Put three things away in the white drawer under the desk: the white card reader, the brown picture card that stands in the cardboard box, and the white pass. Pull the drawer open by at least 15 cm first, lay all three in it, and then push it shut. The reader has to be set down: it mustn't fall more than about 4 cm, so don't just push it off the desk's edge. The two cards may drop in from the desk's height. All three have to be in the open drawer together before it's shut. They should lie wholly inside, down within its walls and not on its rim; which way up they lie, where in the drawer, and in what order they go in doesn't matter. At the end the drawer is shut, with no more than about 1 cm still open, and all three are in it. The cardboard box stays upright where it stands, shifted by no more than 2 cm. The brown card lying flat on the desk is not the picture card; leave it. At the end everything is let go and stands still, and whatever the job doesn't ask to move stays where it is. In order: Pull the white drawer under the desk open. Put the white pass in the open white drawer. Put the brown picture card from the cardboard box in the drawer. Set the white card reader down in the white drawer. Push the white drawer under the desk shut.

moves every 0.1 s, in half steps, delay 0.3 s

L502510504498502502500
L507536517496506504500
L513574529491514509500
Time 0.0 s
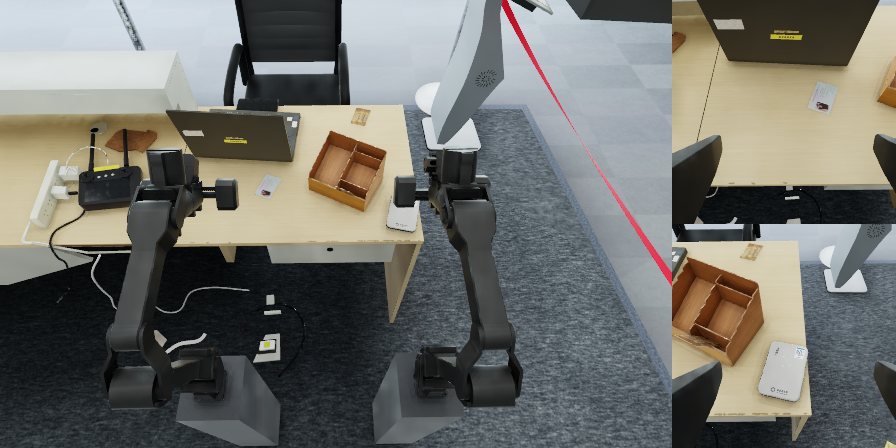C557 R553670390499562579600499501086 L426672389496563578600503503086

L519612536485522513500
L525642532481528514500
L530666521478532516500
L532680503478536516500
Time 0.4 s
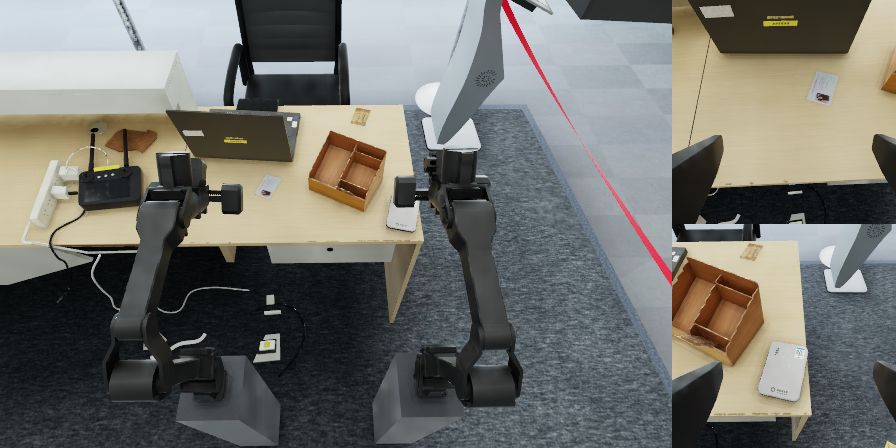C557 R553670390499562579600499501086 L428686393499568574600508494086

L532686481478538516500
L530684459479538514500
L528670438481538512500
L525648424483536511500
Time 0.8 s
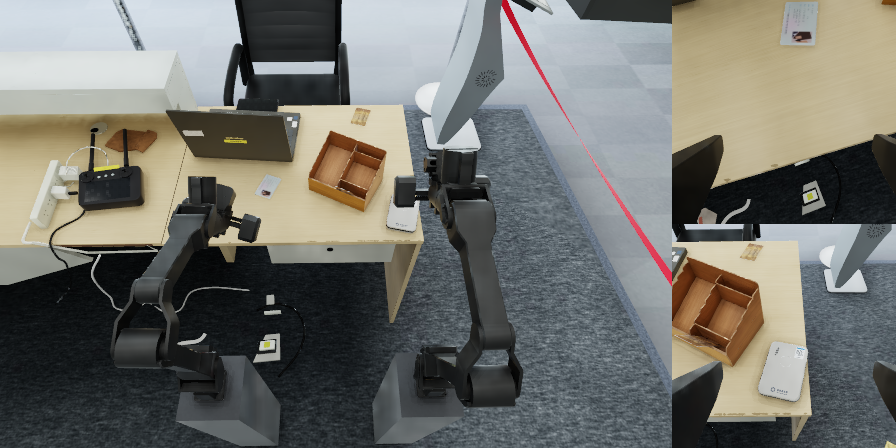C557 R553670390499562579600499501086 L434721394508579561594515469086

L519624417485532511500
L515596423487528507500
L512566439490522505500
L507536465494514501500
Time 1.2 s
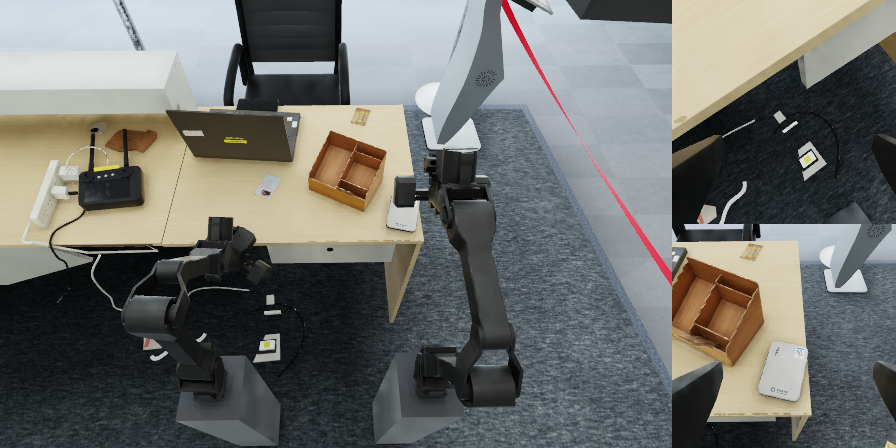C557 R553670390499562579600499501086 L438751379515587548582516445086

L503514486
hold
hold
hold
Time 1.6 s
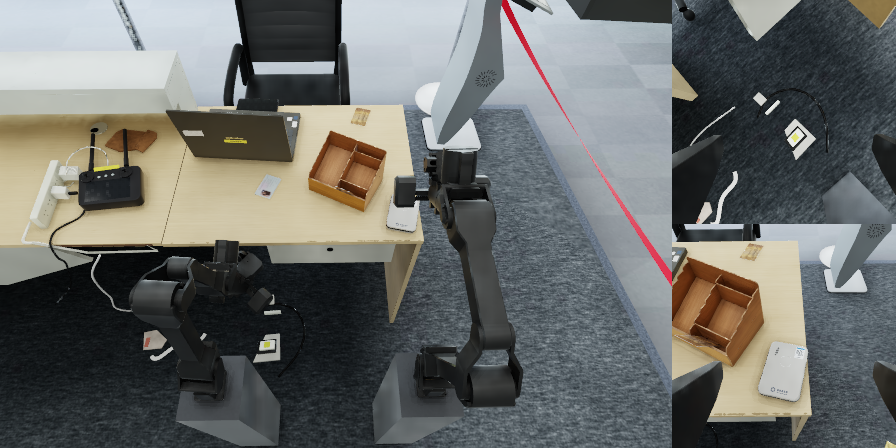C557 R553670390499562579600499501086 L440760370519589542575514436086

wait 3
L500500502
L501506508504500500500
L502512518506502501500
L504520524508504499500
L503526530510504499500
L505530535514504497500
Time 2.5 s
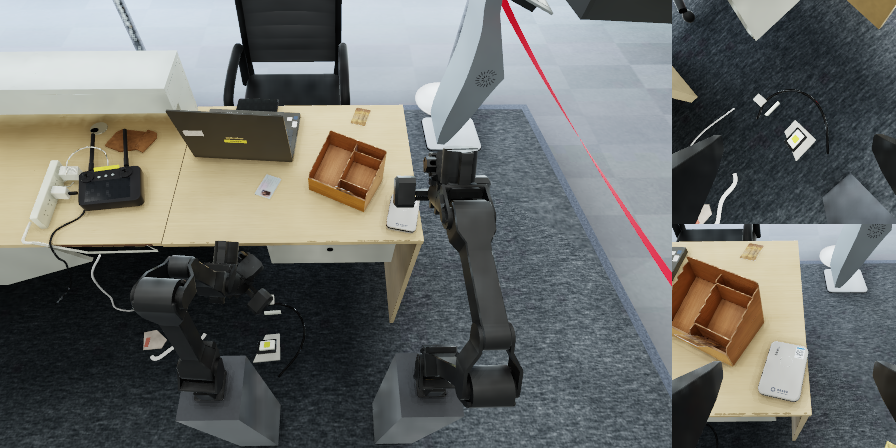C557 R553670390499562579600499501086 L440761372519588543575516435086

L507534535516504497500
L505538531516506497500
L505538529516506499500
L506538527516506499500
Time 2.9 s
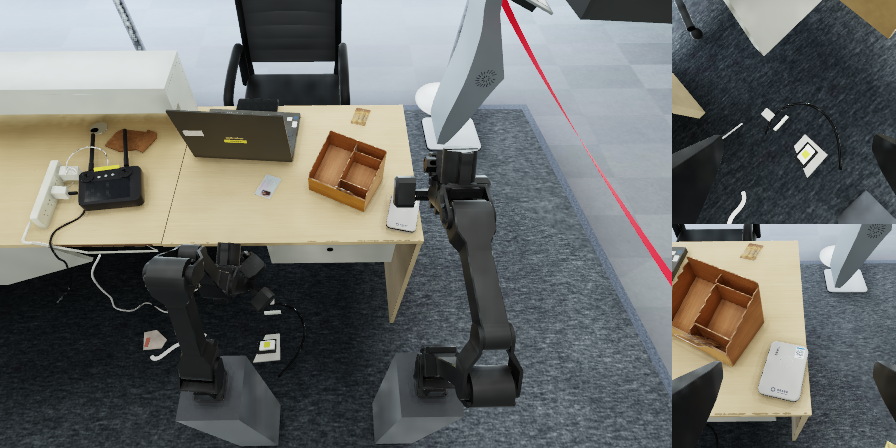C557 R553670390499562579600499501086 L441768377521584550573520435086

L504538520516506497500
L503536516516508499500
L503532512516506499500
L503528508516504499500
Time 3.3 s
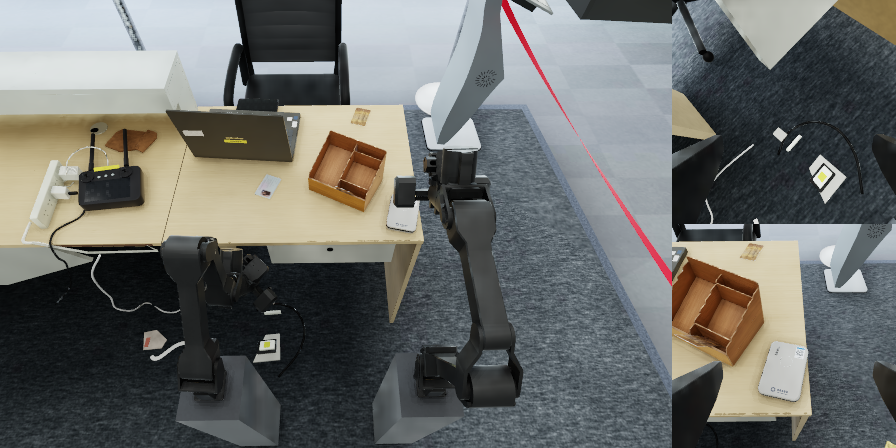C557 R553670390499562579600499501086 L442777382525577559570527434086

L502524504514504499500
L502520500510504501500
L502514500508504501500
L500508500
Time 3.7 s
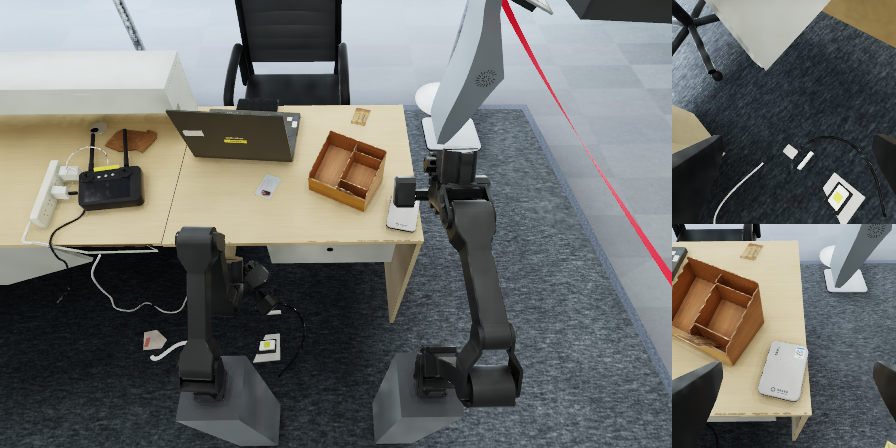C557 R553670390499562579600499501086 L443782383527571565568534435086

hold
hold
hold
hold
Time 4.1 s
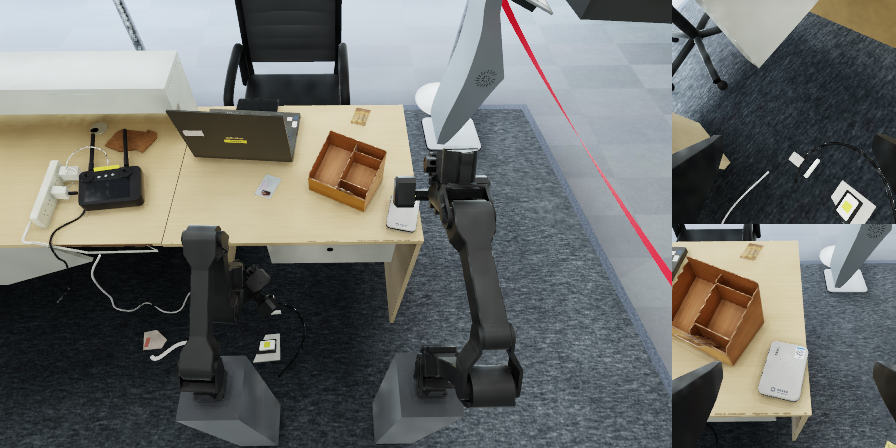C557 R553670390499562579600499501086 L443784383528569567567536435086

hold
L505500512502502498500
L506502523506506497500
L509502529506508497500
L510502527506508497500
L507502529506508497500
L507504529506508497500
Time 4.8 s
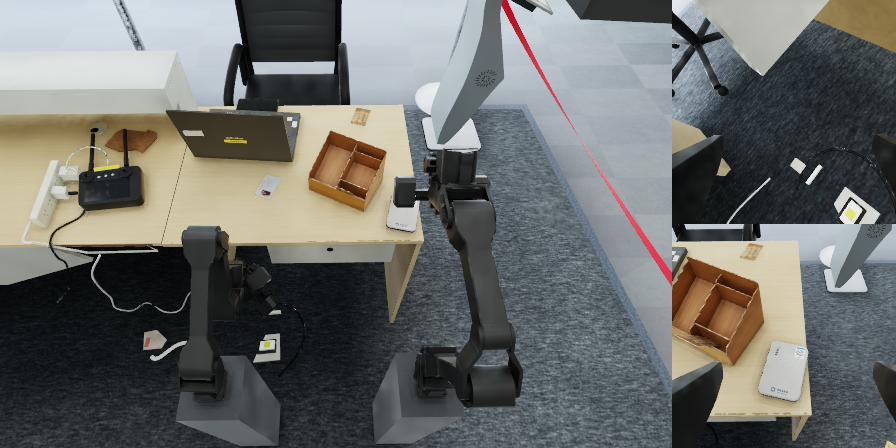C557 R553670390499562579600499501086 L444784388532566568565537434086

L507502531506508497500
L506502521504506496500
L515500513504506498500
L525502510502508498500
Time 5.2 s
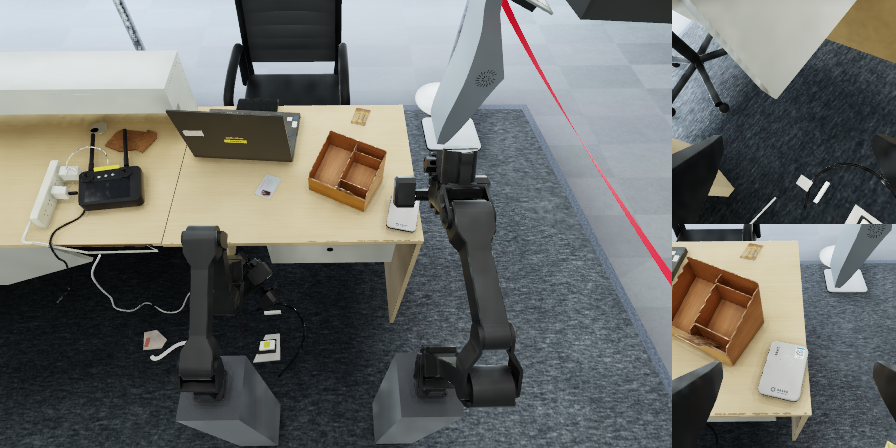C557 R553670390499562579600499501086 L445785393537563569563538432086

L531502509502510498500
L529502509502510498500
L527500508502508500500
L525500510502508500500
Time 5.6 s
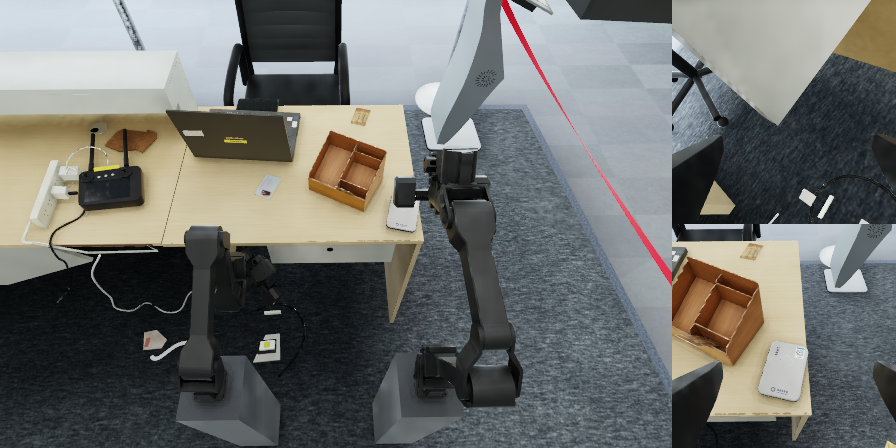C557 R553670390499562579600499501086 L450785395541561568560538430086

L516500497
L505500488
L500502476496500502500
L499502472
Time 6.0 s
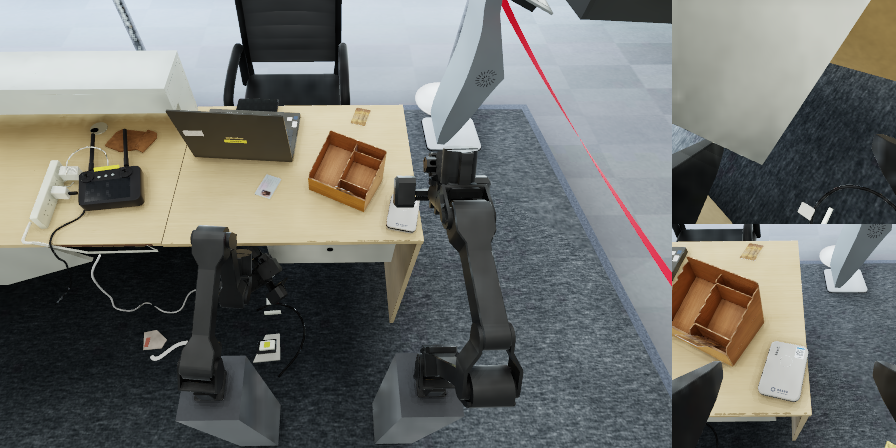C557 R553670390499562579600499501086 L454785397545559567556539427086

L499502468496502504500
L501500466494504503500
L501500464494506503500
L501500466494506503500
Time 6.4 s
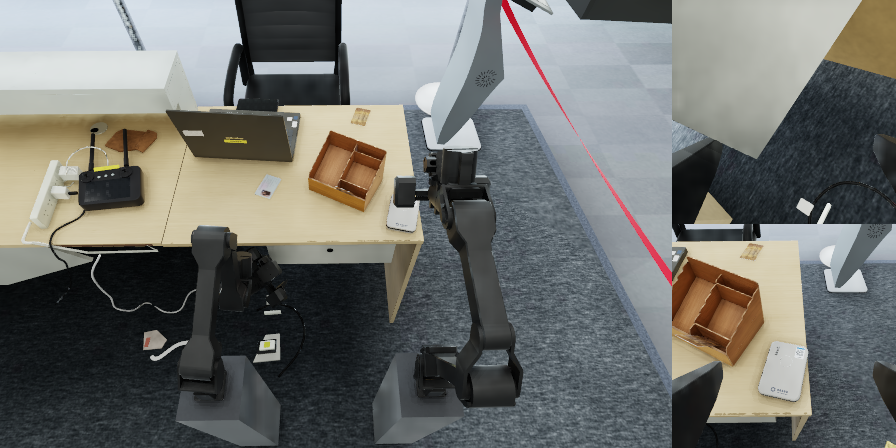C557 R553670390499562579600499501086 L453785393544561566556539427088

L501500466496504504500
L503500466496504504500
L501500466494504503500
L501500472496504502500
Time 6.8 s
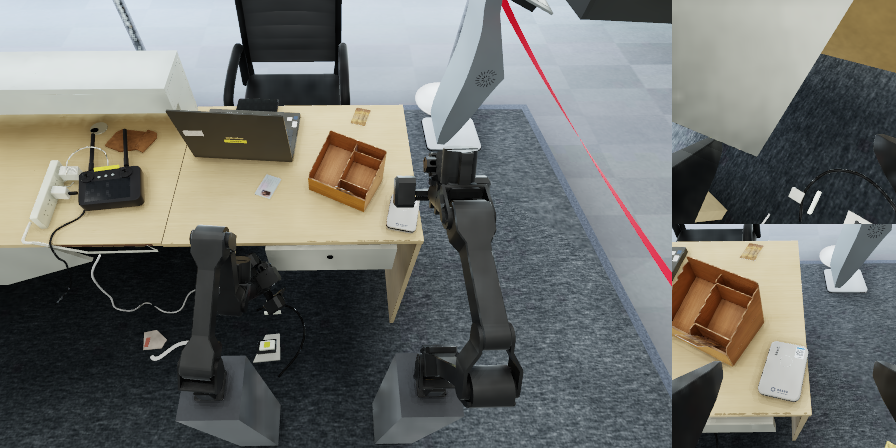C557 R553670390499562579600499501086 L453785387543565563553538424088

L503498472496506502500
L503498468494506503500
L501498466494506503500
L501500466494508503500
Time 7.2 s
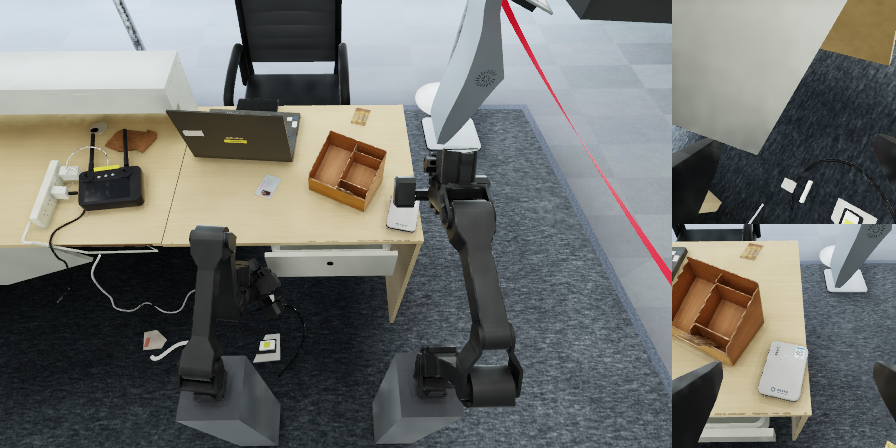C557 R553670390499562579600499501086 L453784381543567560551537422088

L501500468496508504500
L503498468496508504500
L503498466494508503500
L503498470494506503500
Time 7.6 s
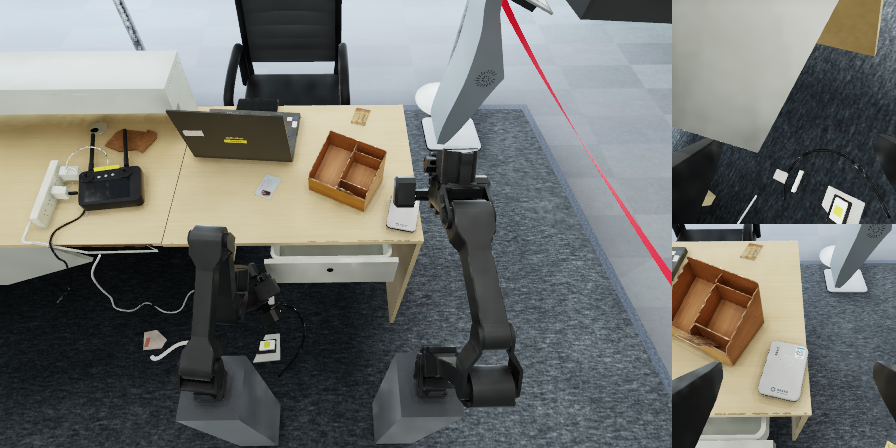C557 R553670390499562579600499501086 L452784375543571556547535419088

L494498481496498502500
L485496491496492502500
L480496494496488502500
L480498496496488502500
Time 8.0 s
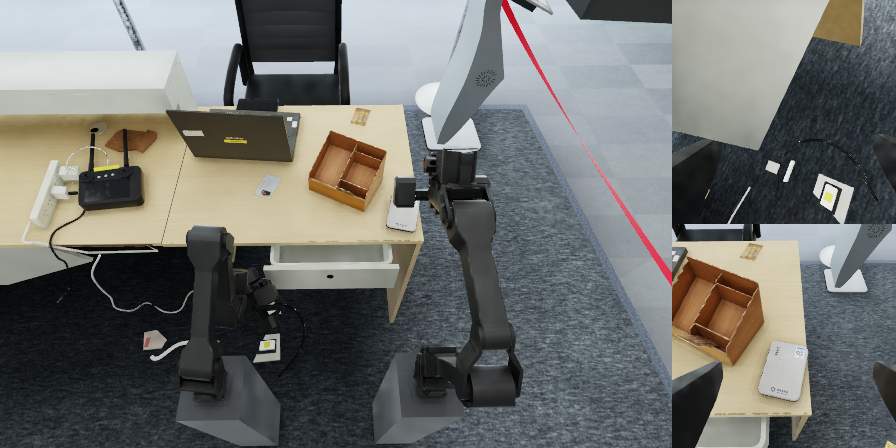C557 R553670390499562579600499501086 L452784370543574552544534417088

L484500497496488502500
L488488497496490504500
L488478497496492504500
L487474493496492504500
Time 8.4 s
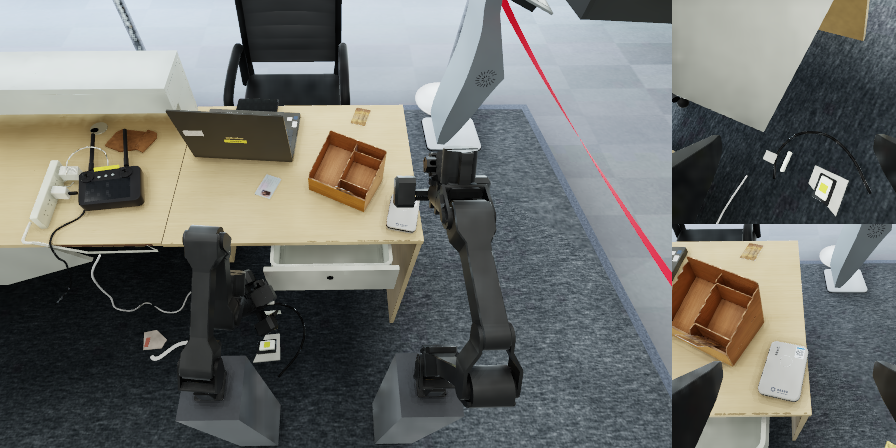C557 R553670390499562579600499501086 L449783369538575553550532419088

L487474493496492504500
L487474493496492504500
L492486495
L496496498
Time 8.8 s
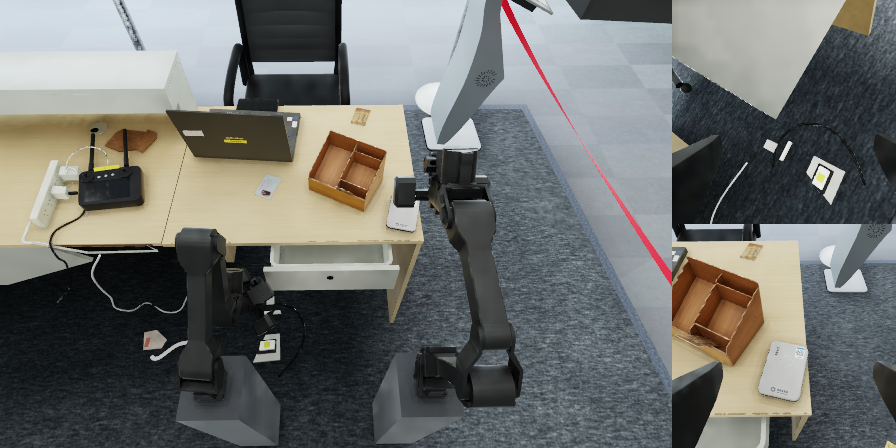C557 R553670390499562579600499501086 L446778369533578553553531421088

hold
hold
hold
hold
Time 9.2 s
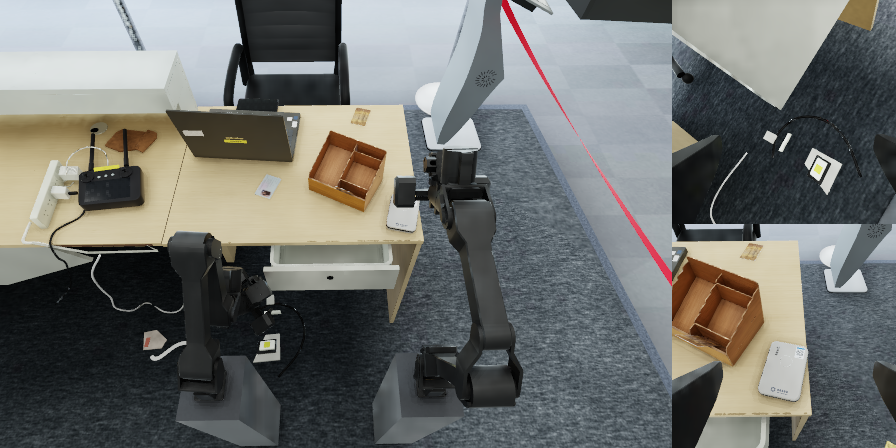C557 R553670390499562579600499501086 L445777368531579552555530422088

L500498502
L498498504
L497494508496498500500
L497488512496496500500
L494484518494496499500
L492480519494496499500
L490474521494494499500
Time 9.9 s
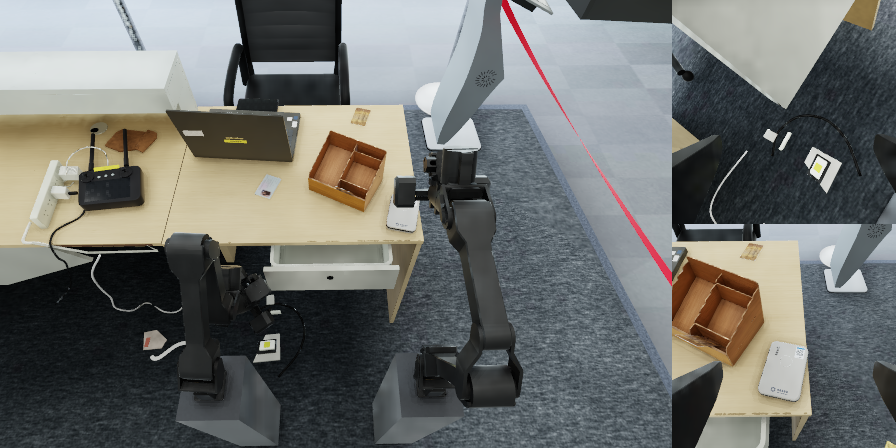C557 R553670390499562579600499501086 L445775369531580551556528422088

L490468517492494499500
L488460517492494499500
L487456515490492499500
L489450513490492499500
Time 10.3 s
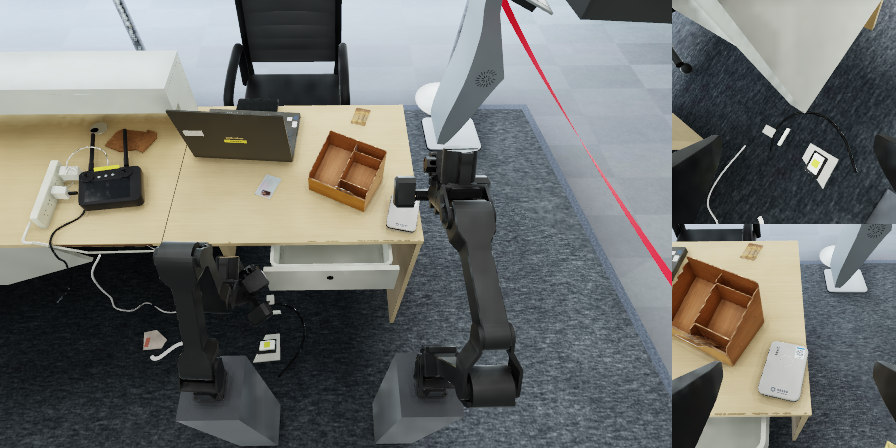C557 R553670390499562579600499501086 L443771372529582549558525423088

L487448509492492499500
L488446501492494501500
L488444497492494501500
L489444493492494499500
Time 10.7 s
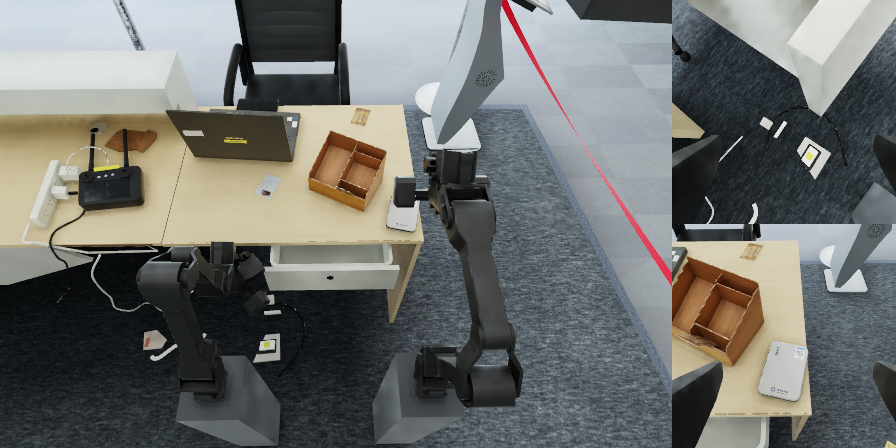C557 R553670390499562579600499501086 L441761375527586544563519424088

L489446491492494499500
L489450489492494499500
L493458487494496499500
L495464488496496500500
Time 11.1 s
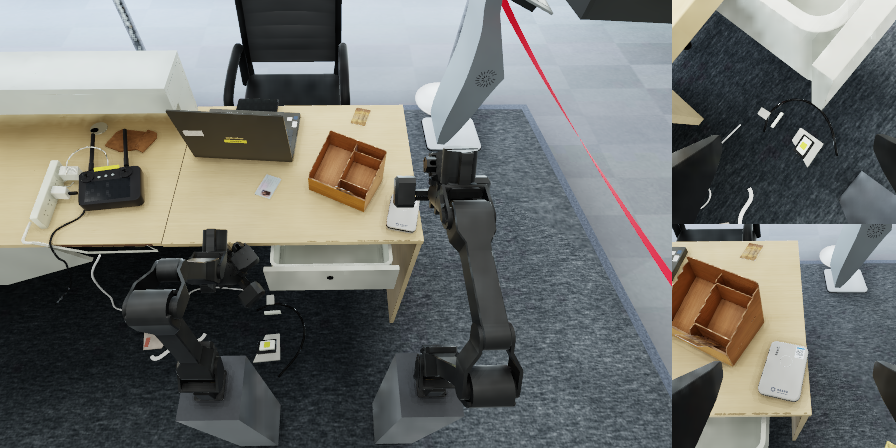C557 R553670390499562579600499501086 L438750374525588540566515426088

L495472490
L497484494
L500494498
hold
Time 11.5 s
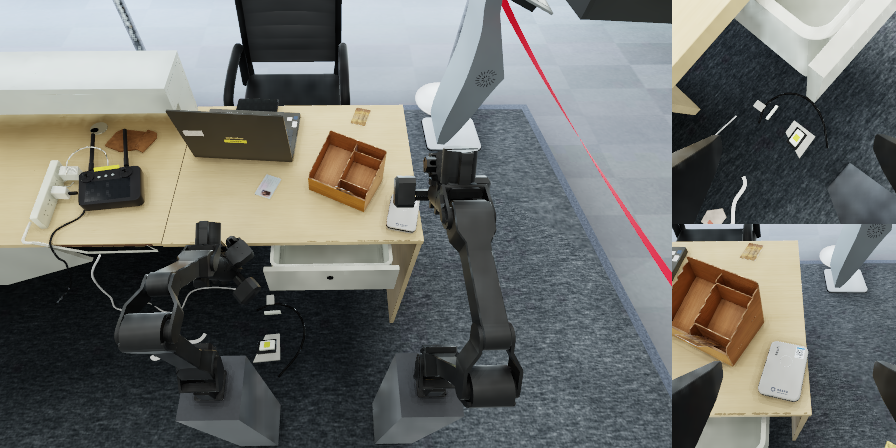C557 R553670390499562579600499501086 L437743371524589538568512428088

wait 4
L500498504
L499494514498498500500
L499488528498494500500
L500484542498494500500
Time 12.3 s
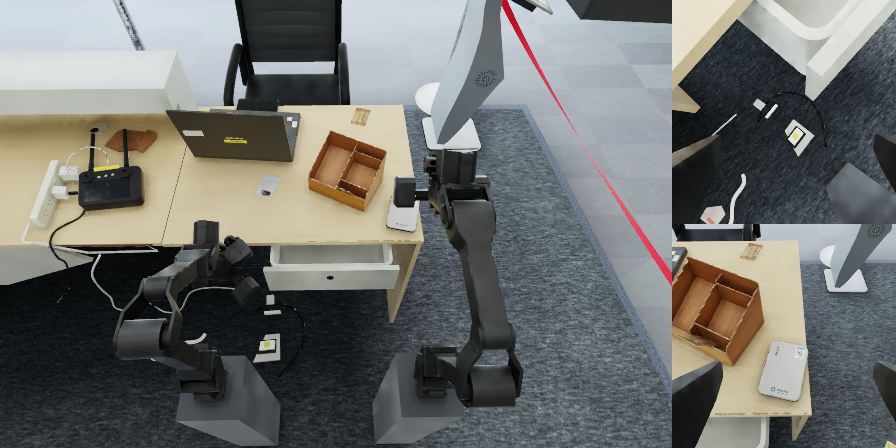C557 R553670390499562579600499501086 L437742371524589538568512428088

L501480556498492500500
L500476566498490500500
L501474576498488500500
L504474585498488498500
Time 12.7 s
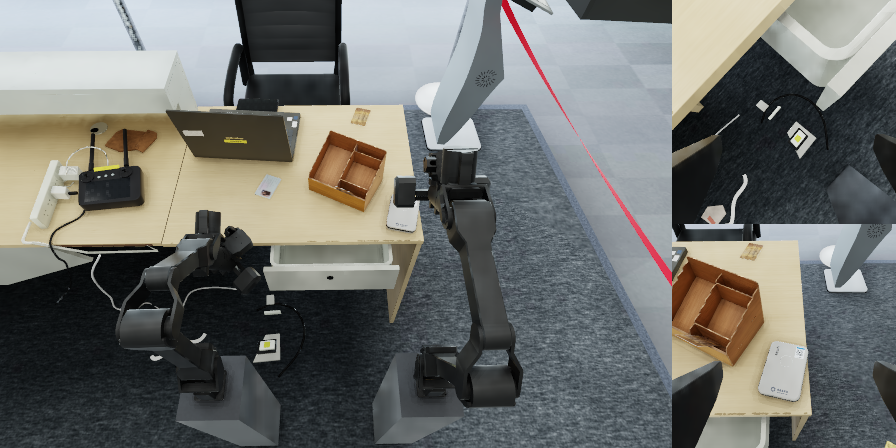C557 R553670390499562579600499501086 L437739379523590538571511430088

L506476589498486498500
L506478593498484498500
L508480595498484498500
L510484595496484500500
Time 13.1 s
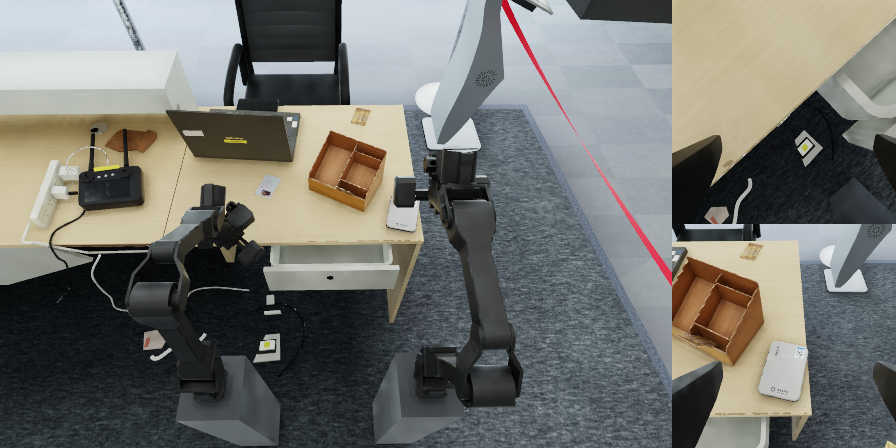C557 R553670390499562579600499501086 L437734398520590539578510438088

L512486593498484498500
L514490590498484498500
L514496586498484498500
L515498580498484498500
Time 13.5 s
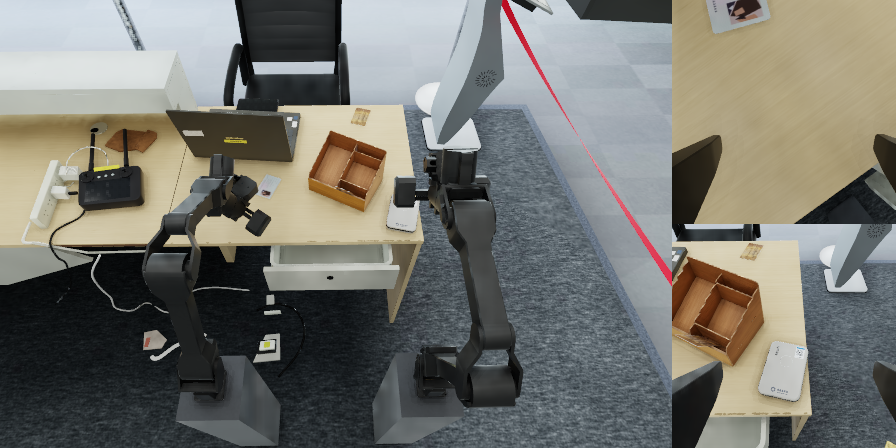C557 R553670390499562579600499501086 L439732415516591539583509446088

L514504572500484498500
L514506564500486498500
L515508558500486498500
L516508548498488498500
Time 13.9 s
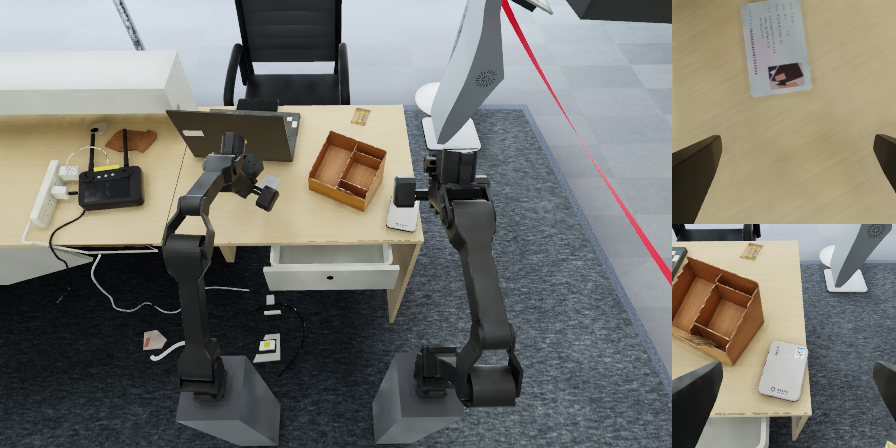C557 R553670390499562579600499501086 L442732431513591539589507455088

L512510541500488500500
L511512531500490500500
L508508525500492498500
L507506517500494498500
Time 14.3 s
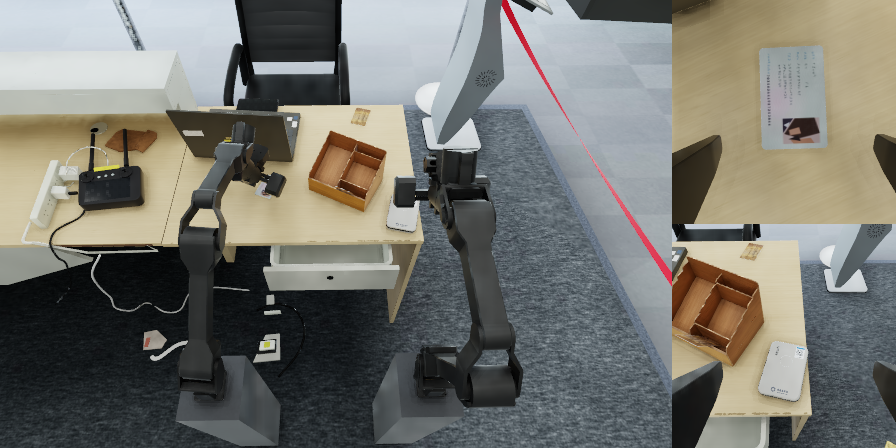C557 R553670390499562579600499501086 L445735442509591540593507464088

L503504510
L502504504
hold
hold
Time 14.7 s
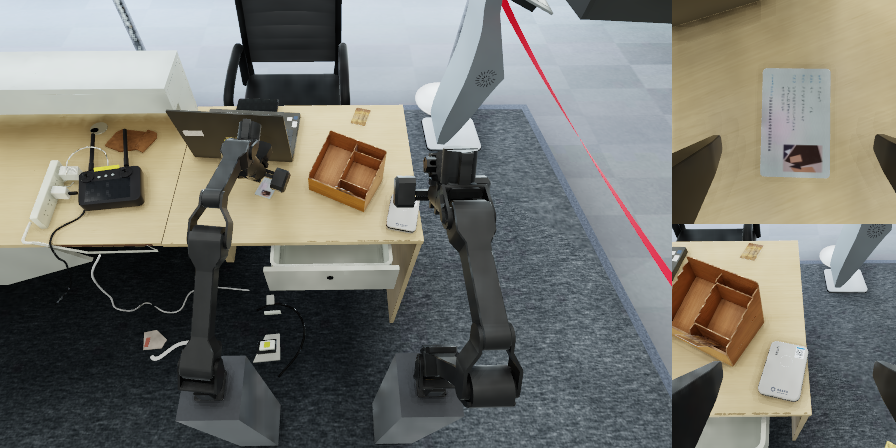C557 R553670390499562579600499501086 L446736445509591541594506467088

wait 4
R495510506496500502500
R482540520488498503500
R462580539477498506500
R444620547465498507500
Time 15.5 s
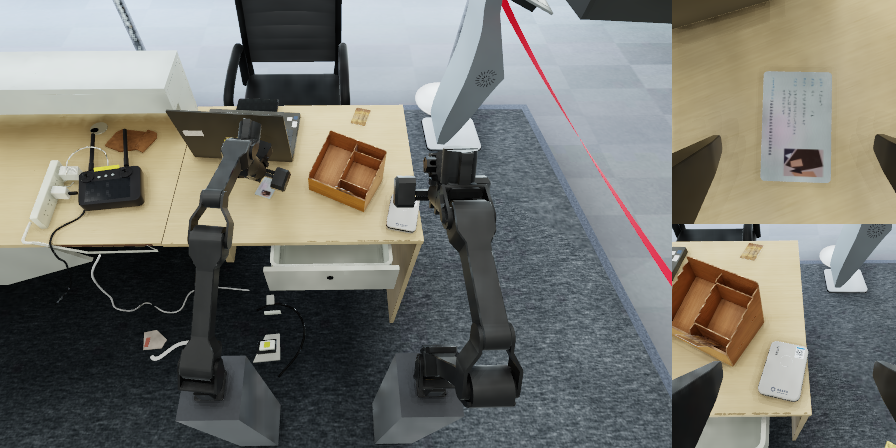C557 R552671390499562578600500501086 L446736445509591541594506467088

R428650544457498508500
R417670531453498504500
R415684512452498500500
R418684493452498496500
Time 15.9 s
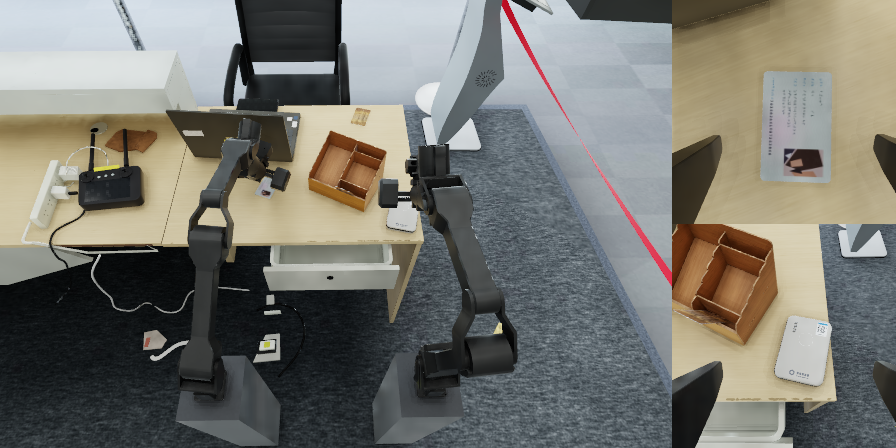C557 R542693398495578562600504502086 L446736445509591541594506467088

R428670475456500494500
R443644467465500491500
R461612466473500492500
R478566476484500495500
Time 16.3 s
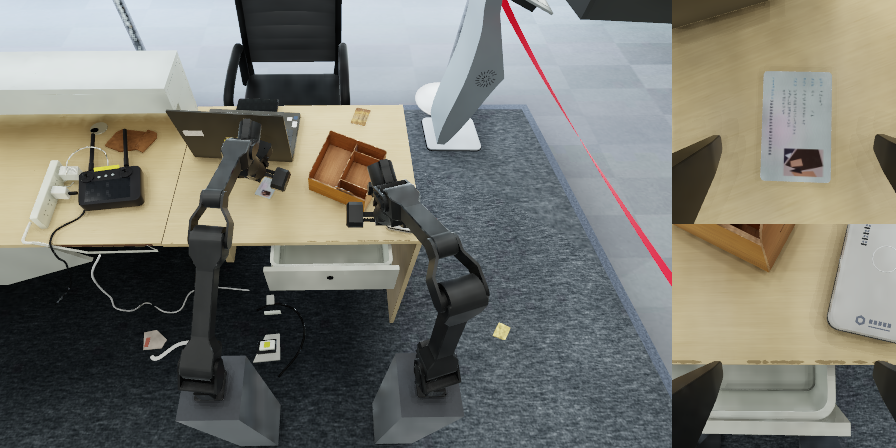C557 R526730397497594534600503502086 L446736445509591541594506467088

R493526491494502497500
R498504498
hold
hold
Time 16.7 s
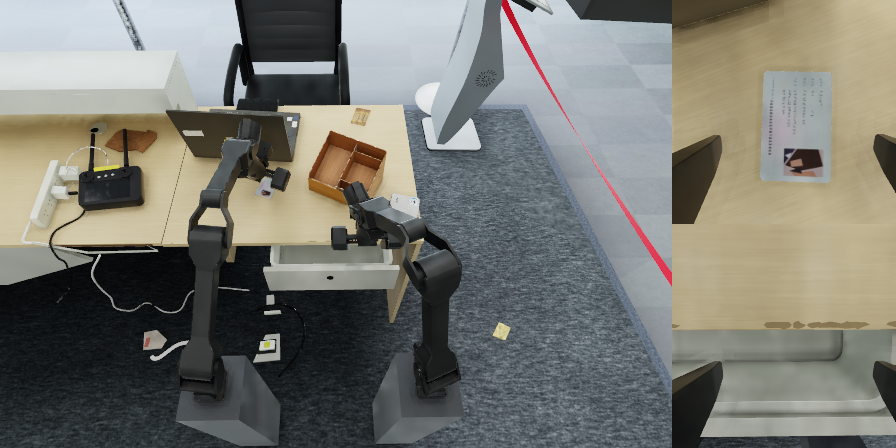C557 R521745392501598521600498502086 L446736445509591541594506467088

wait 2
R500512502
R498524502
R502532498
R502530498
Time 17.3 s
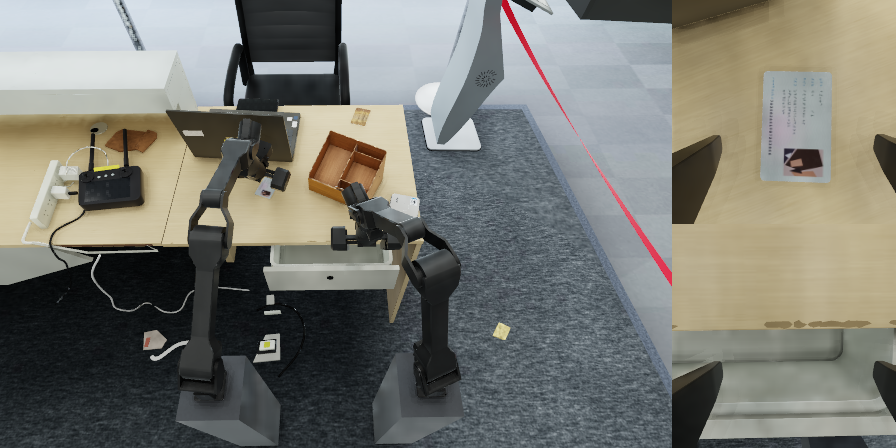C557 R521745392501598522600498501086 L446736445509591541594506467088

R500530500
R500532500
R500532498
R500522498
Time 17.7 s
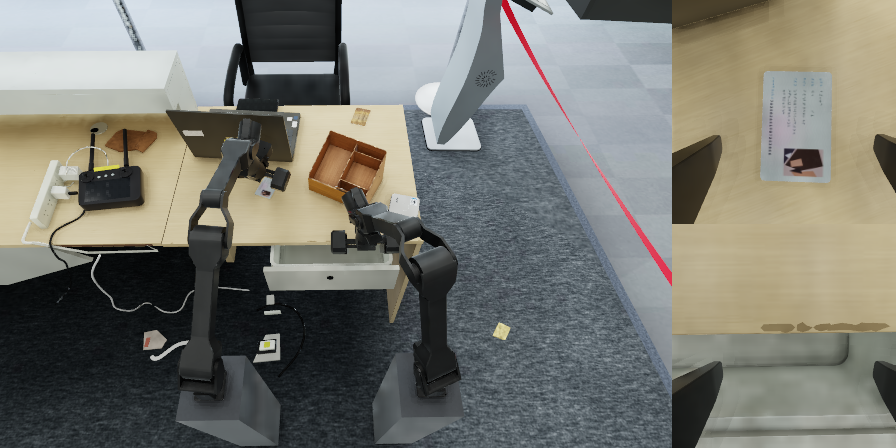C557 R521751392501598522600498501086 L446736445509591541594506467088

R501520492
R501522486
R501520486
R501508486
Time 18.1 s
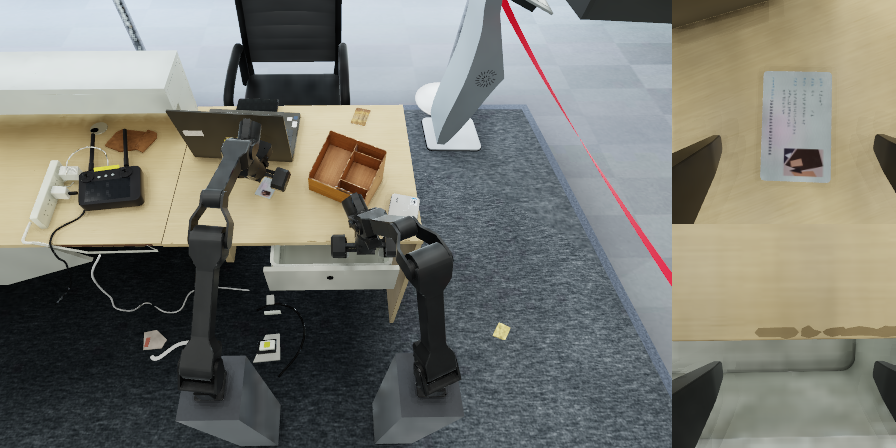C557 R521756391501598522600499501086 L446736445509591541594506467088

R500502482
R500502474
R503502470496500500500
R504504476
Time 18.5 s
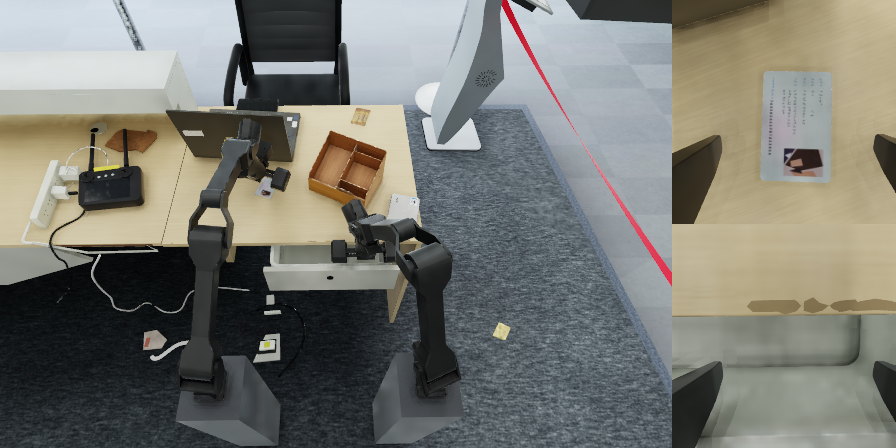C557 R521758389501597522600499502086 L446736445509591541594506467088

R502504474
R503502470496500500500
R503504464494500499500
R501504466494500499500
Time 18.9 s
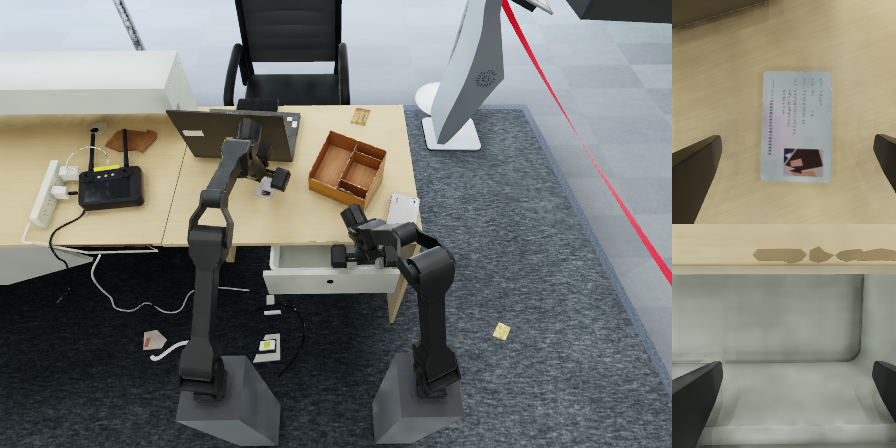C557 R521758384501598522600499502086 L446736445509591541594506467088

R501502466
R503502464494500499500
R501502466494500499500
R502502474
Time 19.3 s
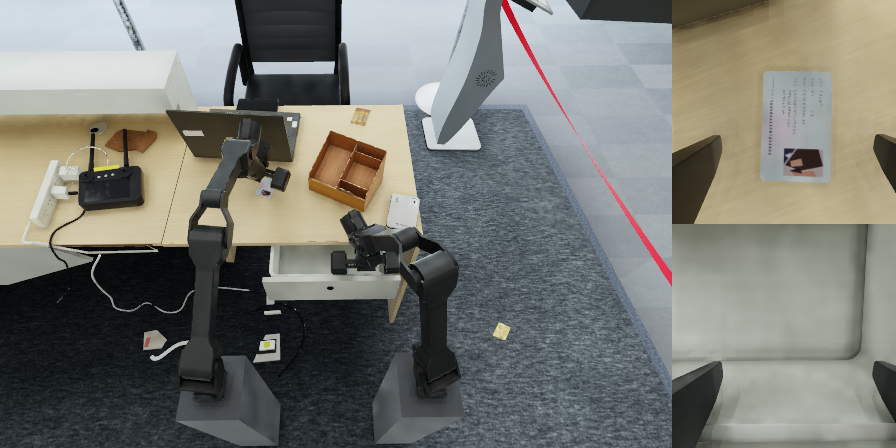C557 R521758379501598520600499502086 L446736445509591541594506467088

R502502474496502500500
R503502470494500499500
R503504466494500499500
R503502466
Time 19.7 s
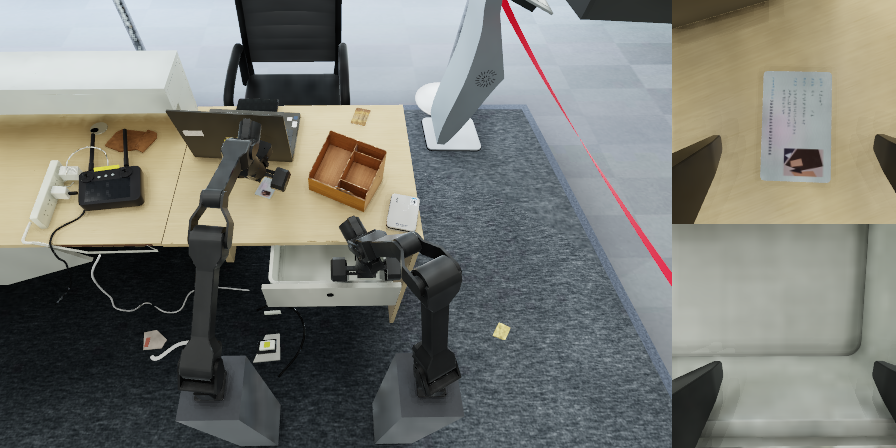C557 R520757373501598517600499502086 L446736445509591541594506467088

R503502466494500499500
R503502466494500499500
R501502466494500499500
R502504474
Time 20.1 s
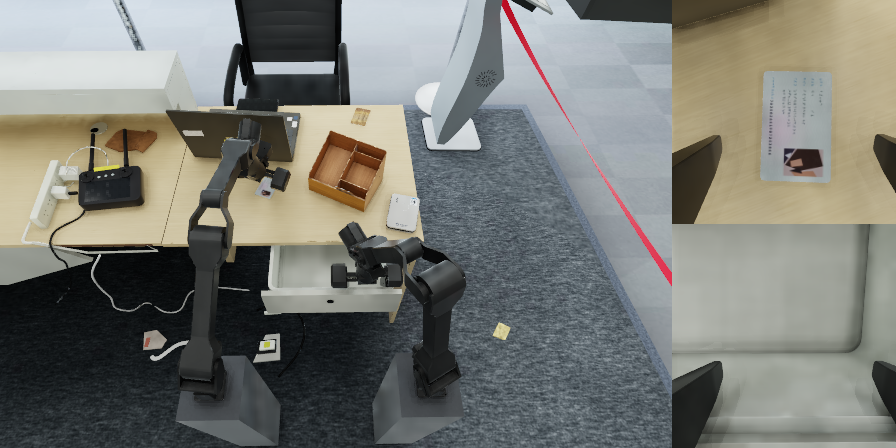C557 R520757367500599514600499503086 L446736445509591541594506467088

R504502474
R505502470496502500500
R503502464494502499500
R501502464492500499500
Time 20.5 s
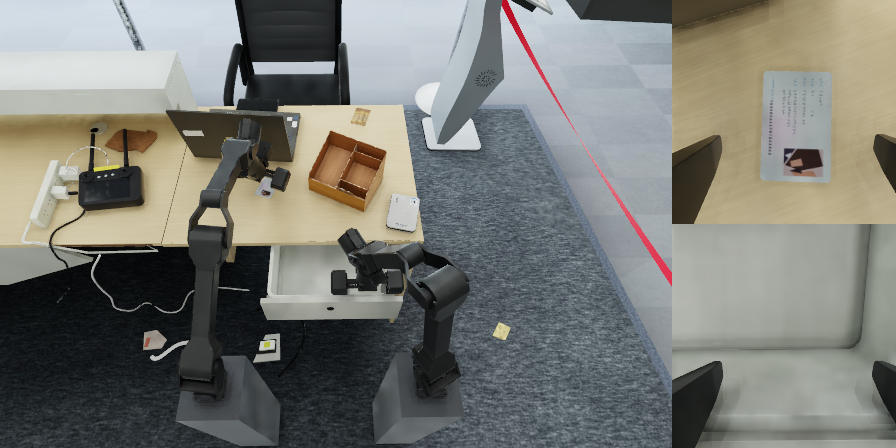C557 R521757363500599513600500502086 L446736445509591541594506467088

R503502466494500497500
R503502466494500499500
R503502464
R504502474
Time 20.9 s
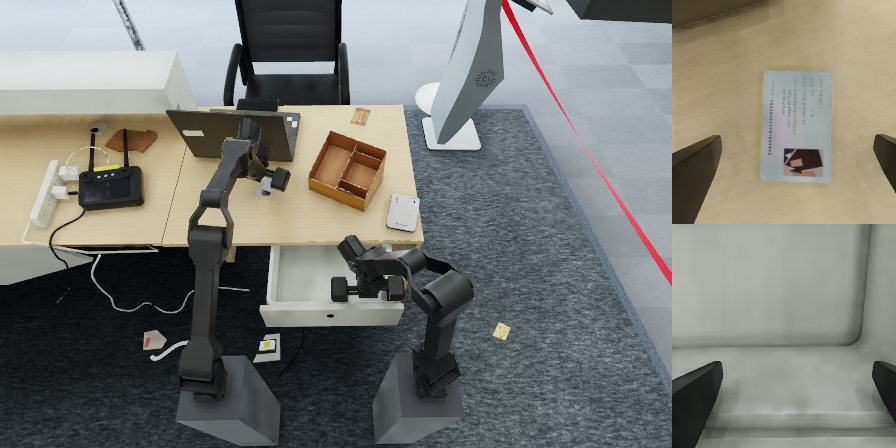C557 R521757357500600510600499502086 L446736445509591541594506467088

R503492490498500498470
R502480502498500498470
R501472510498500500484
R499470510500500500506
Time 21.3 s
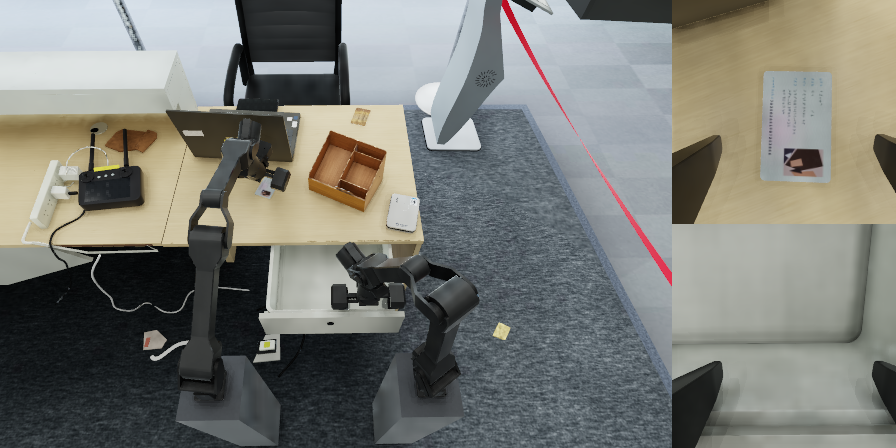C557 R521756352501600507600499502062 L446736445509591541594506467088

R499476508
R500476504500500500473
R500472500500500502473
R500470500500500500487
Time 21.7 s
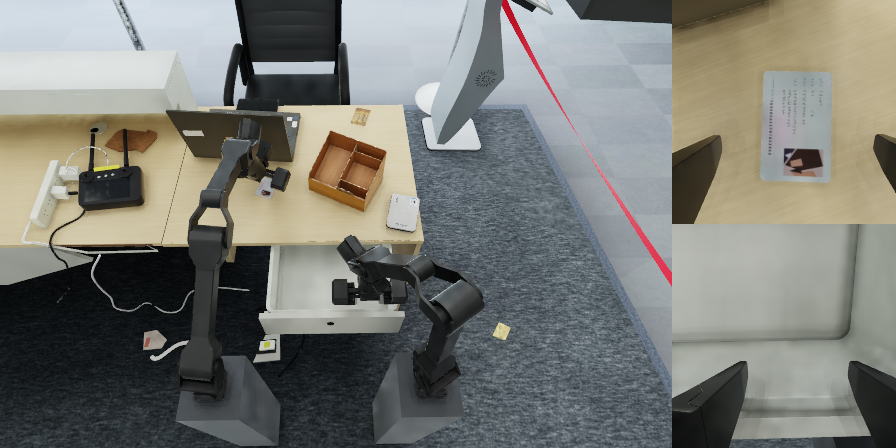C557 R521751354502600507600498502050 L446736445509591541594506467088

R500470500500500500508
R500474502
R500486500
R500496500
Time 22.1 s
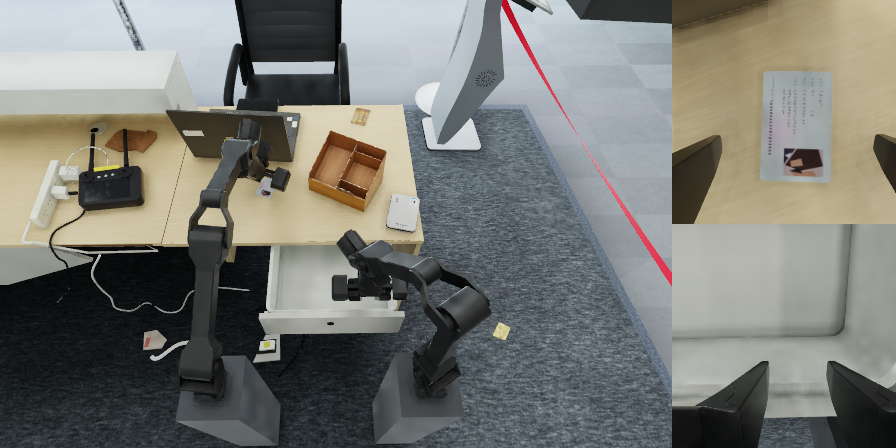C557 R521745354502600507600498501029 L446736445509591541594506467088

hold
hold
R508496505500504500500
R528480519504516504500
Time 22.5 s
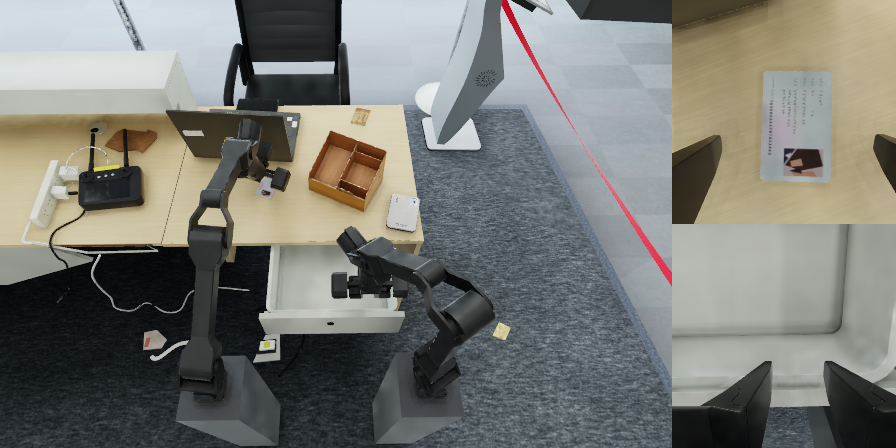C557 R521744354502600507600498501029 L446736445509591541594506467088

R555460535511530509500
R580444543515542511500
R603436541519550510500
R616430530521554510500
R615434516521552508500
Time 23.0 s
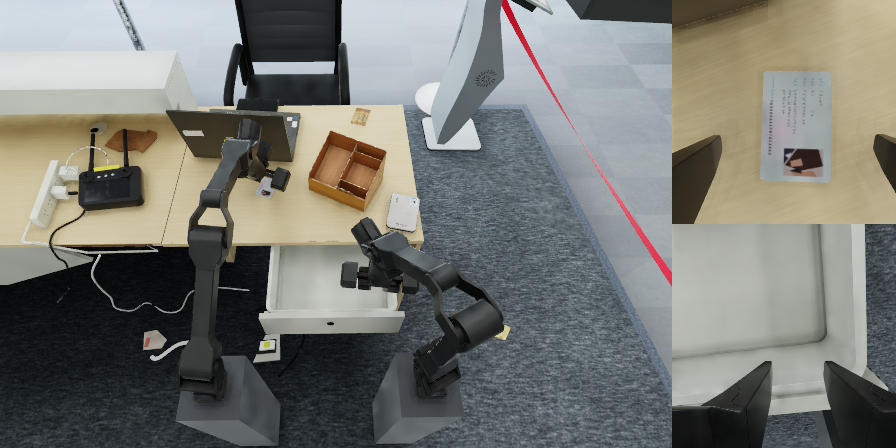C557 R531737360499599513598504483029 L446736445509591541594506467088

R604440503520546506500
R583452495516536503500
R551472493510524501500
R518488496504510500500
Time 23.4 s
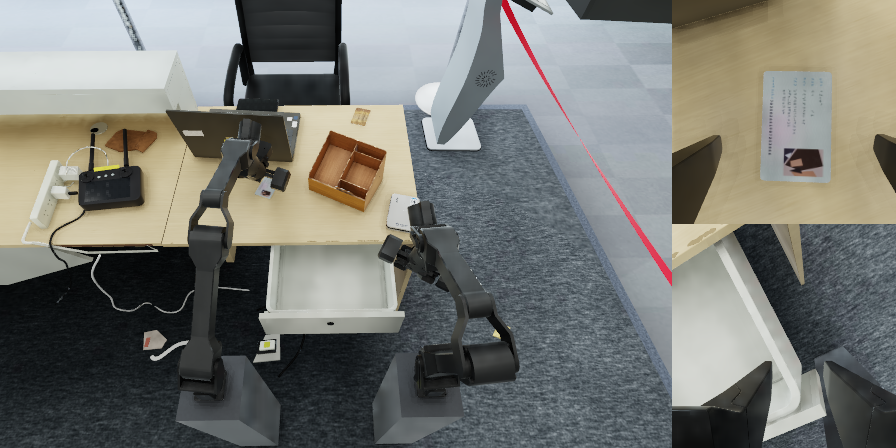C557 R556723363501596529584515448029 L446736445509591541594506467088

hold
hold
hold
hold
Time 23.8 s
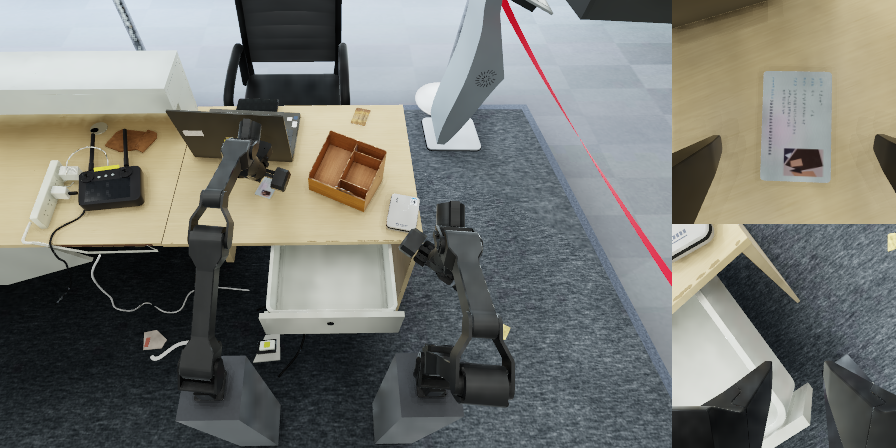C557 R560720362503595531580517443029 L446736445509591541594506467088

L500512500498502498480
L500524500498502496480
L500530502498504496493
L500532502498504496509
L500528504498504496500
L502528502499502494500
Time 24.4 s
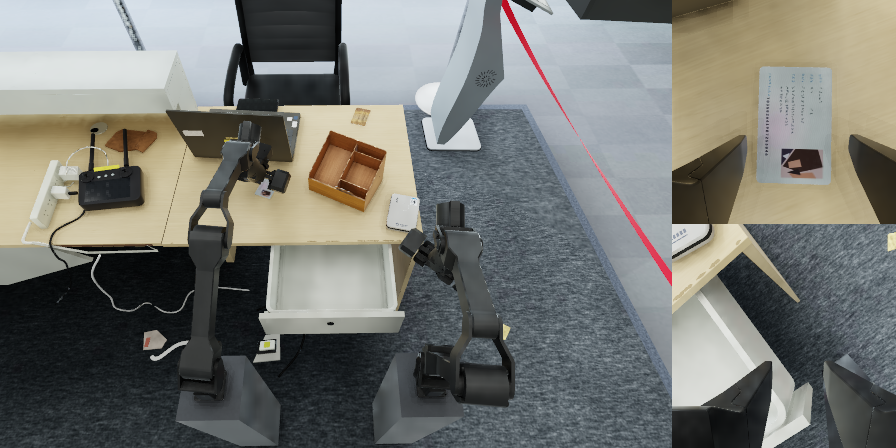C557 R560720362503595531580517443029 L446740445511591540594504466070

L502522502
L500518502
L500518500
L500522500
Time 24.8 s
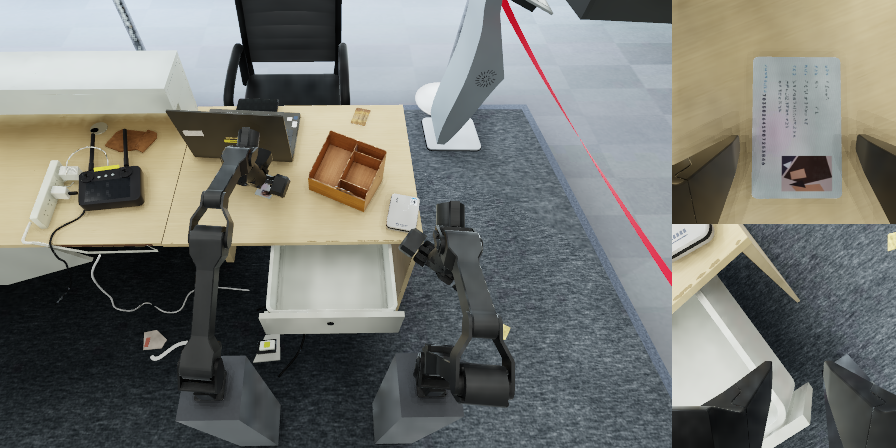C557 R560720362503595531580517443029 L446746445514591539594500465067

L500518500
L500516498
L500514496498500500480
L500514496498500500480
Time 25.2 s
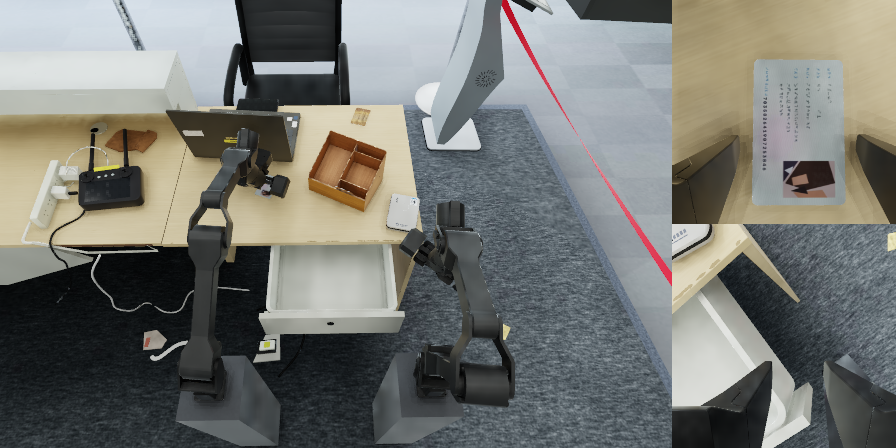C557 R560720362503595532580517443029 L446746446515590540594501465067

L504512496498502500491
L505514494
L505514494
L504512496
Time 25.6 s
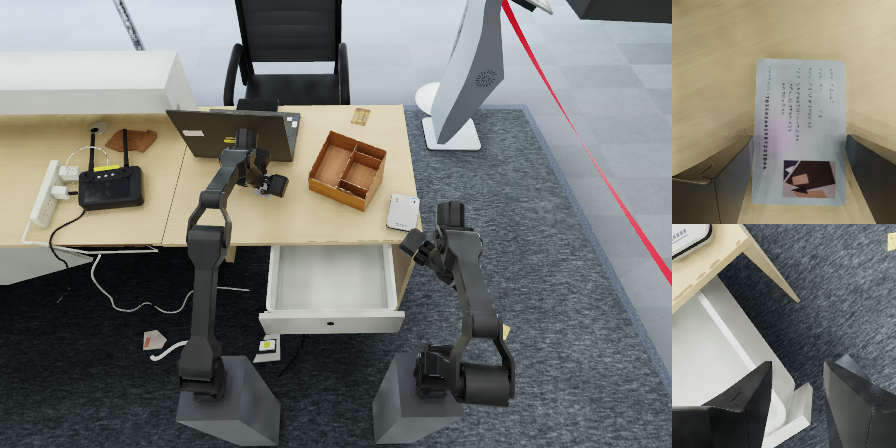C557 R560720362503595532580517443029 L445746447514590541594501466051

L505502492496502500507
L503488490
L505482490
L503476492
L501470494
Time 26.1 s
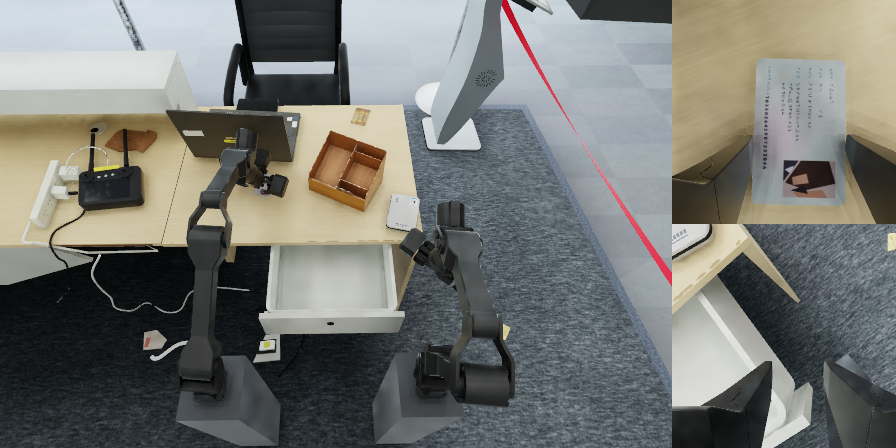C557 R560720362503595532580517443029 L445746446514591540594501465051

L500468498
L500482500
L500494500
hold
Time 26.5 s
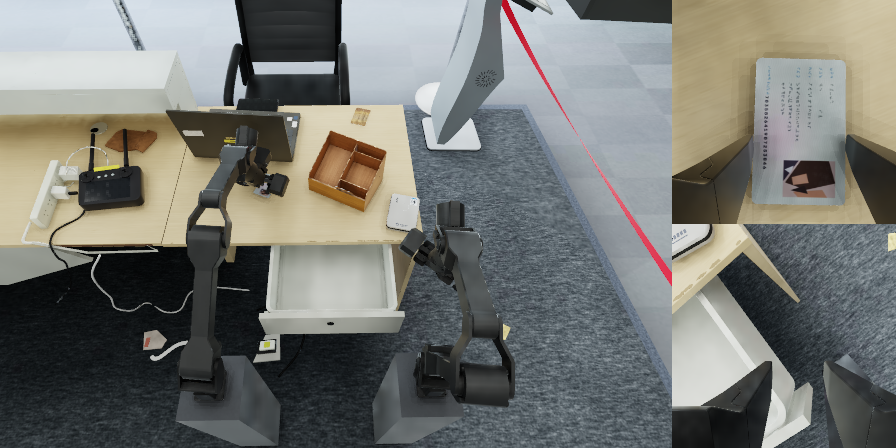C557 R560720362503595532580517443029 L446741444514591538593500464051

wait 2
L515500487498504502500
L555500449489518507500
L600498395479538514500
L624494345472554522500
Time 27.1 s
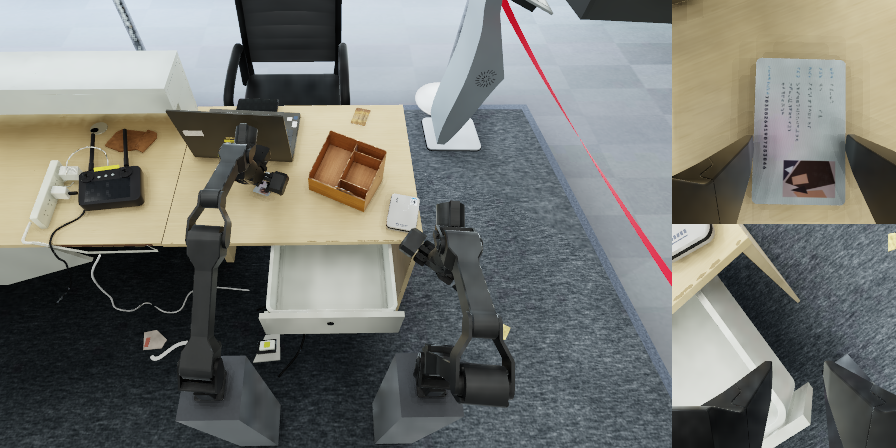C557 R560720362503595532580517443029 L446740443514591538593500464051

L619492310470562525500
L596490298469564527500
L568490305472560526500
L536490341476550520500
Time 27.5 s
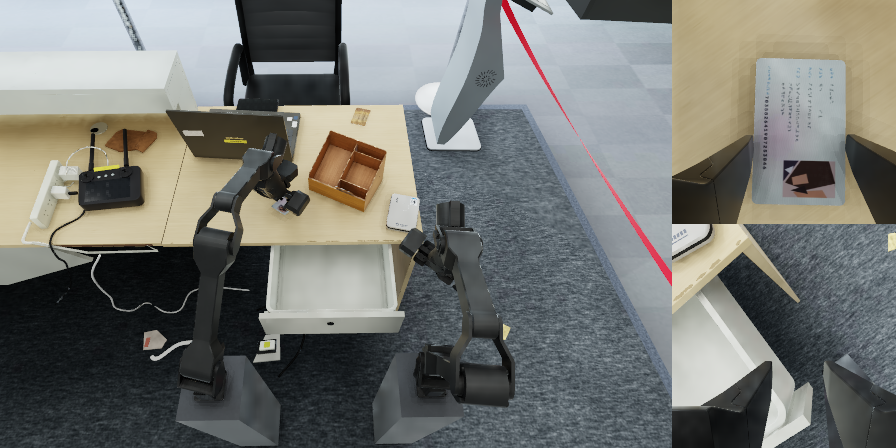C557 R560720362503595532580517443029 L468738416512598517576502435051

L515494399485532513500
L504498460493512505500
L499498494
hold
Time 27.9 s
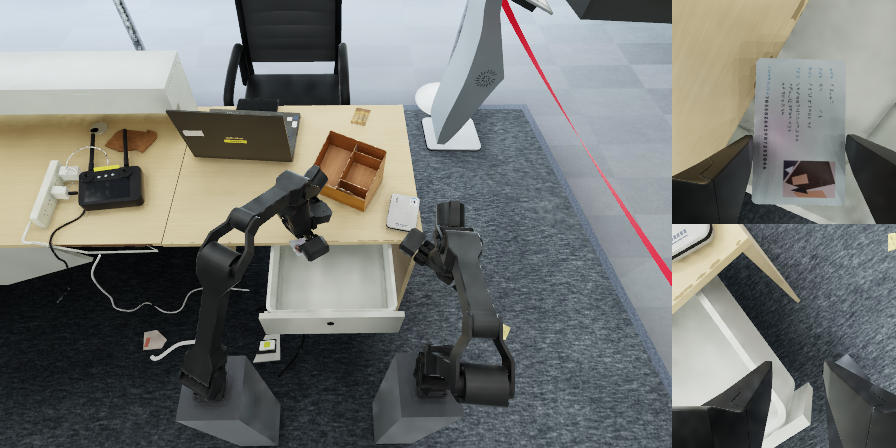C557 R560720362503595532580517443029 L478735384501600498548497412051

hold
hold
L505508494502504500500
L510530481502512500500
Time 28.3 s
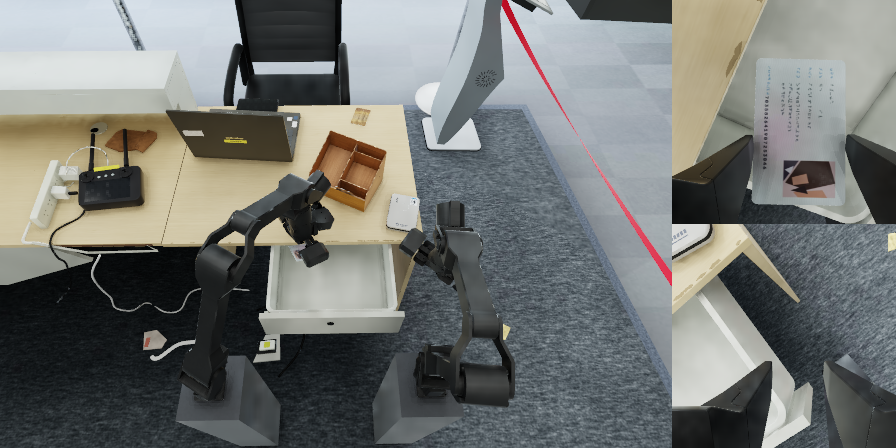C557 R560720362503595532580517443029 L478735383501600497548497412051

L511558463502518502500
L510570451502522502500
L506564450502522502500
L503542464502514502500
L499518484502506502500
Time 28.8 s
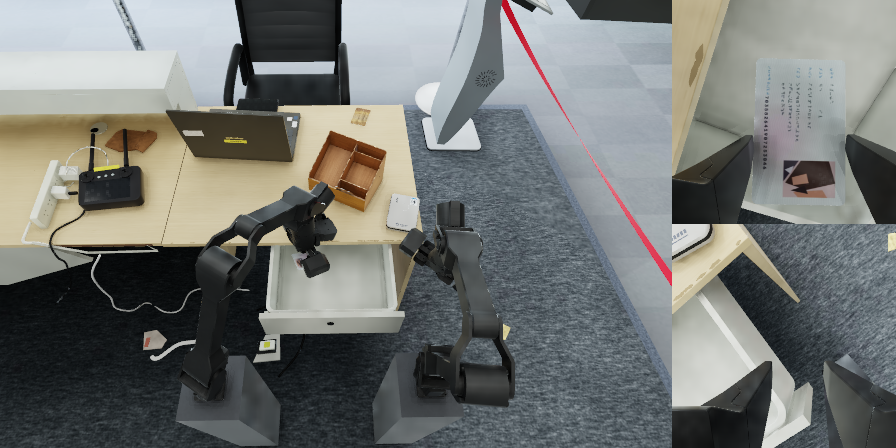C557 R560720362503595532580517443029 L480746376500600499536499407051

L500504498
hold
hold
hold
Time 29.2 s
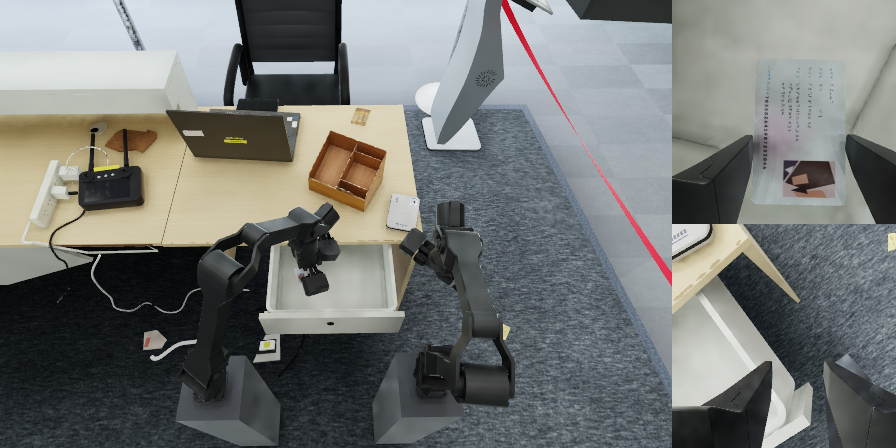C557 R560720362503595532580517443029 L480750372499600500532500405051

L500500500500500500514
L500500500500500500513
L500500500500500500508
hold
hold
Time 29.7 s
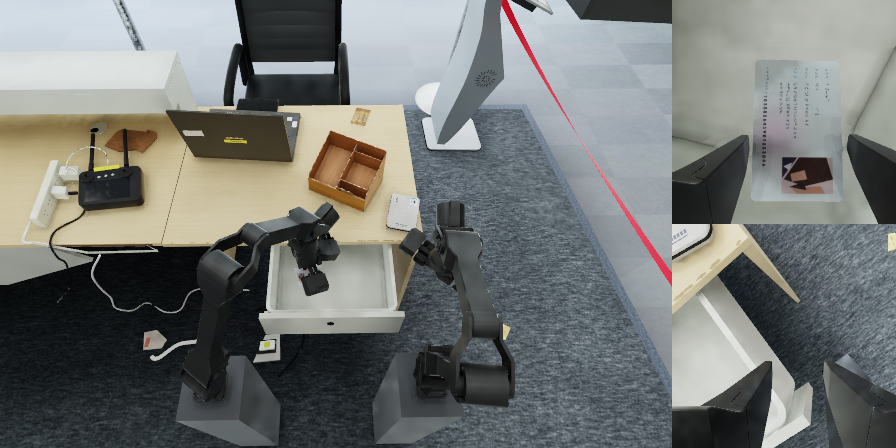C557 R560720362503595532580517443029 L480750372499600500532500405065

hold
hold
hold
hold
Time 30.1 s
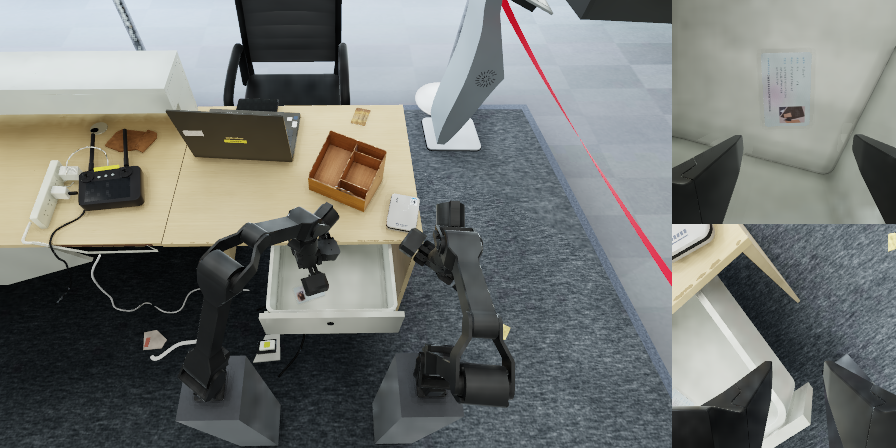C557 R560720362503595532580517443029 L480750372499600500532500405063

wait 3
L503496508502504498500
L515484531509514495500
L532466563519526490500
L544446588527538486500
L547432603533544487500
L547422605537546491500
L541416600539544493500
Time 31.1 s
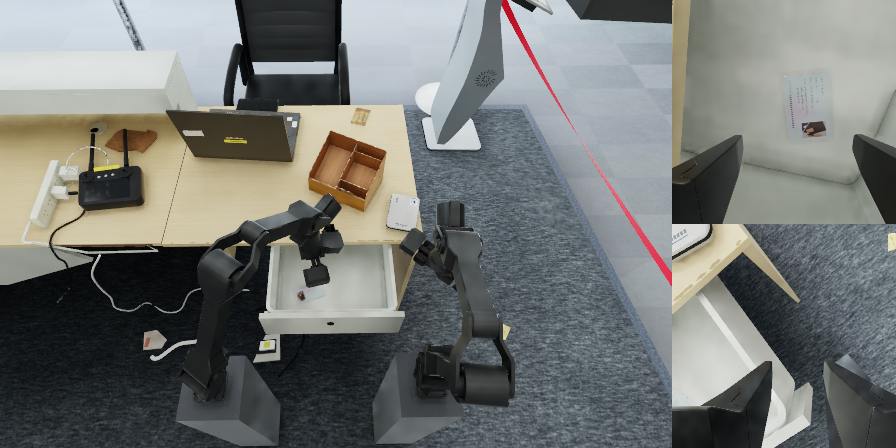C557 R560720362503595532580517443029 L487742386508599513513512402063

L533420585536538497500
L524436566530530499500
L514458541520518500500
L505484516508508501500
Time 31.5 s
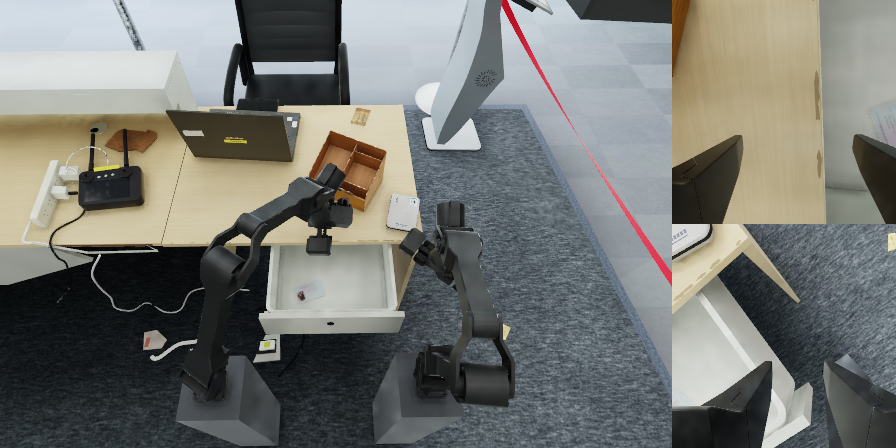C557 R560720362503595532580517443029 L494729403519593531488534407063

hold
hold
hold
hold
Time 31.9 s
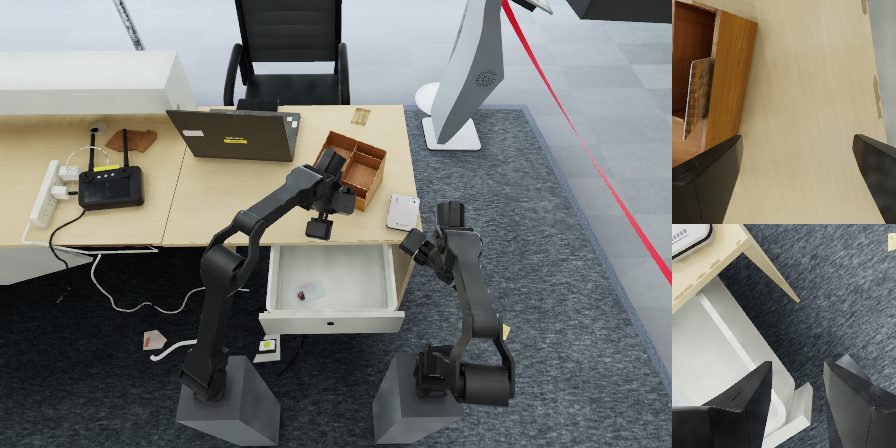C557 R560720362503595532580517443029 L496724408521590537480541411063

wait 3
L511490517508508499500
L529464561528522501500
L542444590542534504500
L535448579538530503500
L515474537520514504500
L503496508
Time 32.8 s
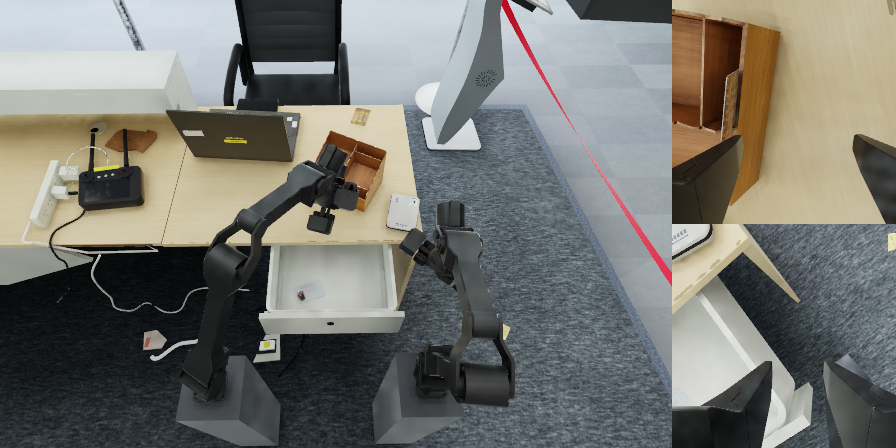C557 R560720362503595532580517443029 L502717420528582549466557425063

hold
hold
hold
hold
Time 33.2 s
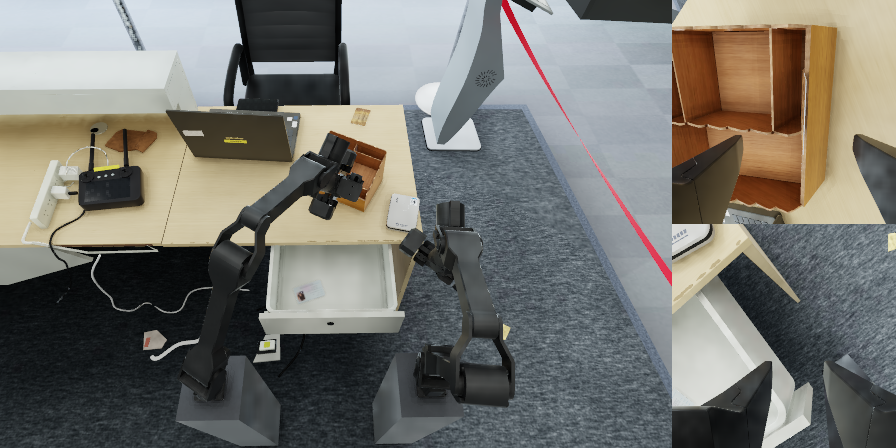C557 R560720362503595532580517443029 L503716423529580553463560429063

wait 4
L504510504500500500495
L507520511500500500495
L509526513500500500490
L511526513500500500490
L511524513500500500490
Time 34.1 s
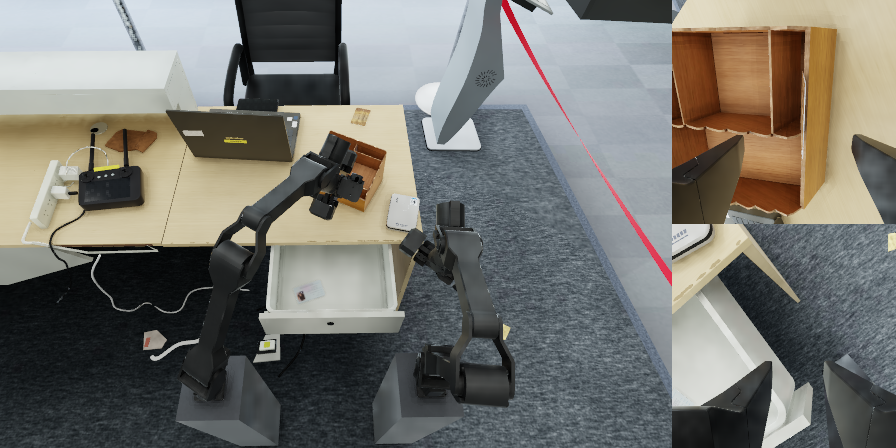C557 R560720362503595532580517443029 L504718424529580553463560429054

L509526513500500500490
L509520511500500500490
L505510507500500500490
L500500502500500500490
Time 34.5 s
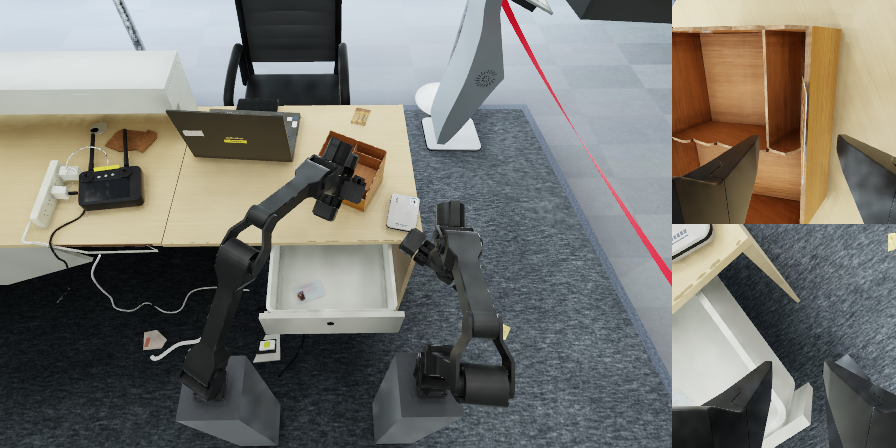C557 R560720362503595532580517443029 L505723427529580552463560429032

L500500500500500500490
L500500498498500500493
L500500498500500500490
L500500498500500500495
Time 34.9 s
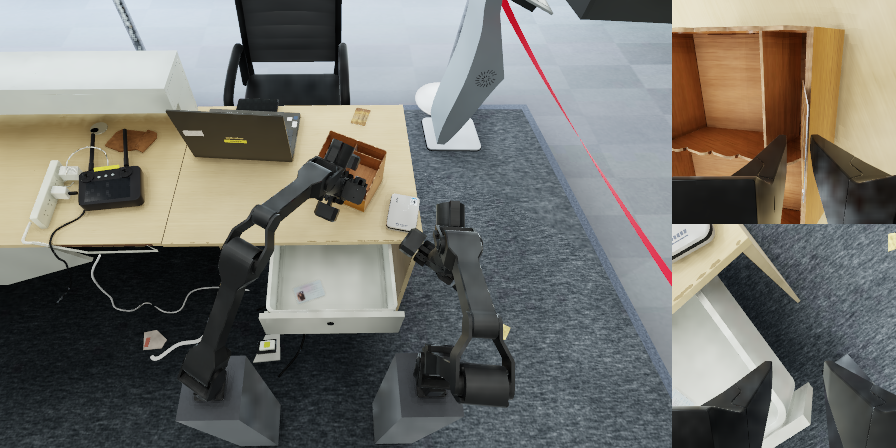C557 R560720362503595532580517443029 L506724427529580552463560429020

L500500500500500500496
L500498500500500500495
hold
hold
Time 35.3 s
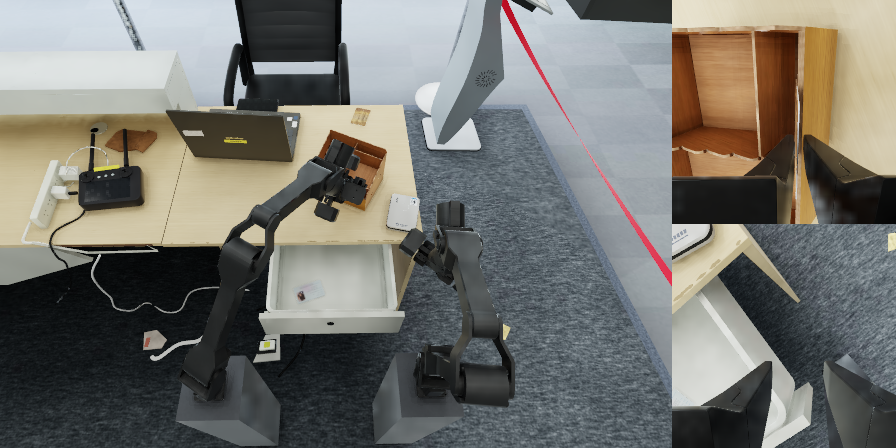C557 R560720362503595532580517443029 L506724427529580552463560429001

hold
L498490498500500500505
L496478496
L496470496
L498468496
L499468494
L498474496
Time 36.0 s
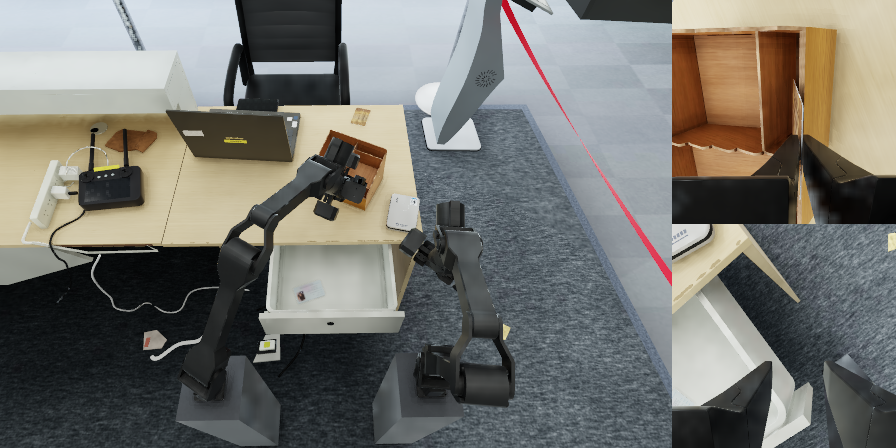C557 R560720362503595532580517443029 L506721426529580552463560429001

L498474496
L499472494
L499468494
L496468496
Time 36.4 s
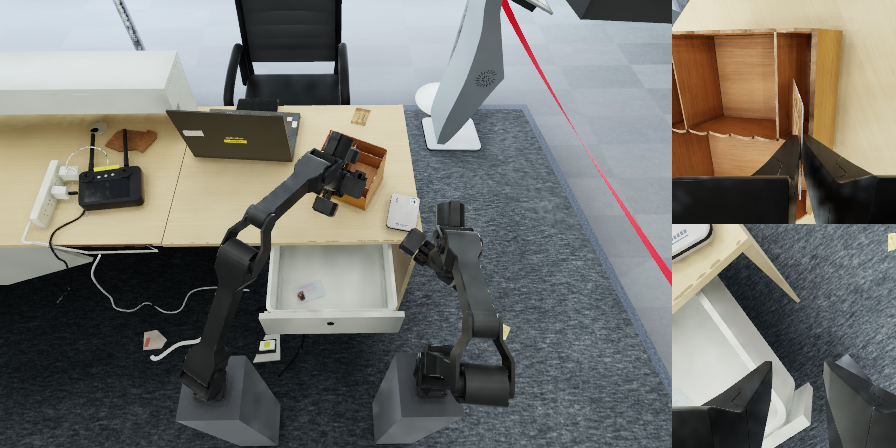C557 R560720362503595532580517443029 L505716426529580552463560429001

L497470494
L496476496
L498488498
L500494500
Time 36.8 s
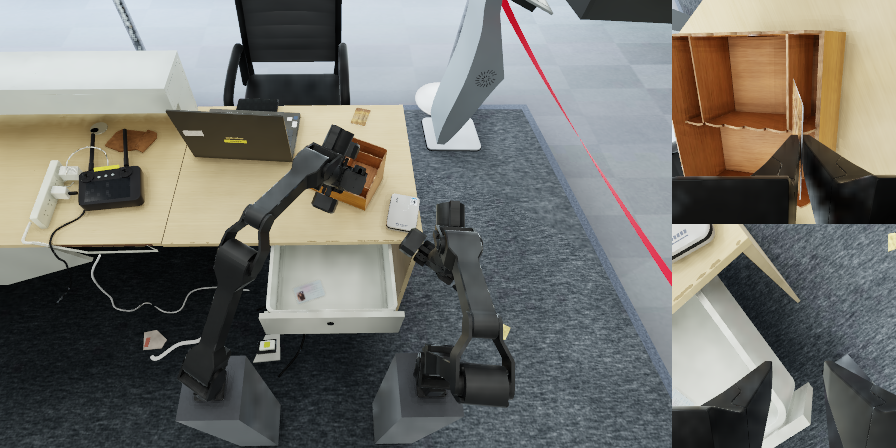C557 R560720362503595532580517443029 L505710425529580552463560429001

hold
hold
hold
hold
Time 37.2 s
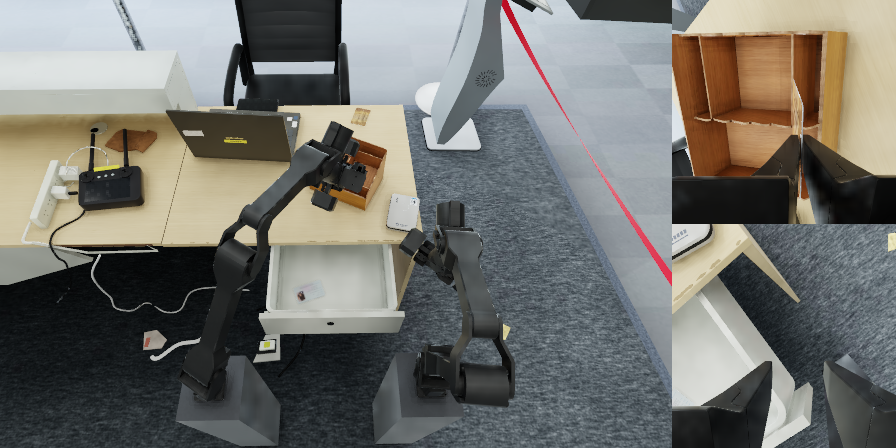C557 R560720362503595532580517443029 L505708424529580552463560429001

L503504490498502500500
L507514465494506503500
L510524431488508505500
L511534403483512509500
L506542386481512510500
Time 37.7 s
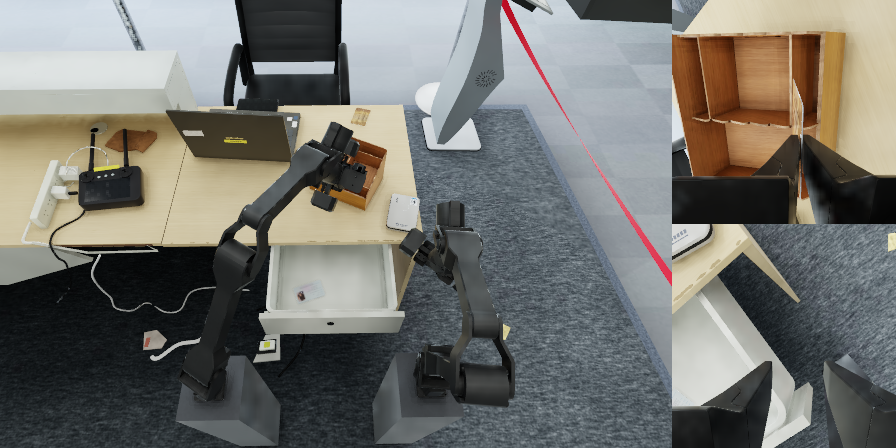C557 R560720362503595532580517443029 L505710420528582550461557428001

L499544379483514511500
L490540387485512509500
L486534408487510509500
L489520443491506505500
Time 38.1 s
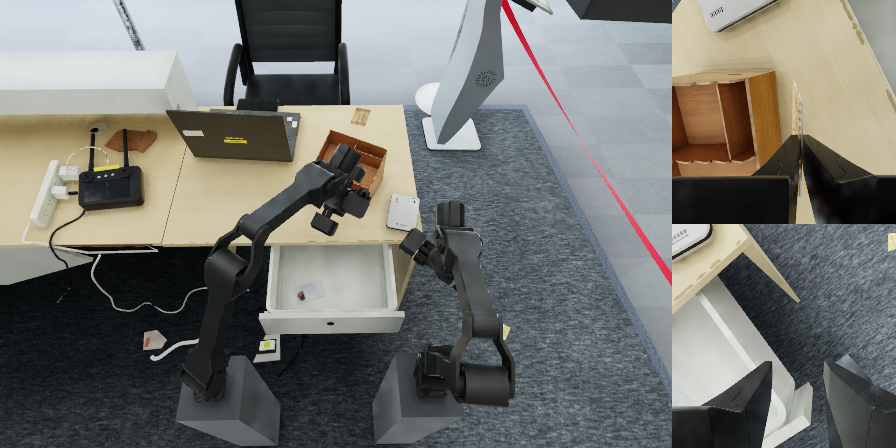C557 R560720362503595532580517443029 L506716400527588538452547426001

L496508476
L499502494
hold
hold
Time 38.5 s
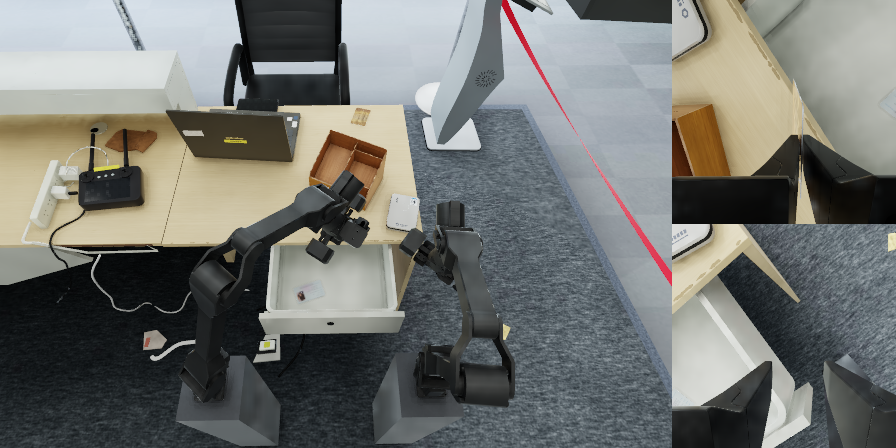C557 R560720362503595532580517443029 L504720387525592531447540426001

hold
L505532484496502502500
L515604443489506509500
L512656407485508515500
L504634414487508513500
L498562458493504505500
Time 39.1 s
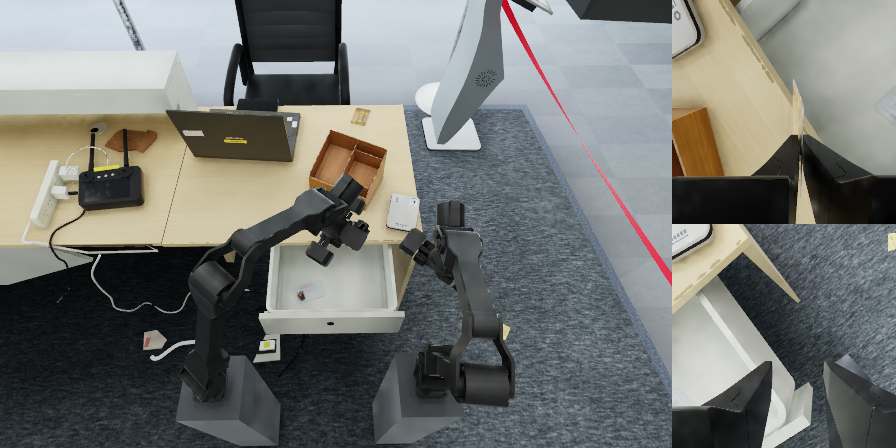C557 R560720362503595532580517443029 L505728383524593529445537425001

L499510492
hold
hold
hold
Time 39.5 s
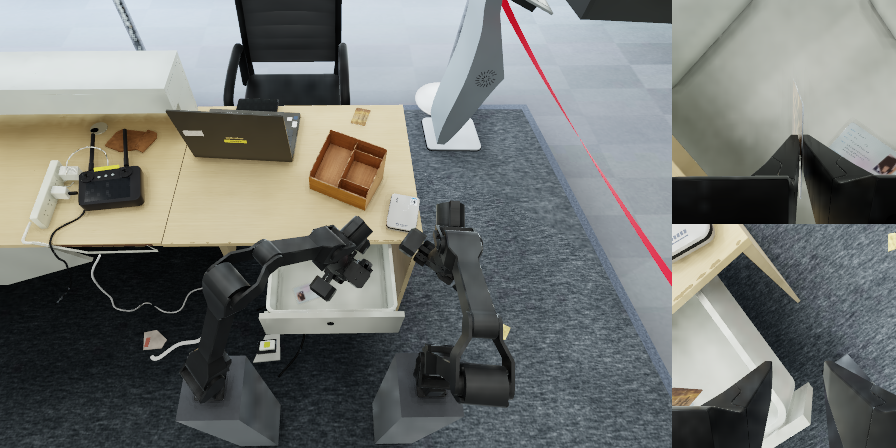C557 R560720362503595532580517443029 L505745372520596522441530425001

L500500500500500500530
L500500500500500500530
L500500500500500500520
hold
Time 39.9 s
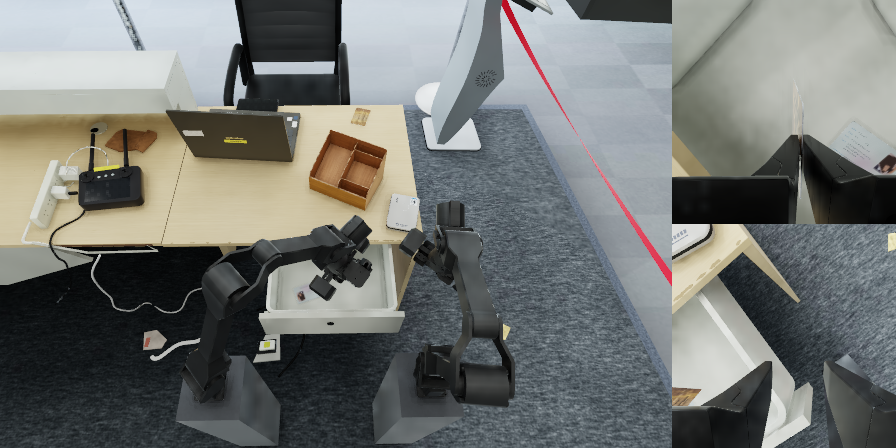C557 R560720362503595532580517443029 L505745372520596522441530425010

hold
hold
hold
hold
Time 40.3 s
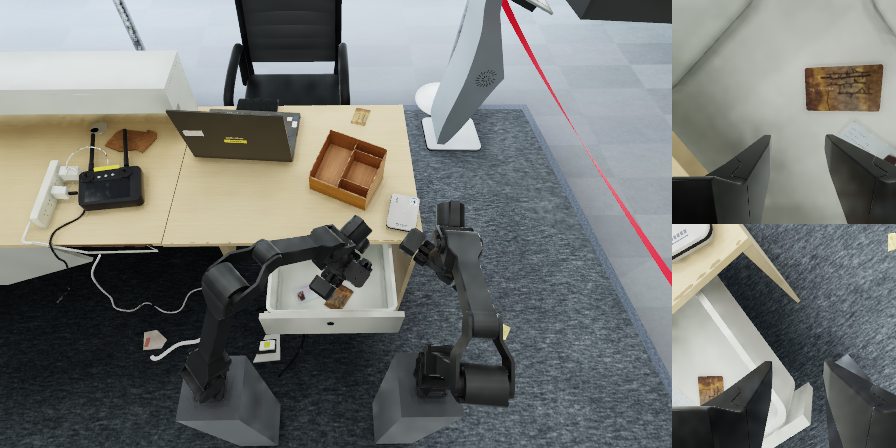C557 R560720362503595532580517443029 L505745372520596522441530425031

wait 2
L490496505500498500500
L462484517500490500500
L425470531500478500500
L388454538500470498500
L358448535500462498500
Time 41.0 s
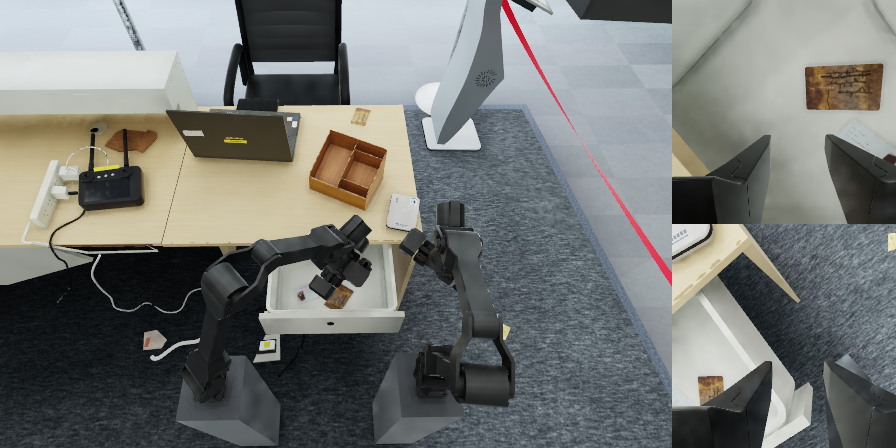C557 R560720362503595532580517443029 L503743373519595523443530424031

L335444525500456498500
L323444508500452498500
L323450486500450496500
L328458467500450496500
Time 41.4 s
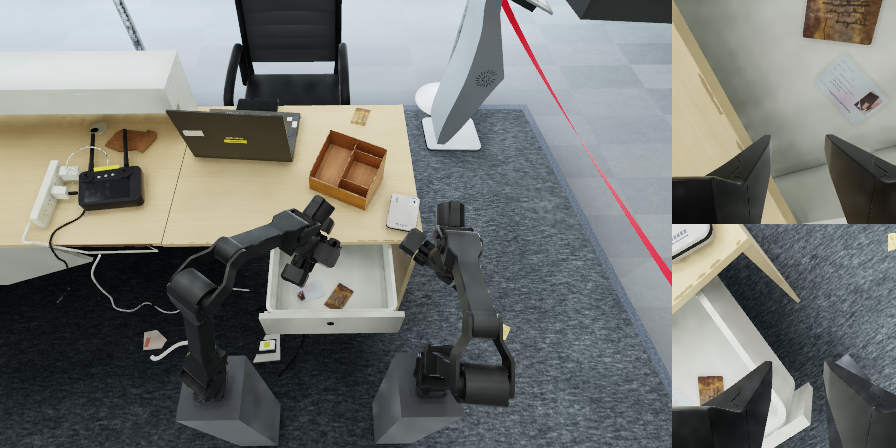C557 R560720362503595532580517443029 L476733380514595528464531412031

L344466450500452496500
L367474440500454498500
L391484436500460498500
L415490442500466498500
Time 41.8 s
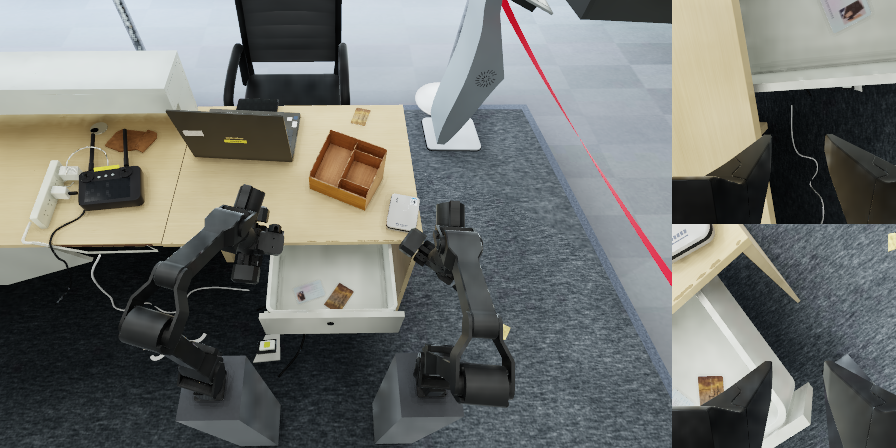C557 R560720362503595532580517443029 L442723375506594532498532405031

L440494454502474498500
L468498471502486498500
L489502487
hold
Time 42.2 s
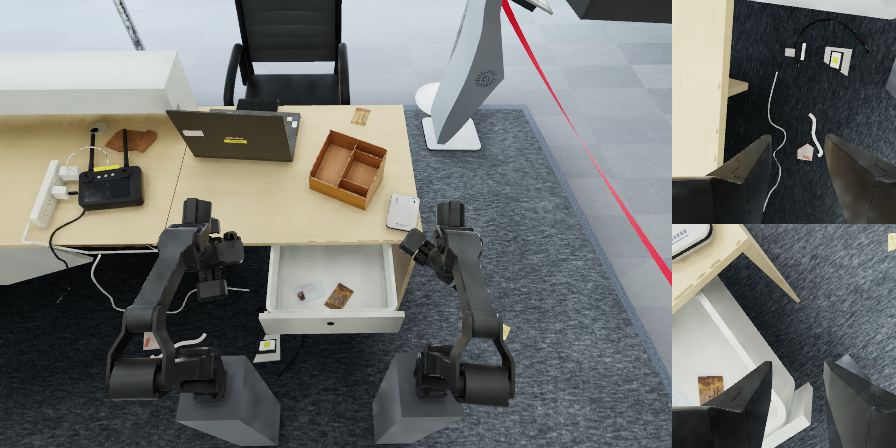C557 R560720362503595532580517443029 L424720364499594534521533408031

hold
hold
hold
R500498504
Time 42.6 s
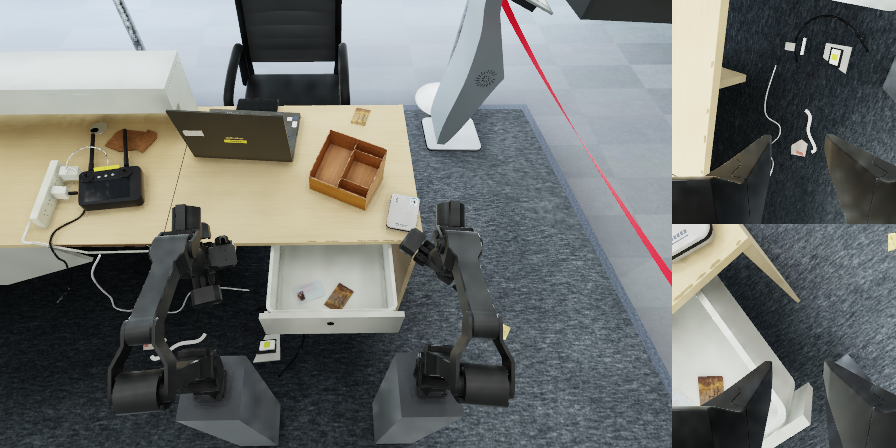C557 R560720362503595532580517443029 L423720362499594534523533409031

R500494518500508502500
R503486538502516504500
R503482558501524508500
R503478577503530508500
R500478592503536510500
R499484604505540512500
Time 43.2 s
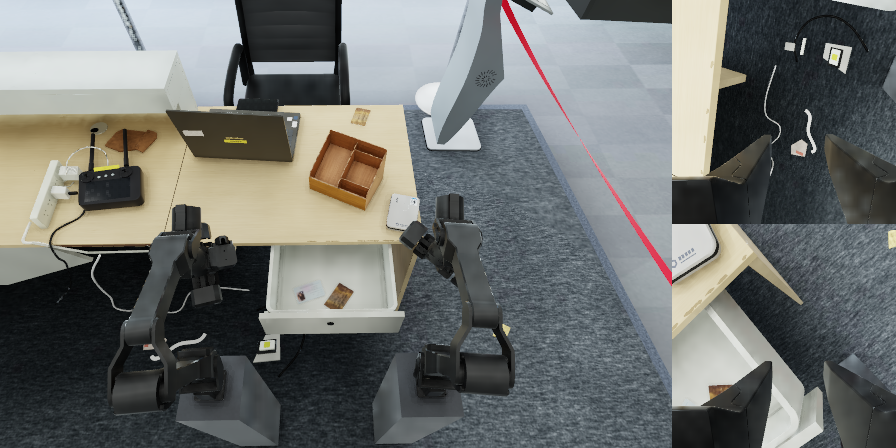C557 R560718369503595532574519435029 L423720362499594534523533409031

R498492616505544514500
R497500620505546514500
R493510624505548514500
R491522622507550517500
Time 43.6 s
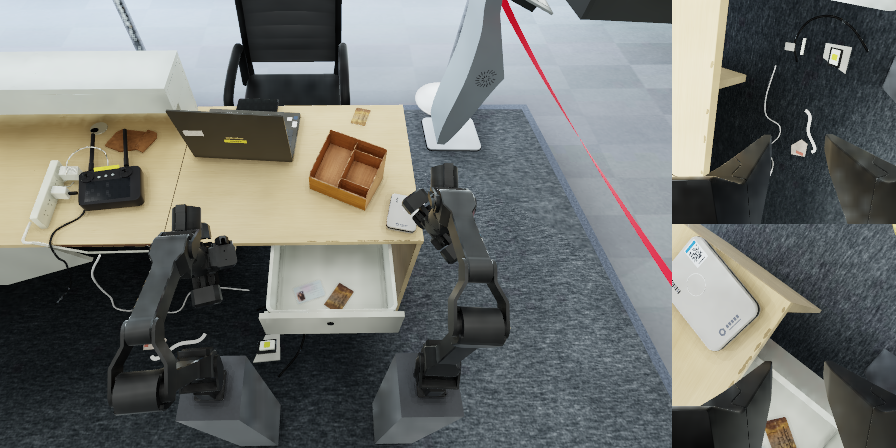C557 R560715389505594533552526419029 L423720362499594534523533409031

R489532618507548517500
R488538609507544515500
R485544599505542514500
R486546587505538514500
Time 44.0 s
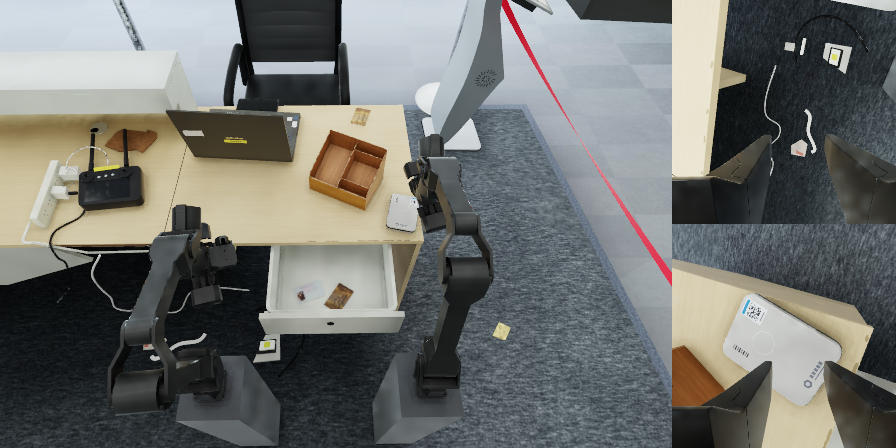C557 R558720413508593535519533407029 L423720362499594534523533409031

R488546571505534512500
R489542555503528508500
R492532539503520506500
R496518524502512504500
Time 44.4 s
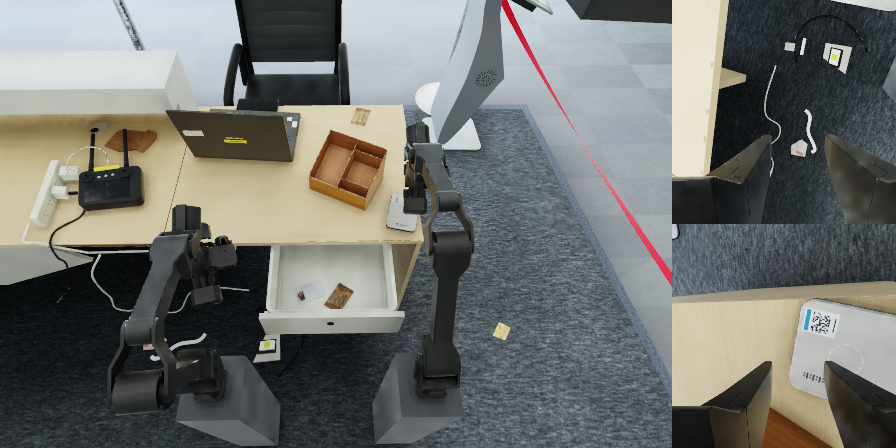C557 R555731432510593536488537408029 L423720362499594534523533409031

R499508508
hold
hold
hold
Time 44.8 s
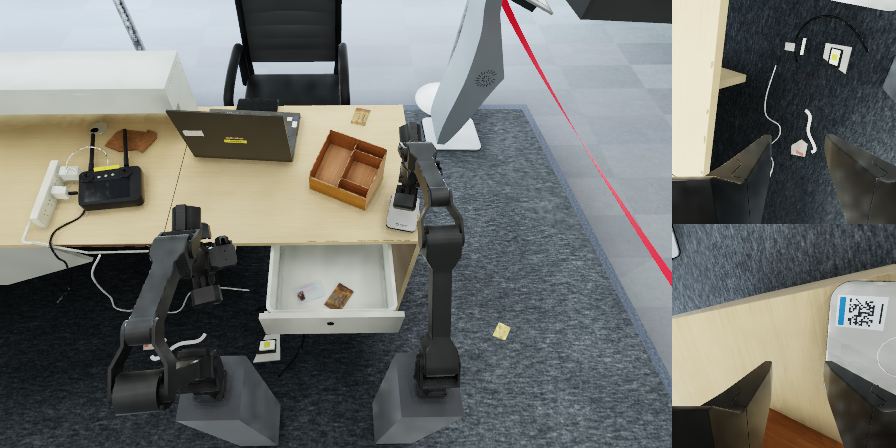C557 R554735436510593536480537409029 L423720362499594534523533409031

hold
R499508508500498500489
R501518514500498500489
R498522518500498500488
R501522516500498500492
R499524514500500500490
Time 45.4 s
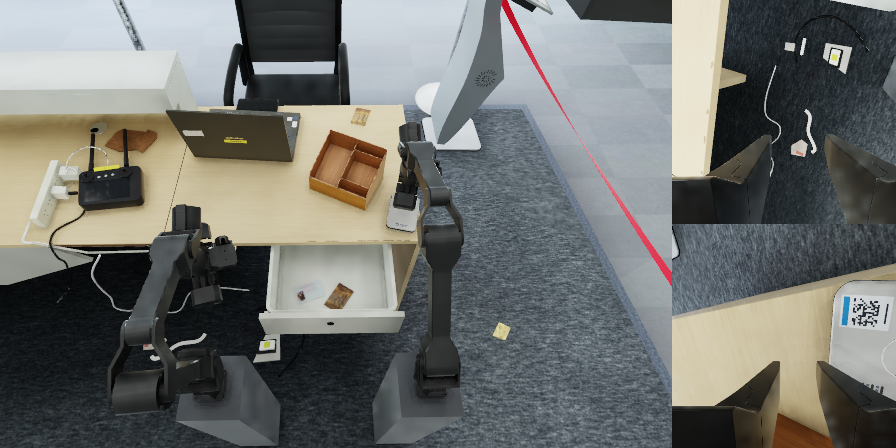C557 R554736437510593536481537409016 L423720362499594534523533409031

R499530510500500500494
R499532508
R500522504
R497516490
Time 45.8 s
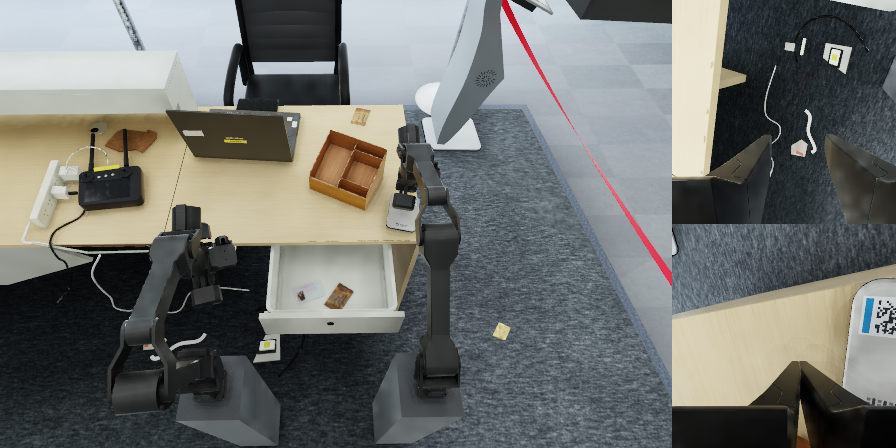C557 R554742440510593536481537409000 L423720362499594534523533409031

R496508478
R494510473
R494504473
R496502474
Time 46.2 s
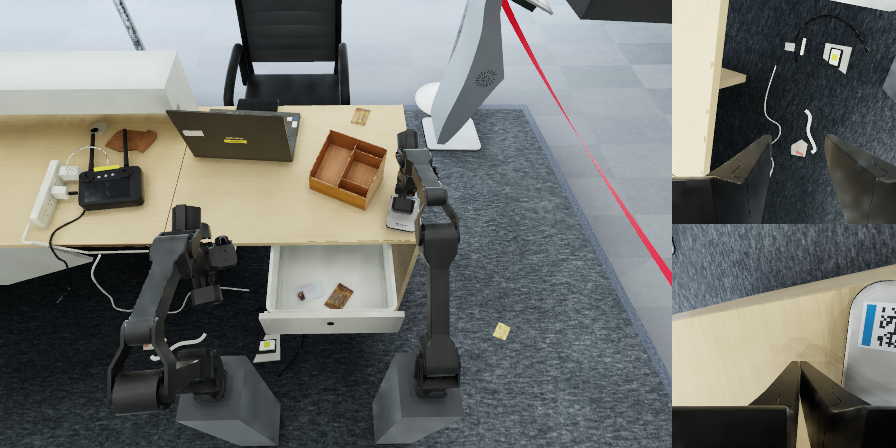C557 R553745438510593536482537409000 L423720362499594534523533409031

R495502471
R495502471
R498502482
R497502484
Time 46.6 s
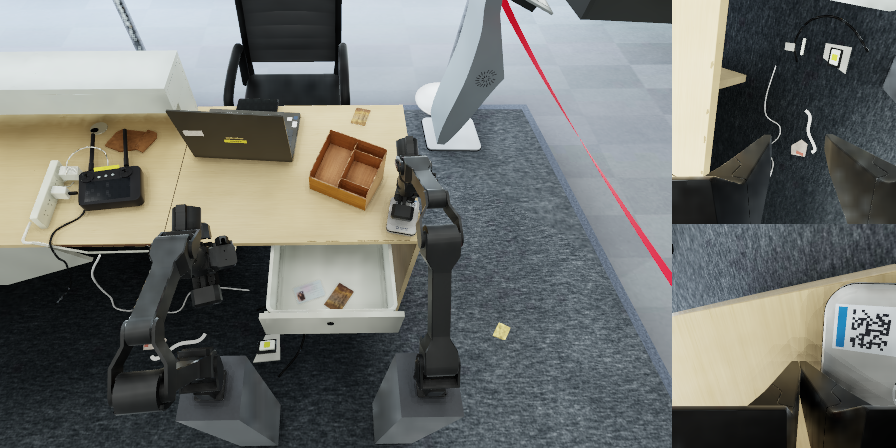C557 R553745433510593537482538409000 L423720362499594534523533409031

R498504482
R496502482
R495504484
R495502484
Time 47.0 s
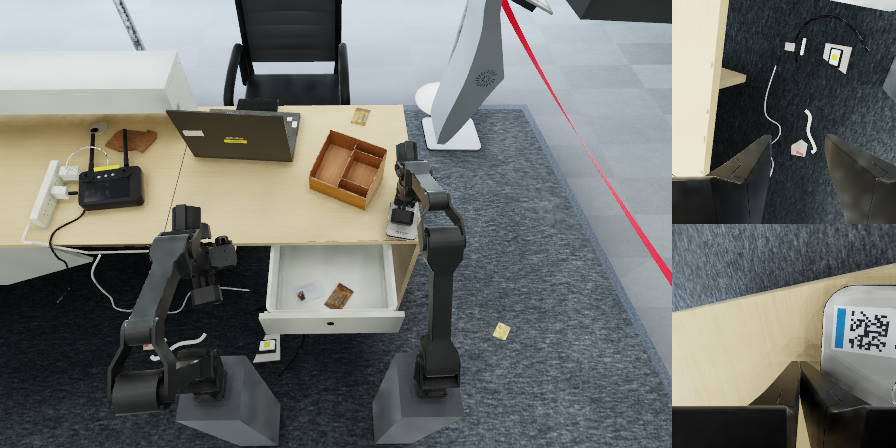C557 R552745429510593536482538409000 L423720362499594534523533409031

R497500486
R499500486
R499502488
R497502488
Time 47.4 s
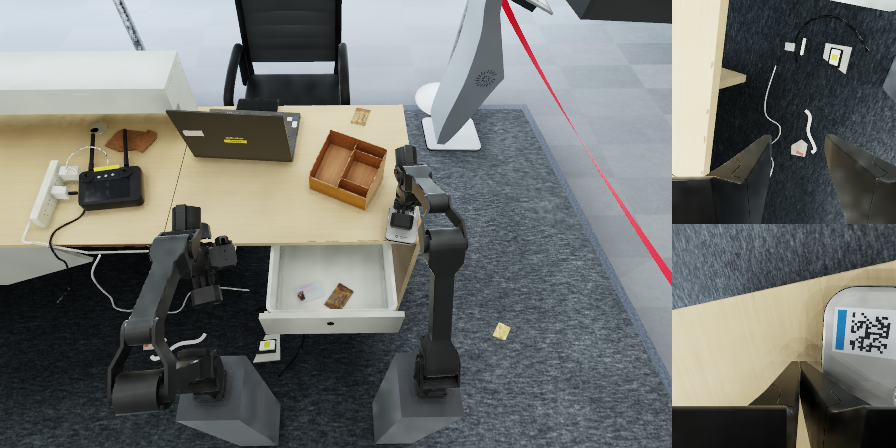C557 R552745426510593536482538409000 L423720362499594534523533409031

R497502490
R499504488
R499502490
R499504490
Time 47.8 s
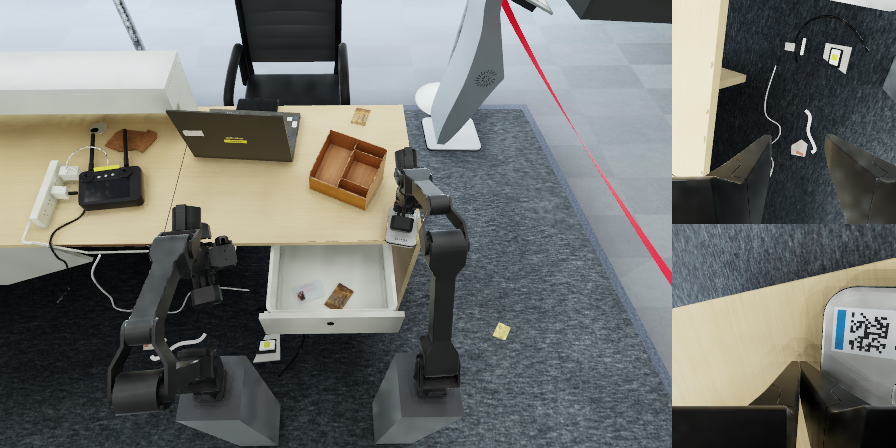C557 R551745424510592537482538409000 L423720362499594534523533409031

R497504490
R499502490
R499502490
R499502488
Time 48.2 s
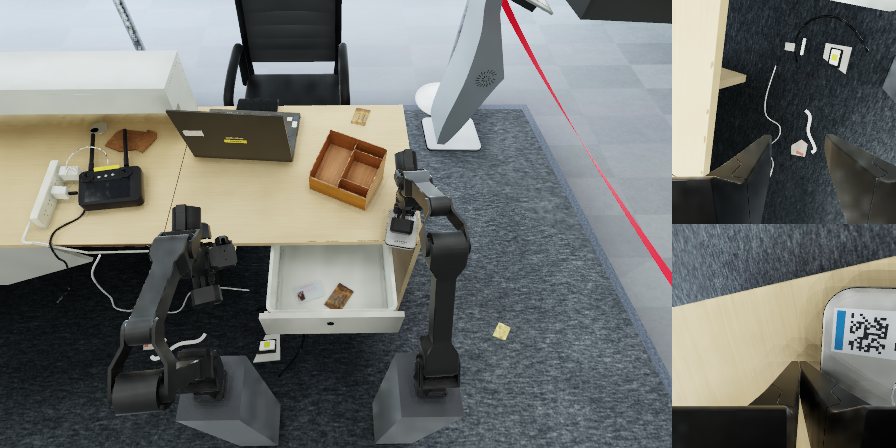C557 R551745422510592537482538409000 L423720362499594534523533409031

R497502488
R499502490
R497502494
hold
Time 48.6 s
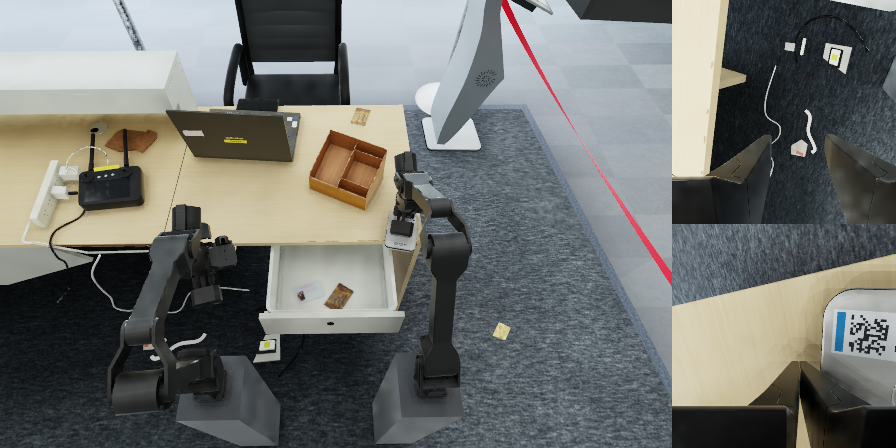C557 R551745420510592537482538409000 L423720362499594534523533409031

hold
hold
hold
R499500490
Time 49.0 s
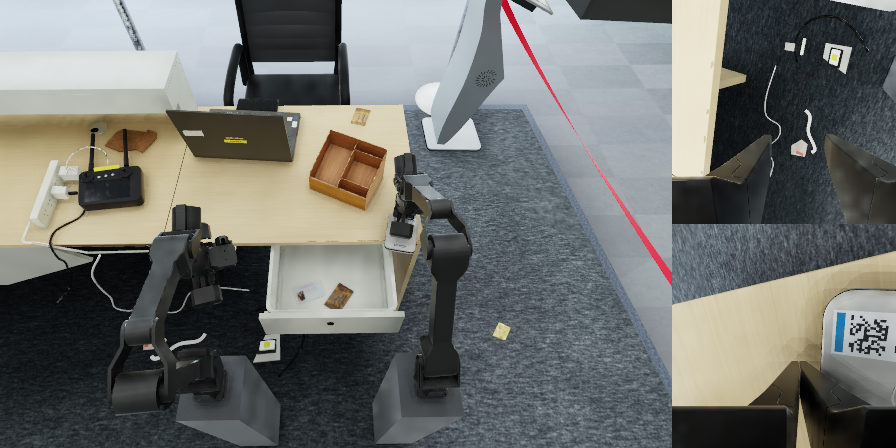C557 R551745419510593537482538409000 L423720362499594534523533409031

R498502480
R497490486500500500514
R498476498500500500510
R502468504500500500508
R502472504500500500495
R498478498500500500517
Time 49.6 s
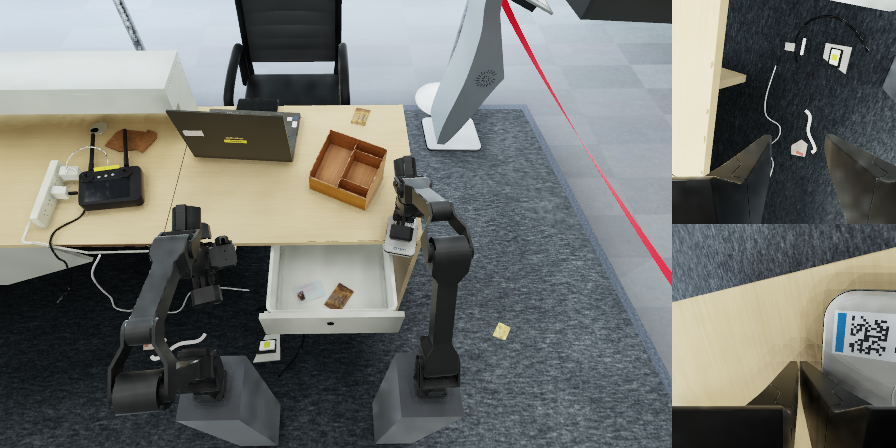C557 R550743417510593536482538409014 L423720362499594534523533409031

R499480492502500500516
R497484488502500500522
R495486486500500500514
R497484488500500500522
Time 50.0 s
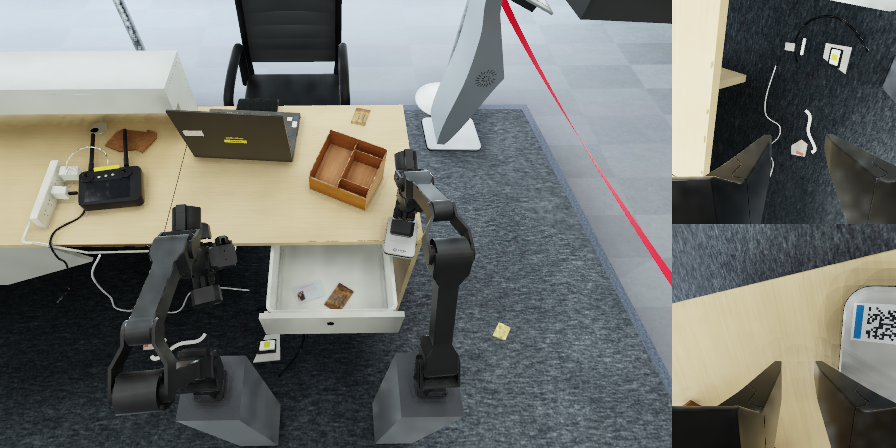C557 R550738416510593536482538409030 L423720362499594534523533409031

R497482488500500500514
R499484488500500500522
R497482488500500502514
R499490492500500502507
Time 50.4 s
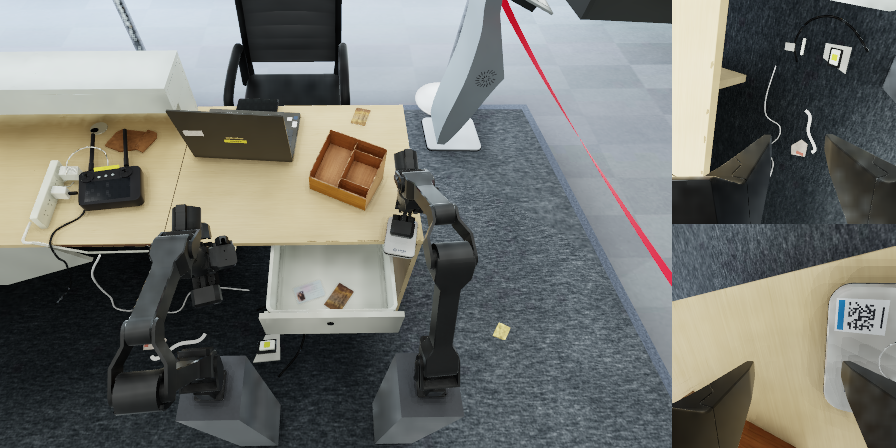C557 R550735414510592537482538409058 L423720362499594534523533409031

R498494498
hold
hold
hold
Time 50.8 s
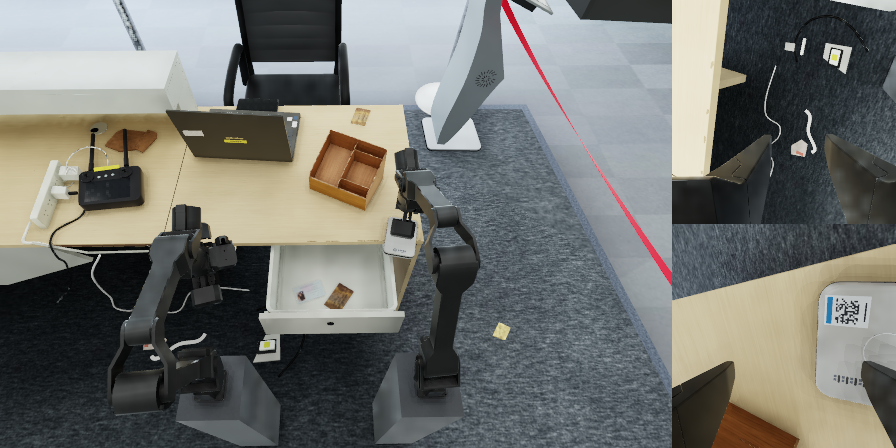C557 R549733412510593536481538409072 L423720362499594534523533409031

hold
R497500492500498498500
R487500471500496496500
R477500442499494494500
R471502417499492492500
R473508401499492490500
R479512398499492490500
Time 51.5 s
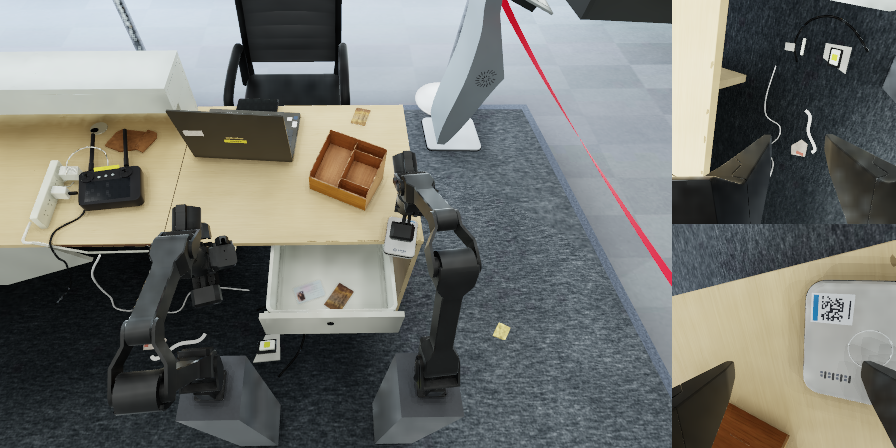C557 R547733407511592537485538409072 L423720362499594534523533409031

R486514404499492492500
R493514421499492492500
R496510451501494494500
R500504480
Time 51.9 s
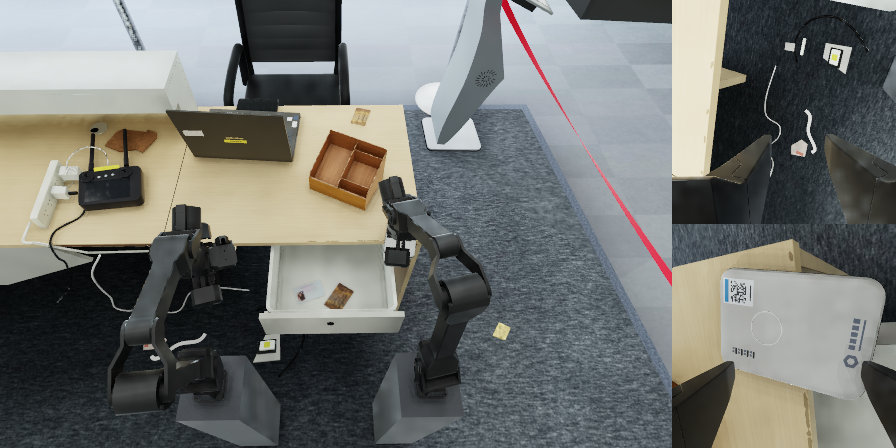C557 R542734385515592537494538408072 L423720362499594534523533409031

hold
hold
hold
hold
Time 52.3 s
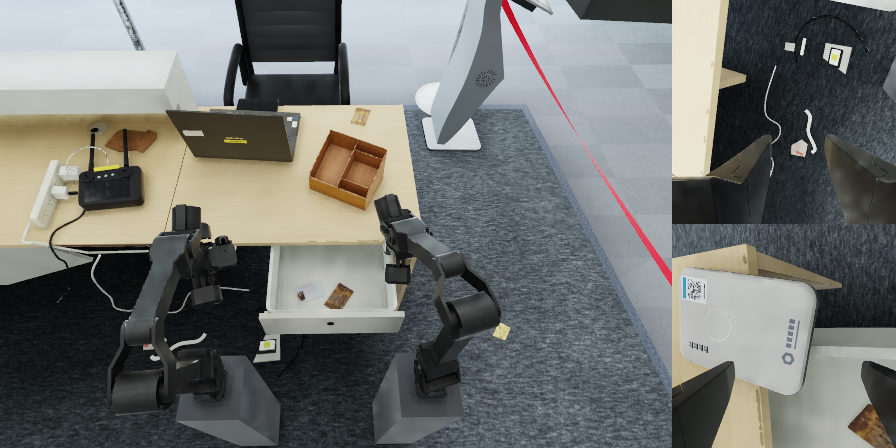C557 R542735381516591537496539408072 L423720362499594534523533409031

hold
R500504502
R499510508506500503500
R501516516512500503500
R502522522518500504500
R504526524520500504500
R508526523524500504500
R510524521526500504500
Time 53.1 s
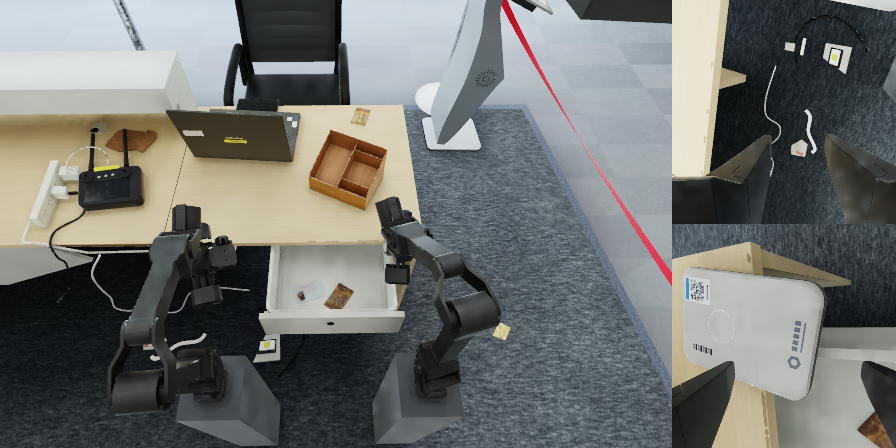C557 R542738384515589544495545411072 L423720362499594534523533409031

R511520517526500502500
R509514513526500502500
R509508509524500502500
R510504505520500502500
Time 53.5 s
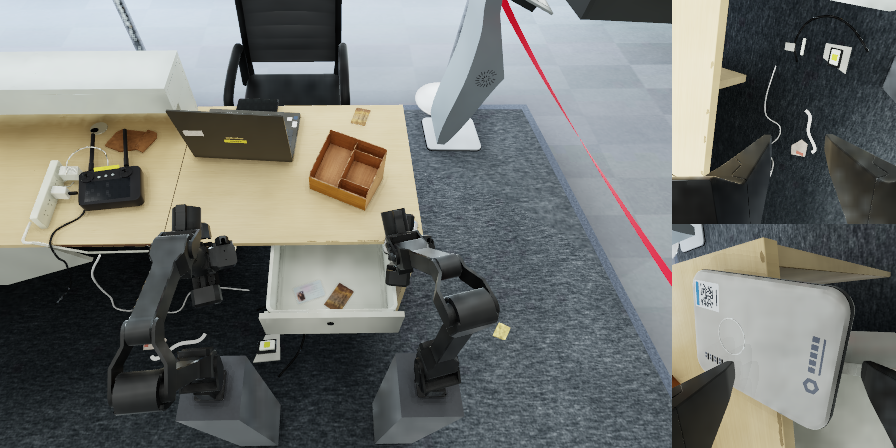C557 R544743388512579560493561421072 L423720362499594534523533409031

R508502503514500501500
R504502500508500501500
hold
hold
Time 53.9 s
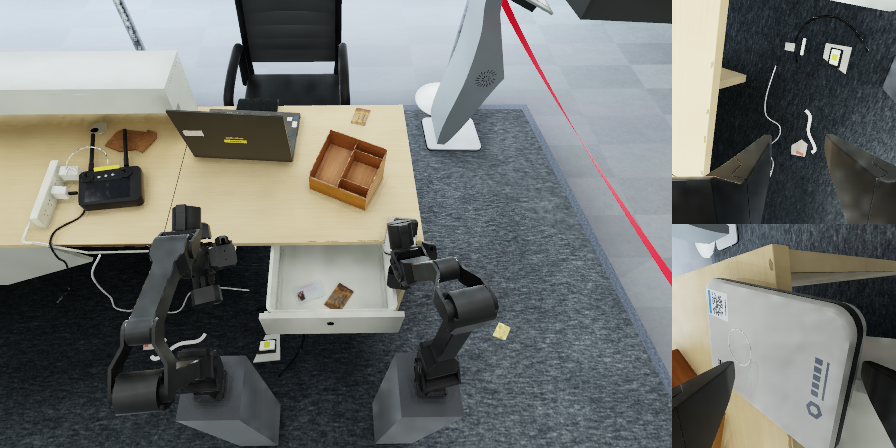C557 R546744389512571570492571430072 L423720362499594534523533409031

hold
hold
hold
R499510508
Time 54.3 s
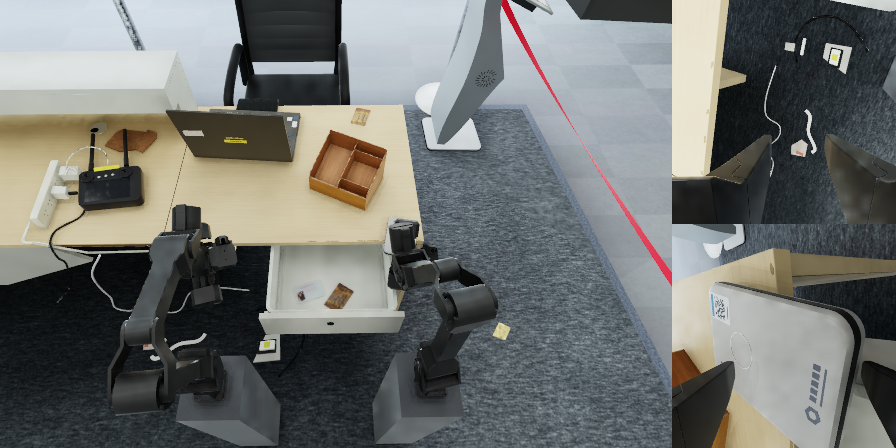C557 R546744389512570570492571430072 L423720362499594534523533409031

R497518516
R496522518
R497516514
R499512510502500500491
R501510510502500500491
R501500510502500500482
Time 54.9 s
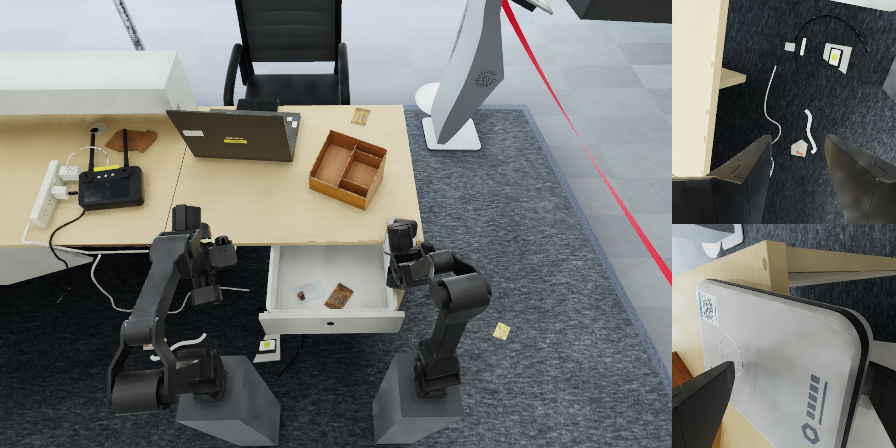C557 R545748392512570570492571430068 L423720362499594534523533409031

R503494506500500500482
R502494502498500500482
R502494502498500500482
R502488500498500500482
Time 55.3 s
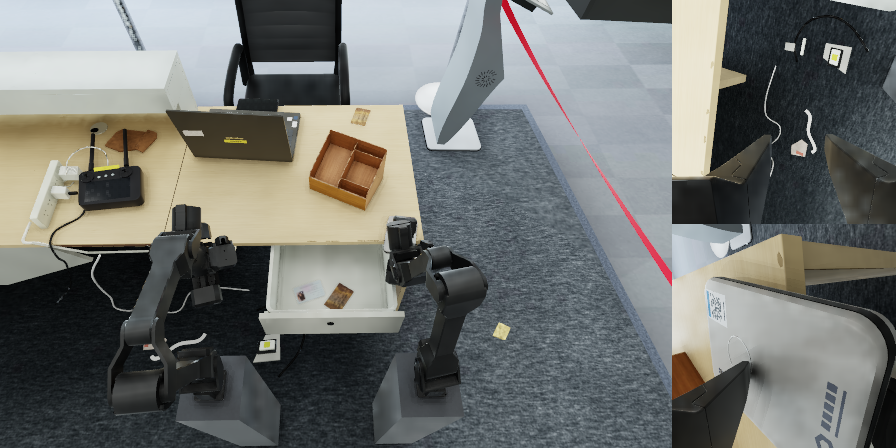C557 R546747395512567573492574433049 L423720362499594534523533409031

R500484498498500500482
R500482498496498500482
R500484496496498500482
R500484496496498500482
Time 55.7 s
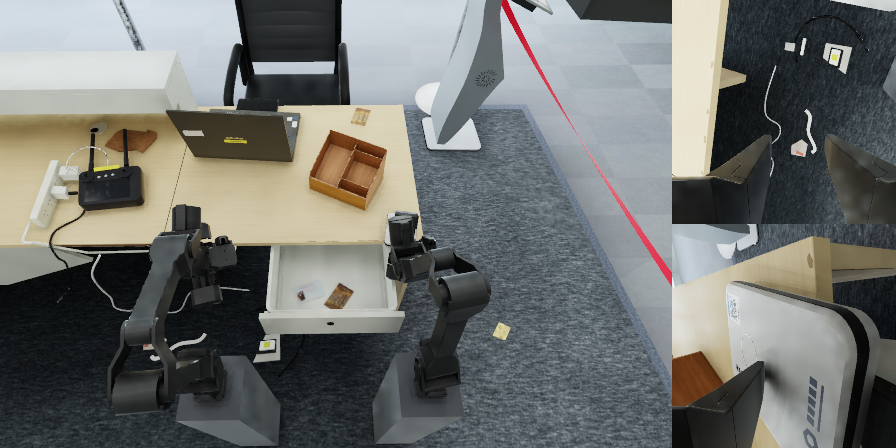C557 R546742397512566574491575434033 L423720362499594534523533409031

R500484496496500500483
R500484498496500500484
R500484498496500500485
R500486496496500500489
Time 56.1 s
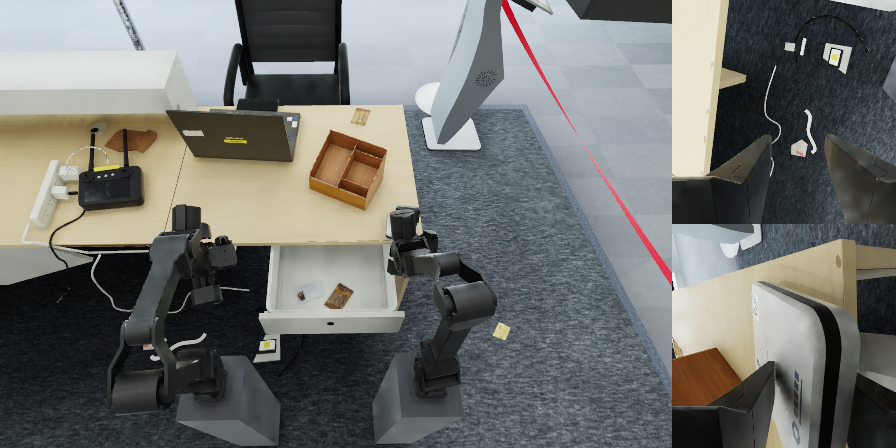C557 R546737398512566574492575434023 L423720362499594534523533409031

R500484496496498500492
R500480500498500500492
R502476502
R502472504
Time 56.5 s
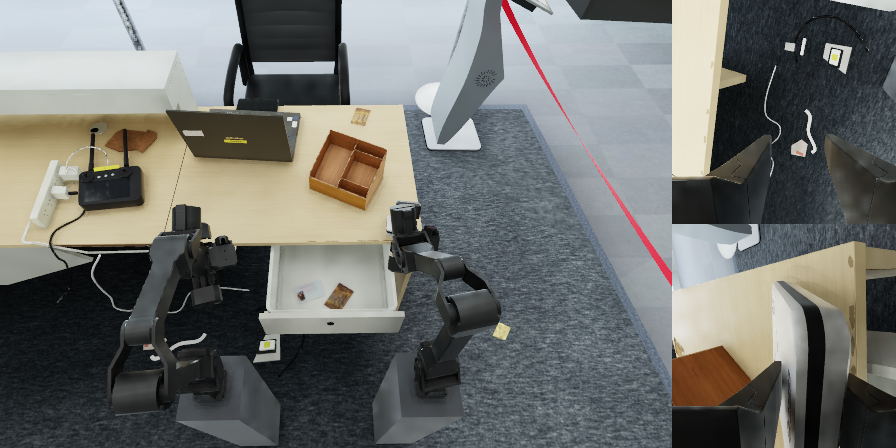C557 R546734397512569572492572432017 L423720362499594534523533409031

R502470504
R500470504
R501472506
R502482504
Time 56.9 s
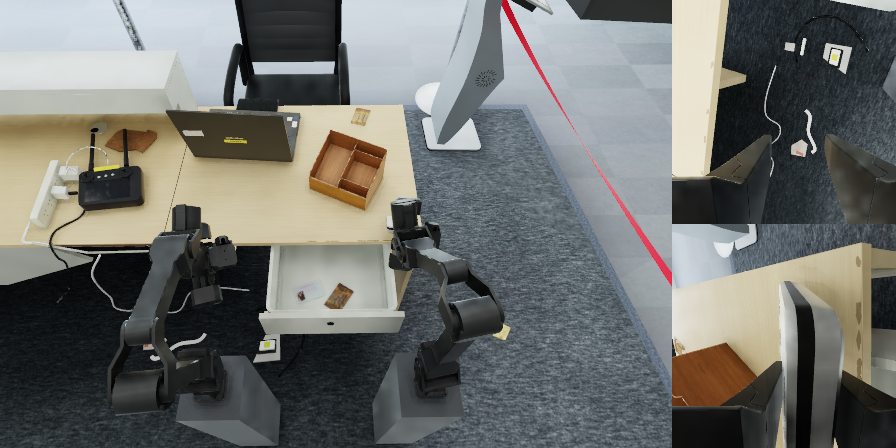C557 R546729397512569571492572431017 L423720362499594534523533409031

R502492502
hold
hold
R499482486
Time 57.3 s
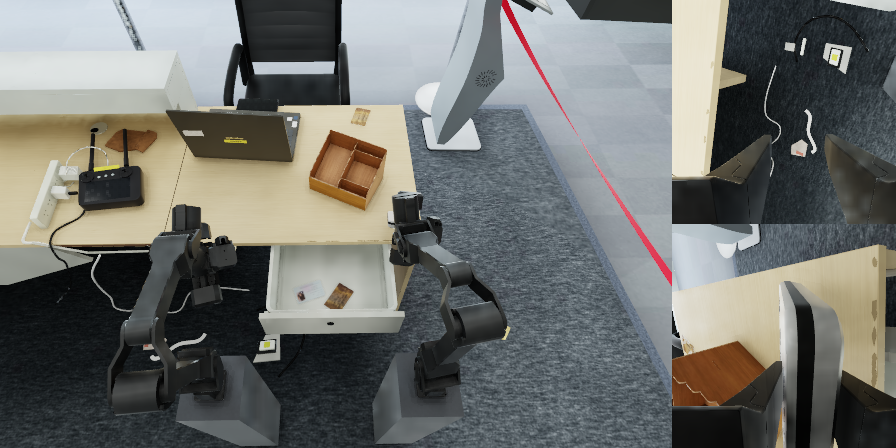C557 R546726398512569571492572431017 L423720362499594534523533409031

R498450452
R499428426
R502442432
R501474466
R501494492
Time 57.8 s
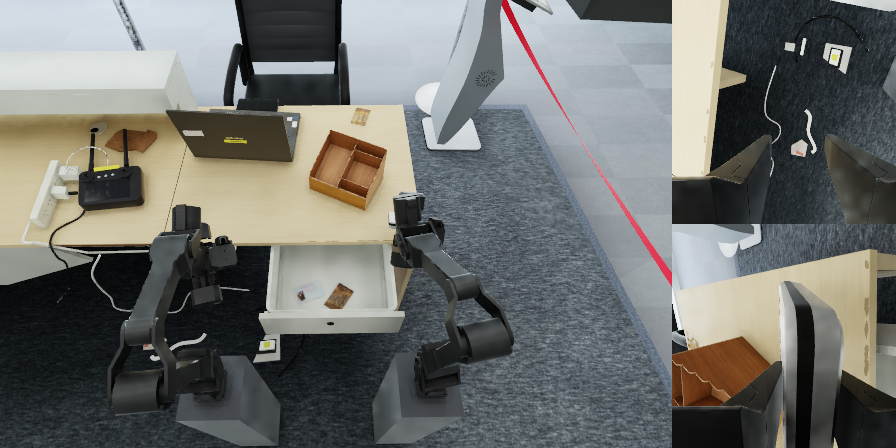C557 R546718390511569572493572431017 L423720362499594534523533409031

hold
hold
hold
hold
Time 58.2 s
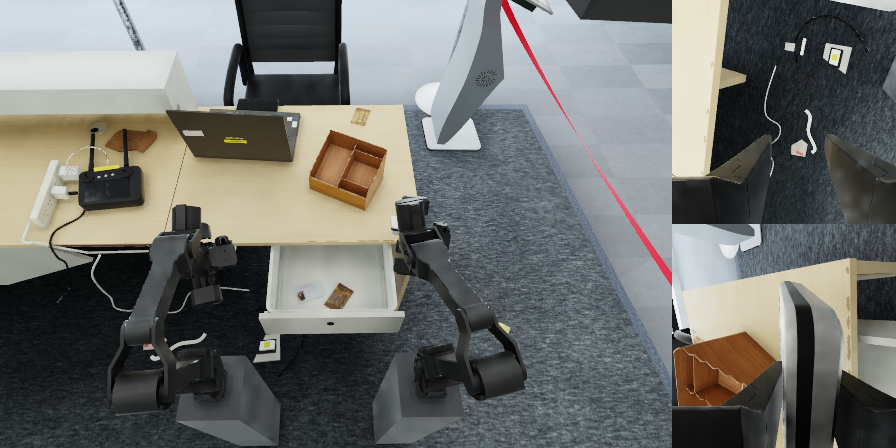C557 R546714386512569571493572431017 L423720362499594534523533409031

R476508498496486498490
R419534489488454495490
R350562466483416490490
R311582435481388486490
R312580407485382489490
R346566400489398491490
R404542425492432495490
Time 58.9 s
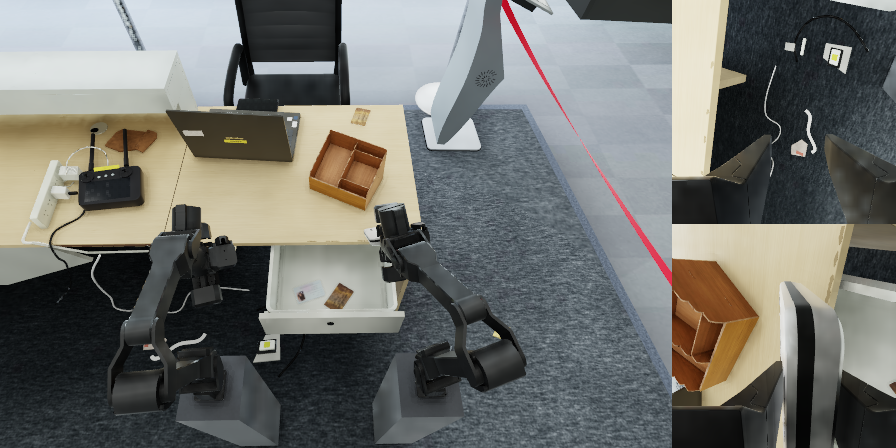C557 R517726378476577559540563433017 L423720362499594534523533409031

R463518467498472498490
R492504495
hold
hold
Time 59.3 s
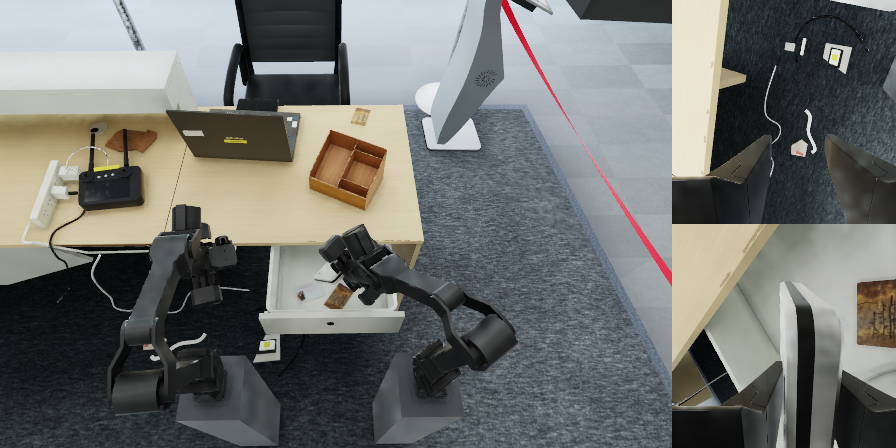C557 R501734366457580541565559452017 L423720362499594534523533409031

hold
R500502502
R493508509502500502490
R486516521504498504490
R479526528505496507490
R477532534507496507490
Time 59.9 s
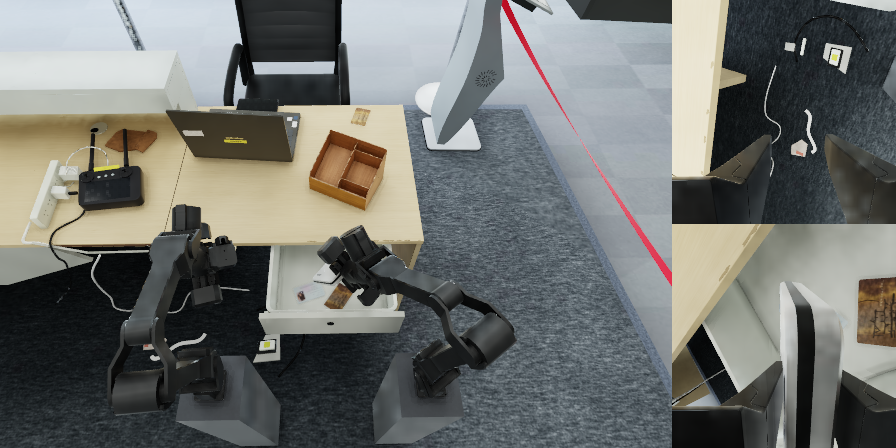C557 R500734367457580542564560452017 L423720362499594534523533409031

R475538536509496507490
R475544536509496509490
R477550534509494509490
R479550530509494509490
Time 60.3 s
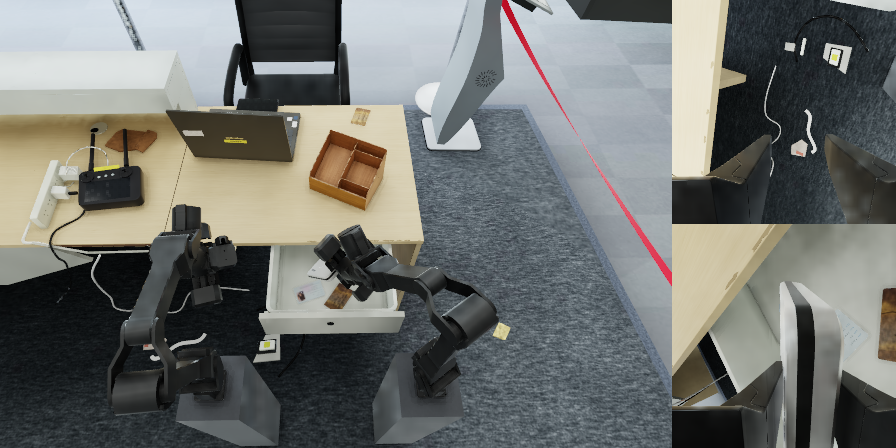C557 R496741374453576545562565456017 L423720362499594534523533409031

R482548526509494507490
R486544521509496507490
R491542515509496507490
R495532512508496505490
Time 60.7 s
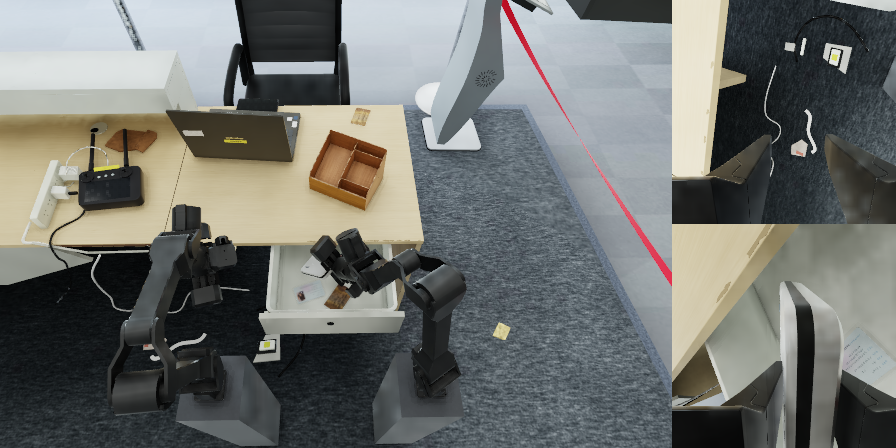C557 R492752380446569548559572463017 L423720362499594534523533409031

R495524506506496505490
R498516502
R498506502
R500502500
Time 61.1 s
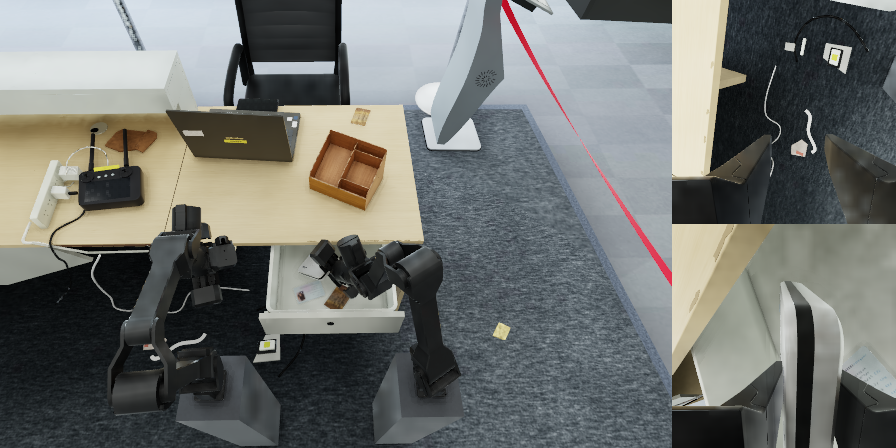C557 R490758382442565550558575468017 L423720362499594534523533409031

hold
hold
hold
hold
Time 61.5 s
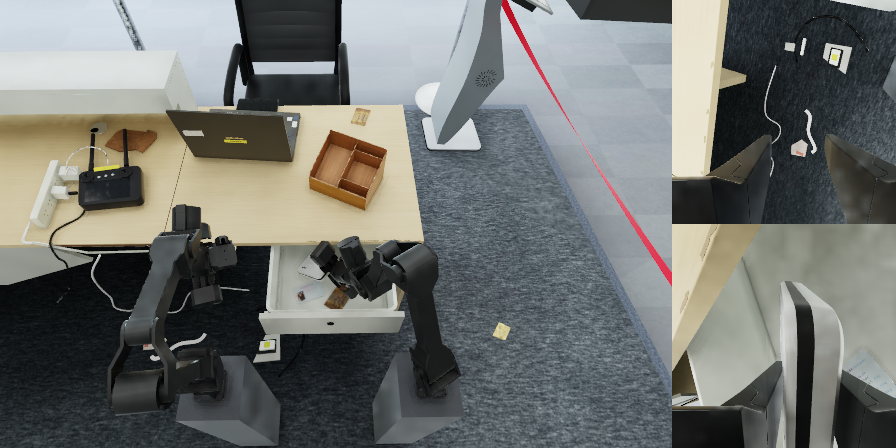C557 R490759382442565550557576468017 L423720362499594534523533409031

hold
R500512502
R499524506
R499528508
R499524508
R500518504
R500514502
R500512502
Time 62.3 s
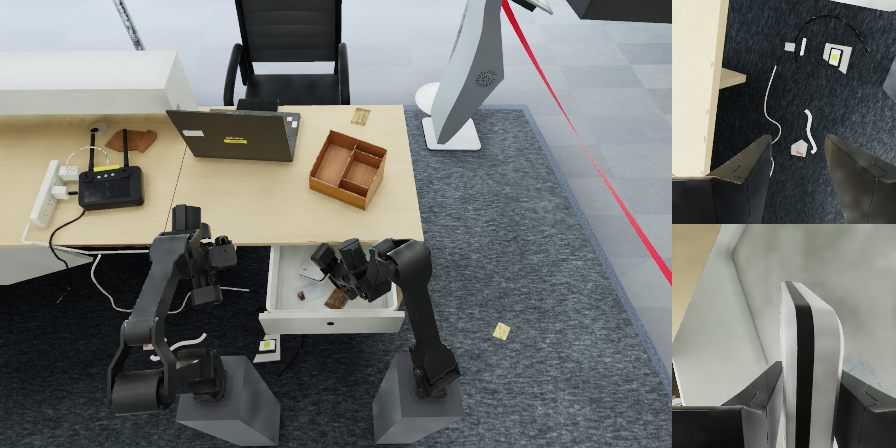C557 R490764383442565550557575468017 L423720362499594534523533409031

R500512502
R500506502
hold
R500502500500500498524
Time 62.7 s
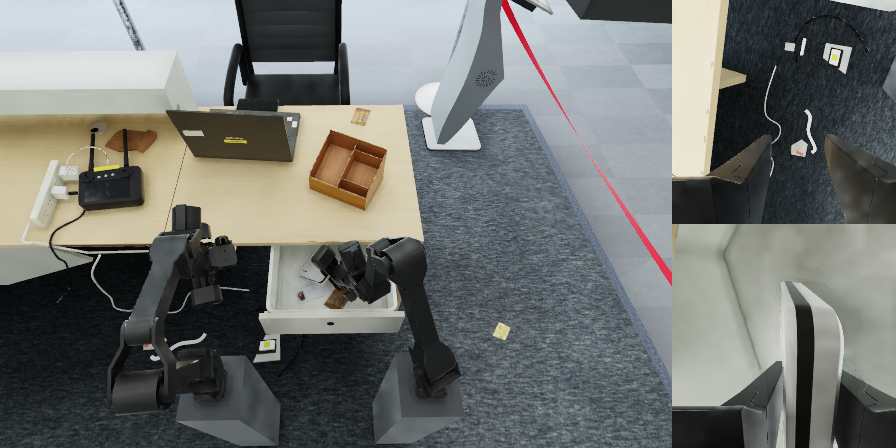C557 R490766384442564550557576469017 L423720362499594534523533409031

R500502500500500498524
R500502500500500500518
hold
hold
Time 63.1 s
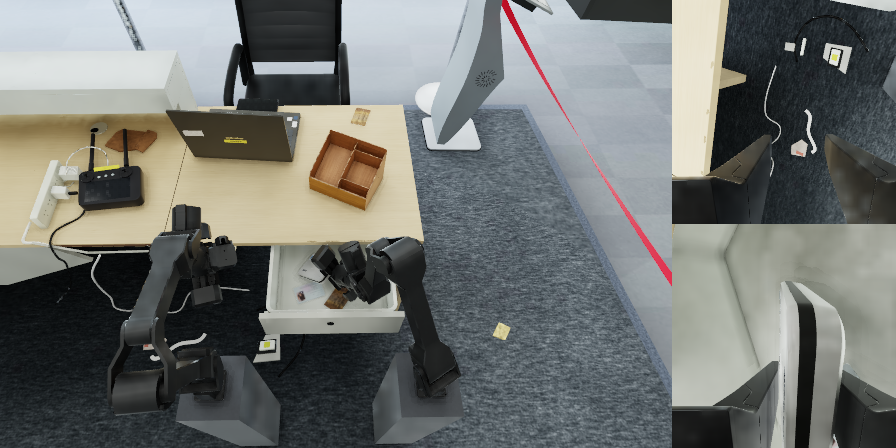C557 R490767384442565550558575469041 L423720362499594534523533409031

hold
hold
R500500500500500500540
R500500500500502500540
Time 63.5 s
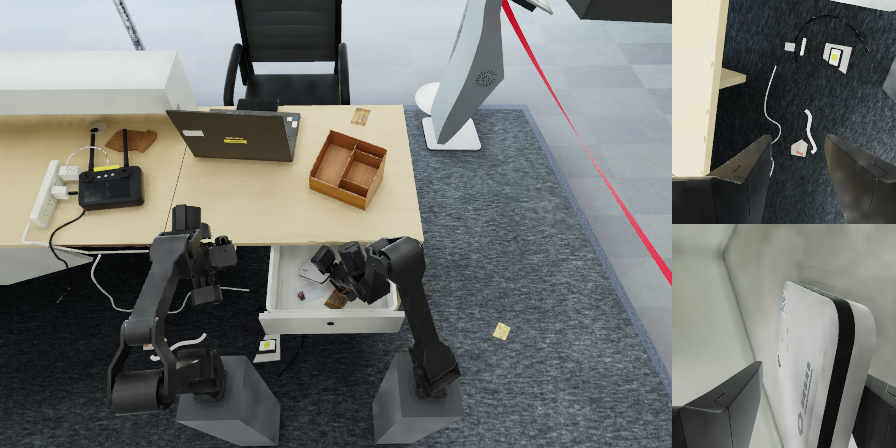C557 R490767384442565550558576469040 L423720362499594534523533409031

R500500500500500500531
R500500500500500500509
hold
hold
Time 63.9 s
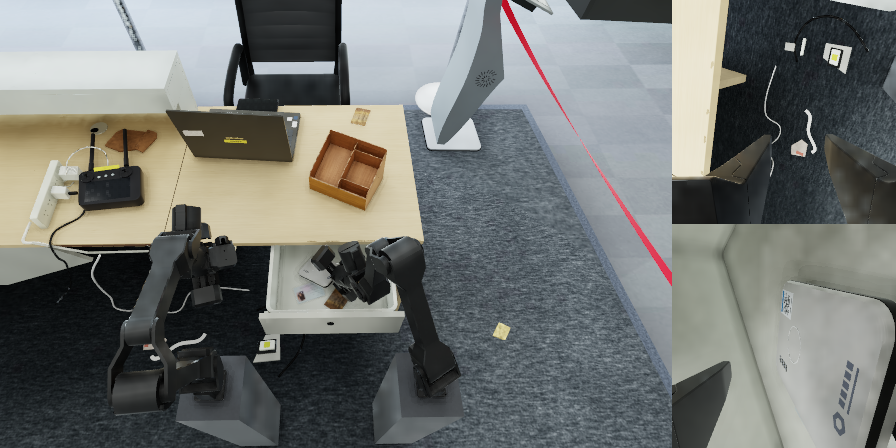C557 R490767384442565550558576469084 L423720362499594534523533409031

hold
R507492495
R513484489
R517478485
R517478485
R515480485
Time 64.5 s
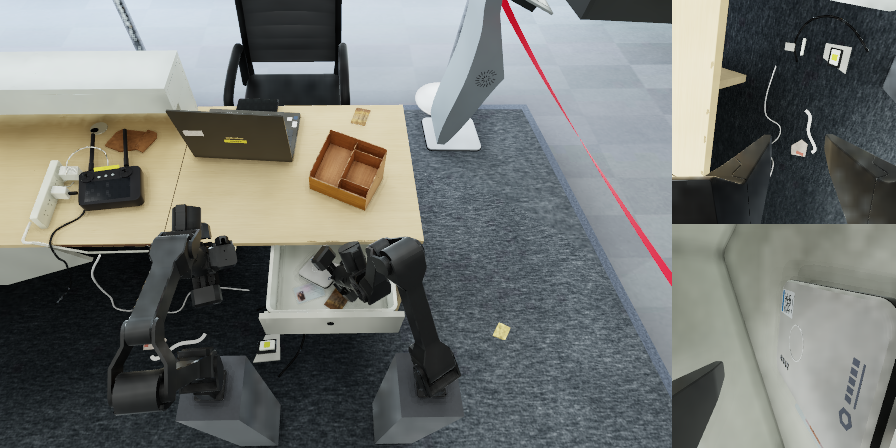C557 R492765382442564550557576468084 L423720362499594534523533409031

R513484487
R509478493502500500460
R504472498500500500460
R502470500500500500460
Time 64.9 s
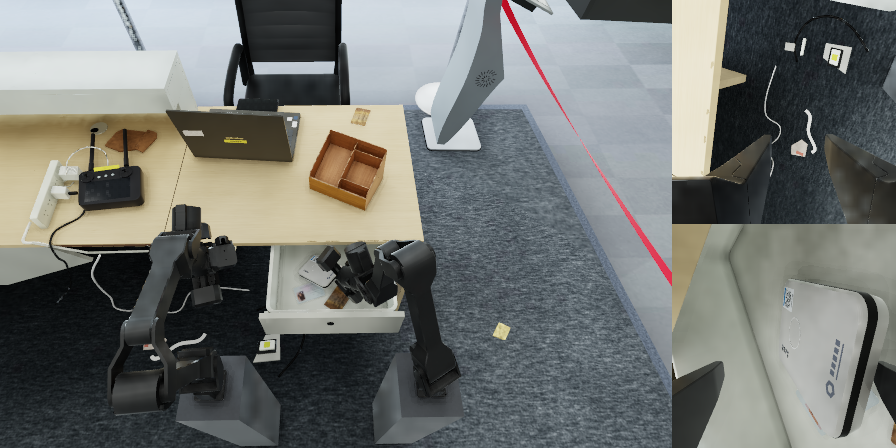C557 R495761380442564550557576468084 L423720362499594534523533409031

R502470500500500500460
R502470500500500500473
R502476498500500500486
R500488500
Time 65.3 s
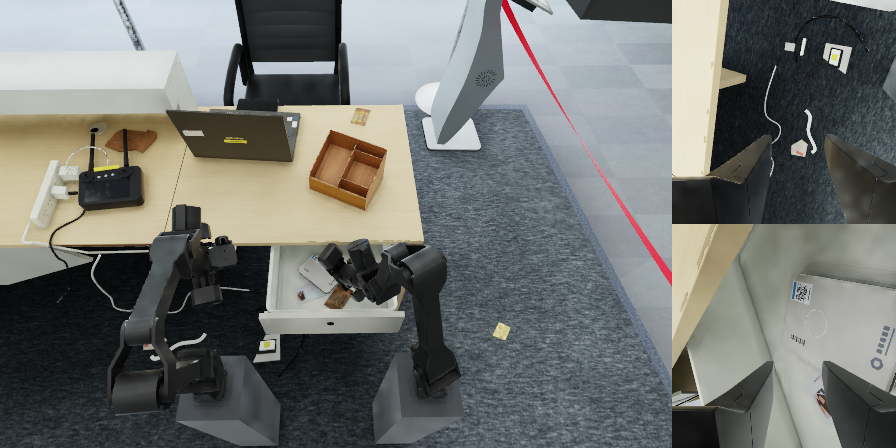C557 R495755380442564550557576469007 L423720362499594534523533409031

R500496500
hold
hold
R502500498500498498500
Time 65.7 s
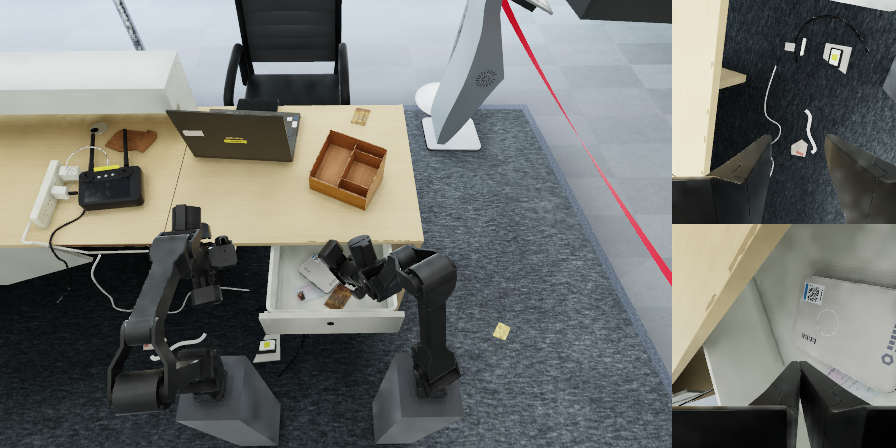C557 R495752380442564550557576469000 L423720362499594534523533409031

R503500494499498494500
R503498488499494490500
R504496482497492484500
R508496477496490480500
R511492471494488477500
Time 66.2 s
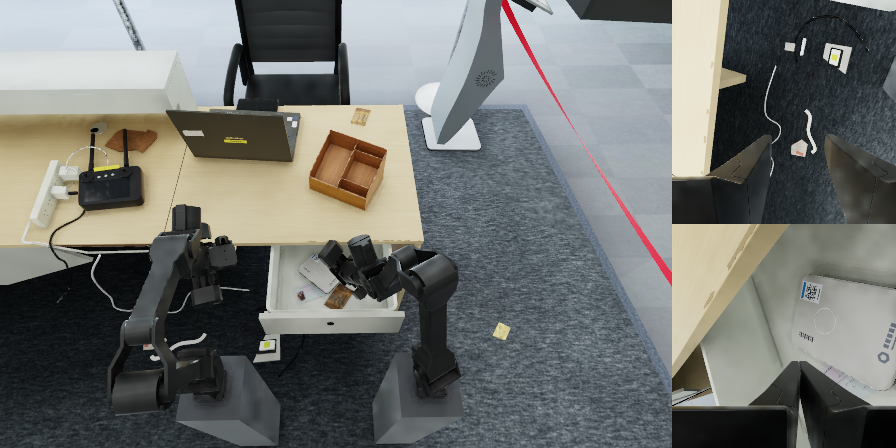C557 R496752379443567549560574469000 L423720362499594534523533409031

R515492465494484473500
R518490461495482471500
R522486458495482471500
R526484454494482473500
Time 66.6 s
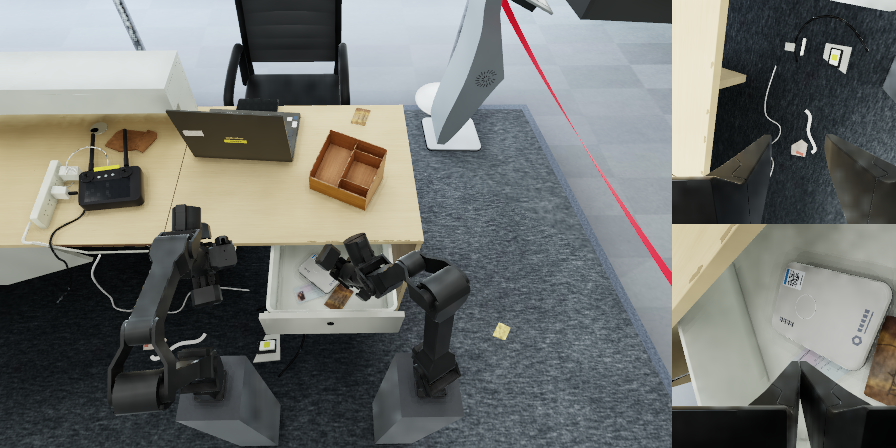C557 R498751373450576541573562473000 L423720362499594534523533409031

R528484454492482475500
R528484456494482475500
R526482460494484479500
R521486464496486482500
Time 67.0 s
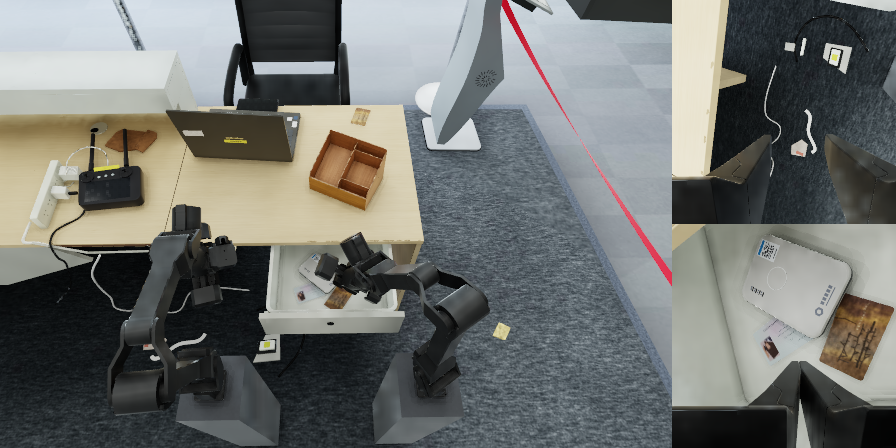C557 R503747364461586531587546481000 L423720362499594534523533409031

R518488474497490488500
R512492483499494492500
R505496494
hold
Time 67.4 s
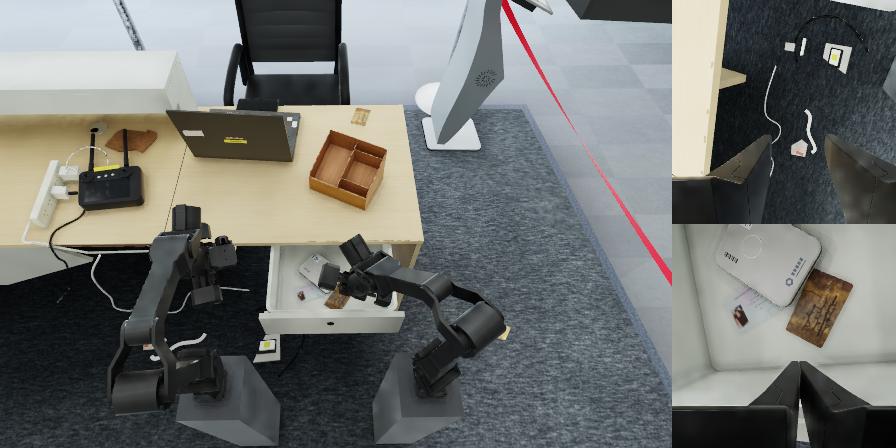C557 R507744357469592525593534489000 L423720362499594534523533409031

hold
hold
hold
hold
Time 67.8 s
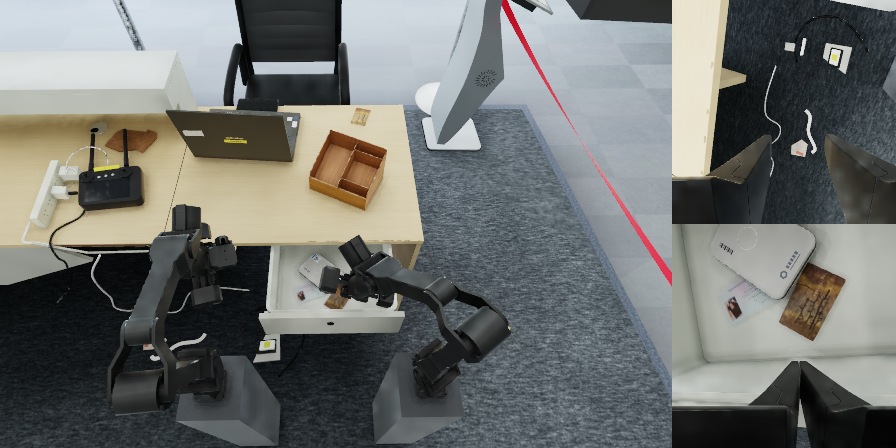C557 R508743356470592524594533490000 L423720362499594534523533409031

R507502487498496496500
R522506456493486485500
R543510422491476471500
R557510407491468465500
R558506415491468467500
R543504442494478477500
R520502474497490490500
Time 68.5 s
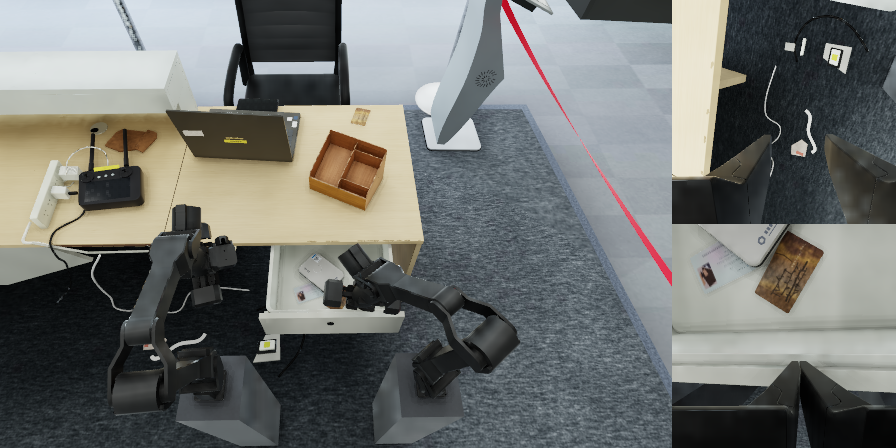C557 R515744344482597516598517502000 L423720362499594534523533409031

R505500494
hold
hold
hold
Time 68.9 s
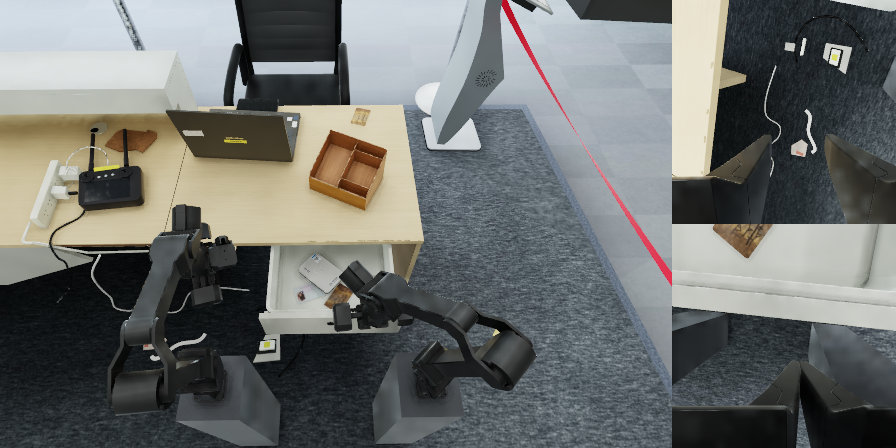C557 R520744337491599511599508512000 L423720362499594534523533409031

hold
R500512502
R500524502
R500530502
R502530502500502500500
R502530502
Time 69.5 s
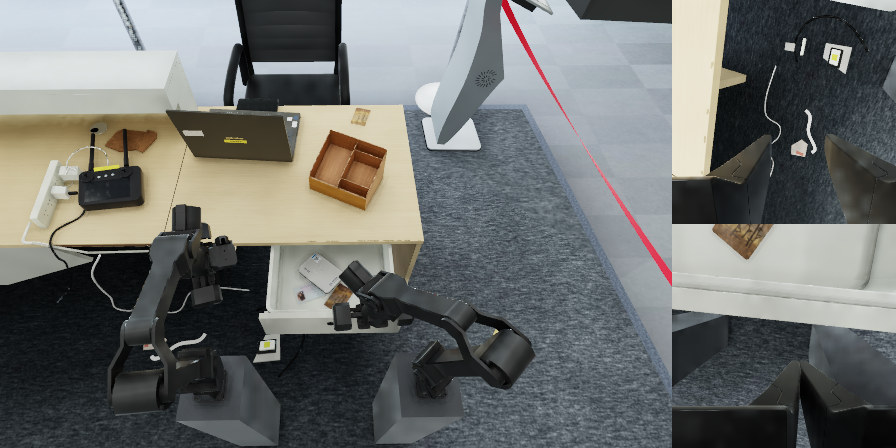C557 R520746337491599512599508512000 L423720362499594534523533409031

R500532502
R500532502
R500520500
R501510512504504502500
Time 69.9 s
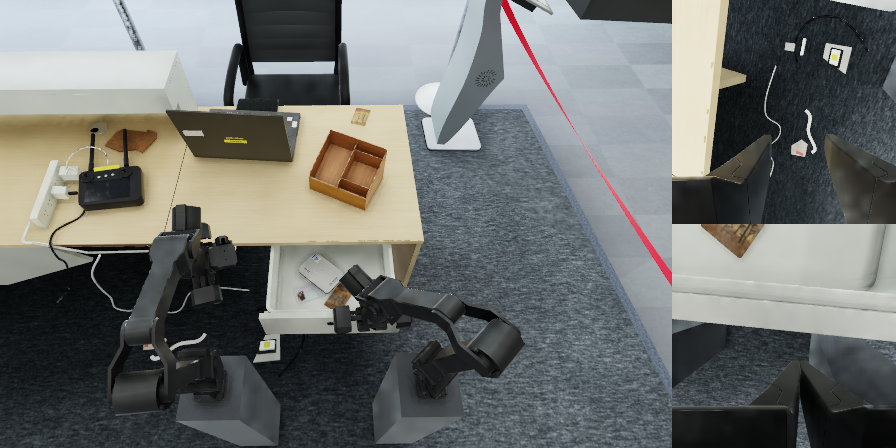C557 R520752338491599512599508511000 L423720362499594534523533409031

R502506524506506505500
R501506530506508505500
R501506528506506505500
R499506530508506505500
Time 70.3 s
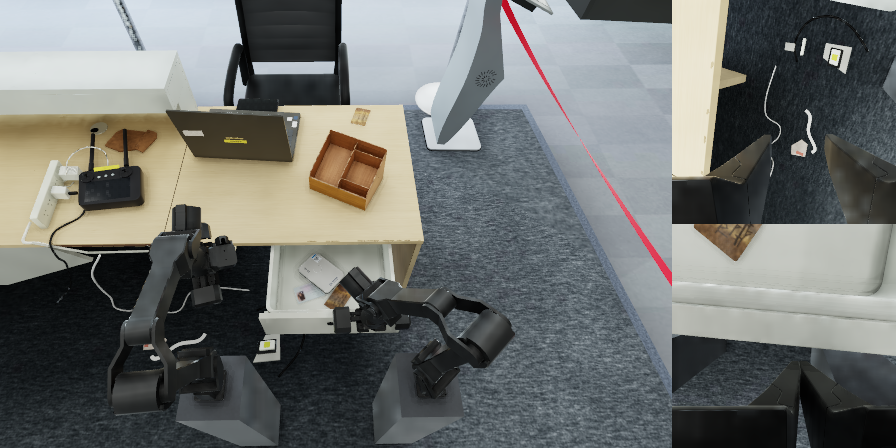C557 R520755340489598514599510509000 L423720362499594534523533409031

R499506532510506505500
R500506520506506503500
R500502522506506503500
R500502526506506503500
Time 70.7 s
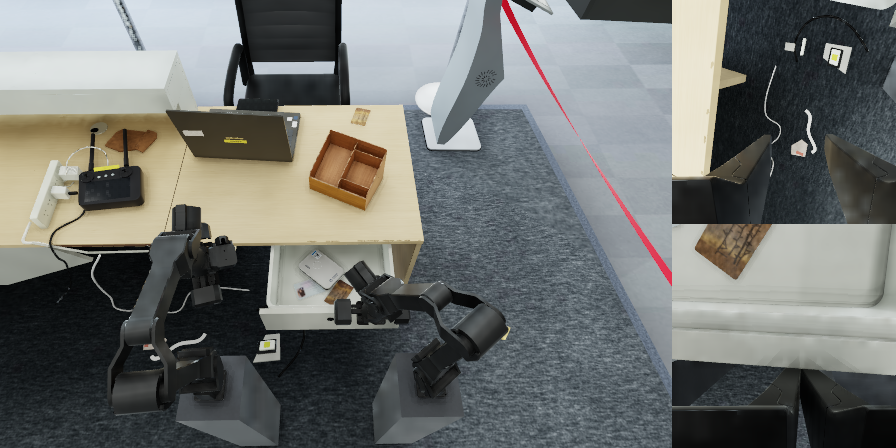C557 R520757346486597519599513505000 L423720362499594534523533409031

R499500532508506505500
R501500534508508505500
R499502532508506505500
R499502532508506505500
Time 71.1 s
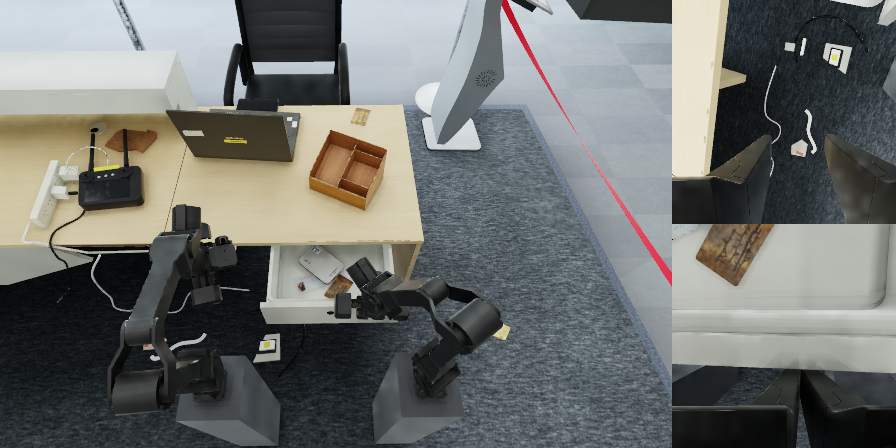C557 R520757350485596523599515501000 L423720362499594534523533409031

R499500530508506505500
R499500530508506505500
R501502530510504503500
R501502532512504503500
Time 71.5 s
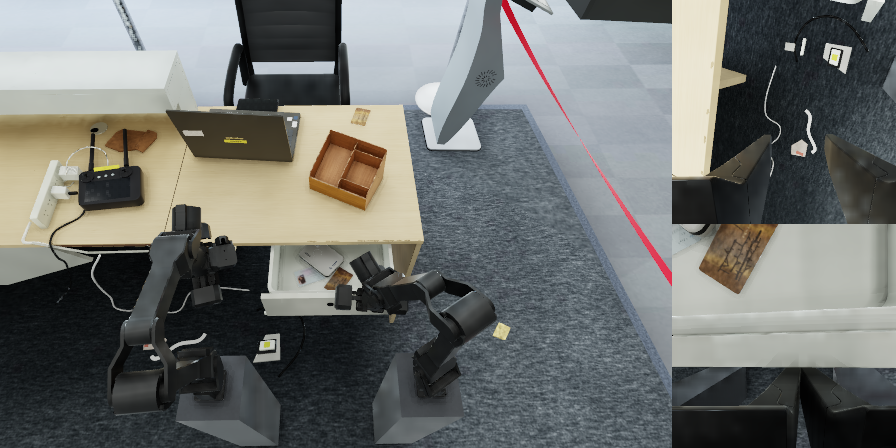C557 R520758356483595528598518498000 L423720362499594534523533409031

R499502532512504505500
R499500532510504505500
R499500532510504503500
R500500522508502503500
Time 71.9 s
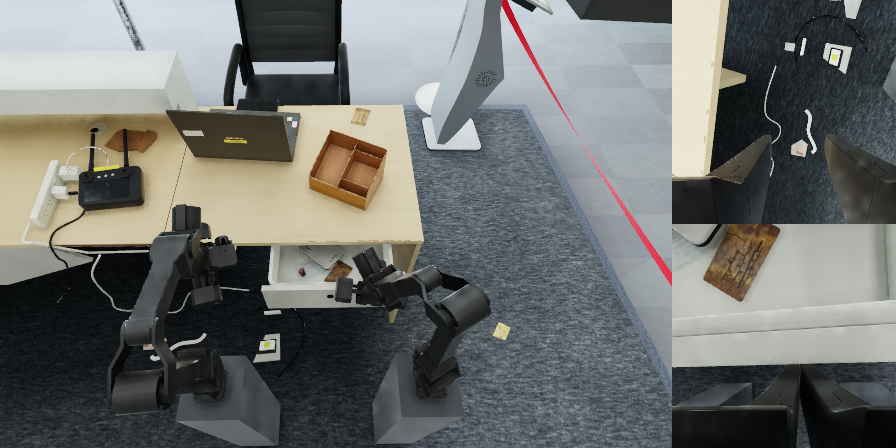C557 R520758362482592535598521496000 L423720362499594534523533409031

R500502522508502503500
R500502526510504503500
R499500532512504505500
R501500534512504505500
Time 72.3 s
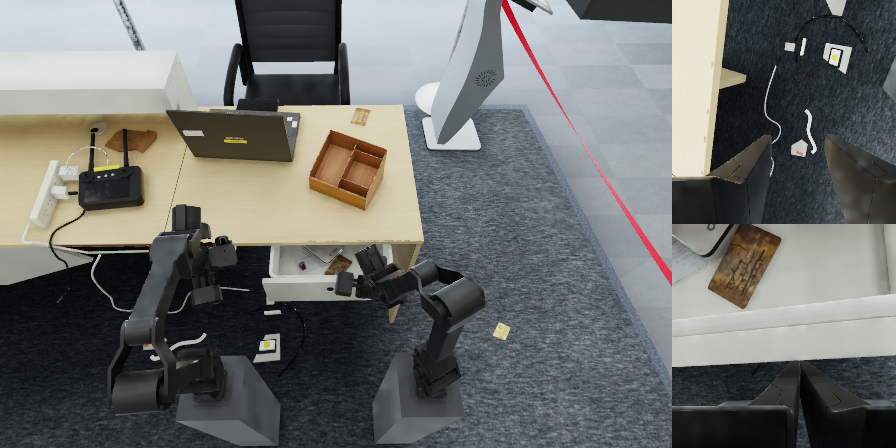C557 R520759367480589540597523496000 L423720362499594534523533409031

R499502532512502505500
R499502532512502505500
R500500522508502503500
R500500522506502503500
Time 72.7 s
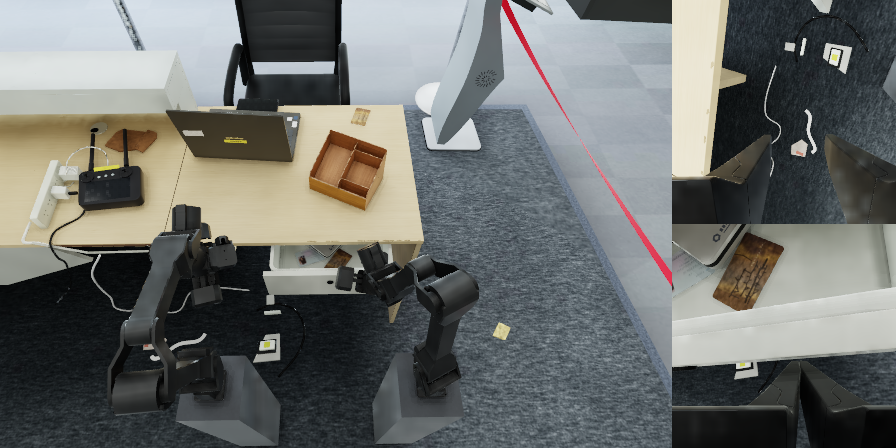C557 R519759374478585548596528495000 L423720362499594534523533409031

R500500526508502503500
R499500532510504503500
R501500532510504503500
R501500534510502503500
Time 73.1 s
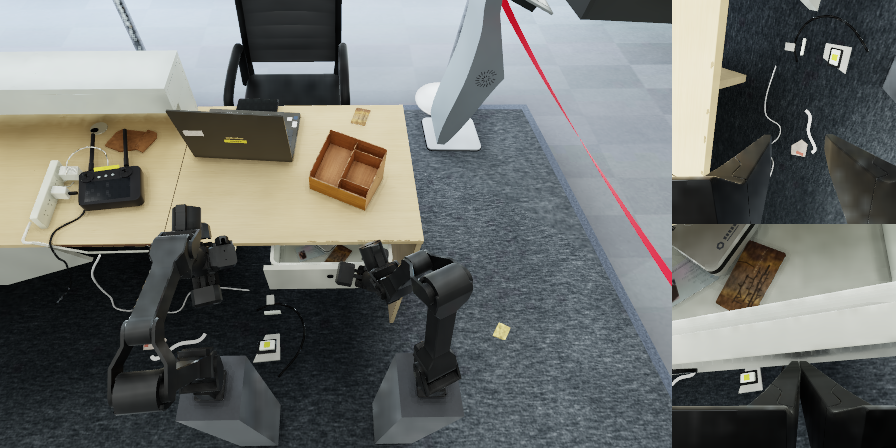C557 R519760378477582553595530495000 L423720362499594534523533409031

R499500532510502503500
R499500532512502503500
R499502532510504503500
R501502532510502503500
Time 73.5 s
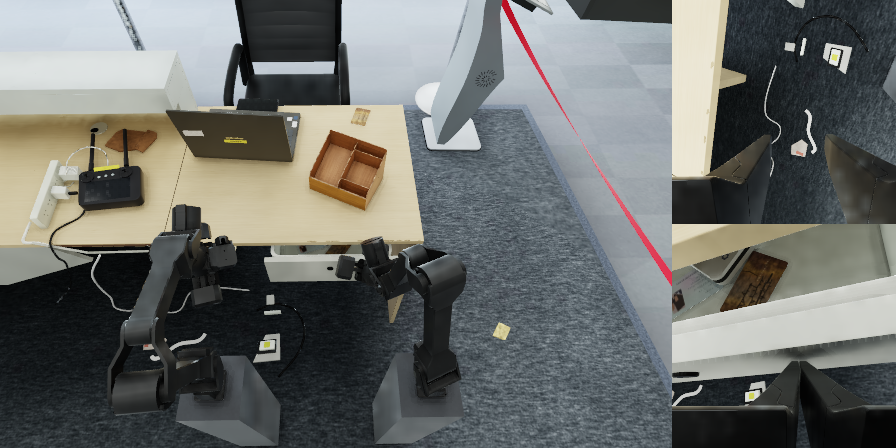C557 R519760384476578558595532496000 L423720362499594534523533409031

R499502530510502503500
R501500530510502503500
R501500532508504501500
R501500532510504503500
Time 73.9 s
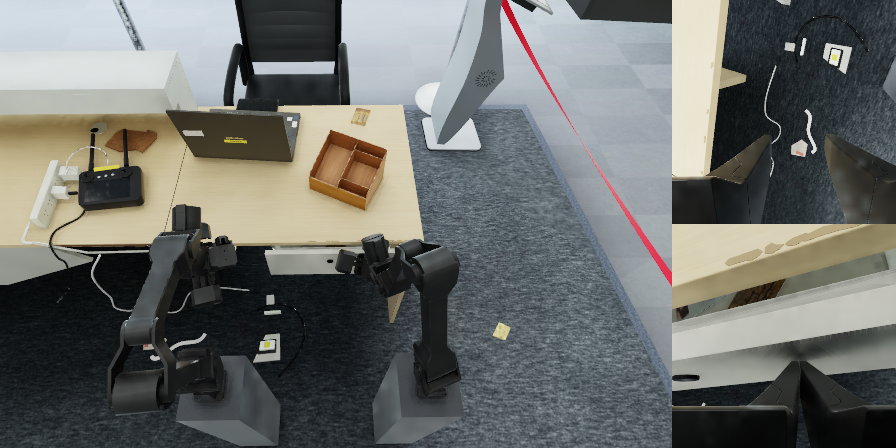C557 R519760390476573563594534496000 L423720362499594534523533409031

R500502520506502501500
R501500516
R501500514
R501500516
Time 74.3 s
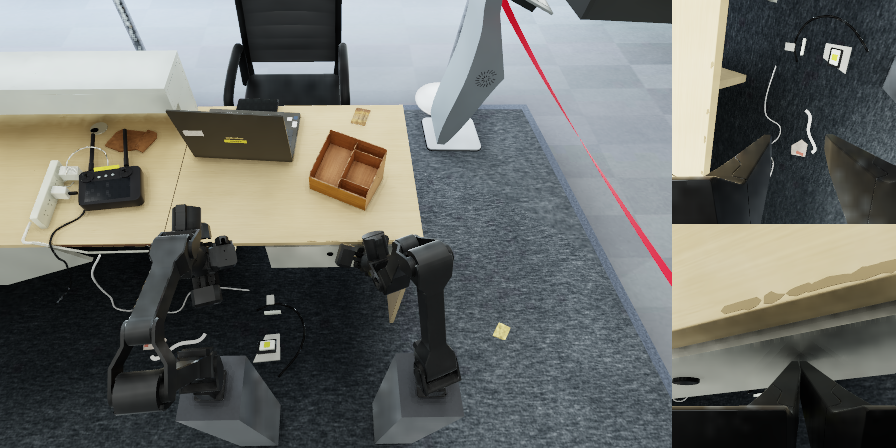C557 R519761395476569568593536497000 L423720362499594534523533409031

R501500514500502500500
R501500508
hold
R501496490500500500528
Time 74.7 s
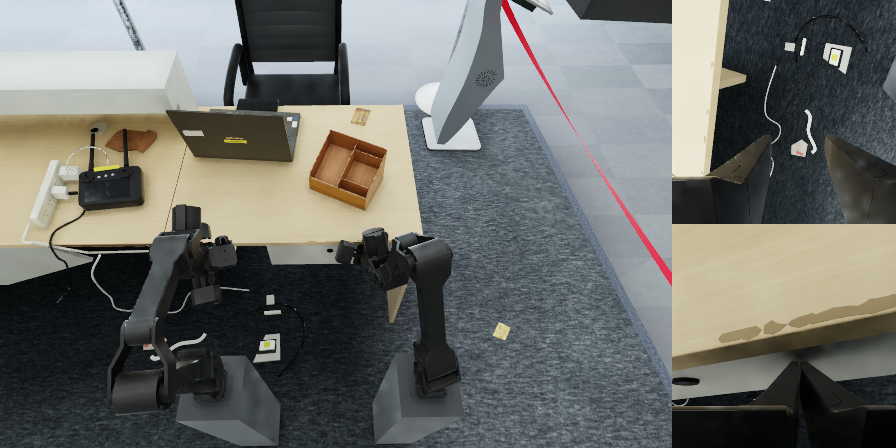C557 R519761398477570568594535496000 L423720362499594534523533409031

R500490480500500500528
R501490472500500500521
R500490474
R502490476
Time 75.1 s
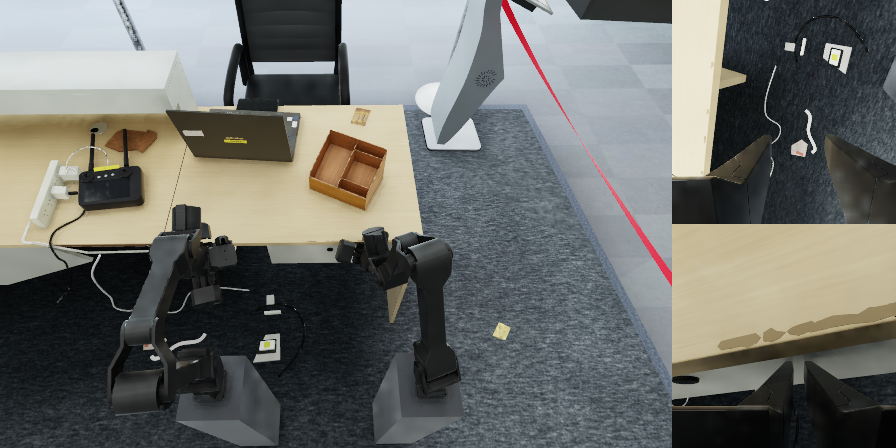C557 R519760396477570568594535496028 L423720362499594534523533409031

R500490480
R499492484
R501486488500500500540
R501478490500500500540
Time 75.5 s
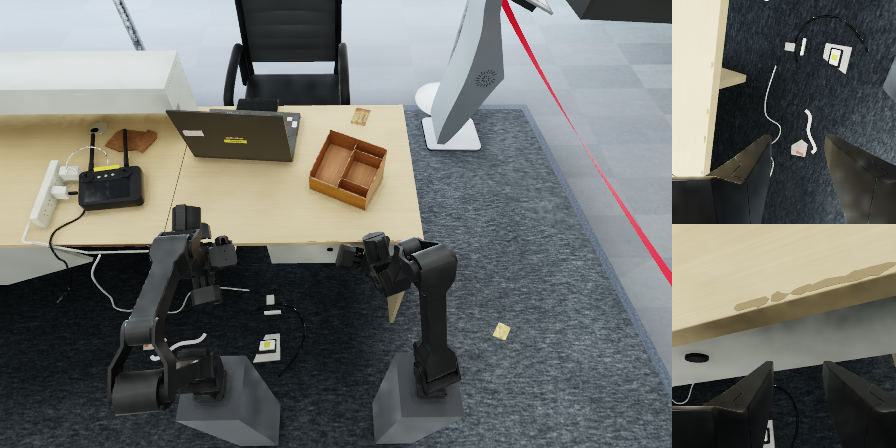C557 R519758391477569568594535496028 L423720362499594534523533409031

R501474490500500500540
R499472488500500500522
R499472488500500500508
R501476490
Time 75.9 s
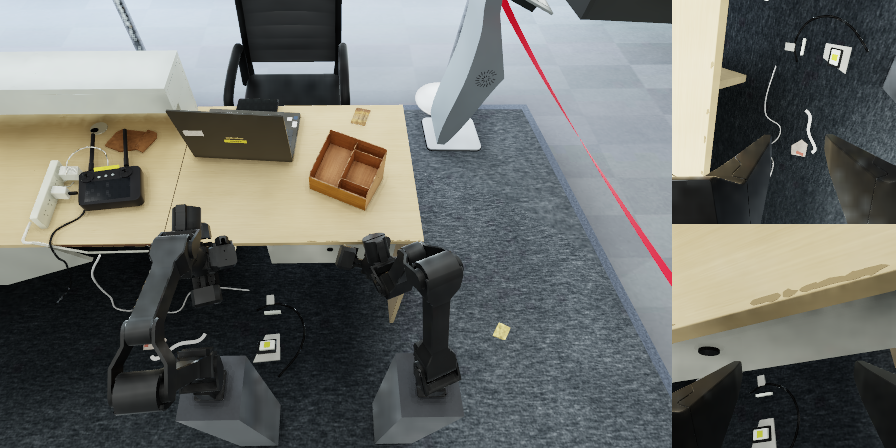C557 R519754390477569568594535496077 L423720362499594534523533409031

R503488494
hold
hold
hold
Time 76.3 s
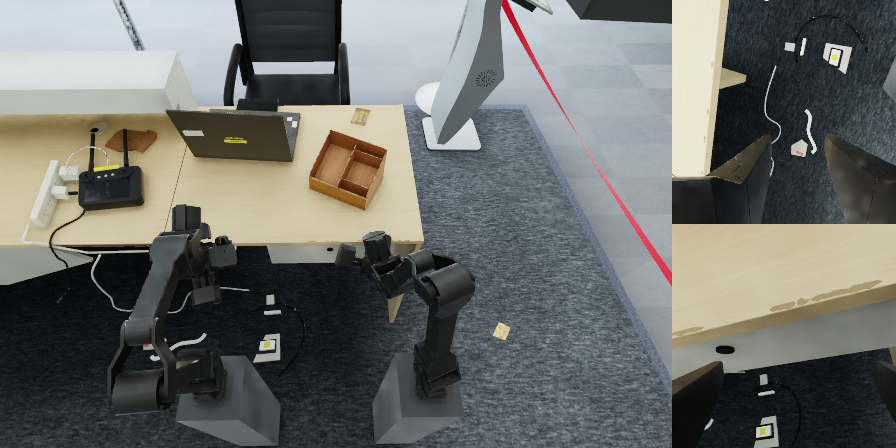C557 R519749388477569568594535496085 L423720362499594534523533409031

hold
hold
hold
hold
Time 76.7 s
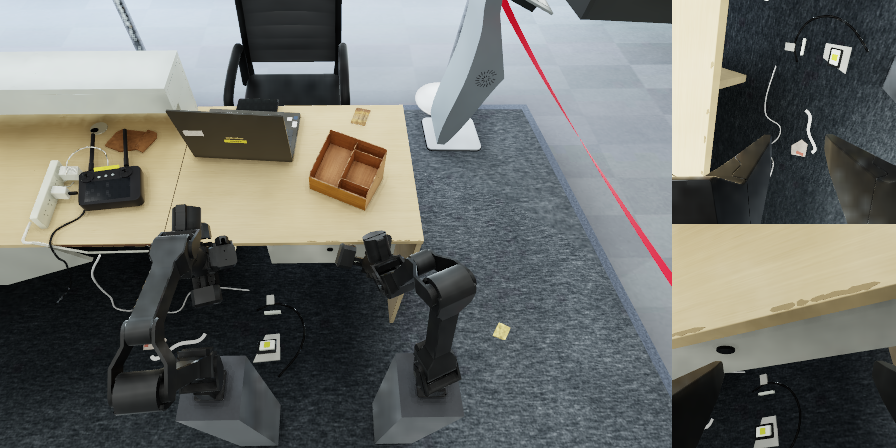C557 R519749388477569568594535496085 L423720362499594534523533409031

hold
hold
hold
hold
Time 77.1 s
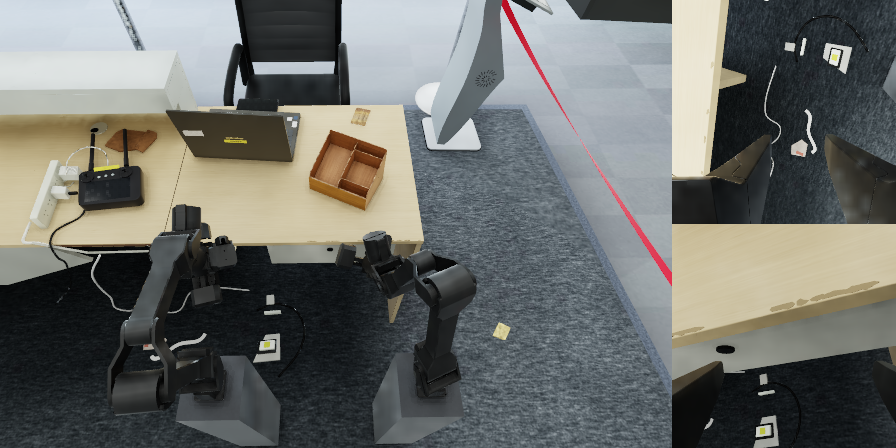C557 R519749388477569568594535496085 L423720362499594534523533409031

hold
hold
hold
hold
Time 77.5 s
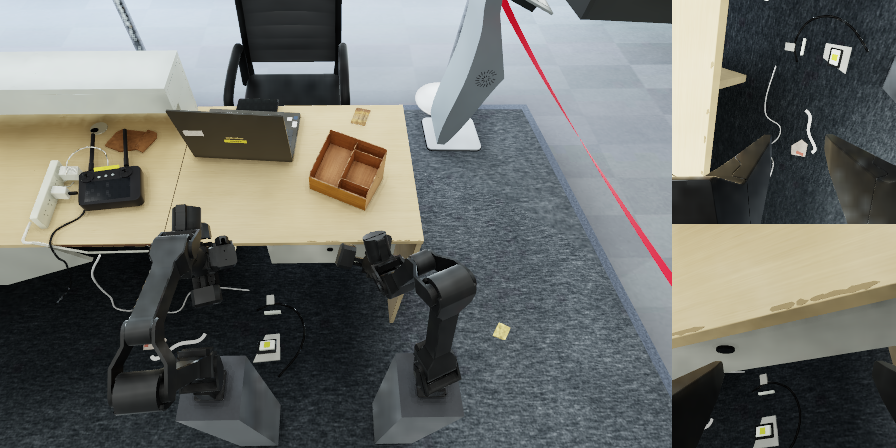C557 R519749388477569568594535496085 L423720362499594534523533409031

done
